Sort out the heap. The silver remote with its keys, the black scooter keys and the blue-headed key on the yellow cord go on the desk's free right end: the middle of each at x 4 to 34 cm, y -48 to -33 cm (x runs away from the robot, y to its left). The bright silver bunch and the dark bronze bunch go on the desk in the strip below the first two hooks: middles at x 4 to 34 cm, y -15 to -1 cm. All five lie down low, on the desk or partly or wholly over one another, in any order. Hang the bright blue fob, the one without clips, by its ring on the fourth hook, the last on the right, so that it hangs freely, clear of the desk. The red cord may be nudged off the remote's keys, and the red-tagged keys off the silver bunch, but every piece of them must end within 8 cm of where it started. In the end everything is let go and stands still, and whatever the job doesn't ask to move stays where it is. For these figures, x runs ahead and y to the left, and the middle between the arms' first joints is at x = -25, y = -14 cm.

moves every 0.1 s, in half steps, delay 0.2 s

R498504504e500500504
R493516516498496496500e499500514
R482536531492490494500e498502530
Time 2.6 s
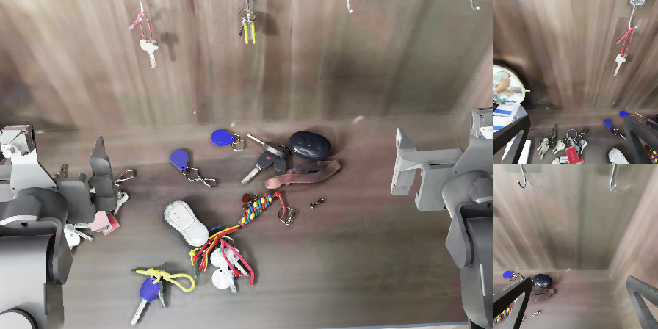C565 R557662339493537593600499508099e577672224 L443661333495536593600500506099e439672216

R475550551490486491500e495502550
R466562564489482487500e493500564
R458580568483478487500e490498572
R450592567481474487500e490494580
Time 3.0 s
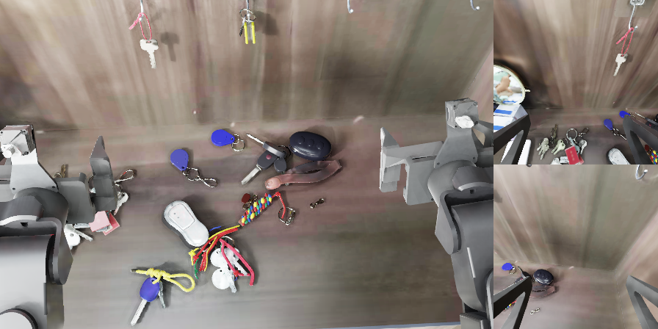C565 R552671346486543589598492519099e576672231 L443661333495536593600500506099e439672216

R448596567479472487500e489490584
R447600559475470487500e489486588
R445598553475470489500e487480591
R446594543472468490500e487476589
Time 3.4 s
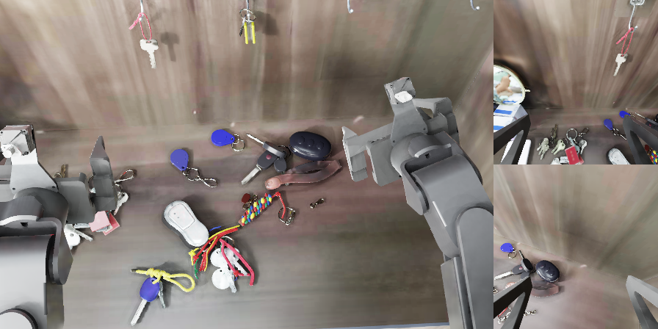C565 R540691360472559575588486545099e574669249 L443661333495536593600500506099e439672216

R450590531472468490500e487472587
R457580522472470492500e488468581
R462570508472472492500e490468574
R468558502476474495500e490468568
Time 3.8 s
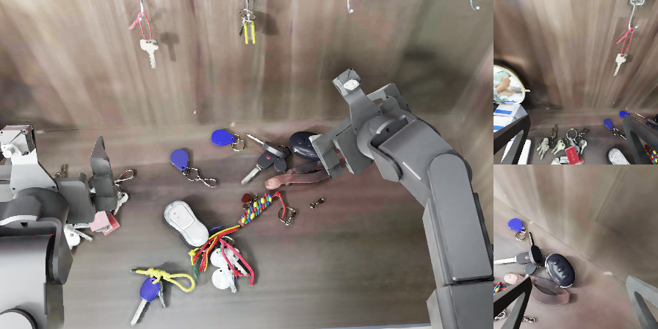C565 R530707364460574554574490567099e572664264 L443661333495536593600500506099e439672216

R472546498480476497500e491470558
R480534497482484499500e491472548
R484522495486488499500e494478536
R490514495492492500500e497486522
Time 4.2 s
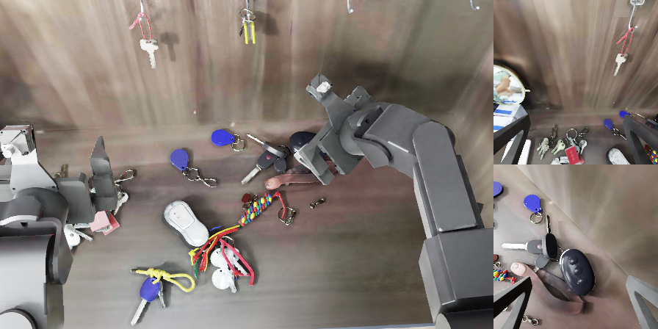C565 R526714364455581539563498578099e571660274 L443661333495536593600500506099e439672216

R494506502e497492512
R496500504
R496494506
R496494506
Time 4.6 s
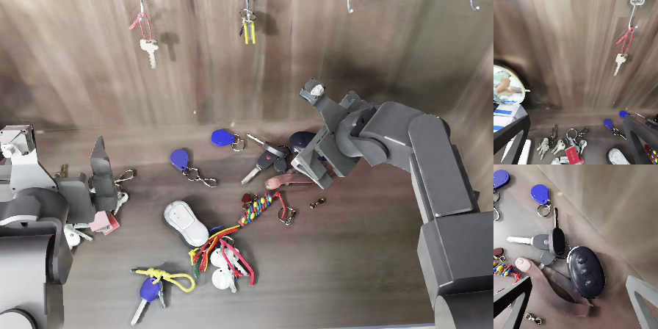C565 R525717362454582534560501580099e571658277 L443661333495536593600500506099e439672216

R496494508
R496494506
R496494506
R498496504
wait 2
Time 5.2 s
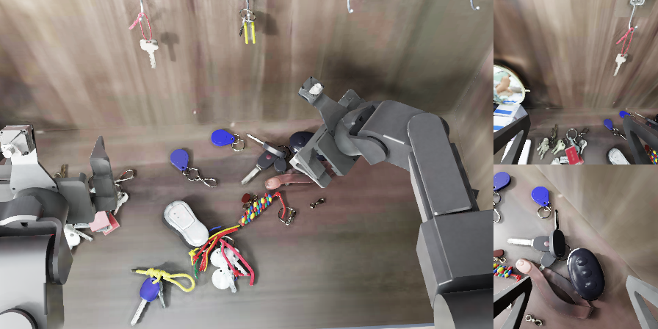C565 R524716363454582534560501580099e571658277 L443661333495536593600500506099e439672216

hold
hold
R498512508500502500469
R497522514500502500469
R495530512496502500481
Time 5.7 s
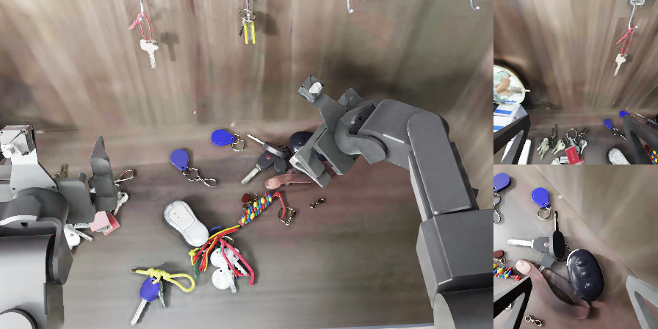C565 R524716364454581535561500580086e570657279 L443661333495536593600500506099e439672216

R497536510
R498538502
R500538494494502498500
R502532492
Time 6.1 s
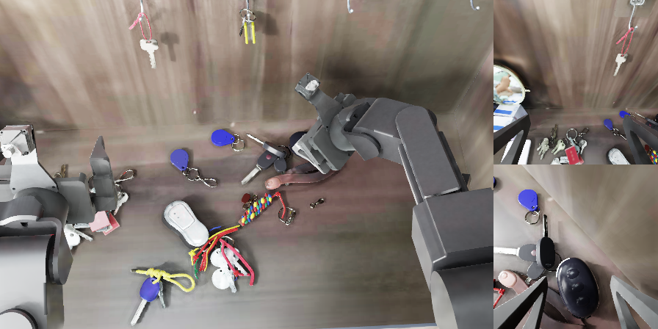C565 R523721368454581536561500579066e569653284 L443661333495536593600500506099e439672216

R500528492
R500516496
R502506496
R500502498500500500460
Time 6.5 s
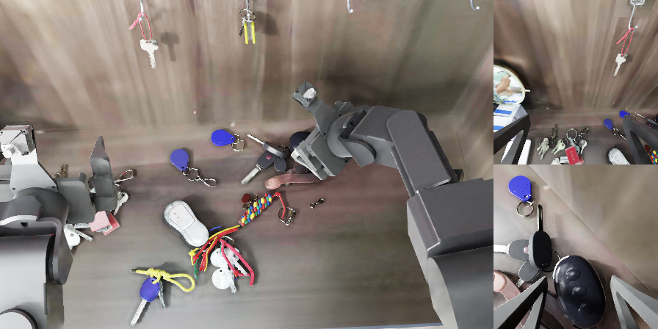C565 R523726367455582535562501579066e568651287 L443661333495536593600500506099e439672216

R500502498500500500460
R500502498500500500460
R500502498500500500460
R500502498500500500460
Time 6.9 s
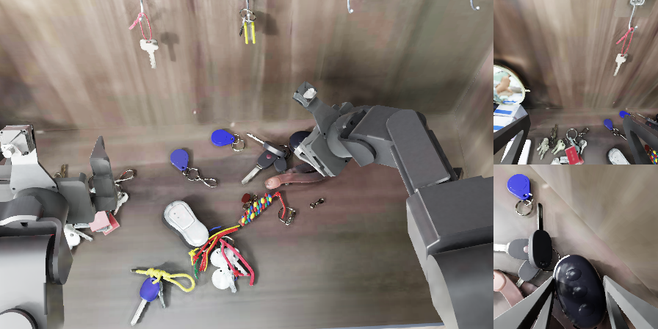C565 R523726367455582535562501579050e568650287 L443661333495536593600500506099e439672216

R500502496500500500460
R500484492
R501464488
R501454484
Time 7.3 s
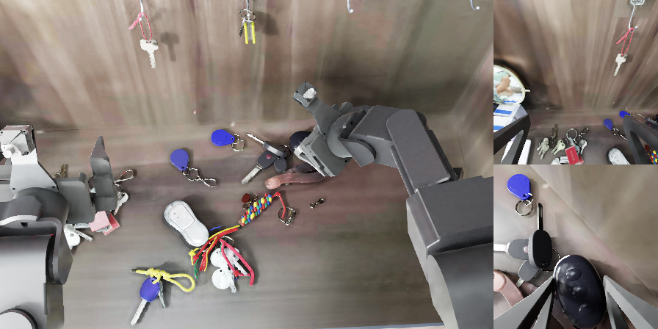C565 R524725366456584533561500579050e568652285 L443661333495536593600500506099e439672216

R505446484506502504490
R506456498506502502490
R508474508506502502490
R508490506
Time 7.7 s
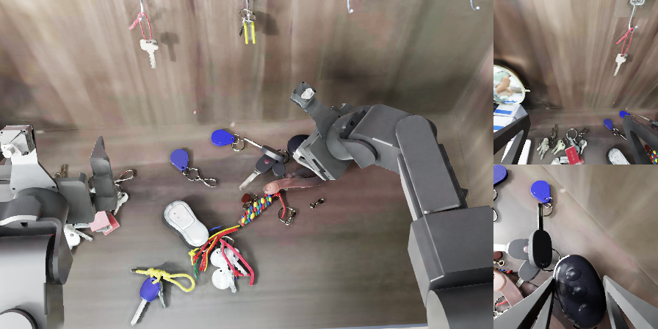C565 R522718362455583533561501579050e569657278 L443661333495536593600500506099e439672216

R508494504
R508494504
R508494504
R508496504
R508498502
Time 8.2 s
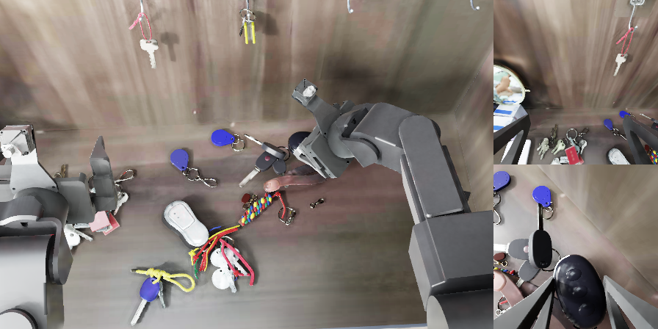C565 R522717362455583534561501579050e569658277 L443661333495536593600500506099e439672216

R506500502
hold
hold
hold
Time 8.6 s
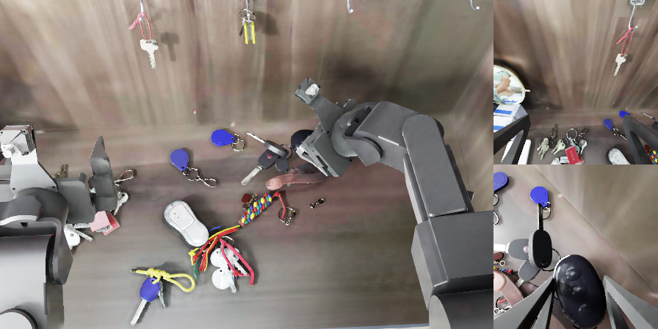C565 R523717363455582534562501579050e569658276 L443661333495536593600500506099e439672216

R512498503502508500490e499508488
R546496504502526502490e500524464
R596496501504546504490e500540432
R639506482502562504490e499550408
R666510461498568500490e495548402
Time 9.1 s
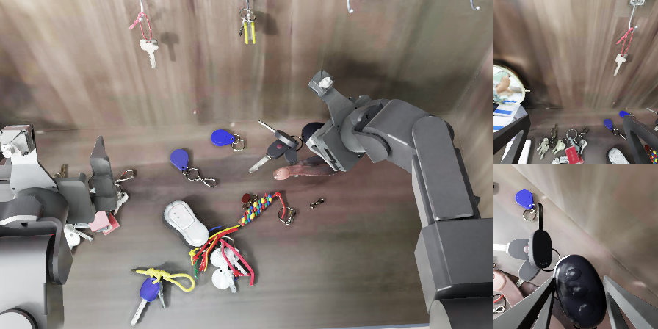C565 R533715365460581543574501567050e570661270 L443661333495536593600500506099e439672216

R655504452498558498490e495536414
R606496466500540498490e493522444
R539492486502516500490e493508478
R498494498
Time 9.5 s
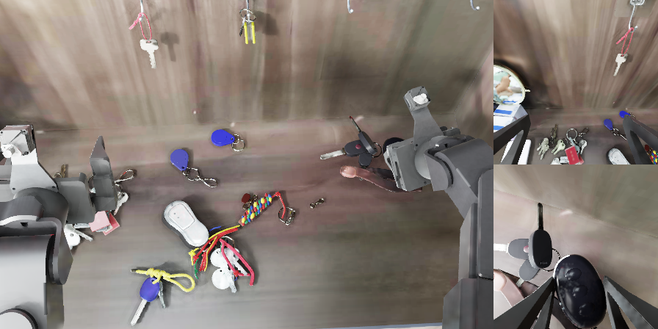C565 R565718357482583553595501531050e570668256 L443661333495536593600500506099e439672216

R488498501
R488500501
R488502499
R490502499
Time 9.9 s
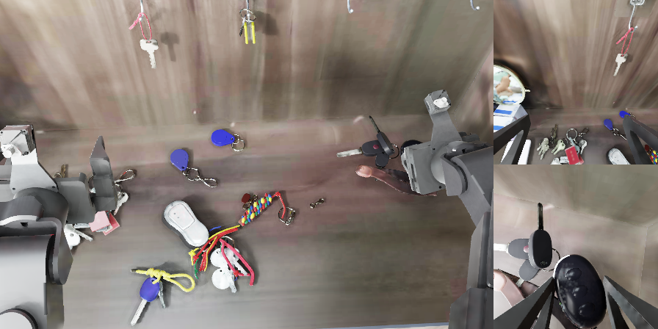C565 R566717357483582554596501529050e570669254 L443661333495536593600500506099e439672216

R494500500
hold
hold
hold
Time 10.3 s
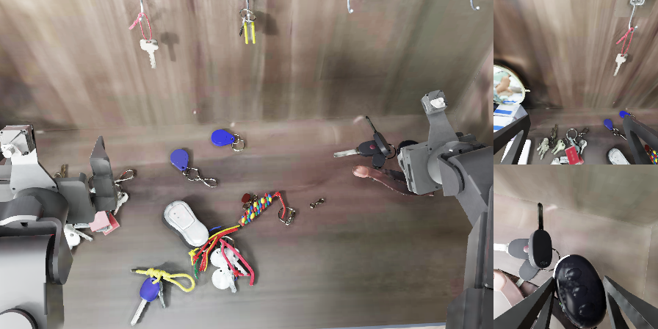C565 R565717357482582554596501530050e569669254 L443661333495536593600500506099e439672216

hold
R500516500
R500534500
R498544496
R500542494
R506526500
R510518505
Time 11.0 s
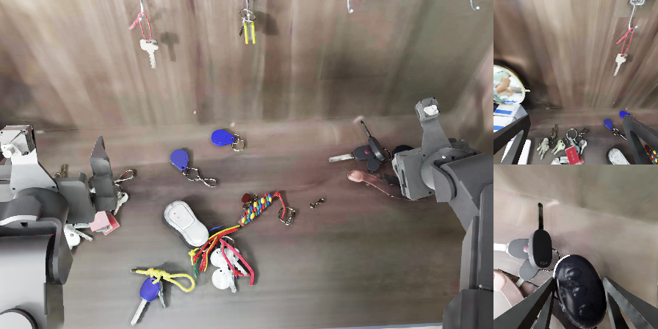C565 R563723356482582555595501530050e569669254 L443661333495536593600500506099e439672216

R514508507
R512502507
R512498507500500498514
R510498507500500498513
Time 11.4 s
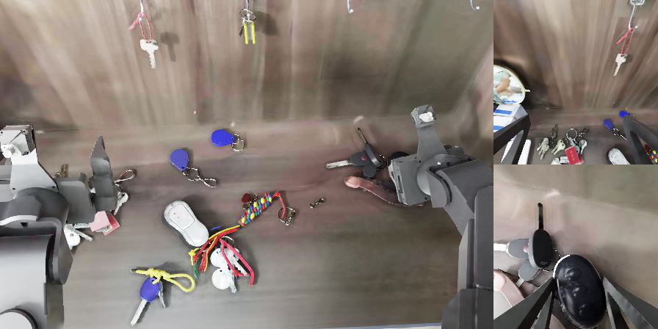C565 R563725356482582554595502530050e570669255 L443661333495536593600500506099e439672216

R510498505500500498512
R504502498
R500506496
R500506496
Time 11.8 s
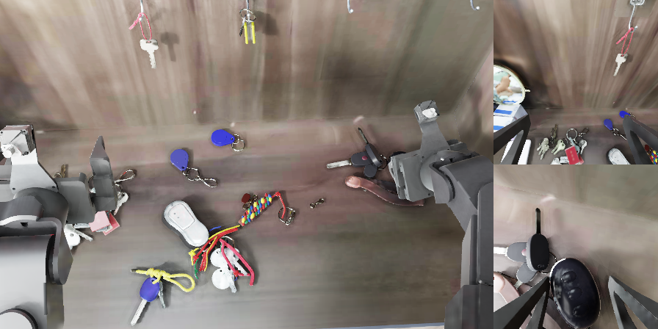C565 R564724357482582555595501530061e571668256 L443661333495536593600500506099e439672216

R500504496
R502478494
R500456492
R501430490506502502484
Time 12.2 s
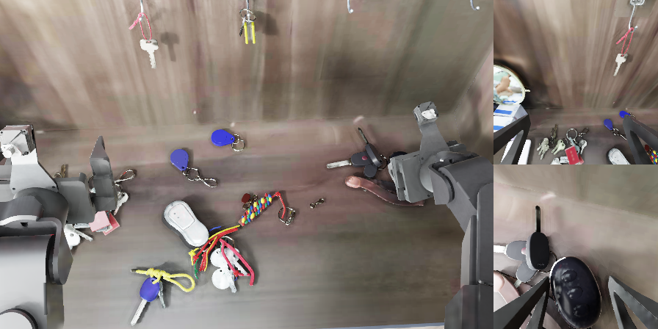C565 R564725356483584552595501531061e570669255 L443661333495536593600500506099e439672216

R499430476504502502484
R493462478504502502492
R492486492
R494498494
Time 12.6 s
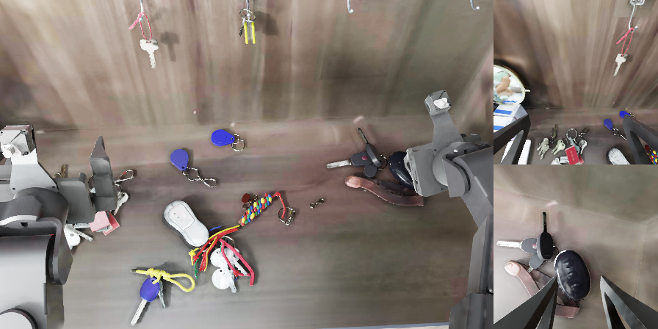C565 R566713354483583554595500530045e569670252 L443661333495536593600500506099e439672216

R492500494
R492500494
R492502494
R494502494
R498502496
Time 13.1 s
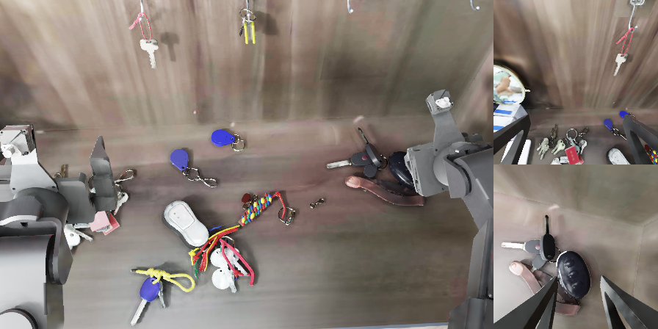C565 R565713354483582554595500530045e569670251 L443661333495536593600500506099e439672216

hold
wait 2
R490500499500498500500e500500500
R468502496498492498500e498500498
R436504493498484496500e498502498
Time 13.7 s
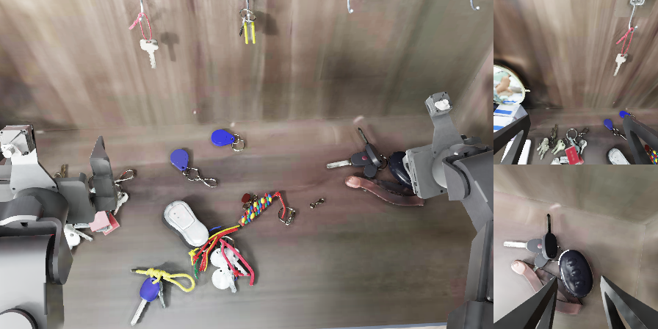C565 R565713354482582554595501530045e568670250 L443661333495536593600500506099e439672216

R401506487498478494500e496502496
R373510477496472494500e492502496
R348512464496466494500e490502495
R335510449498464494500e488502495
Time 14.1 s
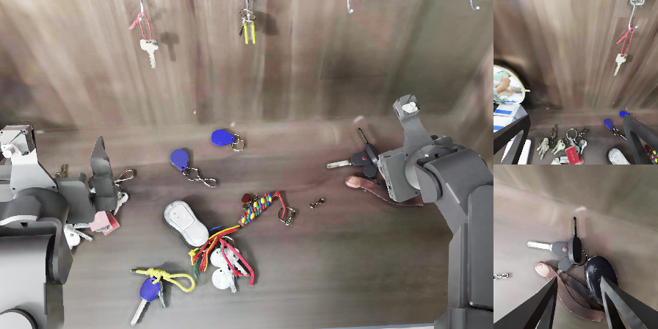C565 R548714351478584551591498542045e567671250 L443661333495536593600500506099e439672216

R326512430496460494500e486504493
R325514412496460496500e484504493
R327510400496460498500e482504493
R340508389496460498500e482504493
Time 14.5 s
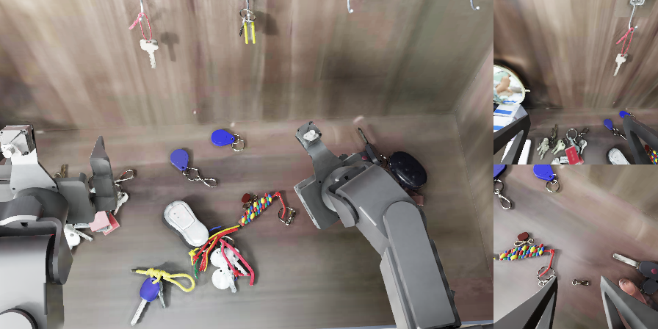C565 R515716339470585542578497562045e565671249 L443661333495536593600500506099e439672216

R356506386496464500500e482502493
R378504389496468500500e484502493
R401504400496472500500e484502495
R428502422498480500500e488502495
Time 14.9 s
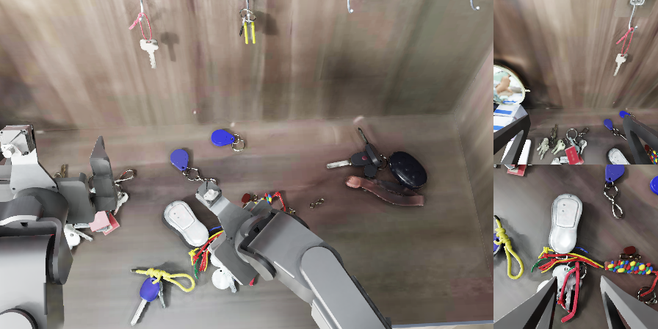C565 R486717317461587531561499579045e561672247 L443661333495536593600500506099e439672216

R459500452500488500500e494500498
R485500479500494500500e500500500
R498502496
hold
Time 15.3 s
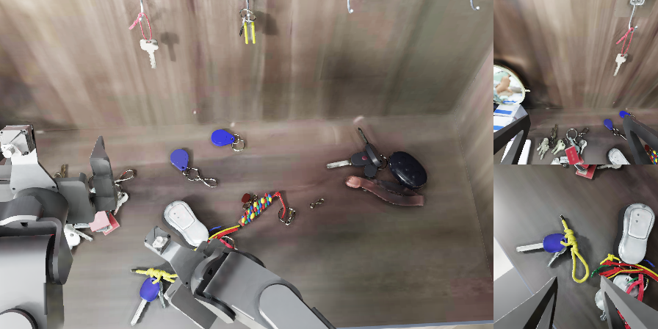C565 R476717306458587526553500585045e559672247 L443661333495536593600500506099e439672216

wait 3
R496516506
R491532514
R493542514498498496500
R495536518
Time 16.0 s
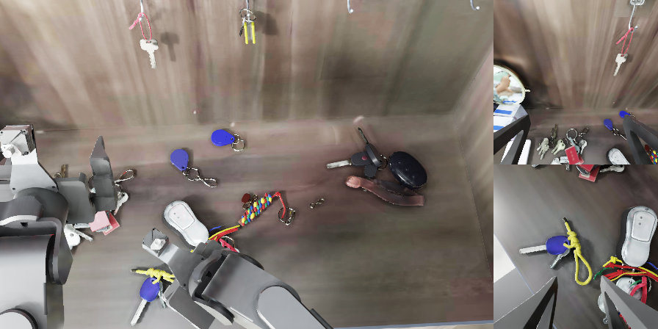C565 R475720306456586526553502585045e559672247 L443661333495536593600500506099e439672216

R499526518
R499522510e502492528
R502514508e507494524
R505506512502496496500
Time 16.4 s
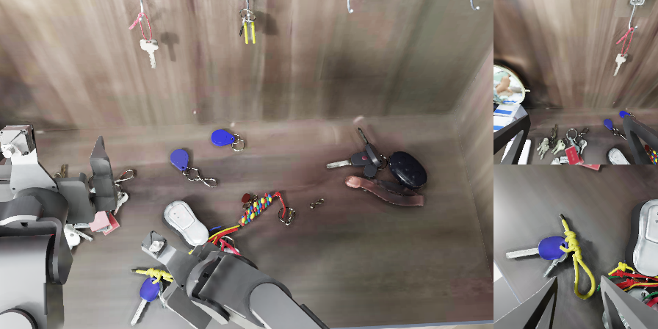C565 R473725307456586525554502584045e557671250 L443661333495536593600500506099e439672216

R515506515502500496460
R515506515502500496460
R513506513502500496469
R513506513502500496480
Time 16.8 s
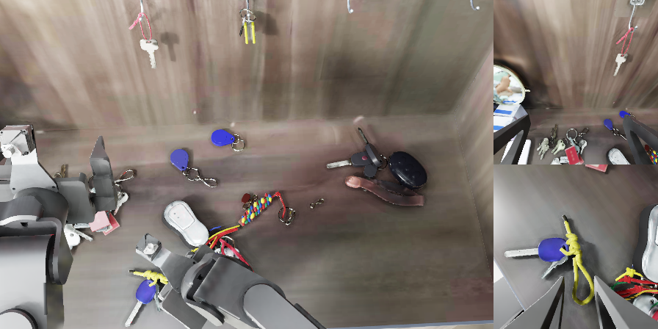C565 R472725307456586525552502585020e557671251 L443661333495536593600500506099e439672216

R511506511500500496480
R510506505500500498480
R506488500
R506470498
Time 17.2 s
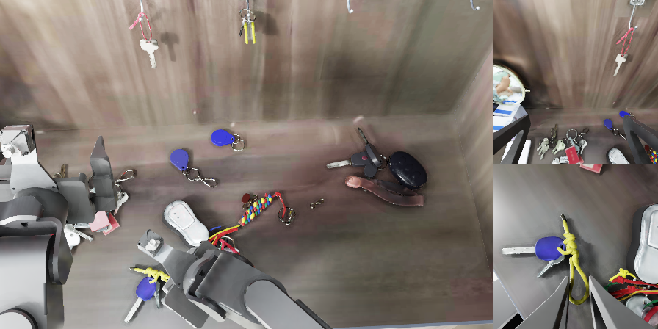C565 R473725309457586526552501585020e558671252 L443661333495536593600500506099e439672216

R502452500
R492436502
R484450501504500506490
R486472497502500506490
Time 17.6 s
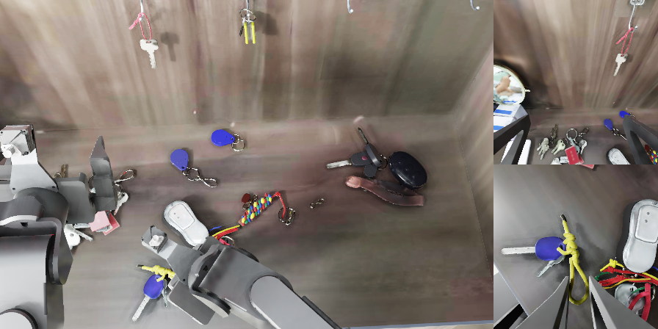C565 R476720309460588525552500585020e559671252 L443661333495536593600500506099e439672216

R490490493
R490490495
R490490495
R490490495
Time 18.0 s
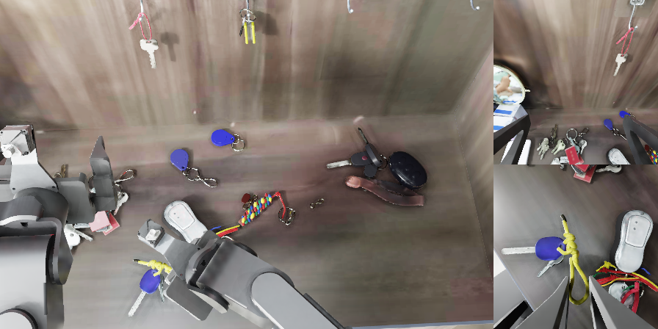C565 R475718310460588526552499585020e559671252 L443661333495536593600500506099e439672216

R490490493
R494496494
R494498494
R496498498
R496496500e504498506
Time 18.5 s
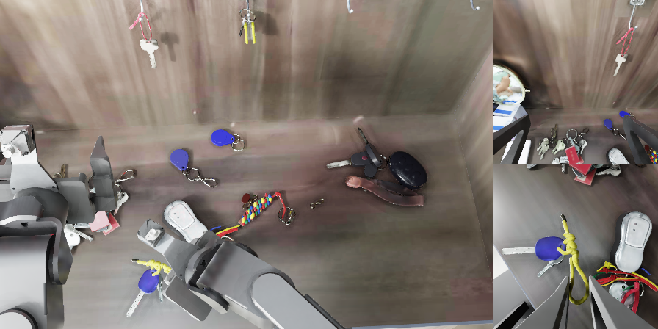C565 R475717309459587526552500585020e559671252 L443661333495536593600500506099e439672216

R496498500
hold
R502500504
R502500504
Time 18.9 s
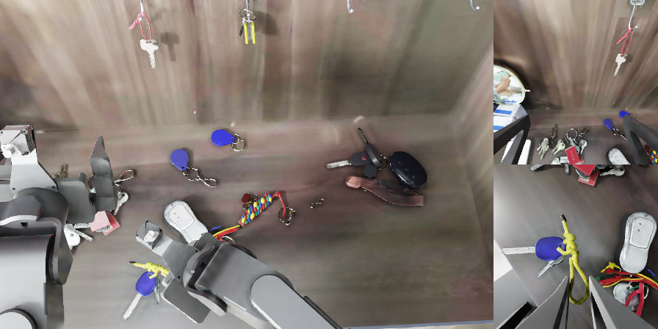C565 R474717308458587525552501585020e559671252 L443661333495536593600500506099e439672216

hold
hold
R502498504
R502498504
R502498504
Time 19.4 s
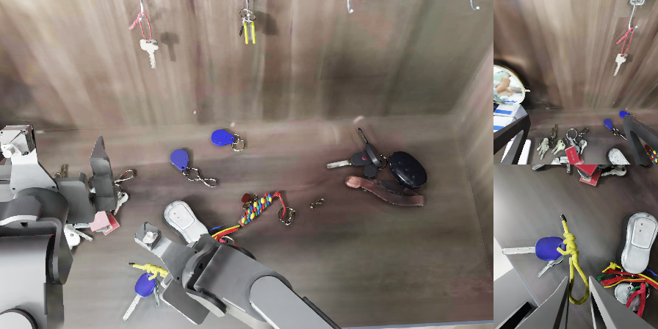C565 R474717308458587525552501585020e559671252 L443661333495536593600500506099e439672216

hold
hold
hold
hold
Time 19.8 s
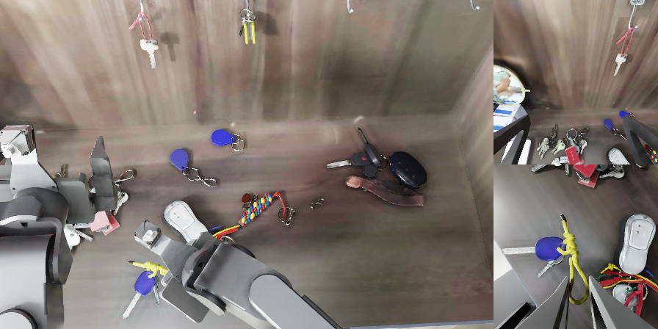C565 R474717308458587525552501585020e559671252 L443661333495536593600500506099e439672216

R510498507500506502490e502502494
R533494526500522504490e505506480
R568490548500546508490e510510460
R611492556495566510490e513514437
R656502549494578508490e516516419
R698506543494590506490e517514409
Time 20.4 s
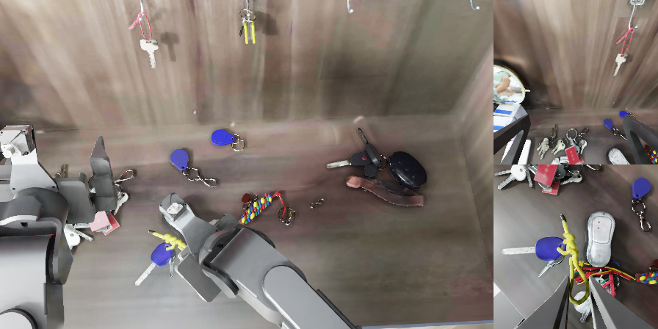C565 R486713319463585537574503567020e561672247 L443661333495536593600500506099e439672216

R729508520494596504490e517510405
R751512488494598500490e515506401
R753512456494594498490e513502403
R736508429494586494490e509498410
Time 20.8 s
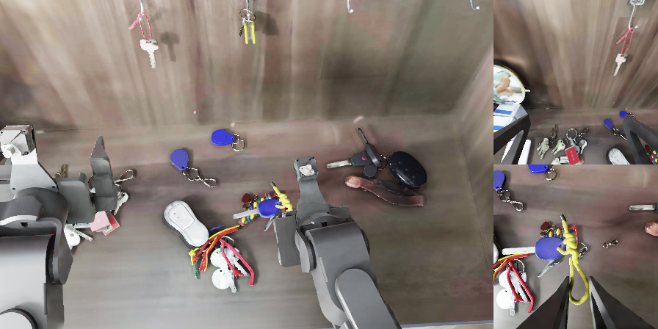C565 R530714327492586551600506504020e564674231 L443661333495536593600500506099e439672216

R703502419494574492490e506494424
R652498424496554494490e503494440
R593498445498532496490e502496460
R538502468498514498490e501498478
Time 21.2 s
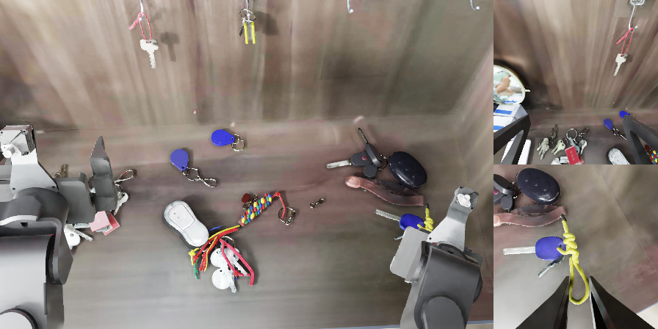C565 R571714315522587544588502453020e565674218 L443661333495536593600500506099e439672216

R509504484
R503506488
R501506488
R503506488
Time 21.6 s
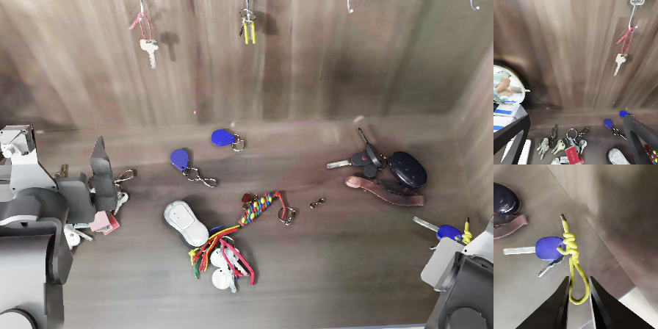C565 R576714312525587543585501448020e566673215 L443661333495536593600500506099e439672216

R503506488
R503506488
R501506490
R500502496
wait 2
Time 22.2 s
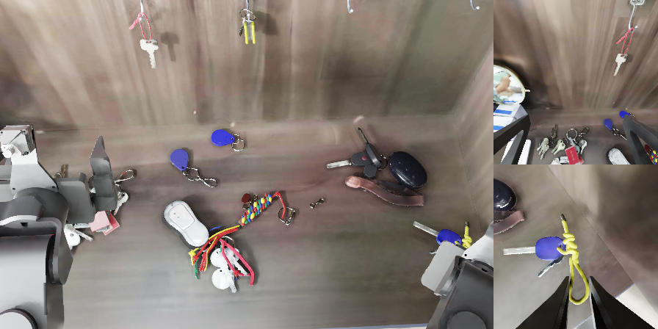C565 R576715311525587542585501448020e566673214 L443661333495536593600500506099e439672216

R500522500
R500542500
R496558494
R498556492494500502490
R496542496e514500509
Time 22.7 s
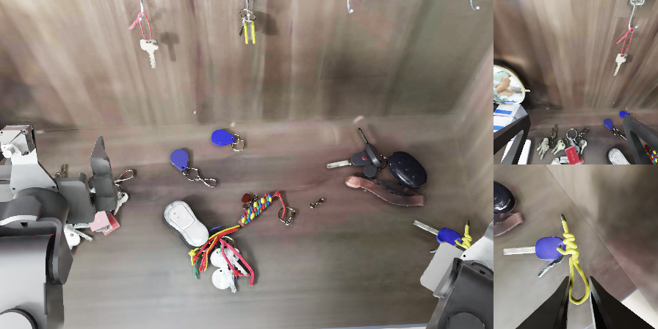C565 R577719311527586544585500448020e566673214 L443661333495536593600500506099e439672216

R496532498e516500509
R498518504
R500510502
R498506504500500502514
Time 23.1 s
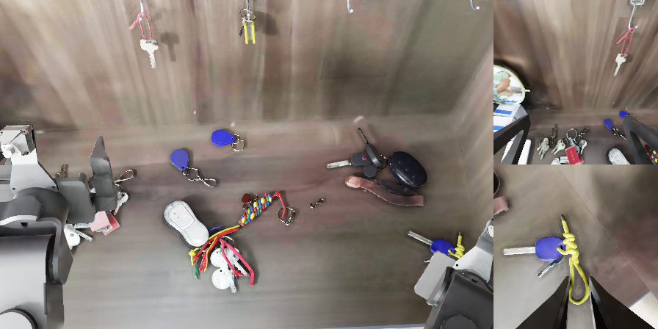C565 R576724310526587542585500448020e567673214 L443661333495536593600500506099e439672216

R498506504500500502513
R498504504500500500512
R500504504
R498504502
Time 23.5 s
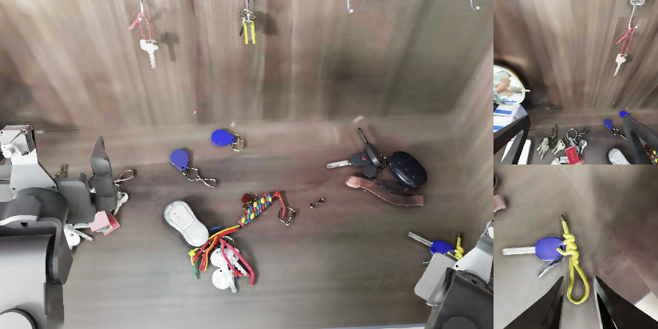C565 R576725310526587543585501448032e567673214 L443661333495536593600500506099e439672216

R498502504
R498500504
R500482504
R500462504
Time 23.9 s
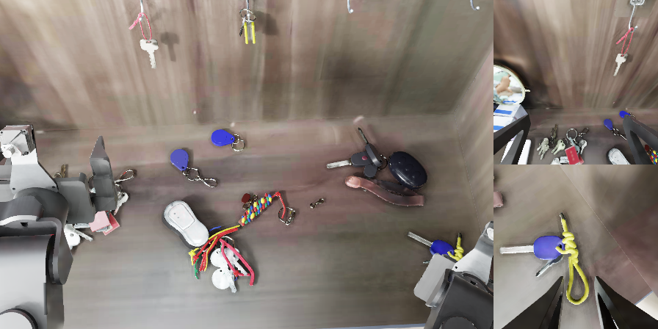C565 R576725310526587542585500448032e567673215 L443661333495536593600500506099e439672216

R502442508504500498524
R504434508504500498524
R502458506504500498512e516498499
R502478504e514498499
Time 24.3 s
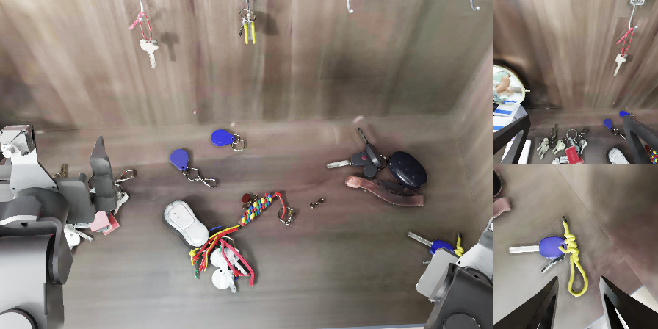C565 R576719310525588540585500447054e568673215 L443661333495536593600500506099e439672216

R500492500
R500494498
R500494498
R500494498
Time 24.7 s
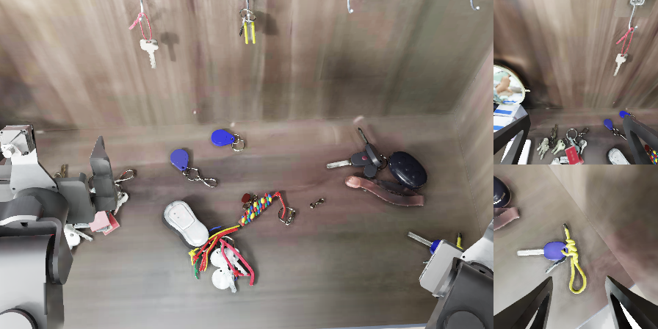C565 R576717310526587541585499447055e570673215 L443661333495536593600500506099e439672216

R500496500
hold
hold
hold
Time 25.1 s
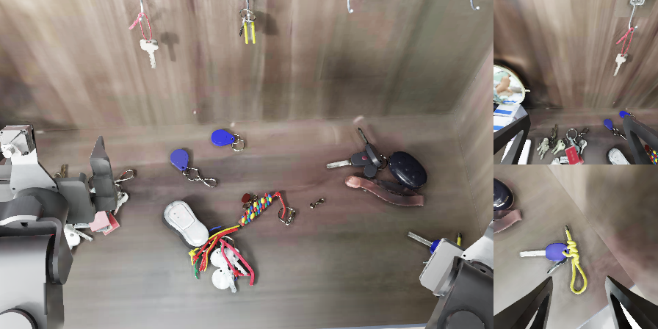C565 R576716311526587542585500447055e570673216 L443661333495536593600500506099e439672216

R484504507500494502500e500500504
R438508531500476504500e497504522
R376512561502454504500e489506549
R319514586506436506500e482508577
R277508590506424506500e475506599
R250506567506416504500e468502606
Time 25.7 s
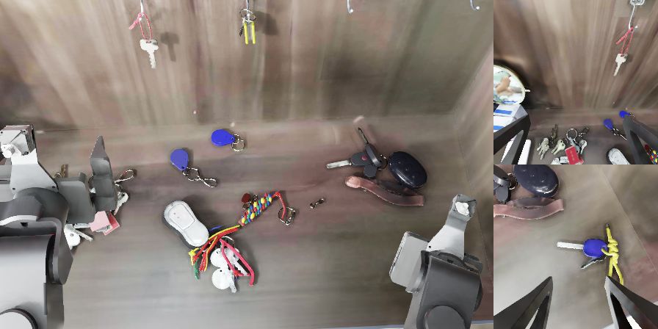C565 R555717321510586550597503475055e569673223 L443661333495536593600500506099e439672216

R242506538506410502500e464496606
R261508509506412498500e464490602
R296508489506420496500e465484594
R339510477504432494500e469482582
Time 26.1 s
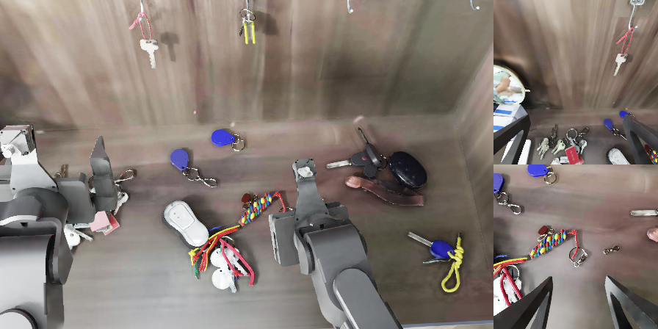C565 R505716329474582551592505538055e564673241 L443661333495536593600500506099e439672216

R387512476502448492500e474484565
R437510487500470494500e482488541
R476506499500490496500e489494519
R492504504
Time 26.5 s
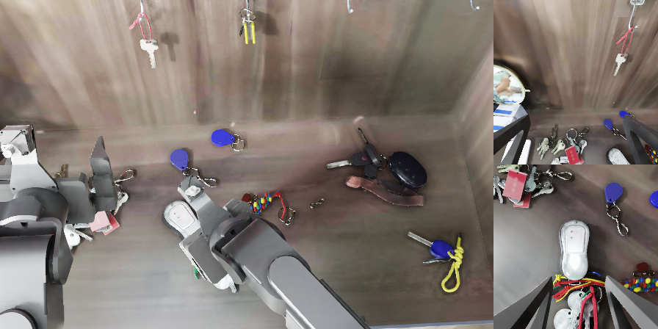C565 R481717324459582540571501570055e560670253 L443661333495536593600500506099e439672216

R494500506
R496500506
R496498506
R496500506
R494498506
R496498506
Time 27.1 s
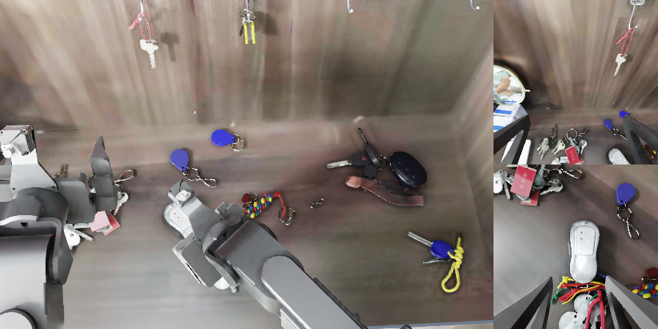C565 R480718324459582539571501571055e560670255 L443661333495536593600500506099e439672216

R498498502
hold
hold
hold
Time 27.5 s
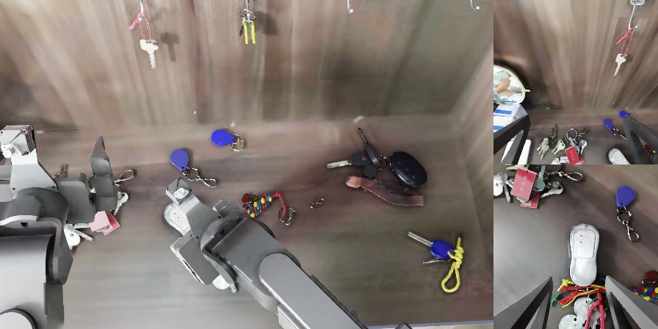C565 R480718324460582540570500571055e559669256 L443661333495536593600500506099e439672216

R497514510
R493526522
R495534522
R497534514
R502534502
R504530498e505494516
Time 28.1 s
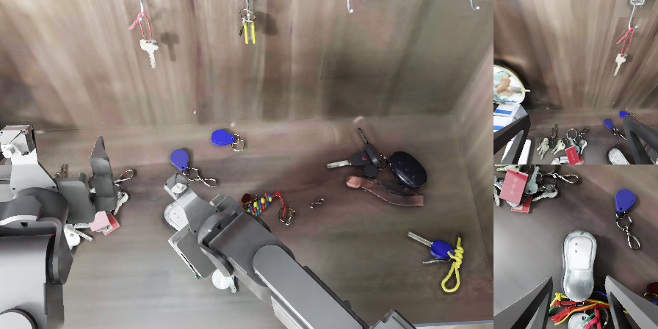C565 R478722328459582541571500571055e557668259 L443661333495536593600500506099e439672216

R502516498e507494514
R504504502
R514506505500500500460
R514506503500500500460
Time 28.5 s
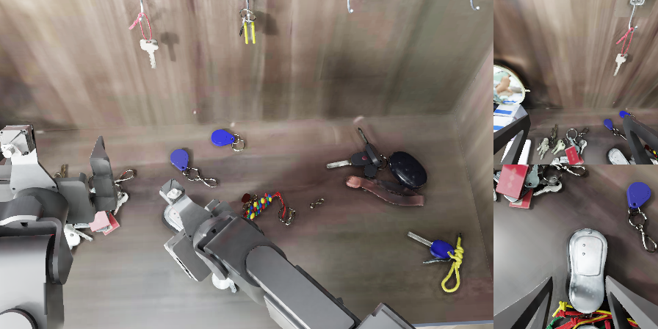C565 R476725328459582540570501571055e556668261 L443661333495536593600500506099e439672216

R516506503498500498460
R516508503498502498462
R514506503498502498462
R510506499498500498462
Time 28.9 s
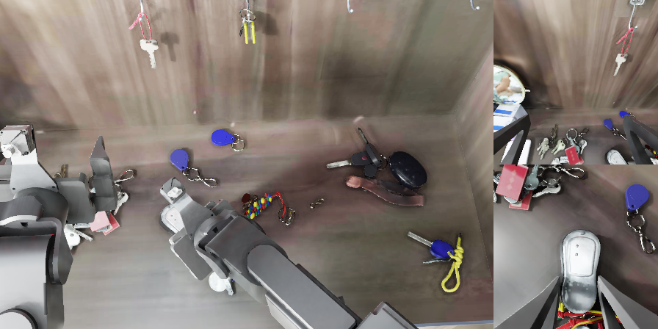C565 R477725328458582540570501572039e556667261 L443661333495536593600500506099e439672216

R504488500510500509490
R502470502521500517490
R492458502527500523490
R474452497527498525490
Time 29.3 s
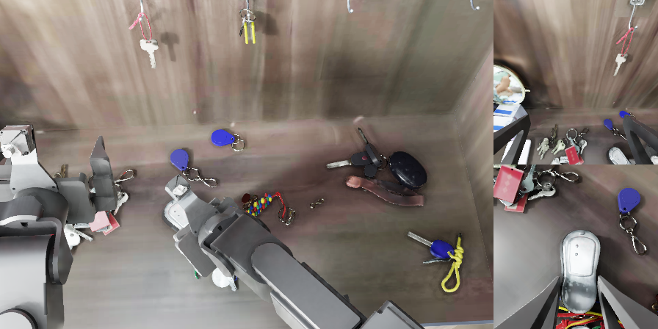C565 R479723331455577546570499571039e558668261 L443661333495536593600500506099e439672216

R464452506527498525490
R461450514527500525490
R461454518523500521490
R459458516519498519490e487496513
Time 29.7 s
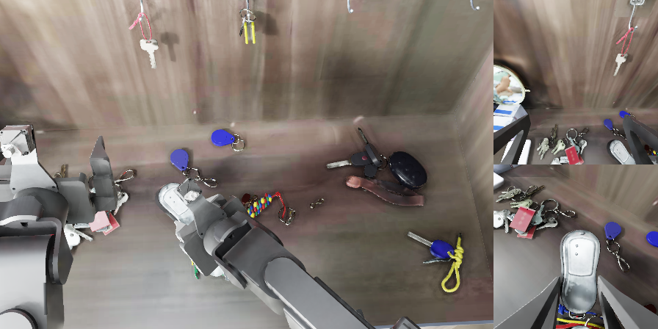C565 R475715333444557559571497571039e561669258 L443661333495536593600500506099e439672216

R461448510511498515490e489494515
R466438508506496506490
R473442511506498506490
R473452509508498508490
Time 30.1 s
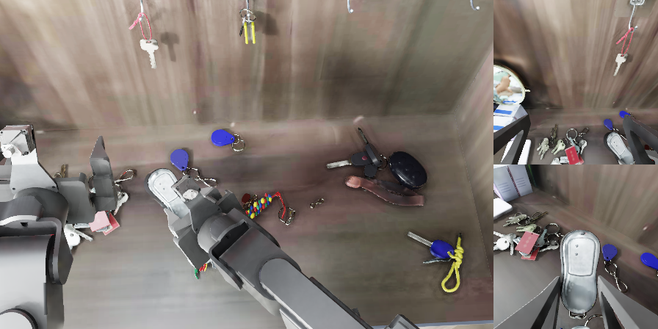C565 R472710335441551563571497570039e561668259 L443661333495536593600500506099e439672216

R480472503506498506490
R482478499504498504490
R482478499
R482478499504498506490
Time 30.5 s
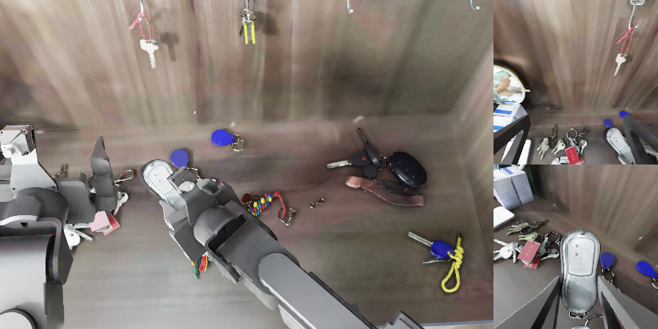C565 R472707336440548563571496570039e561668259 L443661333495536593600500506099e439672216

R484480501
R488486499
R490490499
R494494500
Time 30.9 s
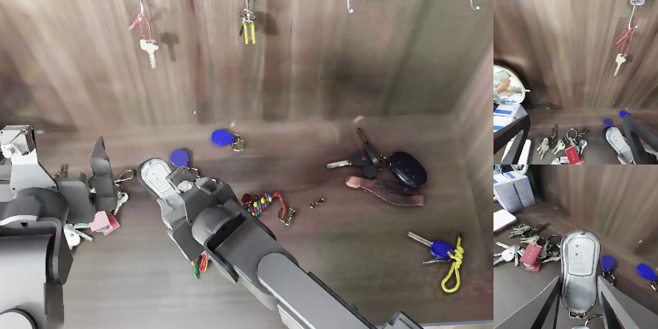C565 R470705336439547564571496571039e560668259 L443661333495536593600500506099e439672216

hold
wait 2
R504500502498500500490e500500498
R522502505494504500490e505504488
R547502511488510499490e512510473
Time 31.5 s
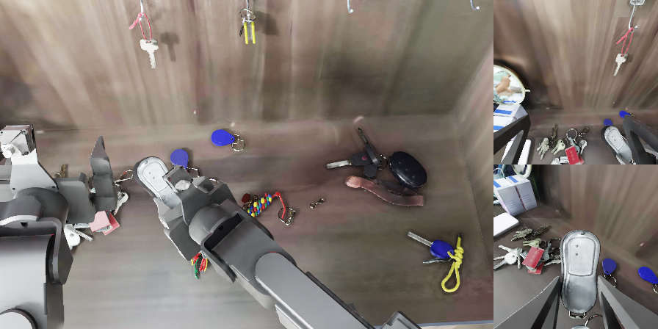C565 R469705336438546563570497571039e560668259 L443661333495536593600500506099e439672216

R578508510484514499490e518514455
R606522502480516497490e526520435
R632532497476520495490e530520424
R660532497476522491490e534516420
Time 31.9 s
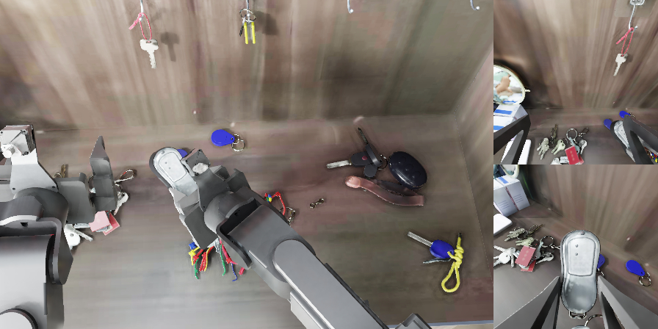C565 R480704339442553562574503567039e562670253 L443661333495536593600500506099e439672216

R679530490479522487490e535514418
R691530478479526485490e533510414
R694532463479526483490e529506413
R687528450479522481490e526504419
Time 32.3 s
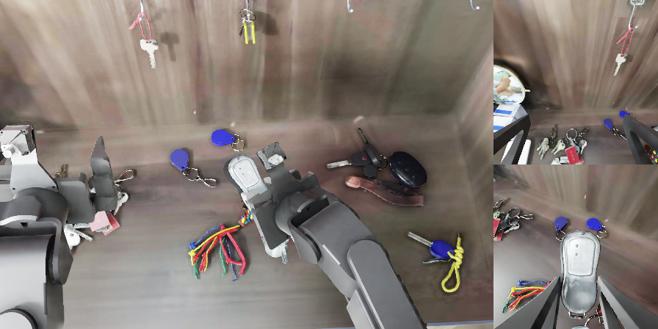C565 R511709337454567558583507556038e566673239 L443661333495536593600500506099e439672216

R673524445481520479490e522500427
R651518448485518481490e519498439
R617514452489514485490e515496451
R578510466493508490490e512498467
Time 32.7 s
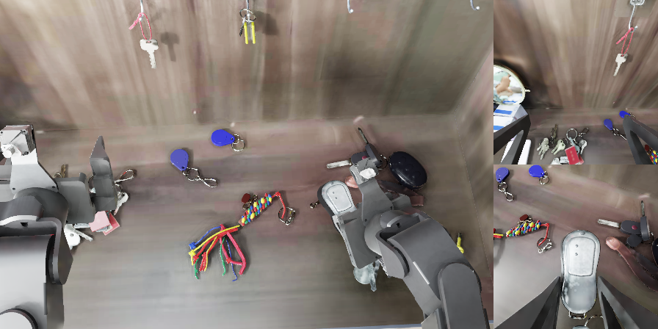C565 R542713328470579553589504545038e569673227 L443661333495536593600500506099e439672216

R539508478494504494490e509498482
R521508487
R515510487
R515510487
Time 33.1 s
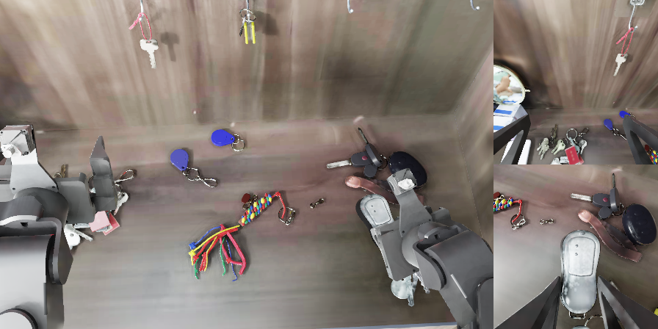C565 R549713326474581553591502542038e570673223 L443661333495536593600500506099e439672216

R515510487
R515510487
R513510489
R508506494
R504502498
hold
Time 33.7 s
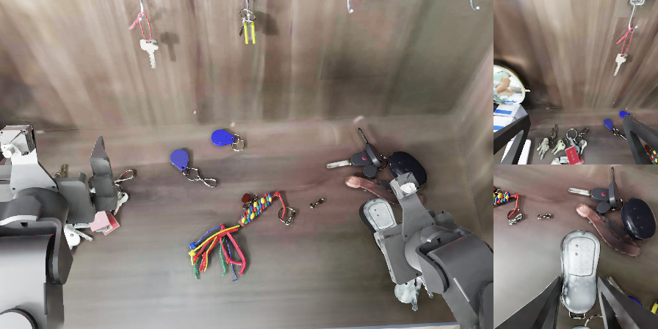C565 R551714324475582552591501542038e571673222 L443661333495536593600500506099e439672216

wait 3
R502522500
R502544498
R498556494
R494554494
R492538498
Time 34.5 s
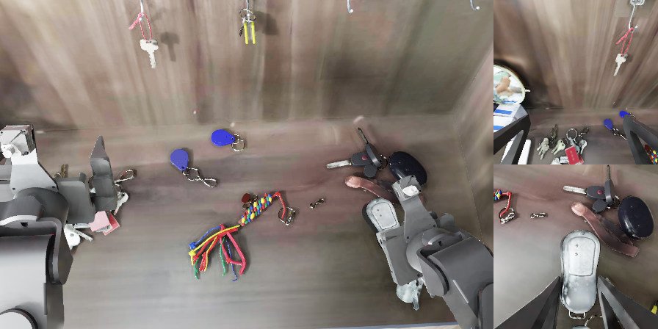C565 R553719325477582553591500541038e572673222 L443661333495536593600500506099e439672216

R494528500
R496516502
R494508504
R492506502500498500514
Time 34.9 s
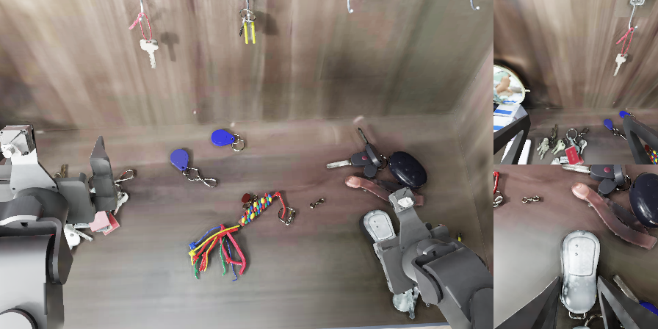C565 R552724323476582552591501541038e572673222 L443661333495536593600500506099e439672216

R492504504500498500513
R492504502498498502512
R496502504
R498498506
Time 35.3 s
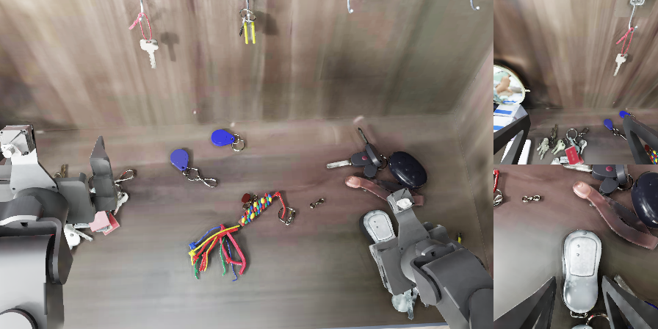C565 R552725323476582551591500541050e572673222 L443661333495536593600500506099e439672216

R498496506
R498496504
R498476502
R500454502
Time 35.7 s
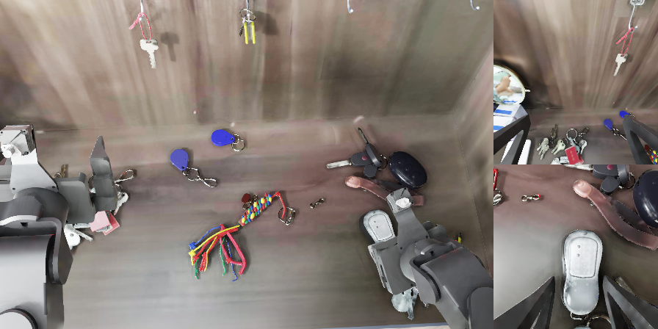C565 R552725323476583550591501541050e572673223 L443661333495536593600500506099e439672216

R502430508
R502424506506502498500
R500450504506502500500
R496476502
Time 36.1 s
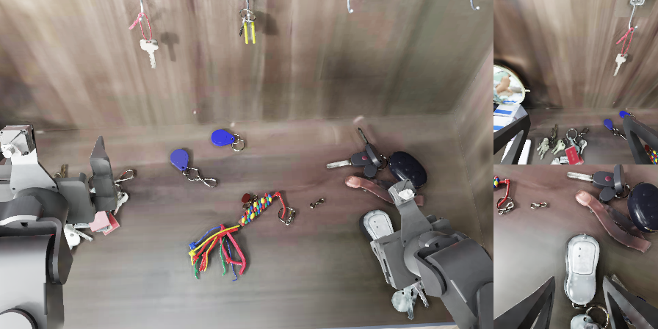C565 R552716324477584549591500542050e572673223 L443661333495536593600500506099e439672216

R496496496
R496500494
R496498494
R496498494
R498500494
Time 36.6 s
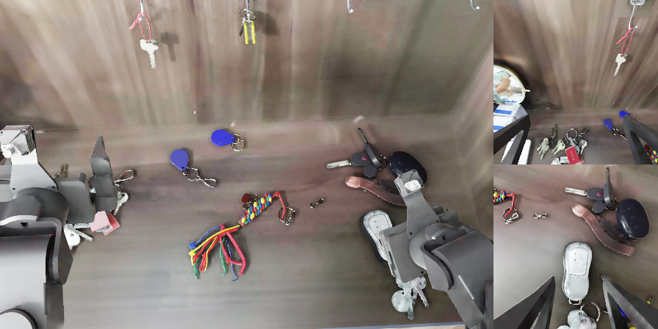C565 R552713325476582552591500542050e572673222 L443661333495536593600500506099e439672216

R500504494
R498504496
hold
hold
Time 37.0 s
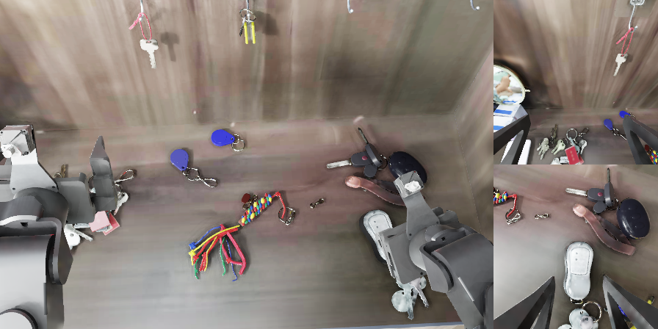C565 R552713324476582552591500541050e571673222 L443661333495536593600500506099e439672216

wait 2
L504506504e500500504
L513520517496502498500e503502514
L528542534492508498500e506502530
L543560554488510497500e507502548
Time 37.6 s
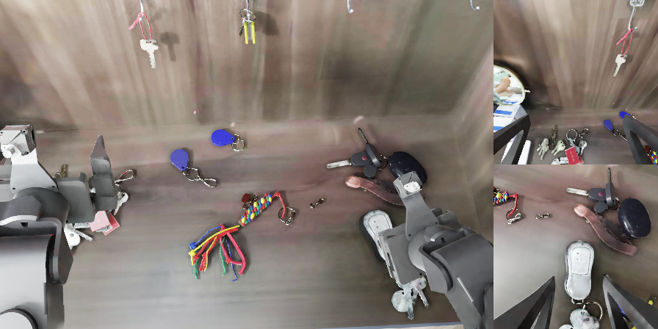C565 R552713324476582552591501541050e571673222 L443662333495537593600500505099e439673218

L560576567486512495500e513502563
L578590574484516495500e518500571
L584604573478518495500e520496577
L590608571478520497500e520492583
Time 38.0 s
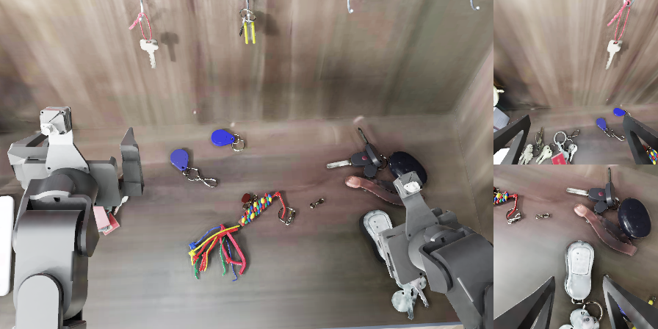C565 R552713324476582552591501541050e571673222 L453674345503544590600498498099e440672228

L594606567478520499500e519488587
L597606557476522503500e519484589
L595602549478522505500e521480587
L586596541478520505500e522476583
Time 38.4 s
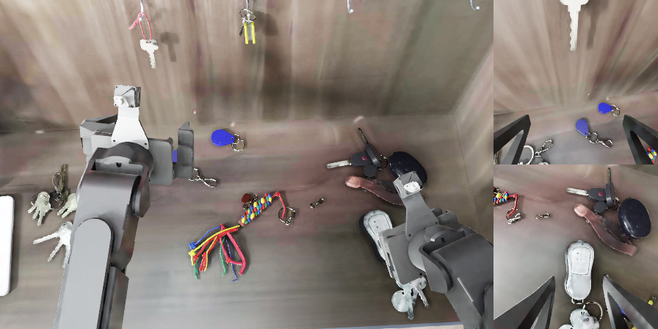C565 R552713324476582552591501541050e571673222 L470693358515555582599497484099e444670243

L576590530478518507500e520474577
L563578521481516509500e518474569
L551566515484514507500e517474559
L538554508486512507500e513478549
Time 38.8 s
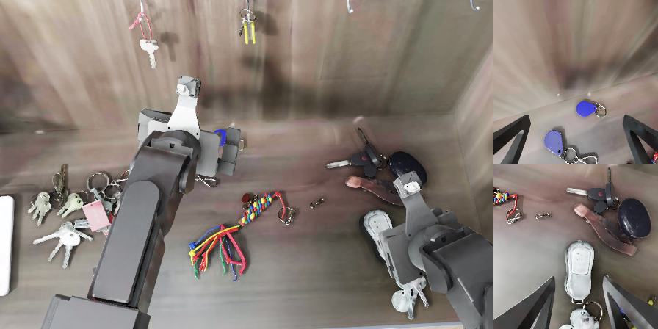C565 R552713324476582552591501541050e571673222 L484709366522565572596498472099e447666258

L526538505490510505500e510482537
L518522505494506504500e509488523
L512510503e507494512
L512502501
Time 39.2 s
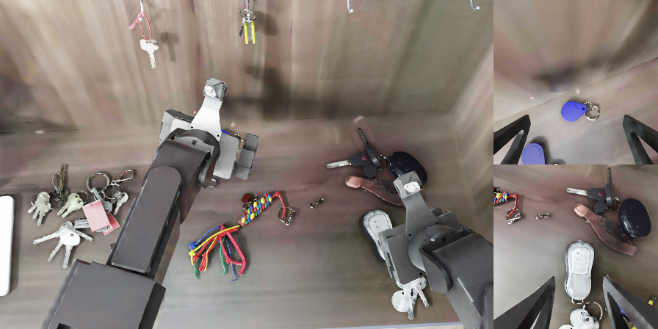C565 R552713324476582552591501541050e571673222 L488717367524571566594500467099e448663265

L512498501
L510498503
L510496503
L510498503
L508496502
L506498502
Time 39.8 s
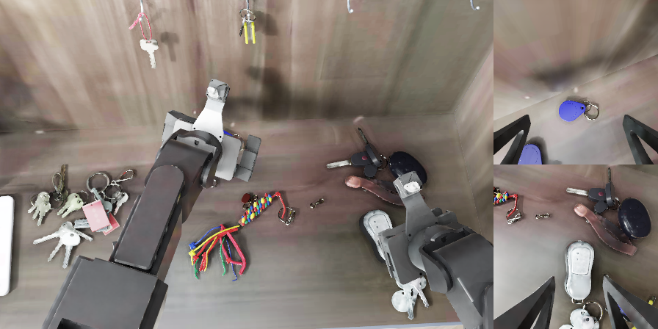C565 R552713324476582552591501541050e571673222 L489718367524572566594500466099e449662266

hold
hold
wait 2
L502512504500500500478
L502524506500500500478
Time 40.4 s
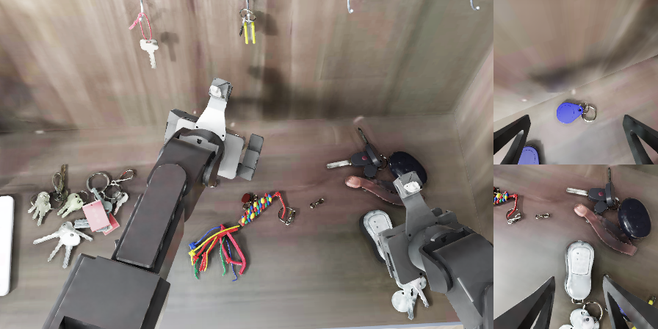C565 R552713324476582552591501541050e571673222 L490717367524571566594500466099e449662267

L502528506498498500489
L500526502
L500522498
L498520500
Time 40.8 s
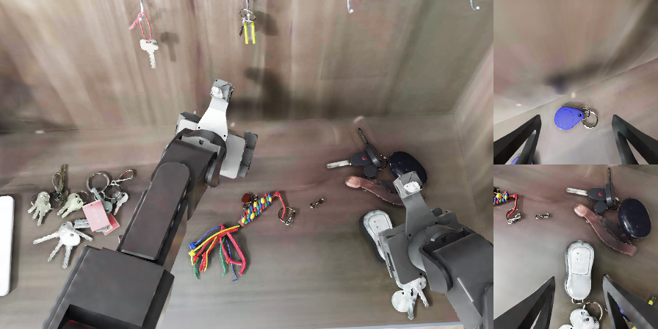C565 R552713324476582552591501541050e571673222 L491721369524571566594499466076e450660269

L498518502
L498518500
L500518500
L498514498e493490514
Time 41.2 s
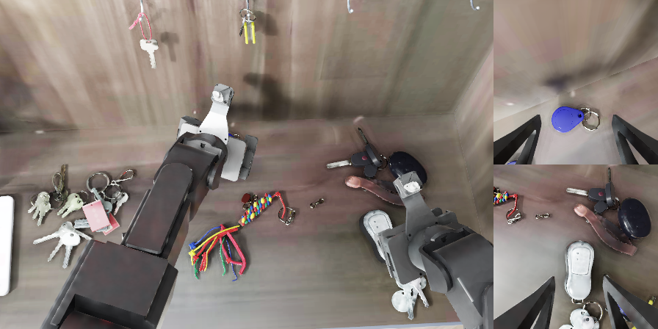C565 R552713324476582552591501541050e571673222 L491724369524571566594499467076e451659272

L498506498e491492510
L492502500502504506500
L484502503
L484502503
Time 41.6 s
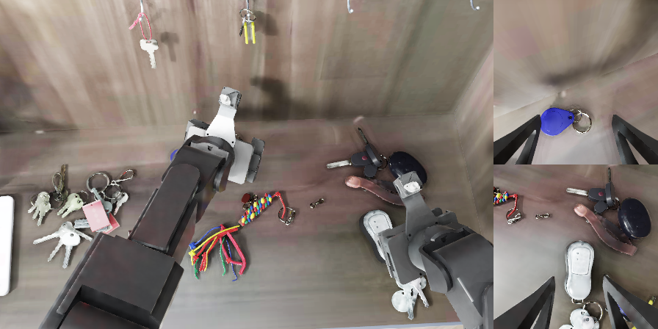C565 R552713324476582552591501541050e571673222 L494725369526571566594498466076e452658273

L482502503
L484502501
L488502499
L496500500
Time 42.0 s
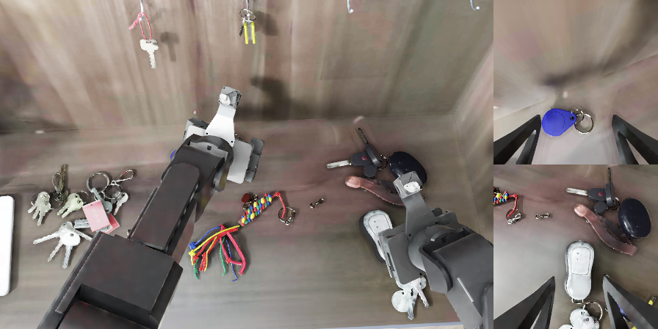C565 R552713324476582552591501541050e571673222 L492725369525571566594499466076e451658273

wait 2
L502504498
L502508500
L504512502
L506514504
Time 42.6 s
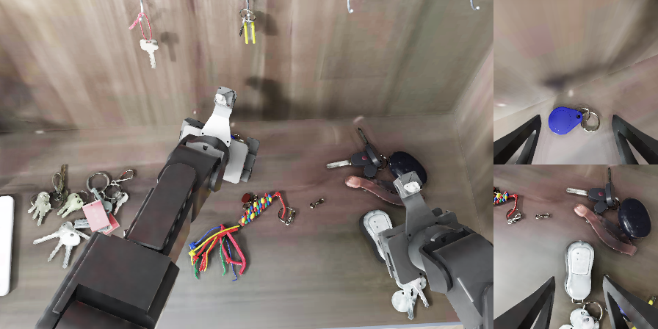C565 R552713324476582552591501541050e571673222 L491726369524571567594500466076e451657274

L506510506
L514506505
L520506501498500498460
L518510501498500498460
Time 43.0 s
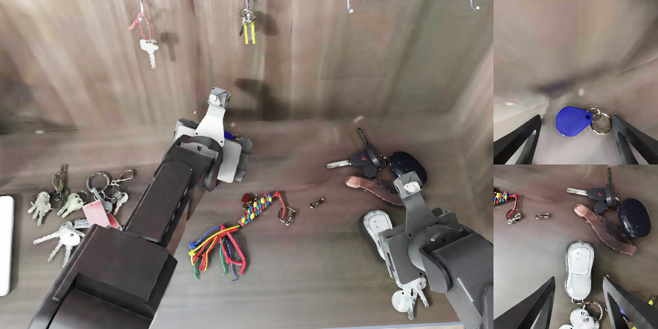C565 R552713324476582552591501541050e571673222 L489728371523571567594501467076e451655277

L516508499498500498460
L508508494496500500460
L510508493496502498460
L510506493496502498460
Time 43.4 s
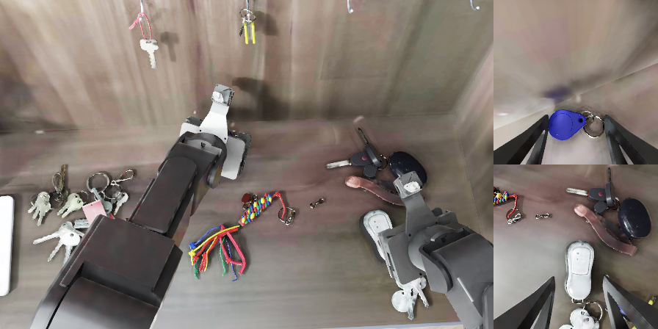C565 R552713324476582552591501541050e571673222 L490728372523570567594501467059e452654279

L508506492
L508508492
L508506496
L510506497
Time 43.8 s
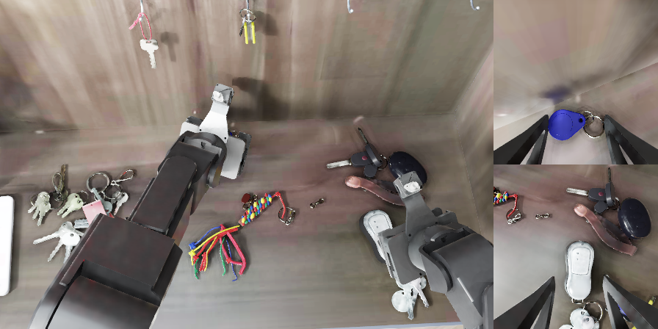C565 R552713324476582552591501541050e571673222 L490728372523570567594500467059e453654279

L500500500500500500490
L500500500
hold
hold
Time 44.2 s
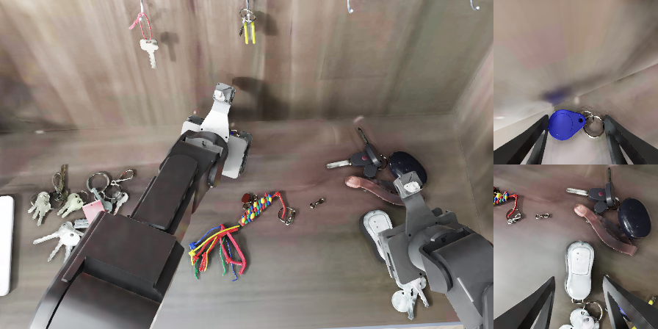C565 R552713324476582552591501541050e571673222 L491728372523570567594500467059e452655277

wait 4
L500482492
L501462484
L503440476
L491426475506500498490
L494438496508500498490
L499458512510500499490
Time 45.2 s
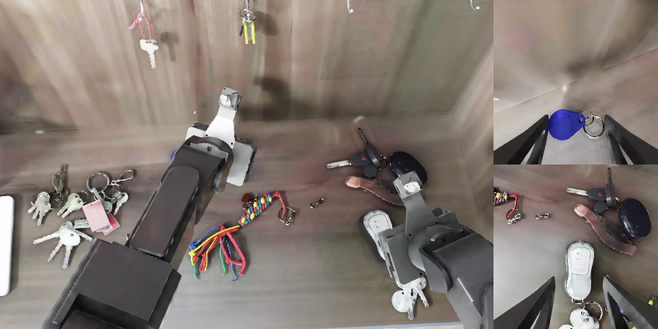C565 R552713324476582552591501541050e571673222 L492722365524574563594499466059e450660270

L499482512
L497486510
L498486508
L498486508
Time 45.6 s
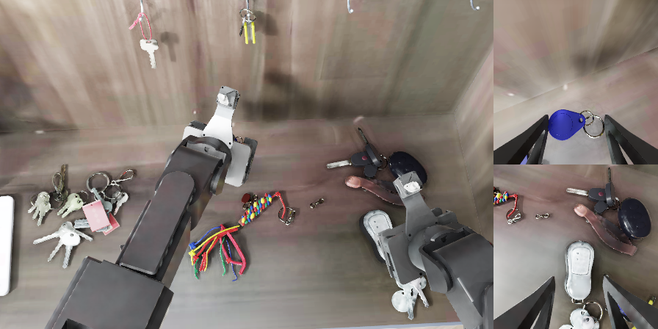C565 R552713324476582552591501541050e571673222 L492719365524572565594500466059e449662266

L498490508
L496496506
L496496504
L496498504
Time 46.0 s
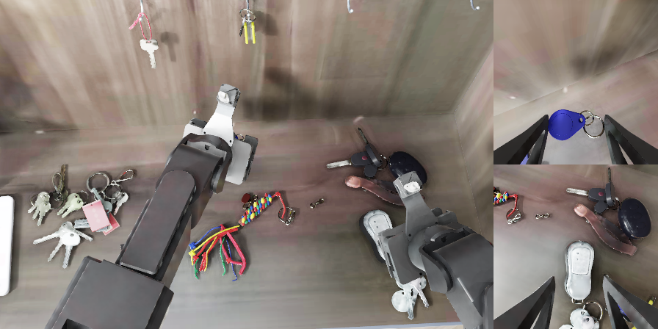C565 R552713324476582552591501541050e571673222 L493718365525571566594500466059e448662266

L496498502
L496498502
hold
hold
hold
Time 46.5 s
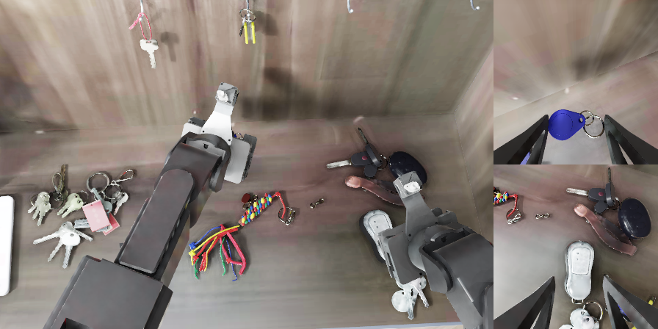C565 R552713324476582552591501541050e571673222 L492718366524571566594500466059e448662266

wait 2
L502500500e500500498
L504500496502496500490e502502496
L509502490504492500490e505506490
L521504477504492500490e507510482
L528510463504490500490e509514474
L537518448502488498490e514518467
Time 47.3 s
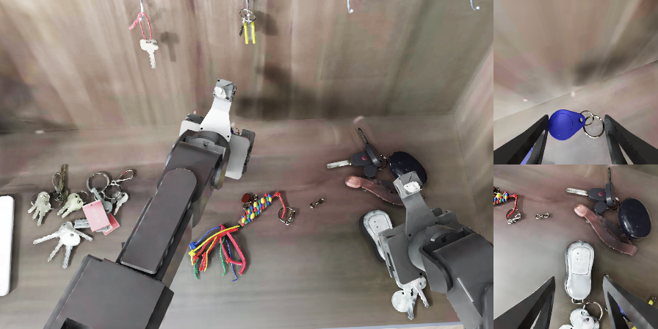C565 R552713324476582552591501541050e571673222 L491715367518569570596503472059e448662265

L543518438502486498490e516520465
L546512434504484498490e518520463
L554508427504486496490e520520461
L561508415502486494490e522520459
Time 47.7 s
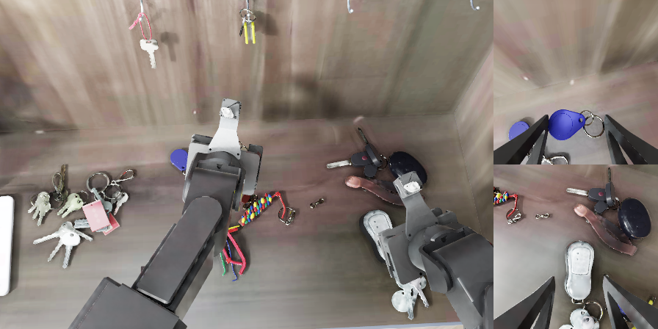C565 R552713324476582552591501541050e571673222 L493717359506566575599505487059e450665261

L565506405500484494490e526518459
L564504399498484494490e526518457
L564504395496486492490e526516457
L558504391496486492490e524516457
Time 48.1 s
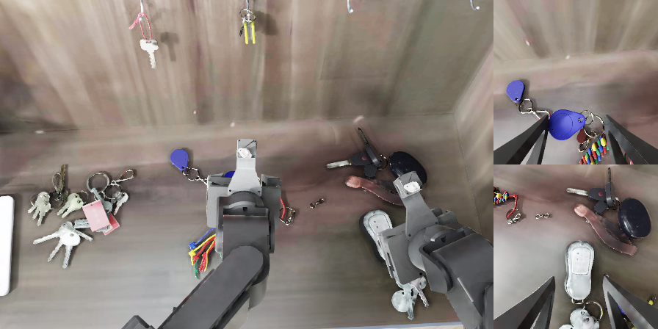C565 R552713324476582552591501541050e571673222 L499718343495565576600505503059e452668254

L552504391494488494490e524514457
L550504393492488492490e524512459
L545502400492488492490e524510463
L543500412492492494490e522508467
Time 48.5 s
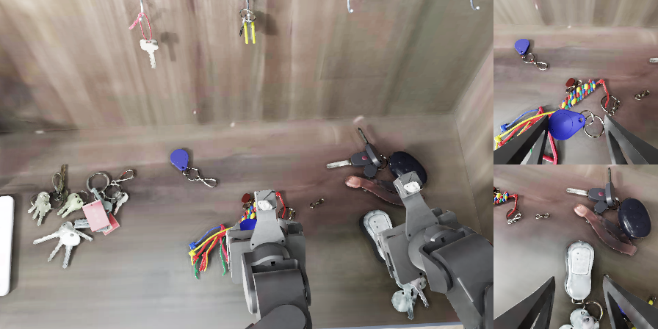C565 R552713324476582552591501541050e571673222 L504719323486567573599502517059e455670247

L536500424492494494490e520506471
L529500440494496496490e515506477
L526502457e513504483
L523502475e511502489
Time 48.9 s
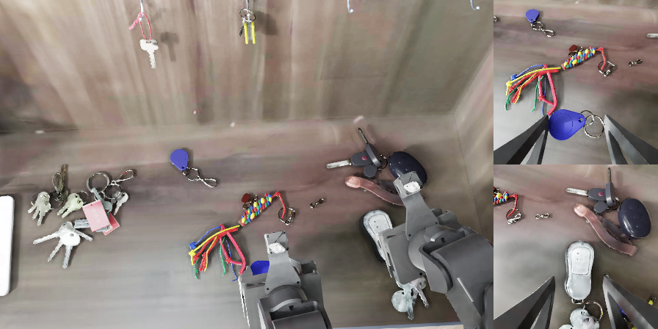C565 R552713324476582552591501541050e571673222 L507718310482570569597502523059e457672243

L519502485
L517502487
L515502487
L515502487
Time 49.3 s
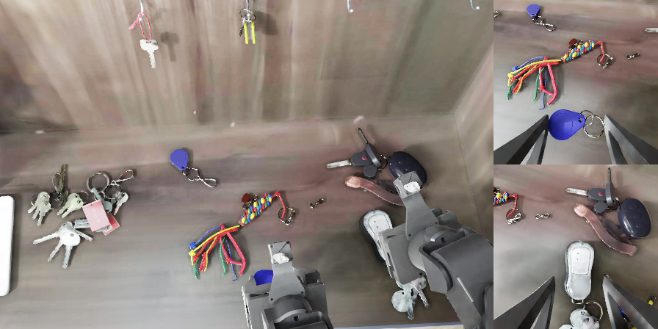C565 R552713324476582552591501541050e571673222 L508718309482570569597502523059e458672242

L515502487
L513504487
L509504490
L502502496
hold
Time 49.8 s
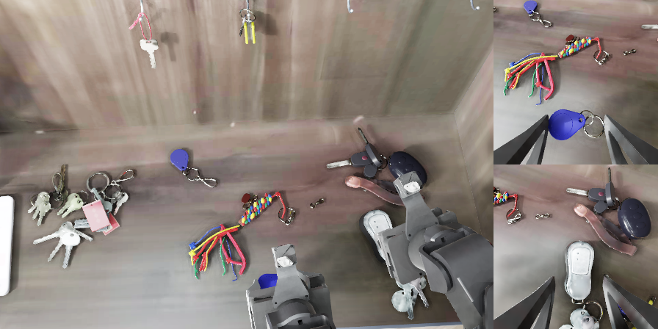C565 R552713324476582552591501541050e571673222 L510718307483571569597501523059e459672241

hold
L500518500
L500534500
L494542496
L488540495496496504490
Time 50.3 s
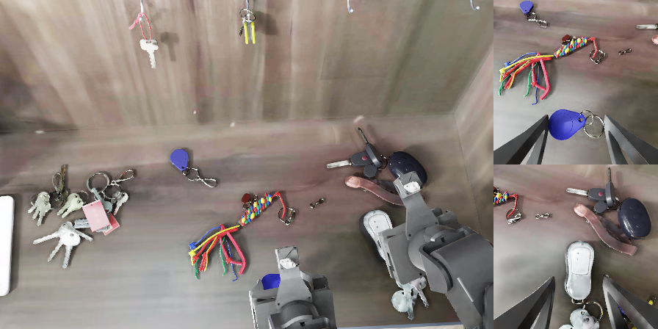C565 R552713324476582552591501541050e571673222 L512720308486570570598499521059e460672240

L488530499
L490524499
L492516500
L492512498
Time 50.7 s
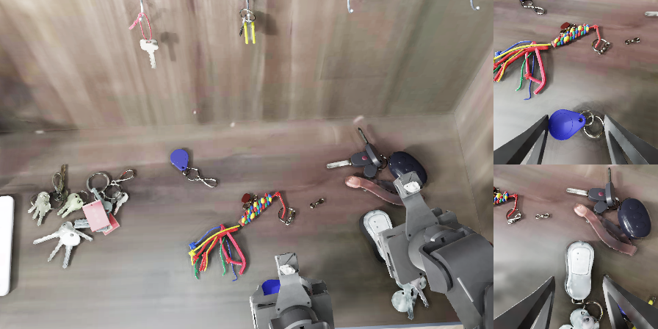C565 R552713324476582552591501541050e571673222 L511725307484570569598500522059e461673238

L494508500498500500514
L494506500498500500513
L490504499500498502512
L490506499
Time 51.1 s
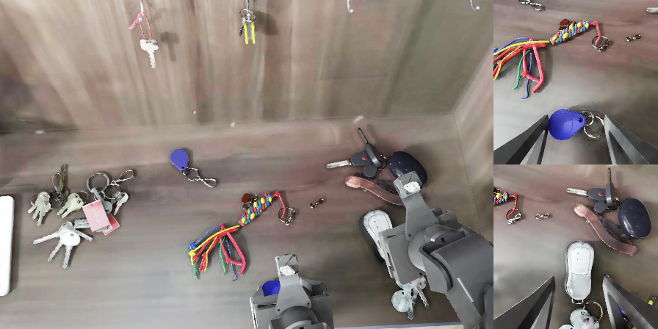C565 R552713324476582552591501541050e571673222 L511726307485571569598500522068e462673238

L492506500
L494504500
L496502500
L496474500
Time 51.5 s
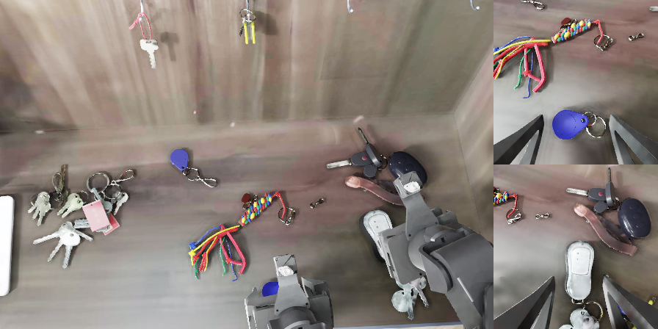C565 R552713324476582552591501541050e571673222 L511726307484571569597500522070e461673238

L498448500
L509416513506504496490
L507404520508504496490
L507394526510504499484
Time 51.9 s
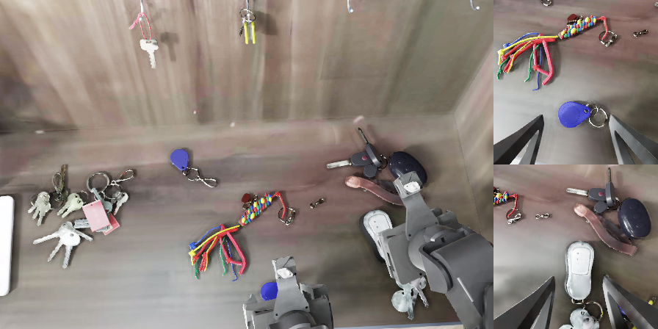C565 R552713324476582552591501541050e571673222 L510721304482574565597502524066e460672242

L511396519510506499490
L513396519510508497484e484476569
L507398516508508498489e488484539
L502454500498502496494
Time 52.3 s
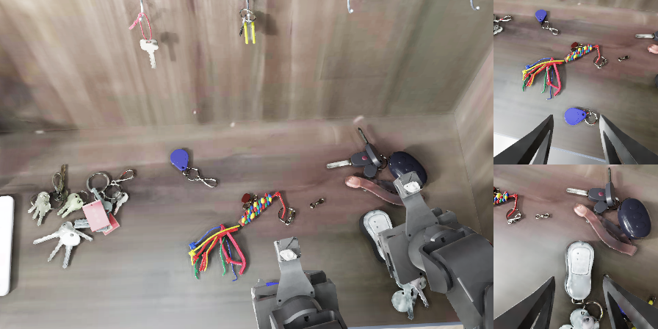C565 R552713324476582552591501541050e571673222 L510700307482570569597502523044e457669253

L496488506
L493490510
L495490510
L497490510
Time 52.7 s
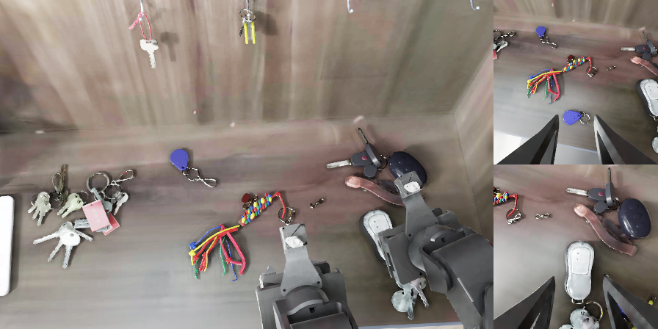C565 R552713324476582552591501541050e571673222 L511696306484573567597500523037e456667256

L497490510
L498492508
L498496504
hold
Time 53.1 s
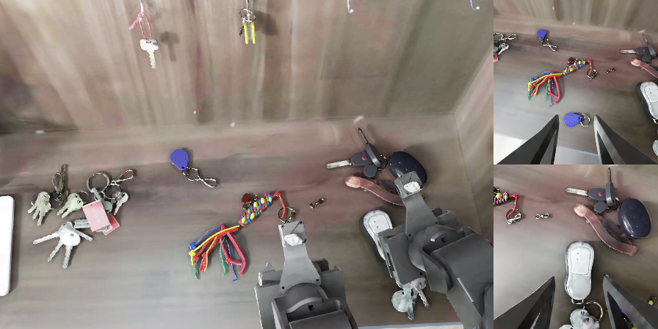C565 R552713324476582552591501541050e571673222 L511695307484572568597500523037e455667257

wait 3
L498500504e502502498
L491500516500498504500e498502496
L476504529498496508500e494502496
L462506544497494510500e490502493
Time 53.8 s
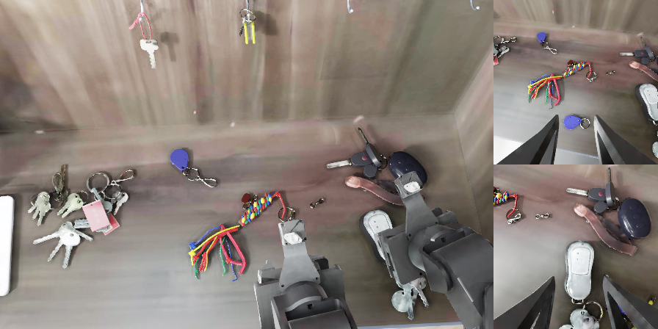C565 R552713324476582552591501541050e571673222 L511694308484571569598501521037e455667257

L447512555493492512500e484502491
L430518564491490514500e481504489
L416522570491490514500e479504487
L406530569489490511500e477504485
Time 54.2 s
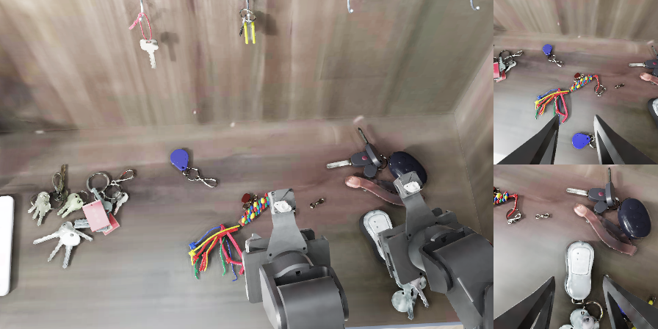C565 R552713324476582552591501541050e571673222 L503693320478570568597509523037e452667256

L392534568487490511500e475506483
L382538564485490509500e477506479
L377544557484490505500e477506477
L371552545482490503500e477506475
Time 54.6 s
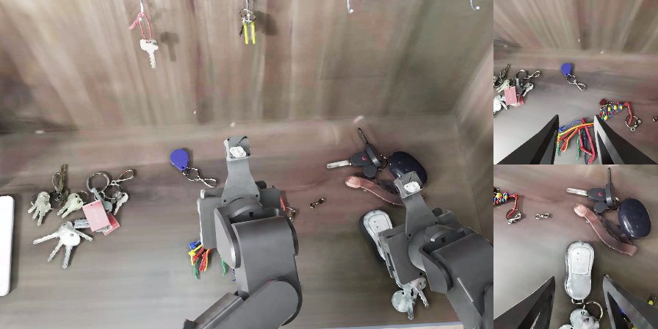C565 R552713324476582552591501541050e571673222 L485696336471572564596517524037e448668254

L368556533484492499500e480508471
L367558523484492495500e480508469
L367562509484492491500e482508469
L376562499489492487500e486508469
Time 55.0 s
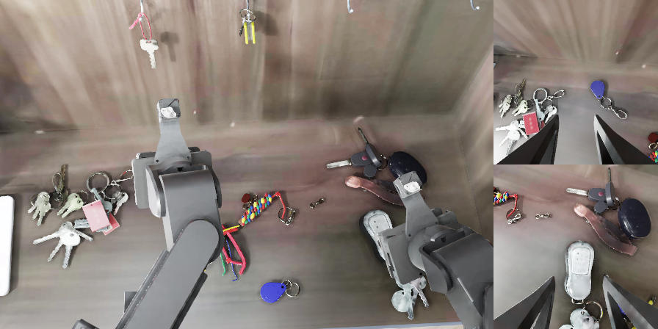C565 R552713324476582552591501541050e571673222 L461702347471576558596519523037e444668251

L384558490491492487500e488508469
L397556482491494485500e490506471
L409552477493496484500e491506473
L417548473497494486500e493506474
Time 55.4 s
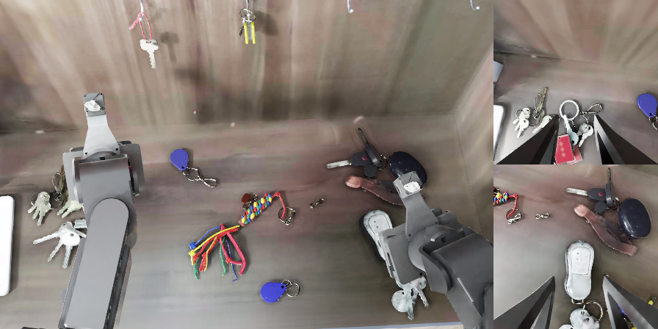C565 R552713324476582552591501541050e571673222 L440709350478580556597511522037e441669246

L429544472497494486500e495506476
L447540471497494488500e499504480
L461532474499494490500e501504484
L479528477496498494500e501504486
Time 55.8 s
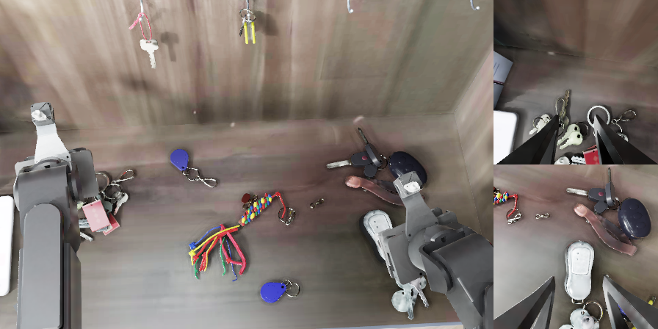C565 R552713324476582552591501541050e571673222 L427713349484581557597502524037e439670244

L489528477494498496500e501502490
L495524482494498498500
L497522482
L497520484
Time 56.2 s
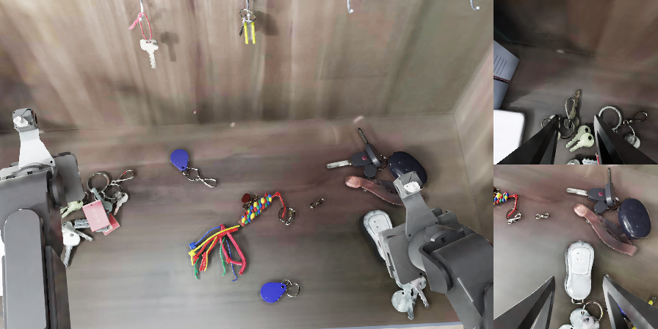C565 R552713324476582552591501541050e571673222 L425714348486581557597500524037e439670243

L497520484
L497520484
L499518486
L501512490
L500504498
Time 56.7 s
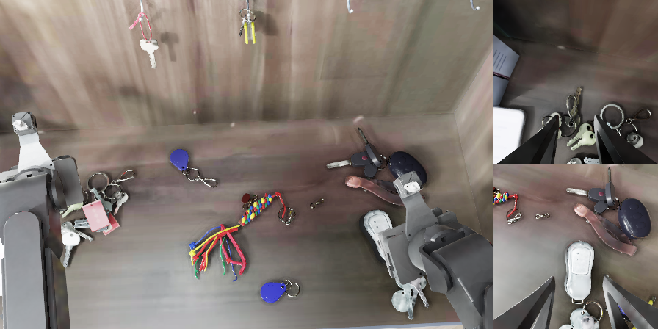C565 R552713324476582552591501541050e571673222 L424716346486582556597500525037e439670242

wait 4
Re500500500
R494500502500502500500e498500502
R484502505500506502500e498500504
R470504506500506502500e496502506
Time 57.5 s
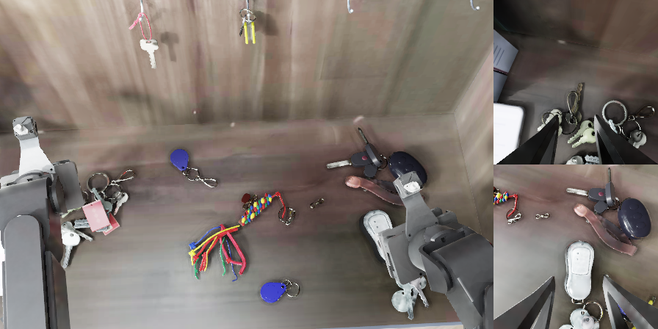C565 R552713324477582552592501540050e571673222 L424717346486582555597500525037e439670242

R458506508500506504500e492502508
R450506507500510506500e489502509
R446510507498512504500e489502511
R440510505498510506500e489502513
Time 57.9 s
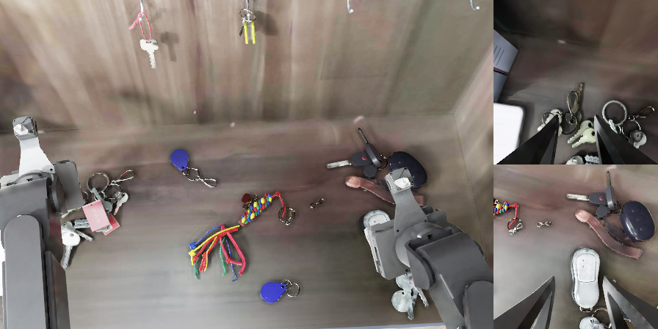C565 R547713326480582554595502532050e570673223 L424717346486582555597500525037e439670242

R436510503500512506500e487502515
R436510499500514504500e485502515
R430510494498514504500e483502517
R428510490498514504500e481502519
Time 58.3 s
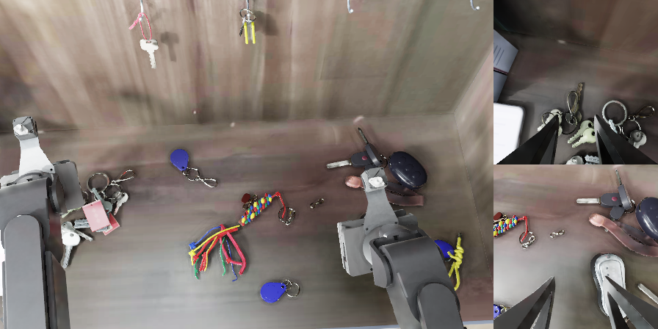C565 R537715326485581556598504520050e568674225 L424717346486582555597500525037e439670242

R431508486498514502500e483502519
R433506482498516502500e481502521
R435502480500514502500e481502523
R437500479500514500500e479502523
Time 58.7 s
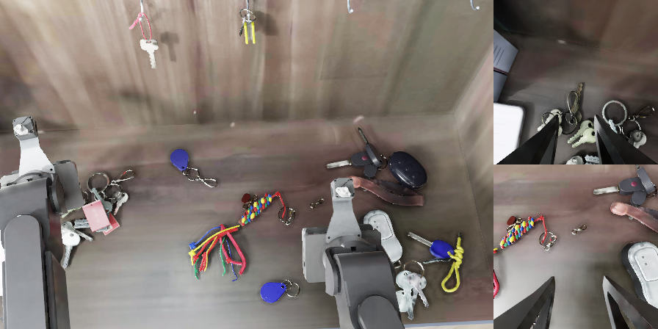C565 R526718322492583556600506505050e565674227 L424717346486582555597500525037e439670242

R443500475500514498500e479500523
R445498473500512498500e479500523
R451498471500512498500e479500521
R457496472500512496500e481500521
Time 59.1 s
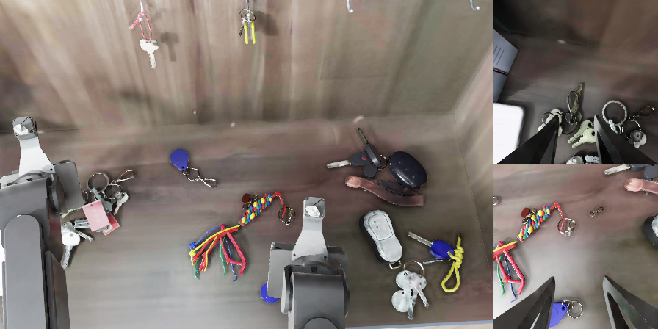C565 R516718315501583556600505492050e561674229 L424717346486582555597500525037e439670242

R462494470500512496500e481500519
R467492474502510496500e483500517
R473494477502508496500e485500515
R479494481502506496500e489500513
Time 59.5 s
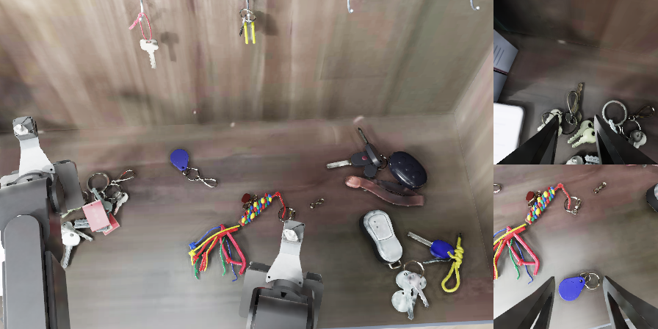C565 R510718306510583554598501479050e558674232 L424717346486582555597500525037e439670242

R481494487502504498500e489500513
R484492493504502498500e491500512
R490494501e495500512
R494496506e497500510
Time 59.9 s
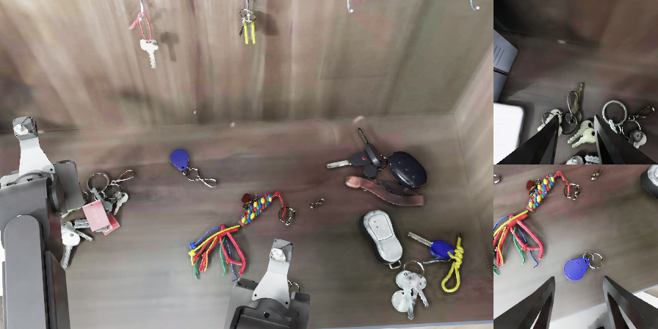C565 R508717302514583555597500475050e556674232 L424717346486582555597500525037e439670242

R497496510
R497496510
R497496510
R497496510
R500498508
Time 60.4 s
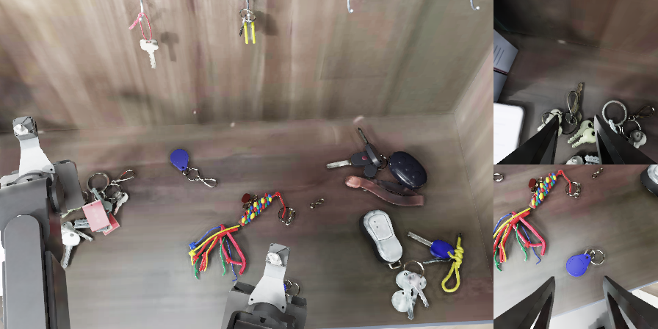C565 R507717302514582555597500476050e556674233 L424717346486582555597500525037e439670242

R500500504
hold
hold
hold
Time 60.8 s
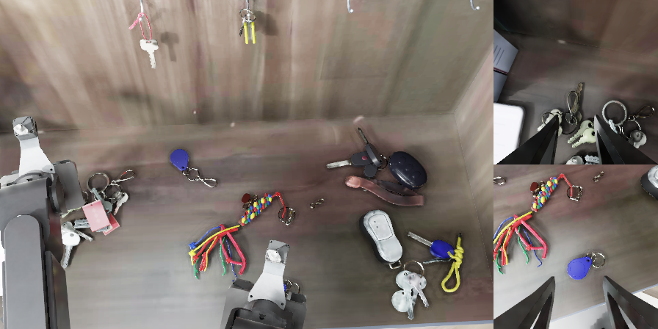C565 R507717303514582555597500476050e555674233 L424717346486582555597500525037e439670242

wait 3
R500512504500504500500
R502524508500506500500
R504526508498508500500
R506520504498506500500
R504516504e501498512
R504516502e503498514
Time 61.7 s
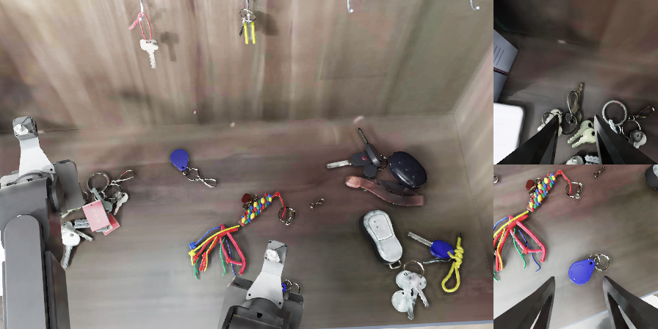C565 R507721304515582555596500473050e553674234 L424717346486582555597500525037e439670242

R506512508
R510518503498502498500
R510520501
R510512501
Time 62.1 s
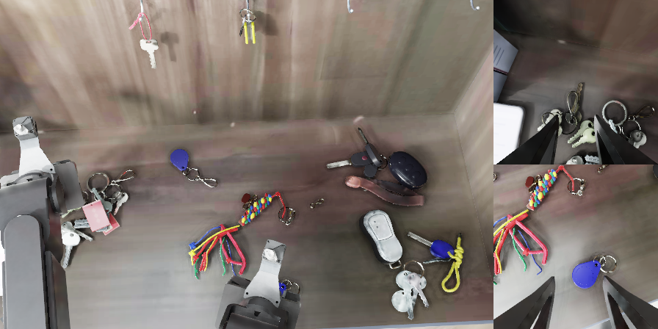C565 R506724305515582555596501472050e553674235 L424717346486582555597500525037e439670242

R502504500
Re504500508
Re504500508
R502498504
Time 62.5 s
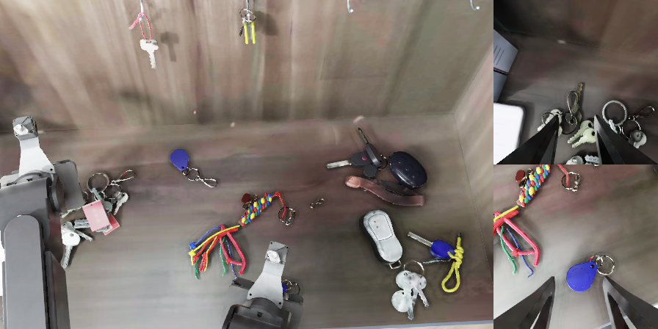C565 R507726304516583553596501471050e553674235 L424717346486582555597500525037e439670242

R506500500
R506500498
R506502498
R504502498
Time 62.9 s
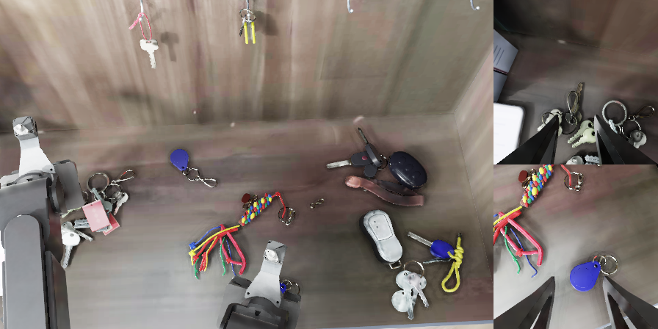C565 R506725305515583554596501471050e553674236 L424717346486582555597500525037e439670242

R504502498
R504502498
hold
hold
hold
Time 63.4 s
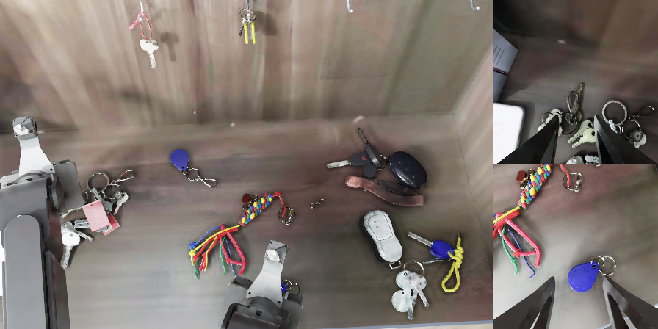C565 R507725305516582554596500471050e553674236 L424717346486582555597500525037e439670242

hold
R500502500
R500506500
R500510502
R502514504
R502516502
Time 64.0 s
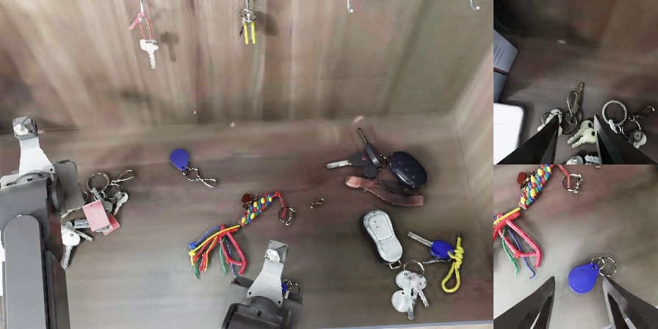C565 R507725306515582555596501472050e553674236 L424717346486582555597500525037e439670242

R502512502
R498510502500502500460e497498510
R498508504500502500460
R490506505498496500464
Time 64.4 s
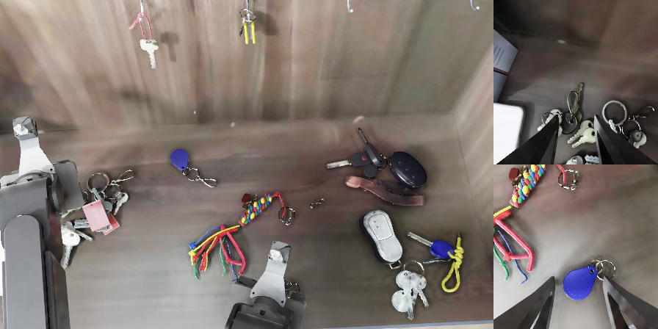C565 R509728306518582555595500469036e553674236 L424717346486582555597500525037e439670242

R496506500498498500468
R496506498498498500468
R496506498498498500468
R496506498
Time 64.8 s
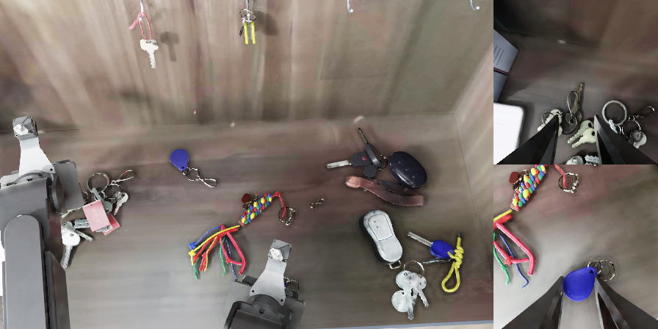C565 R508728307516582556596501471032e554674237 L424717346486582555597500525037e439670242

R498506498
R498506496
R498506496
R500500500500500500490
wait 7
R500480498
R500458496
R500434504
R495412520508498502490
R490432528510498505490
R489462523512498505490
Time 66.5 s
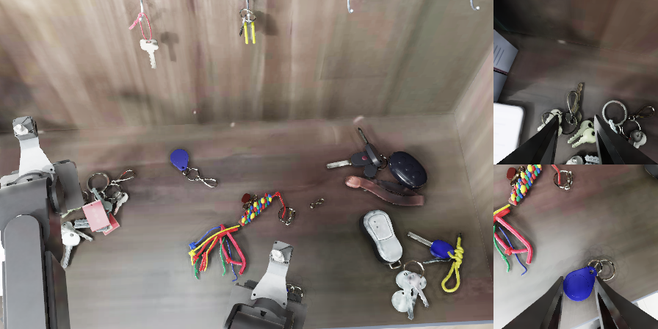C565 R509720304518584551595497470032e556673240 L424717346486582555597500525037e439670242

R496488504
R496492500
R496492498
R496492498
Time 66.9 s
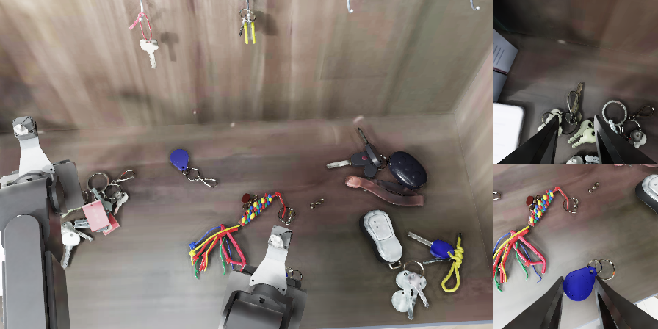C565 R508716307517582555596500471032e557673244 L424717346486582555597500525037e439670242

R496494498
hold
hold
hold
hold
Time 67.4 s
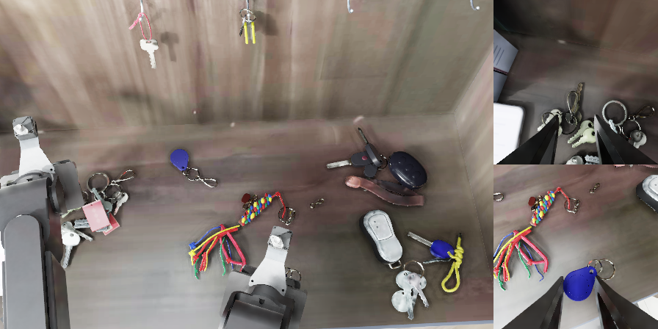C565 R508716307516582556596500471032e557673243 L424717346486582555597500525037e439670242

hold
R503496510e504500504
R510484535506498502490e508498508
R520464573514496505490e513496515
R536440608522496505490e521494523
R559416639528498504490e528492536
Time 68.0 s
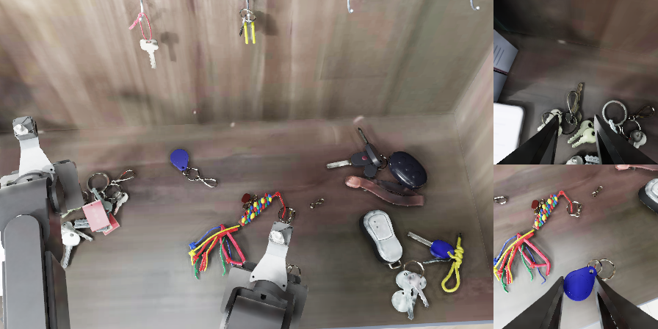C565 R508714311513581558596504474032e558673244 L424717346486582555597500525037e439670242

R574392656534498502490e530488542
R586374657538496500490e532488542
R598362648538496498490e534486540
R613348638540498494490e532486540
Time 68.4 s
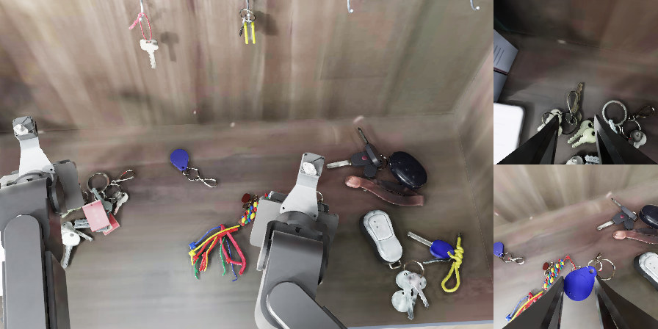C565 R519696338507568573598510481032e563671248 L424717346486582555597500525037e439670242

R620340623540500492490e530484540
R621344599539500490490e528486536
R616354576535500486490e526486531
R607370556529502486490e520486529
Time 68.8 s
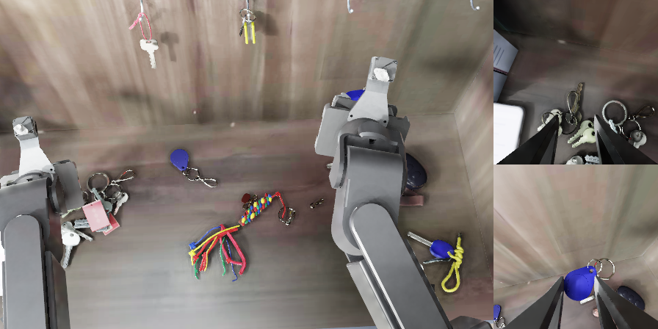C565 R540669362506546589599509489031e568669254 L424717346486582555597500525037e439670242

R590388541523504487490e517488527
R571410528519504491490e513490523
R543442516512502495490e509492517
R520470509506502496490e505496510
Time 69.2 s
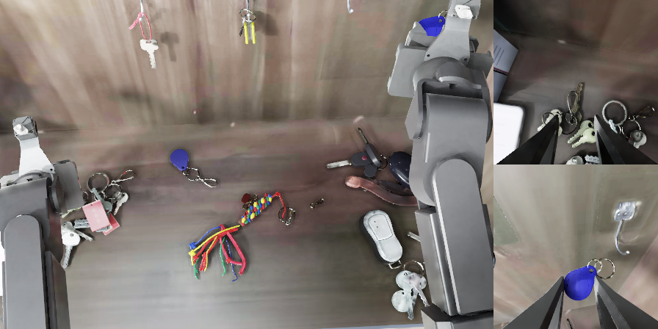C565 R557649370510531594599501489031e571668257 L424717346486582555597500525037e439670242

R506482506
R502484508
R502484508
R502484508
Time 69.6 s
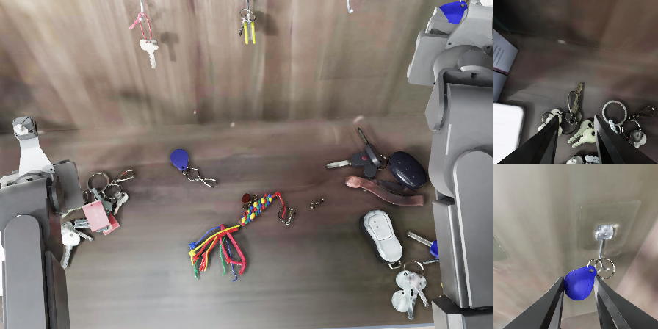C565 R560647370511530595599501489031e572667258 L424717346486582555597500525037e439670242

R502484508
R502488506
R502496502
hold
hold
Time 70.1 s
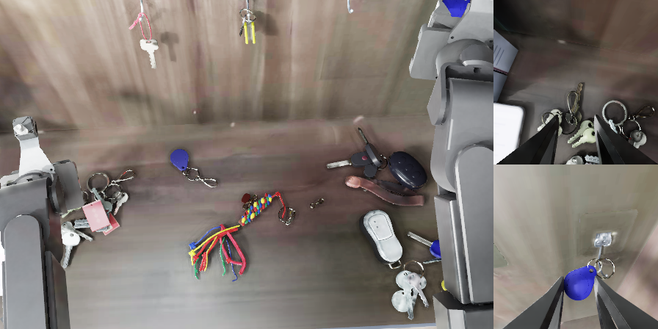C565 R560645371511528595599500488031e572667259 L424717346486582555597500525037e439670242

R504504500500502498490
R510506503500504498490
R510512503498504498490
R510516505
R506522506
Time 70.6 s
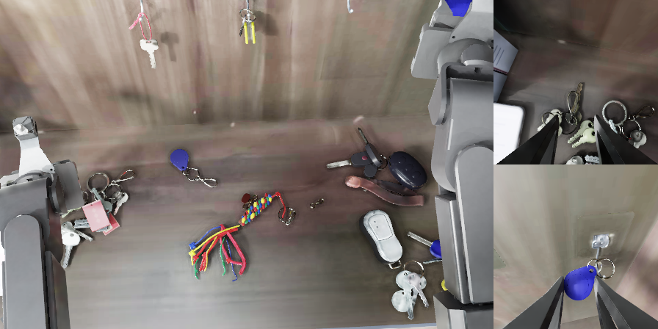C565 R561645371513528595599499487031e573667259 L424717346486582555597500525037e439670242

R504526508496502500490
R502526508
R500526508
R500524508496500500490
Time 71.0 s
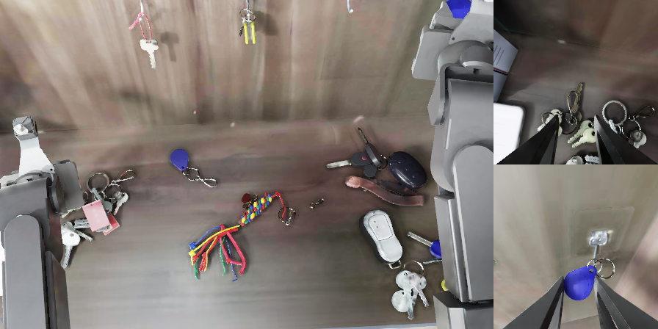C565 R562647372514528595599498486031e573667259 L424717346486582555597500525037e439670242

R498526508
R498518506
R496518506
R496518506
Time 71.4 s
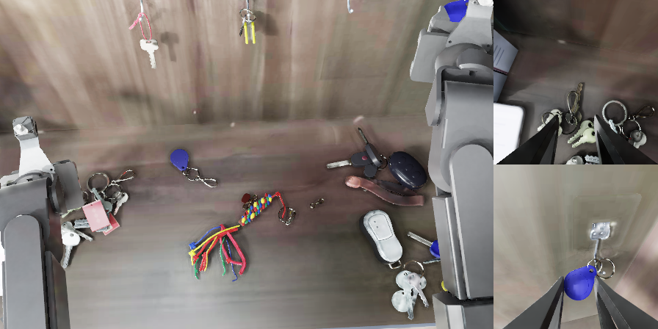C565 R562650373515529595599497486031e573667259 L424717346486582555597500525037e439670242

R496520506
R496520508498498502490
R495520510500498500490
R498518508
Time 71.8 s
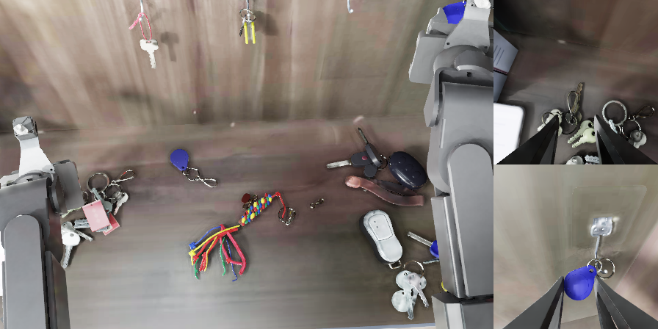C565 R562652374514528595599497486031e573667259 L424717346486582555597500525037e439670242

R498514504
R496508502
R496506502
R496506502
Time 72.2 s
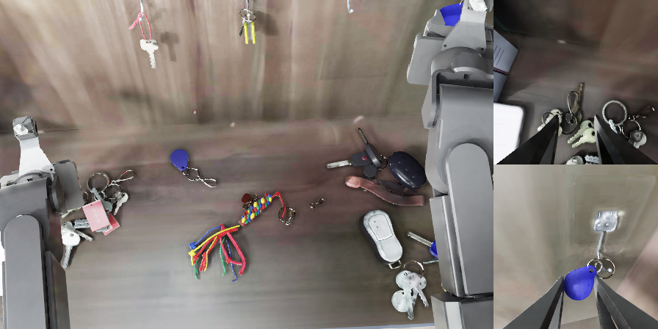C565 R562654375514528595599496486031e573667259 L424717346486582555597500525037e439670242

R496504502
R496504500
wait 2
R498502500500500502514
R498502500500500502514
R500502500500500500513
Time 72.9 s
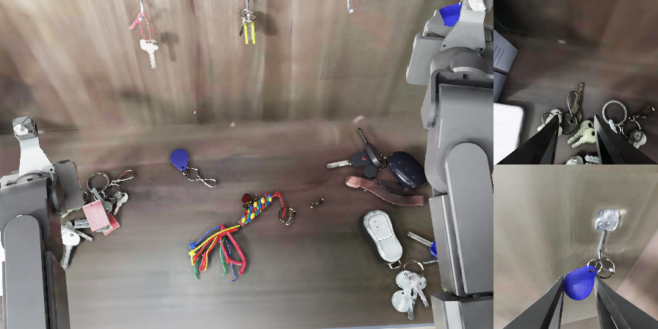C565 R562654375514529595599496486032e573667259 L424717346486582555597500525037e439670242

hold
hold
hold
hold
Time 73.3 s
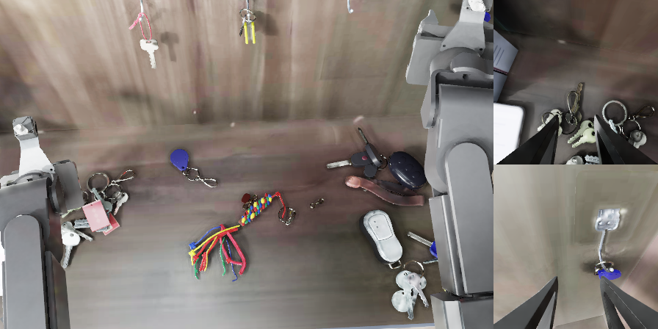C565 R562654375514528595599496486044e573667259 L424717346486582555597500525037e439670242

hold
hold
R495496478
R492492456
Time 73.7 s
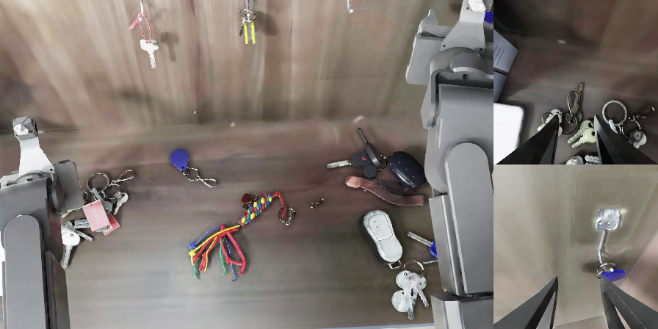C565 R562654375514528595599496486044e573667258 L424717346486582555597500525037e439670242

R488482435
R486484431
R489480445
R490478457
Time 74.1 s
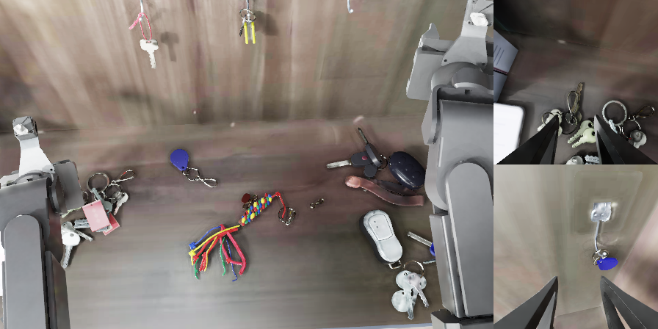C565 R561653366514530594599496486044e573669253 L424717346486582555597500525037e439670242

R492482464
R492486466
R494490470
R495492474
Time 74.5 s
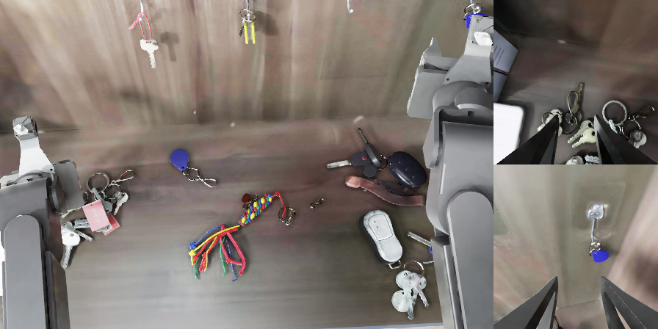C565 R560650360514529595599497486044e573670248 L424717346486582555597500525037e439670242

R495492476
R495494476
R495494478
R495494478
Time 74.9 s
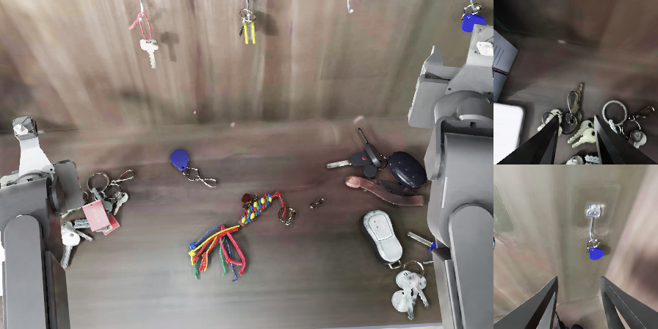C565 R560649357514529595599497486044e573671246 L424717346486582555597500525037e439670242

R495496484
R497498488
R498500492
R498500492
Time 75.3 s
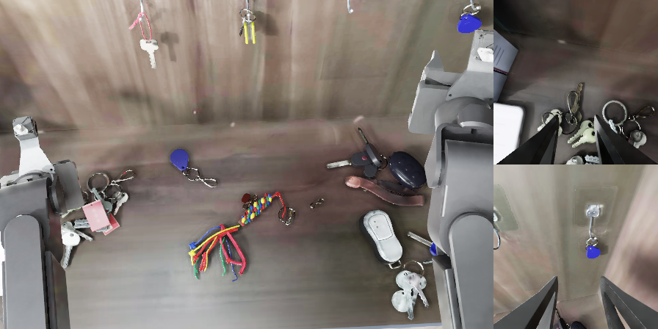C565 R559648355514529595599497487044e572671244 L424717346486582555597500525037e439670242

R499500490
R499500490
R498500494
hold
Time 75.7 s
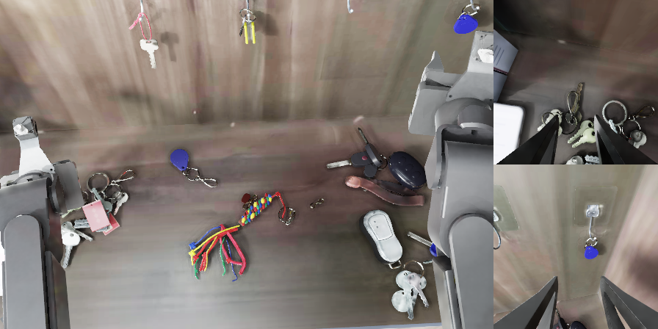C565 R559648354514528595599497487044e572671244 L424717346486582555597500525037e439670242

hold
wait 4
L496514508
L491524516
L491522514
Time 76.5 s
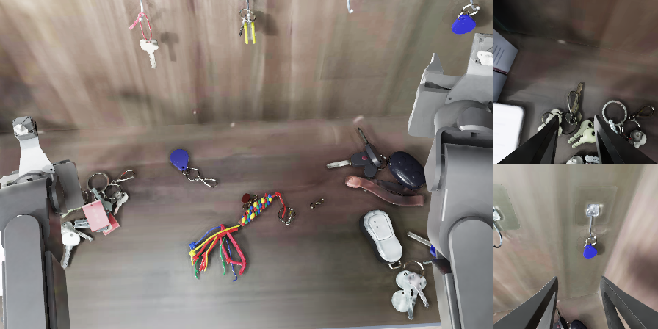C565 R559648354514528595599497487044e572671244 L424718346486582556597500525037e439670242

L489514515
L485512515
L487516511
L490512507
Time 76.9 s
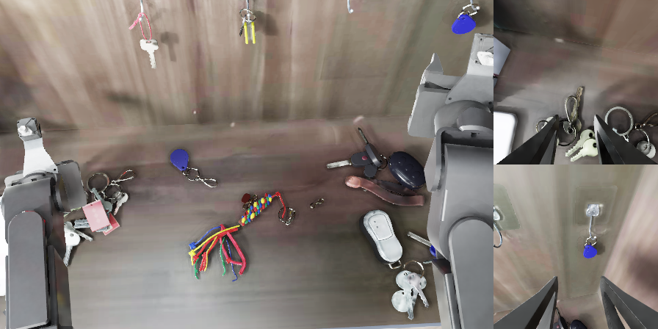C565 R559648354514528595599497487044e572671243 L424722348486582555597500525037e439669245

L492510508
L492510508
L490510507
L490510505
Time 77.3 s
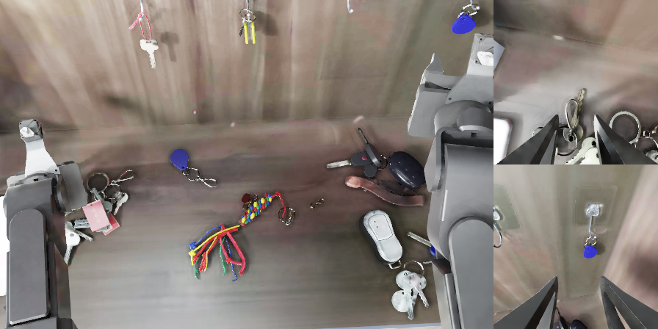C565 R559648354514528595599497487044e572671243 L423725349486582555597500525037e438669247

L492504504
L492498504
L492494506
L492494506
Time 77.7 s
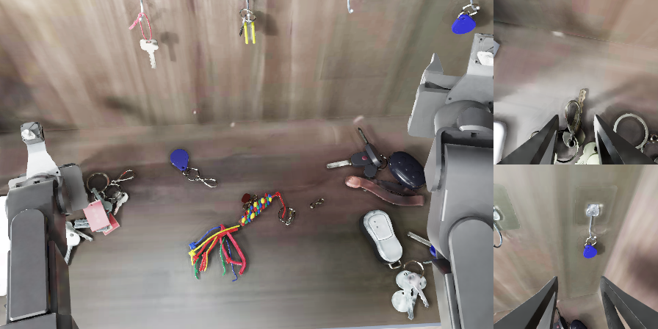C565 R559648354514528595599497487044e572671243 L423727349486583555597500525037e438668248

L492494506
L492494506
L494496506
L498498504
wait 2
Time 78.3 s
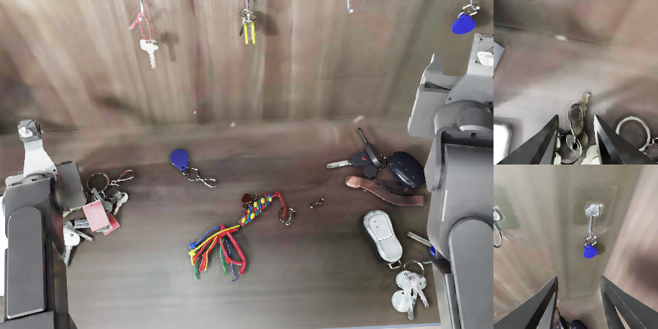C565 R559648354514529595599497487044e572671243 L422726350486582555597500525037e437668248

hold
L500504500
L500508502
L500510504
L498508504
L498506504
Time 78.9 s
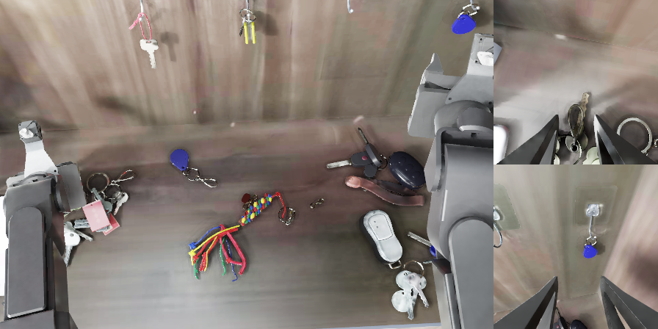C565 R559648354514529595599497487044e572671243 L422728350486582555597500525037e437668249

L498506504
L498506502500500500463
L500504498498500500463
L502504494498500500477
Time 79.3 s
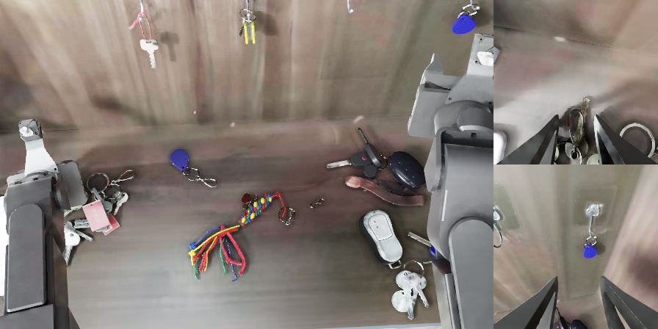C565 R559648354514529595599497487044e572671243 L421728351486582556597500525023e437667250

L502504496498500500481
L502504496500500500481
L502504496500500500481
L502504496
L502504500
L502506502
L502508502
L500500500500500500490
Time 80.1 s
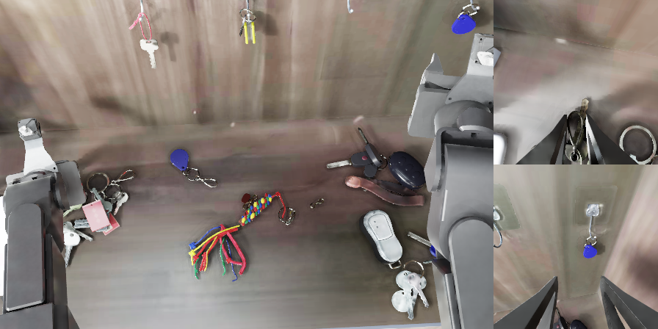C565 R559648354514529595599497487044e572671243 L421728352486582556597500525020e437667250

L500500500
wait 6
L500478500
L500458500
L504438502
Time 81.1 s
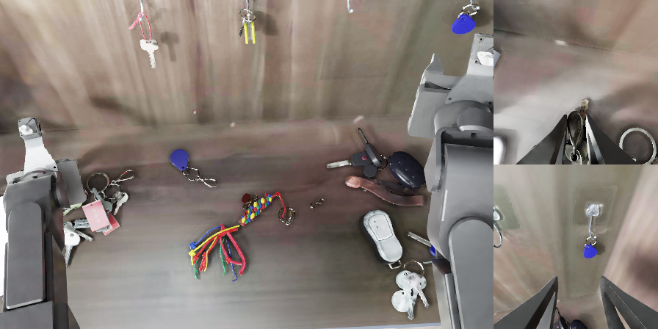C565 R559648354514529595599497487044e572671243 L422728352486583555597500525020e437667250

L508432500506504500490
L526442499506514500490
L540452498504520500490
L560472493502528500490
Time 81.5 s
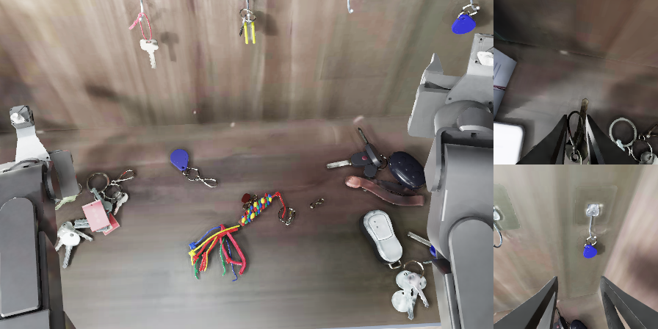C565 R559648354514529595599497487044e572671243 L423717351488582556598500522020e437668247

L573482492504536500490
L546492493502522502490
L541494490502520502490
L556490493502530502490
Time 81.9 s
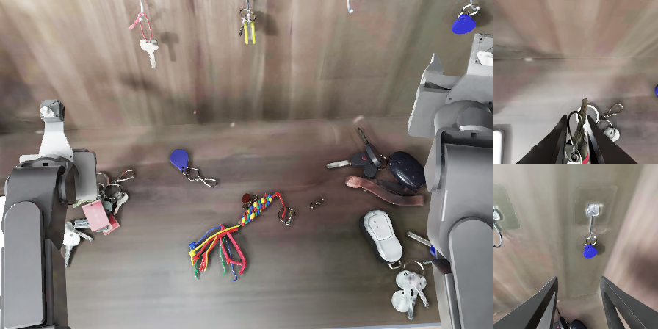C565 R559648354514529595599497487044e572671243 L436714350500582558600499501020e437669244

L542492492500522502490
L542496492500522500490
L559494491502532500490
L542496492500522500490
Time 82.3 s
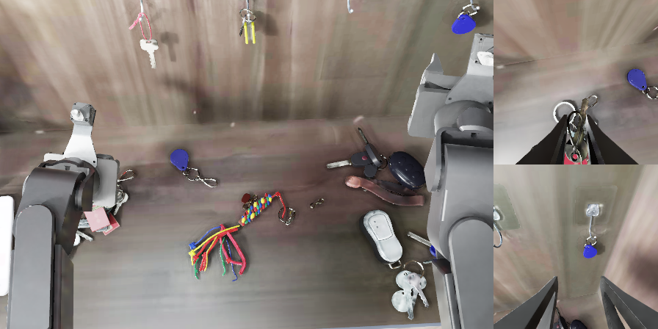C565 R559648354514529595599497487044e572671243 L446713349511582557598500481020e436669244

L545500490500522500490
L559502489502530502490
L545502490500522500490
L545504490500522500490
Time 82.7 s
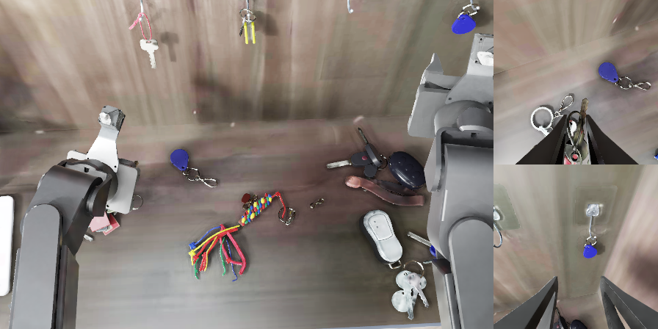C565 R559648354514529595599497487044e572671243 L456713347520582554594500465020e435669244

L557508491500530500490
L544510492500522502490
L542508496500522502490
L558504497502530500490
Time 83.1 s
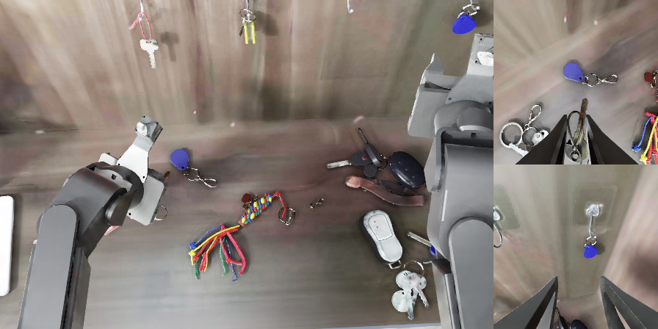C565 R559648354514529595599497487044e572671243 L466715344530582549586499449020e434668245

L544502500500522500490
L538508500500520502490
L550512497500526500490
L546524497500522502490
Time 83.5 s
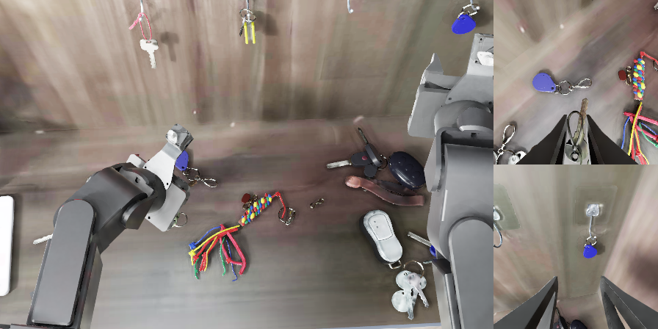C565 R559648354514529595599497487044e572671243 L475716343538581544577499436020e434667249

L528534502500514502490
L514538499498508502490
L504538500
L504526502
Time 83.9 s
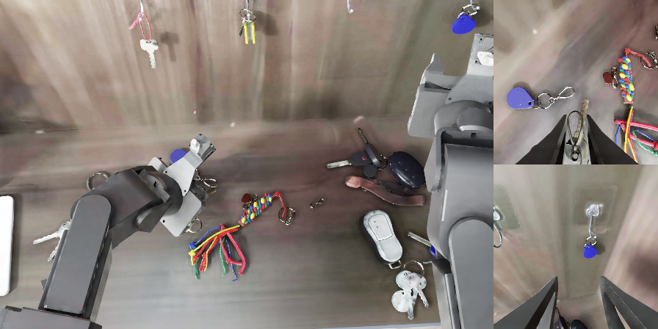C565 R559648354514529595599497487044e572671243 L481722342542582540569500428020e434666253

L504520504
L506506506
L506498506
L508494506502502500514
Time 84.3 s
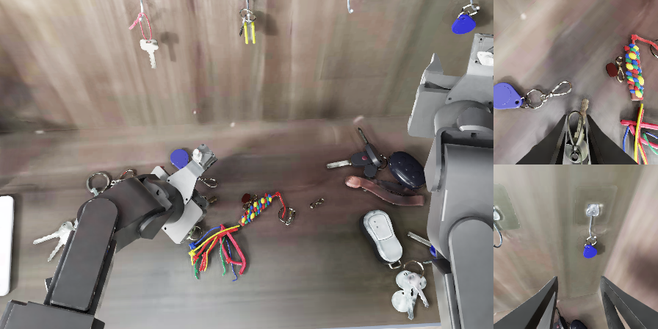C565 R559648354514529595599497487044e572671243 L480727341542582539569499427020e434665254

L508494506502502500513
L508494506502500500512
L506496504
L508498500
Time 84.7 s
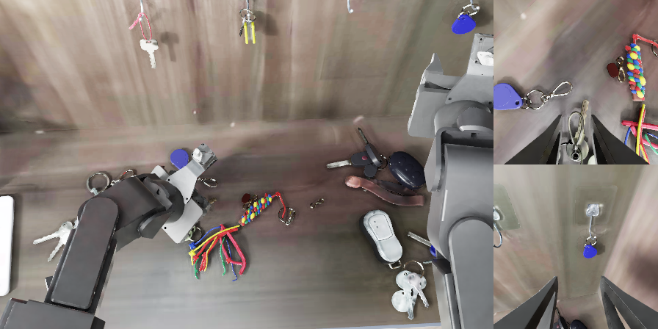C565 R559648354514529595599497487044e572671243 L481727342541582539569500427031e434665254

L504500500
hold
L502478500
L502454500
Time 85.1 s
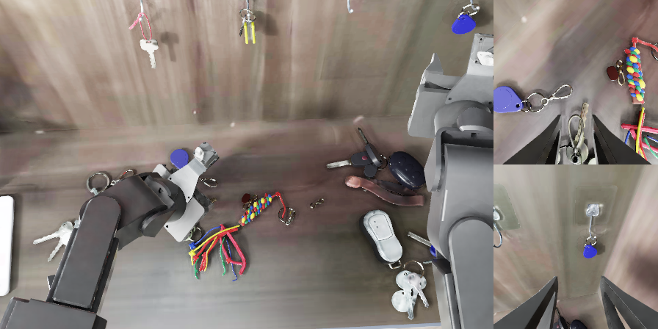C565 R559648354514529595599497487044e572671243 L481727342542582539569500427032e435665255

L506432504502500496505
L500430502502500496505
L500430496502498496508
L498428496504498496506
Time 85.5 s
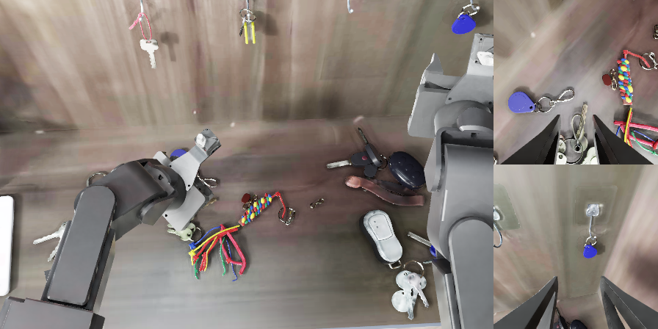C565 R559648354514529595599497487044e572671243 L482716343541583538568500426036e435665254

L502454498
L502482498
L500502492
L498506492
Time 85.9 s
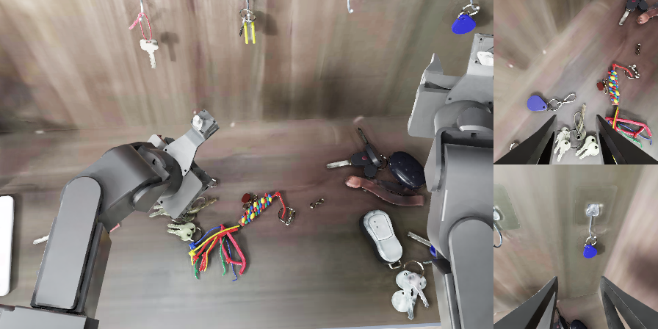C565 R559648354514529595599497487044e572671243 L482706344542582540568501426041e435666252

L498506492
L498506492
L498504494
hold
hold
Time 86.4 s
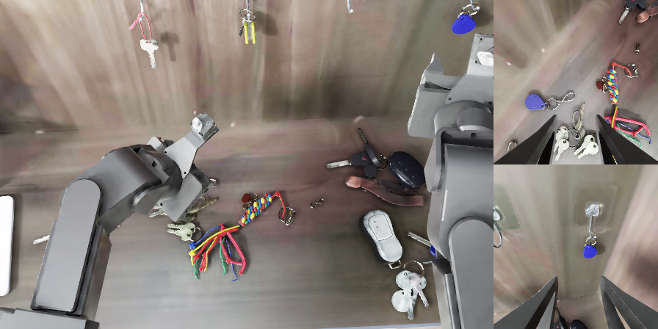C565 R559648354514529595599497487044e572671243 L482707342542582539568500427041e435666251

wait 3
L470510490496490500500e495506480
L396530464492466500500e478514431
L304554425490440501500e457520373
L238564384487430509500e443512339
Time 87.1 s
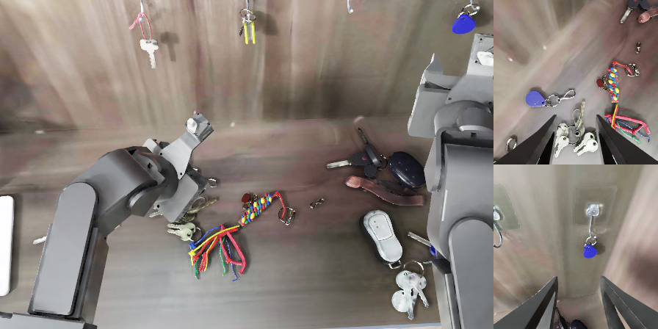C565 R559648354514529595599497487044e572671243 L476708341540581542575497434041e433667244

L316536420491456510500e456500397
L353506436497466510500e466492424
L400482465504472506500e483494449
L426496464500482506500e486494459
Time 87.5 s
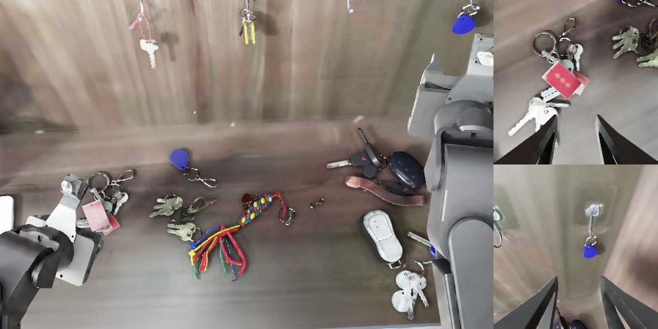C565 R559648354514529595599497487044e572671243 L438718323520586547594497466041e426669222

L473506481496496504500
L494496504
L497492510
L497492512
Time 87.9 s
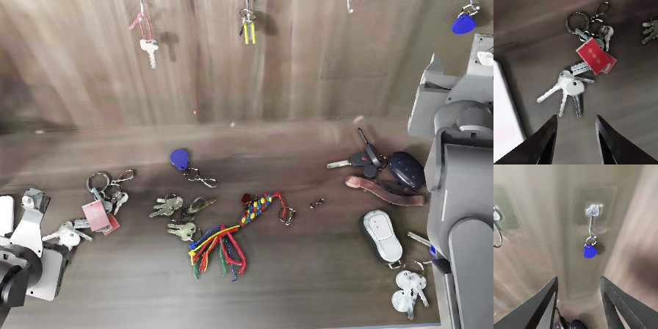C565 R559648354514529595599497487044e572671243 L429718317514587547597499474041e425669217

L497492512
L497494510
L498498504
hold
hold
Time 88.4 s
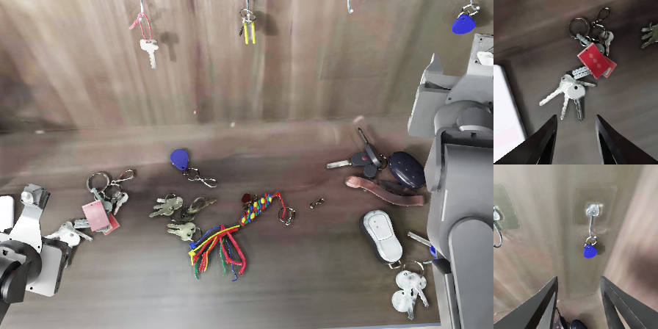C565 R559648354514529595599497487044e572671243 L429717318514587548597499474041e425669218

L498514508
L497526516
L495526512
L496526504
L496526502
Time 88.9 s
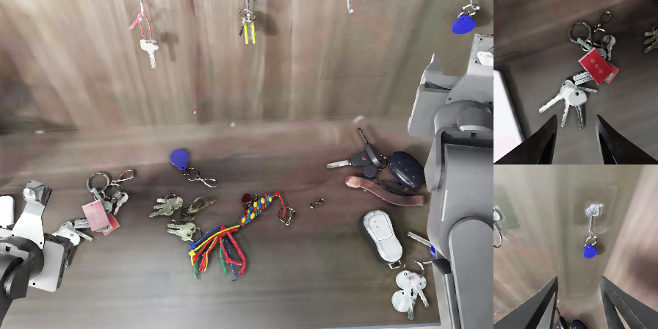C565 R559648354514529595599497487044e572671243 L429719321514586549597499474041e425669220

L496526504
L496520504
L496520500
L496520500
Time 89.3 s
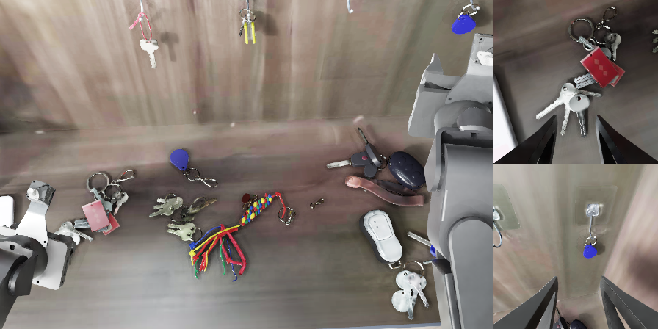C565 R559648354514529595599497487044e572671243 L429723322514586549597499474041e425669222

L496522500
L496518500
L496512496
L496508496
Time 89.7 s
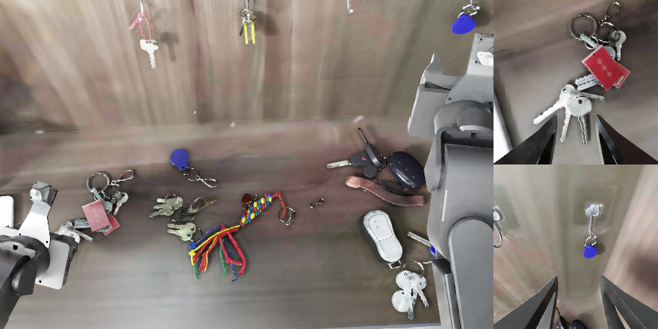C565 R559648354514529595599497487044e572671243 L429725323514586549597499474041e425669223

L496506498
L496506498
L496506498
L498504498
hold
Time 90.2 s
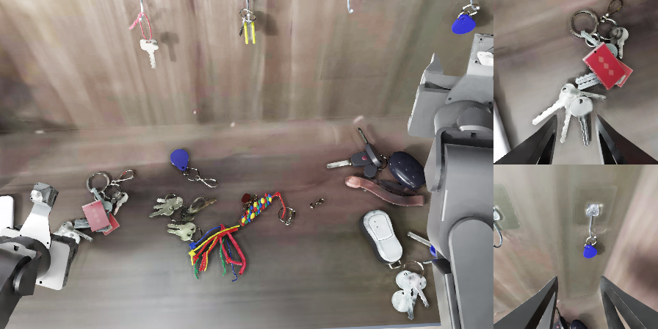C565 R559648354514529595599497487044e572671243 L428726322514587548597499474041e425668223

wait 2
L500502500
L500508502
L500512504
L500512502
L502510502
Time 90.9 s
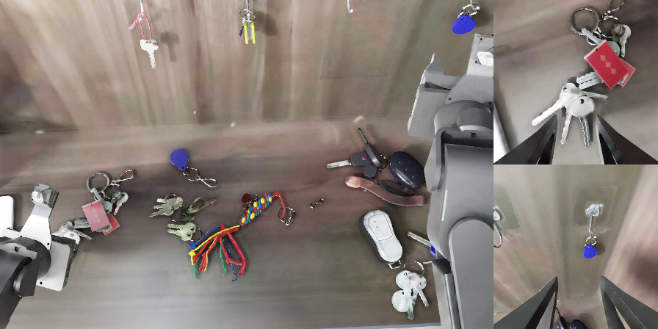C565 R559648354514529595599497487044e572671243 L428728323514587548597499474041e425668224

L502510502
L502508502500500500460
L502506496498500500460
L504506492498500500473
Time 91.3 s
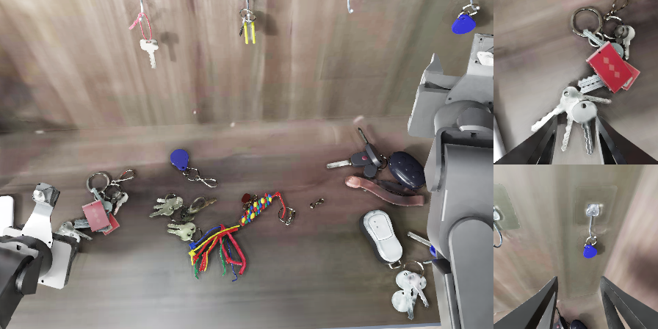C565 R559648354514529595599497487044e572671243 L428728324513586549597500474028e424668225

L504506494498500500473
L504506494498500500473
L504504494
L504504494
L504504496
L504502498
L500500500
L500500500
hold
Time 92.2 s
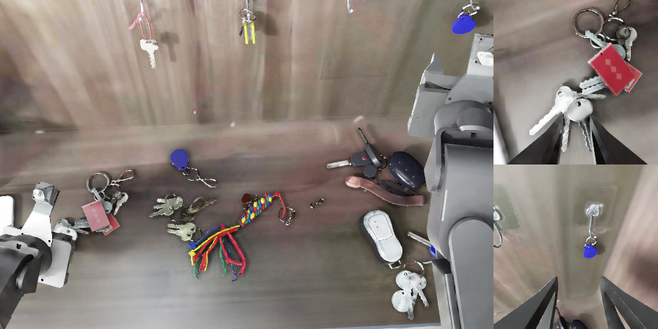C565 R559648354514529595599497487044e572671243 L428728324513586549597500474028e424668225

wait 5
L494482496
L488464493
L496442494
L498428496506498500490
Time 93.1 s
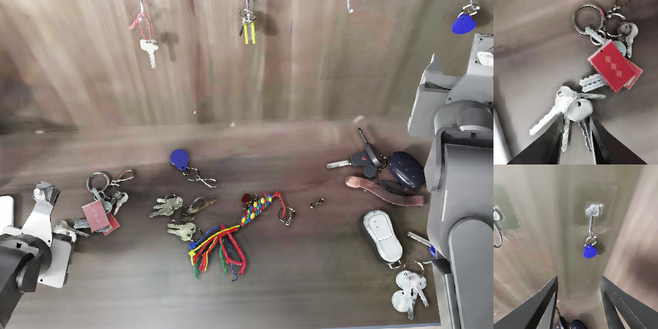C565 R559648354514529595599497487044e572671243 L428727323513588546596500474028e424668224

L524430495510500501490
L551442489510500499490
L549466489506500496490
L559480487506500494490
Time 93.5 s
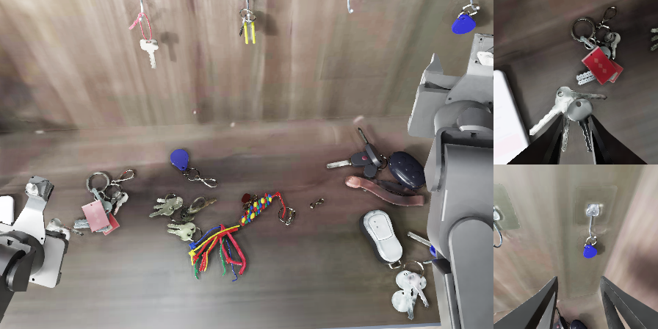C565 R559648354514529595599497487044e572671243 L430717320511588546597502474028e426669220

L561482485
L579484476
L565488486
L557486487
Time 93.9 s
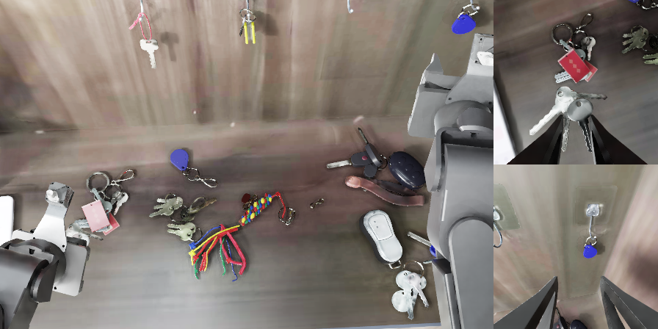C565 R559648354514529595599497487044e572671243 L441715316511587547597501475028e433671216

L557488483
L578490472
L567494480502502494490
L557492485
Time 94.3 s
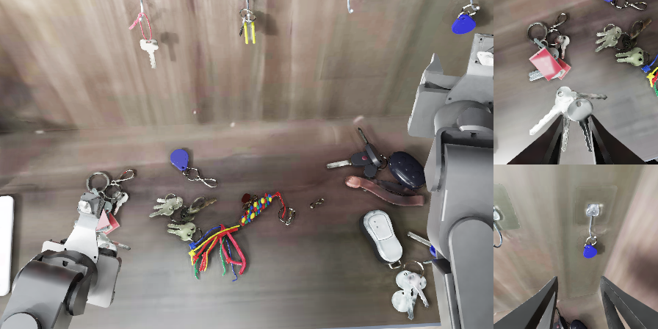C565 R559648354514529595599497487044e572671243 L452715312511587547597501475028e440672212

L555496483
L576500472
L567500476502502494490
L555498481e511498483
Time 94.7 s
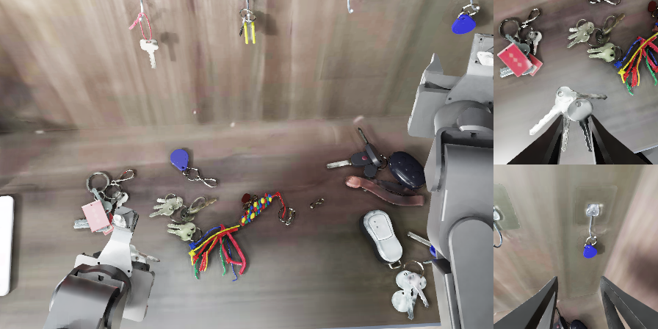C565 R559648354514529595599497487044e572671243 L462717308511588547597501475028e447673208

L553500483e507498482
L562506473
L554520473
L553528481
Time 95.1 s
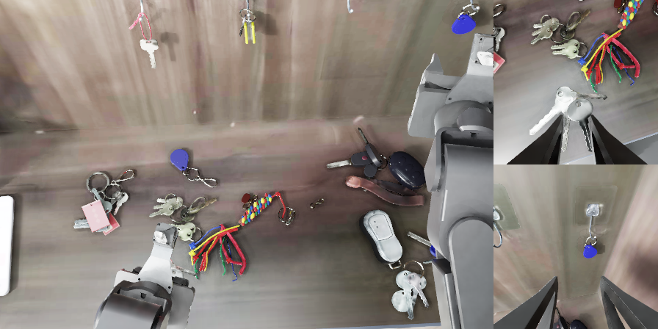C565 R559648354514529595599497487044e572671243 L473719303511587548597502474028e452673204

L535536488e492500502
L517542487e476500507
L502532494
L492524498
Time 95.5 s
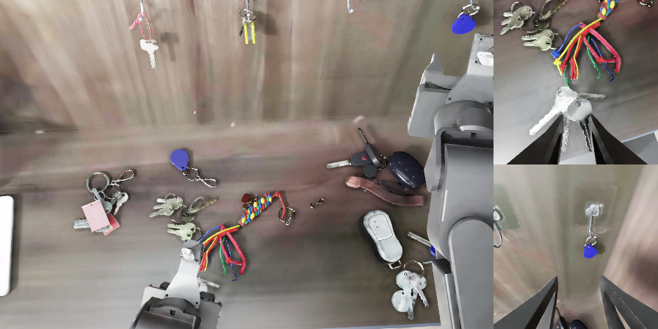C565 R559648354514529595599497487044e572671243 L481724301513586548596500474028e454672203

L496508504
L494500506e488500507
L493496510502498498514e488500507
L496496508502500500513
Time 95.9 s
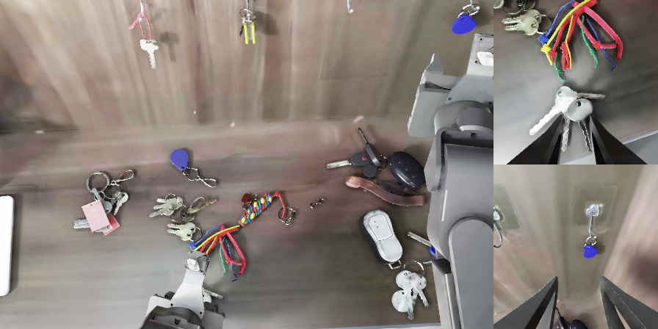C565 R559648354514529595599497487044e572671243 L480728299513587547597500475028e452672203

L498496508502500498512
L500496508
L496496508
L496498506
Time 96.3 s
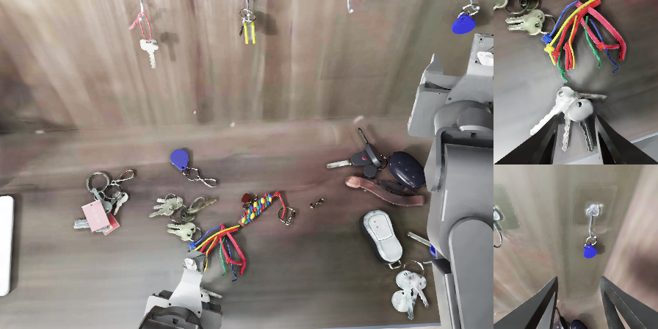C565 R559648354514529595599497487044e572671243 L480728300513587548597499475039e451672203

hold
L500474500
L500448500
L500420506
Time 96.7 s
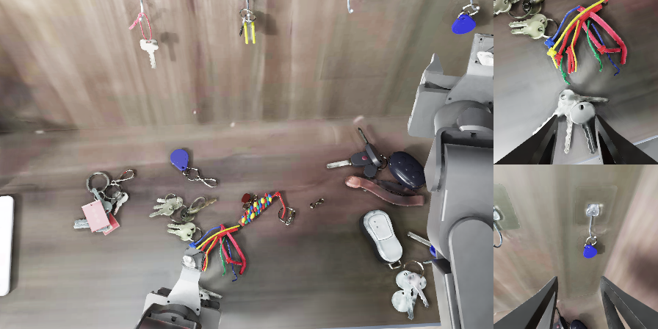C565 R559648354514529595599497487044e572671243 L480727300513588546597499475039e450672204

L502412504
L504410498504500498508e484498495
L506408496504500498508e482498499
L502440498506502502500
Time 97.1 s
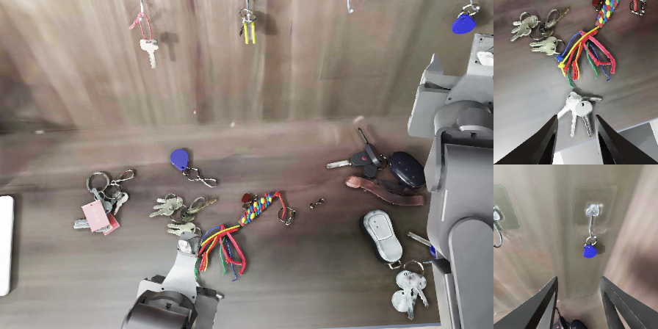C565 R559648354514529595599497487044e572671243 L480712301513588547597499475043e450672204

L502472504506500498500
L504494498
L502498496
L502500494
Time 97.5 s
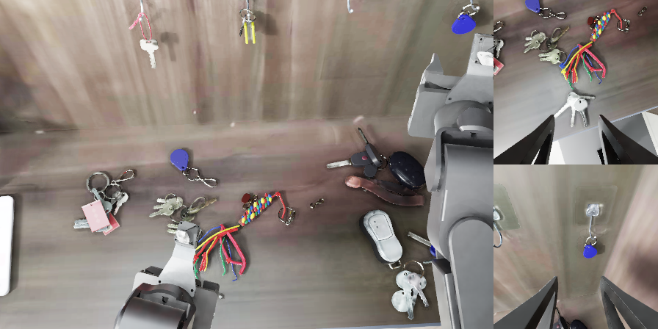C565 R559648354514529595599497487044e572671243 L479705301513587548597500475047e448672204

L502500494
L502498496
L502498496
hold
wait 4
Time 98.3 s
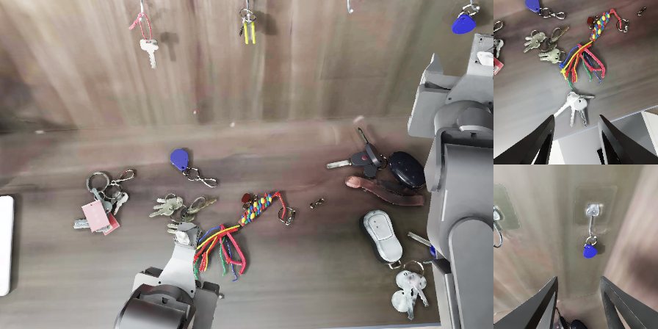C565 R559648354514529595599497487044e572671243 L480705301513587548597500475047e448672204

hold
hold
hold
hold
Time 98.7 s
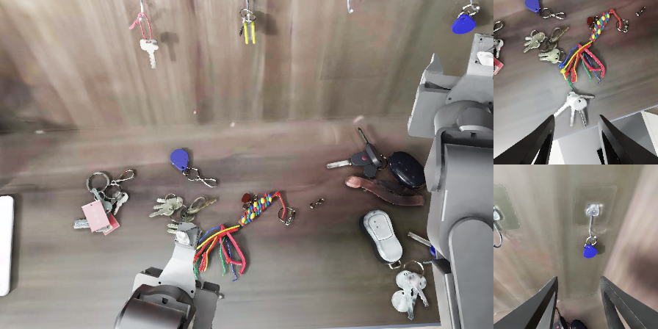C565 R559648354514529595599497487044e572671243 L480705301513587548597500474047e448672204

hold
hold
hold
hold
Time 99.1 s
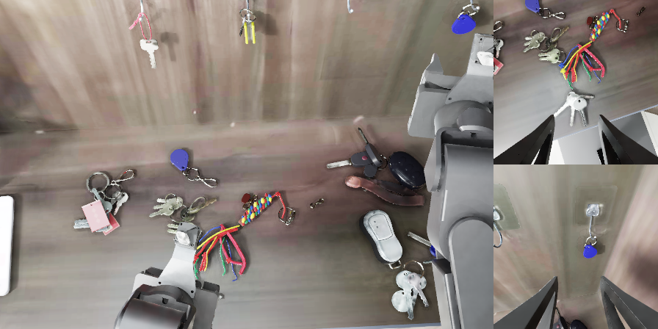C565 R559648354514529595599497487044e572671243 L480705301513587548597500474047e448672203

hold
hold
hold
hold
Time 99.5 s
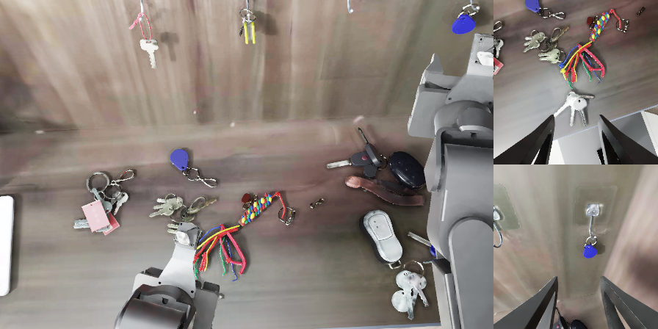C565 R559648354514529595599497487044e572671243 L480705301513587548597500474047e448672203

done
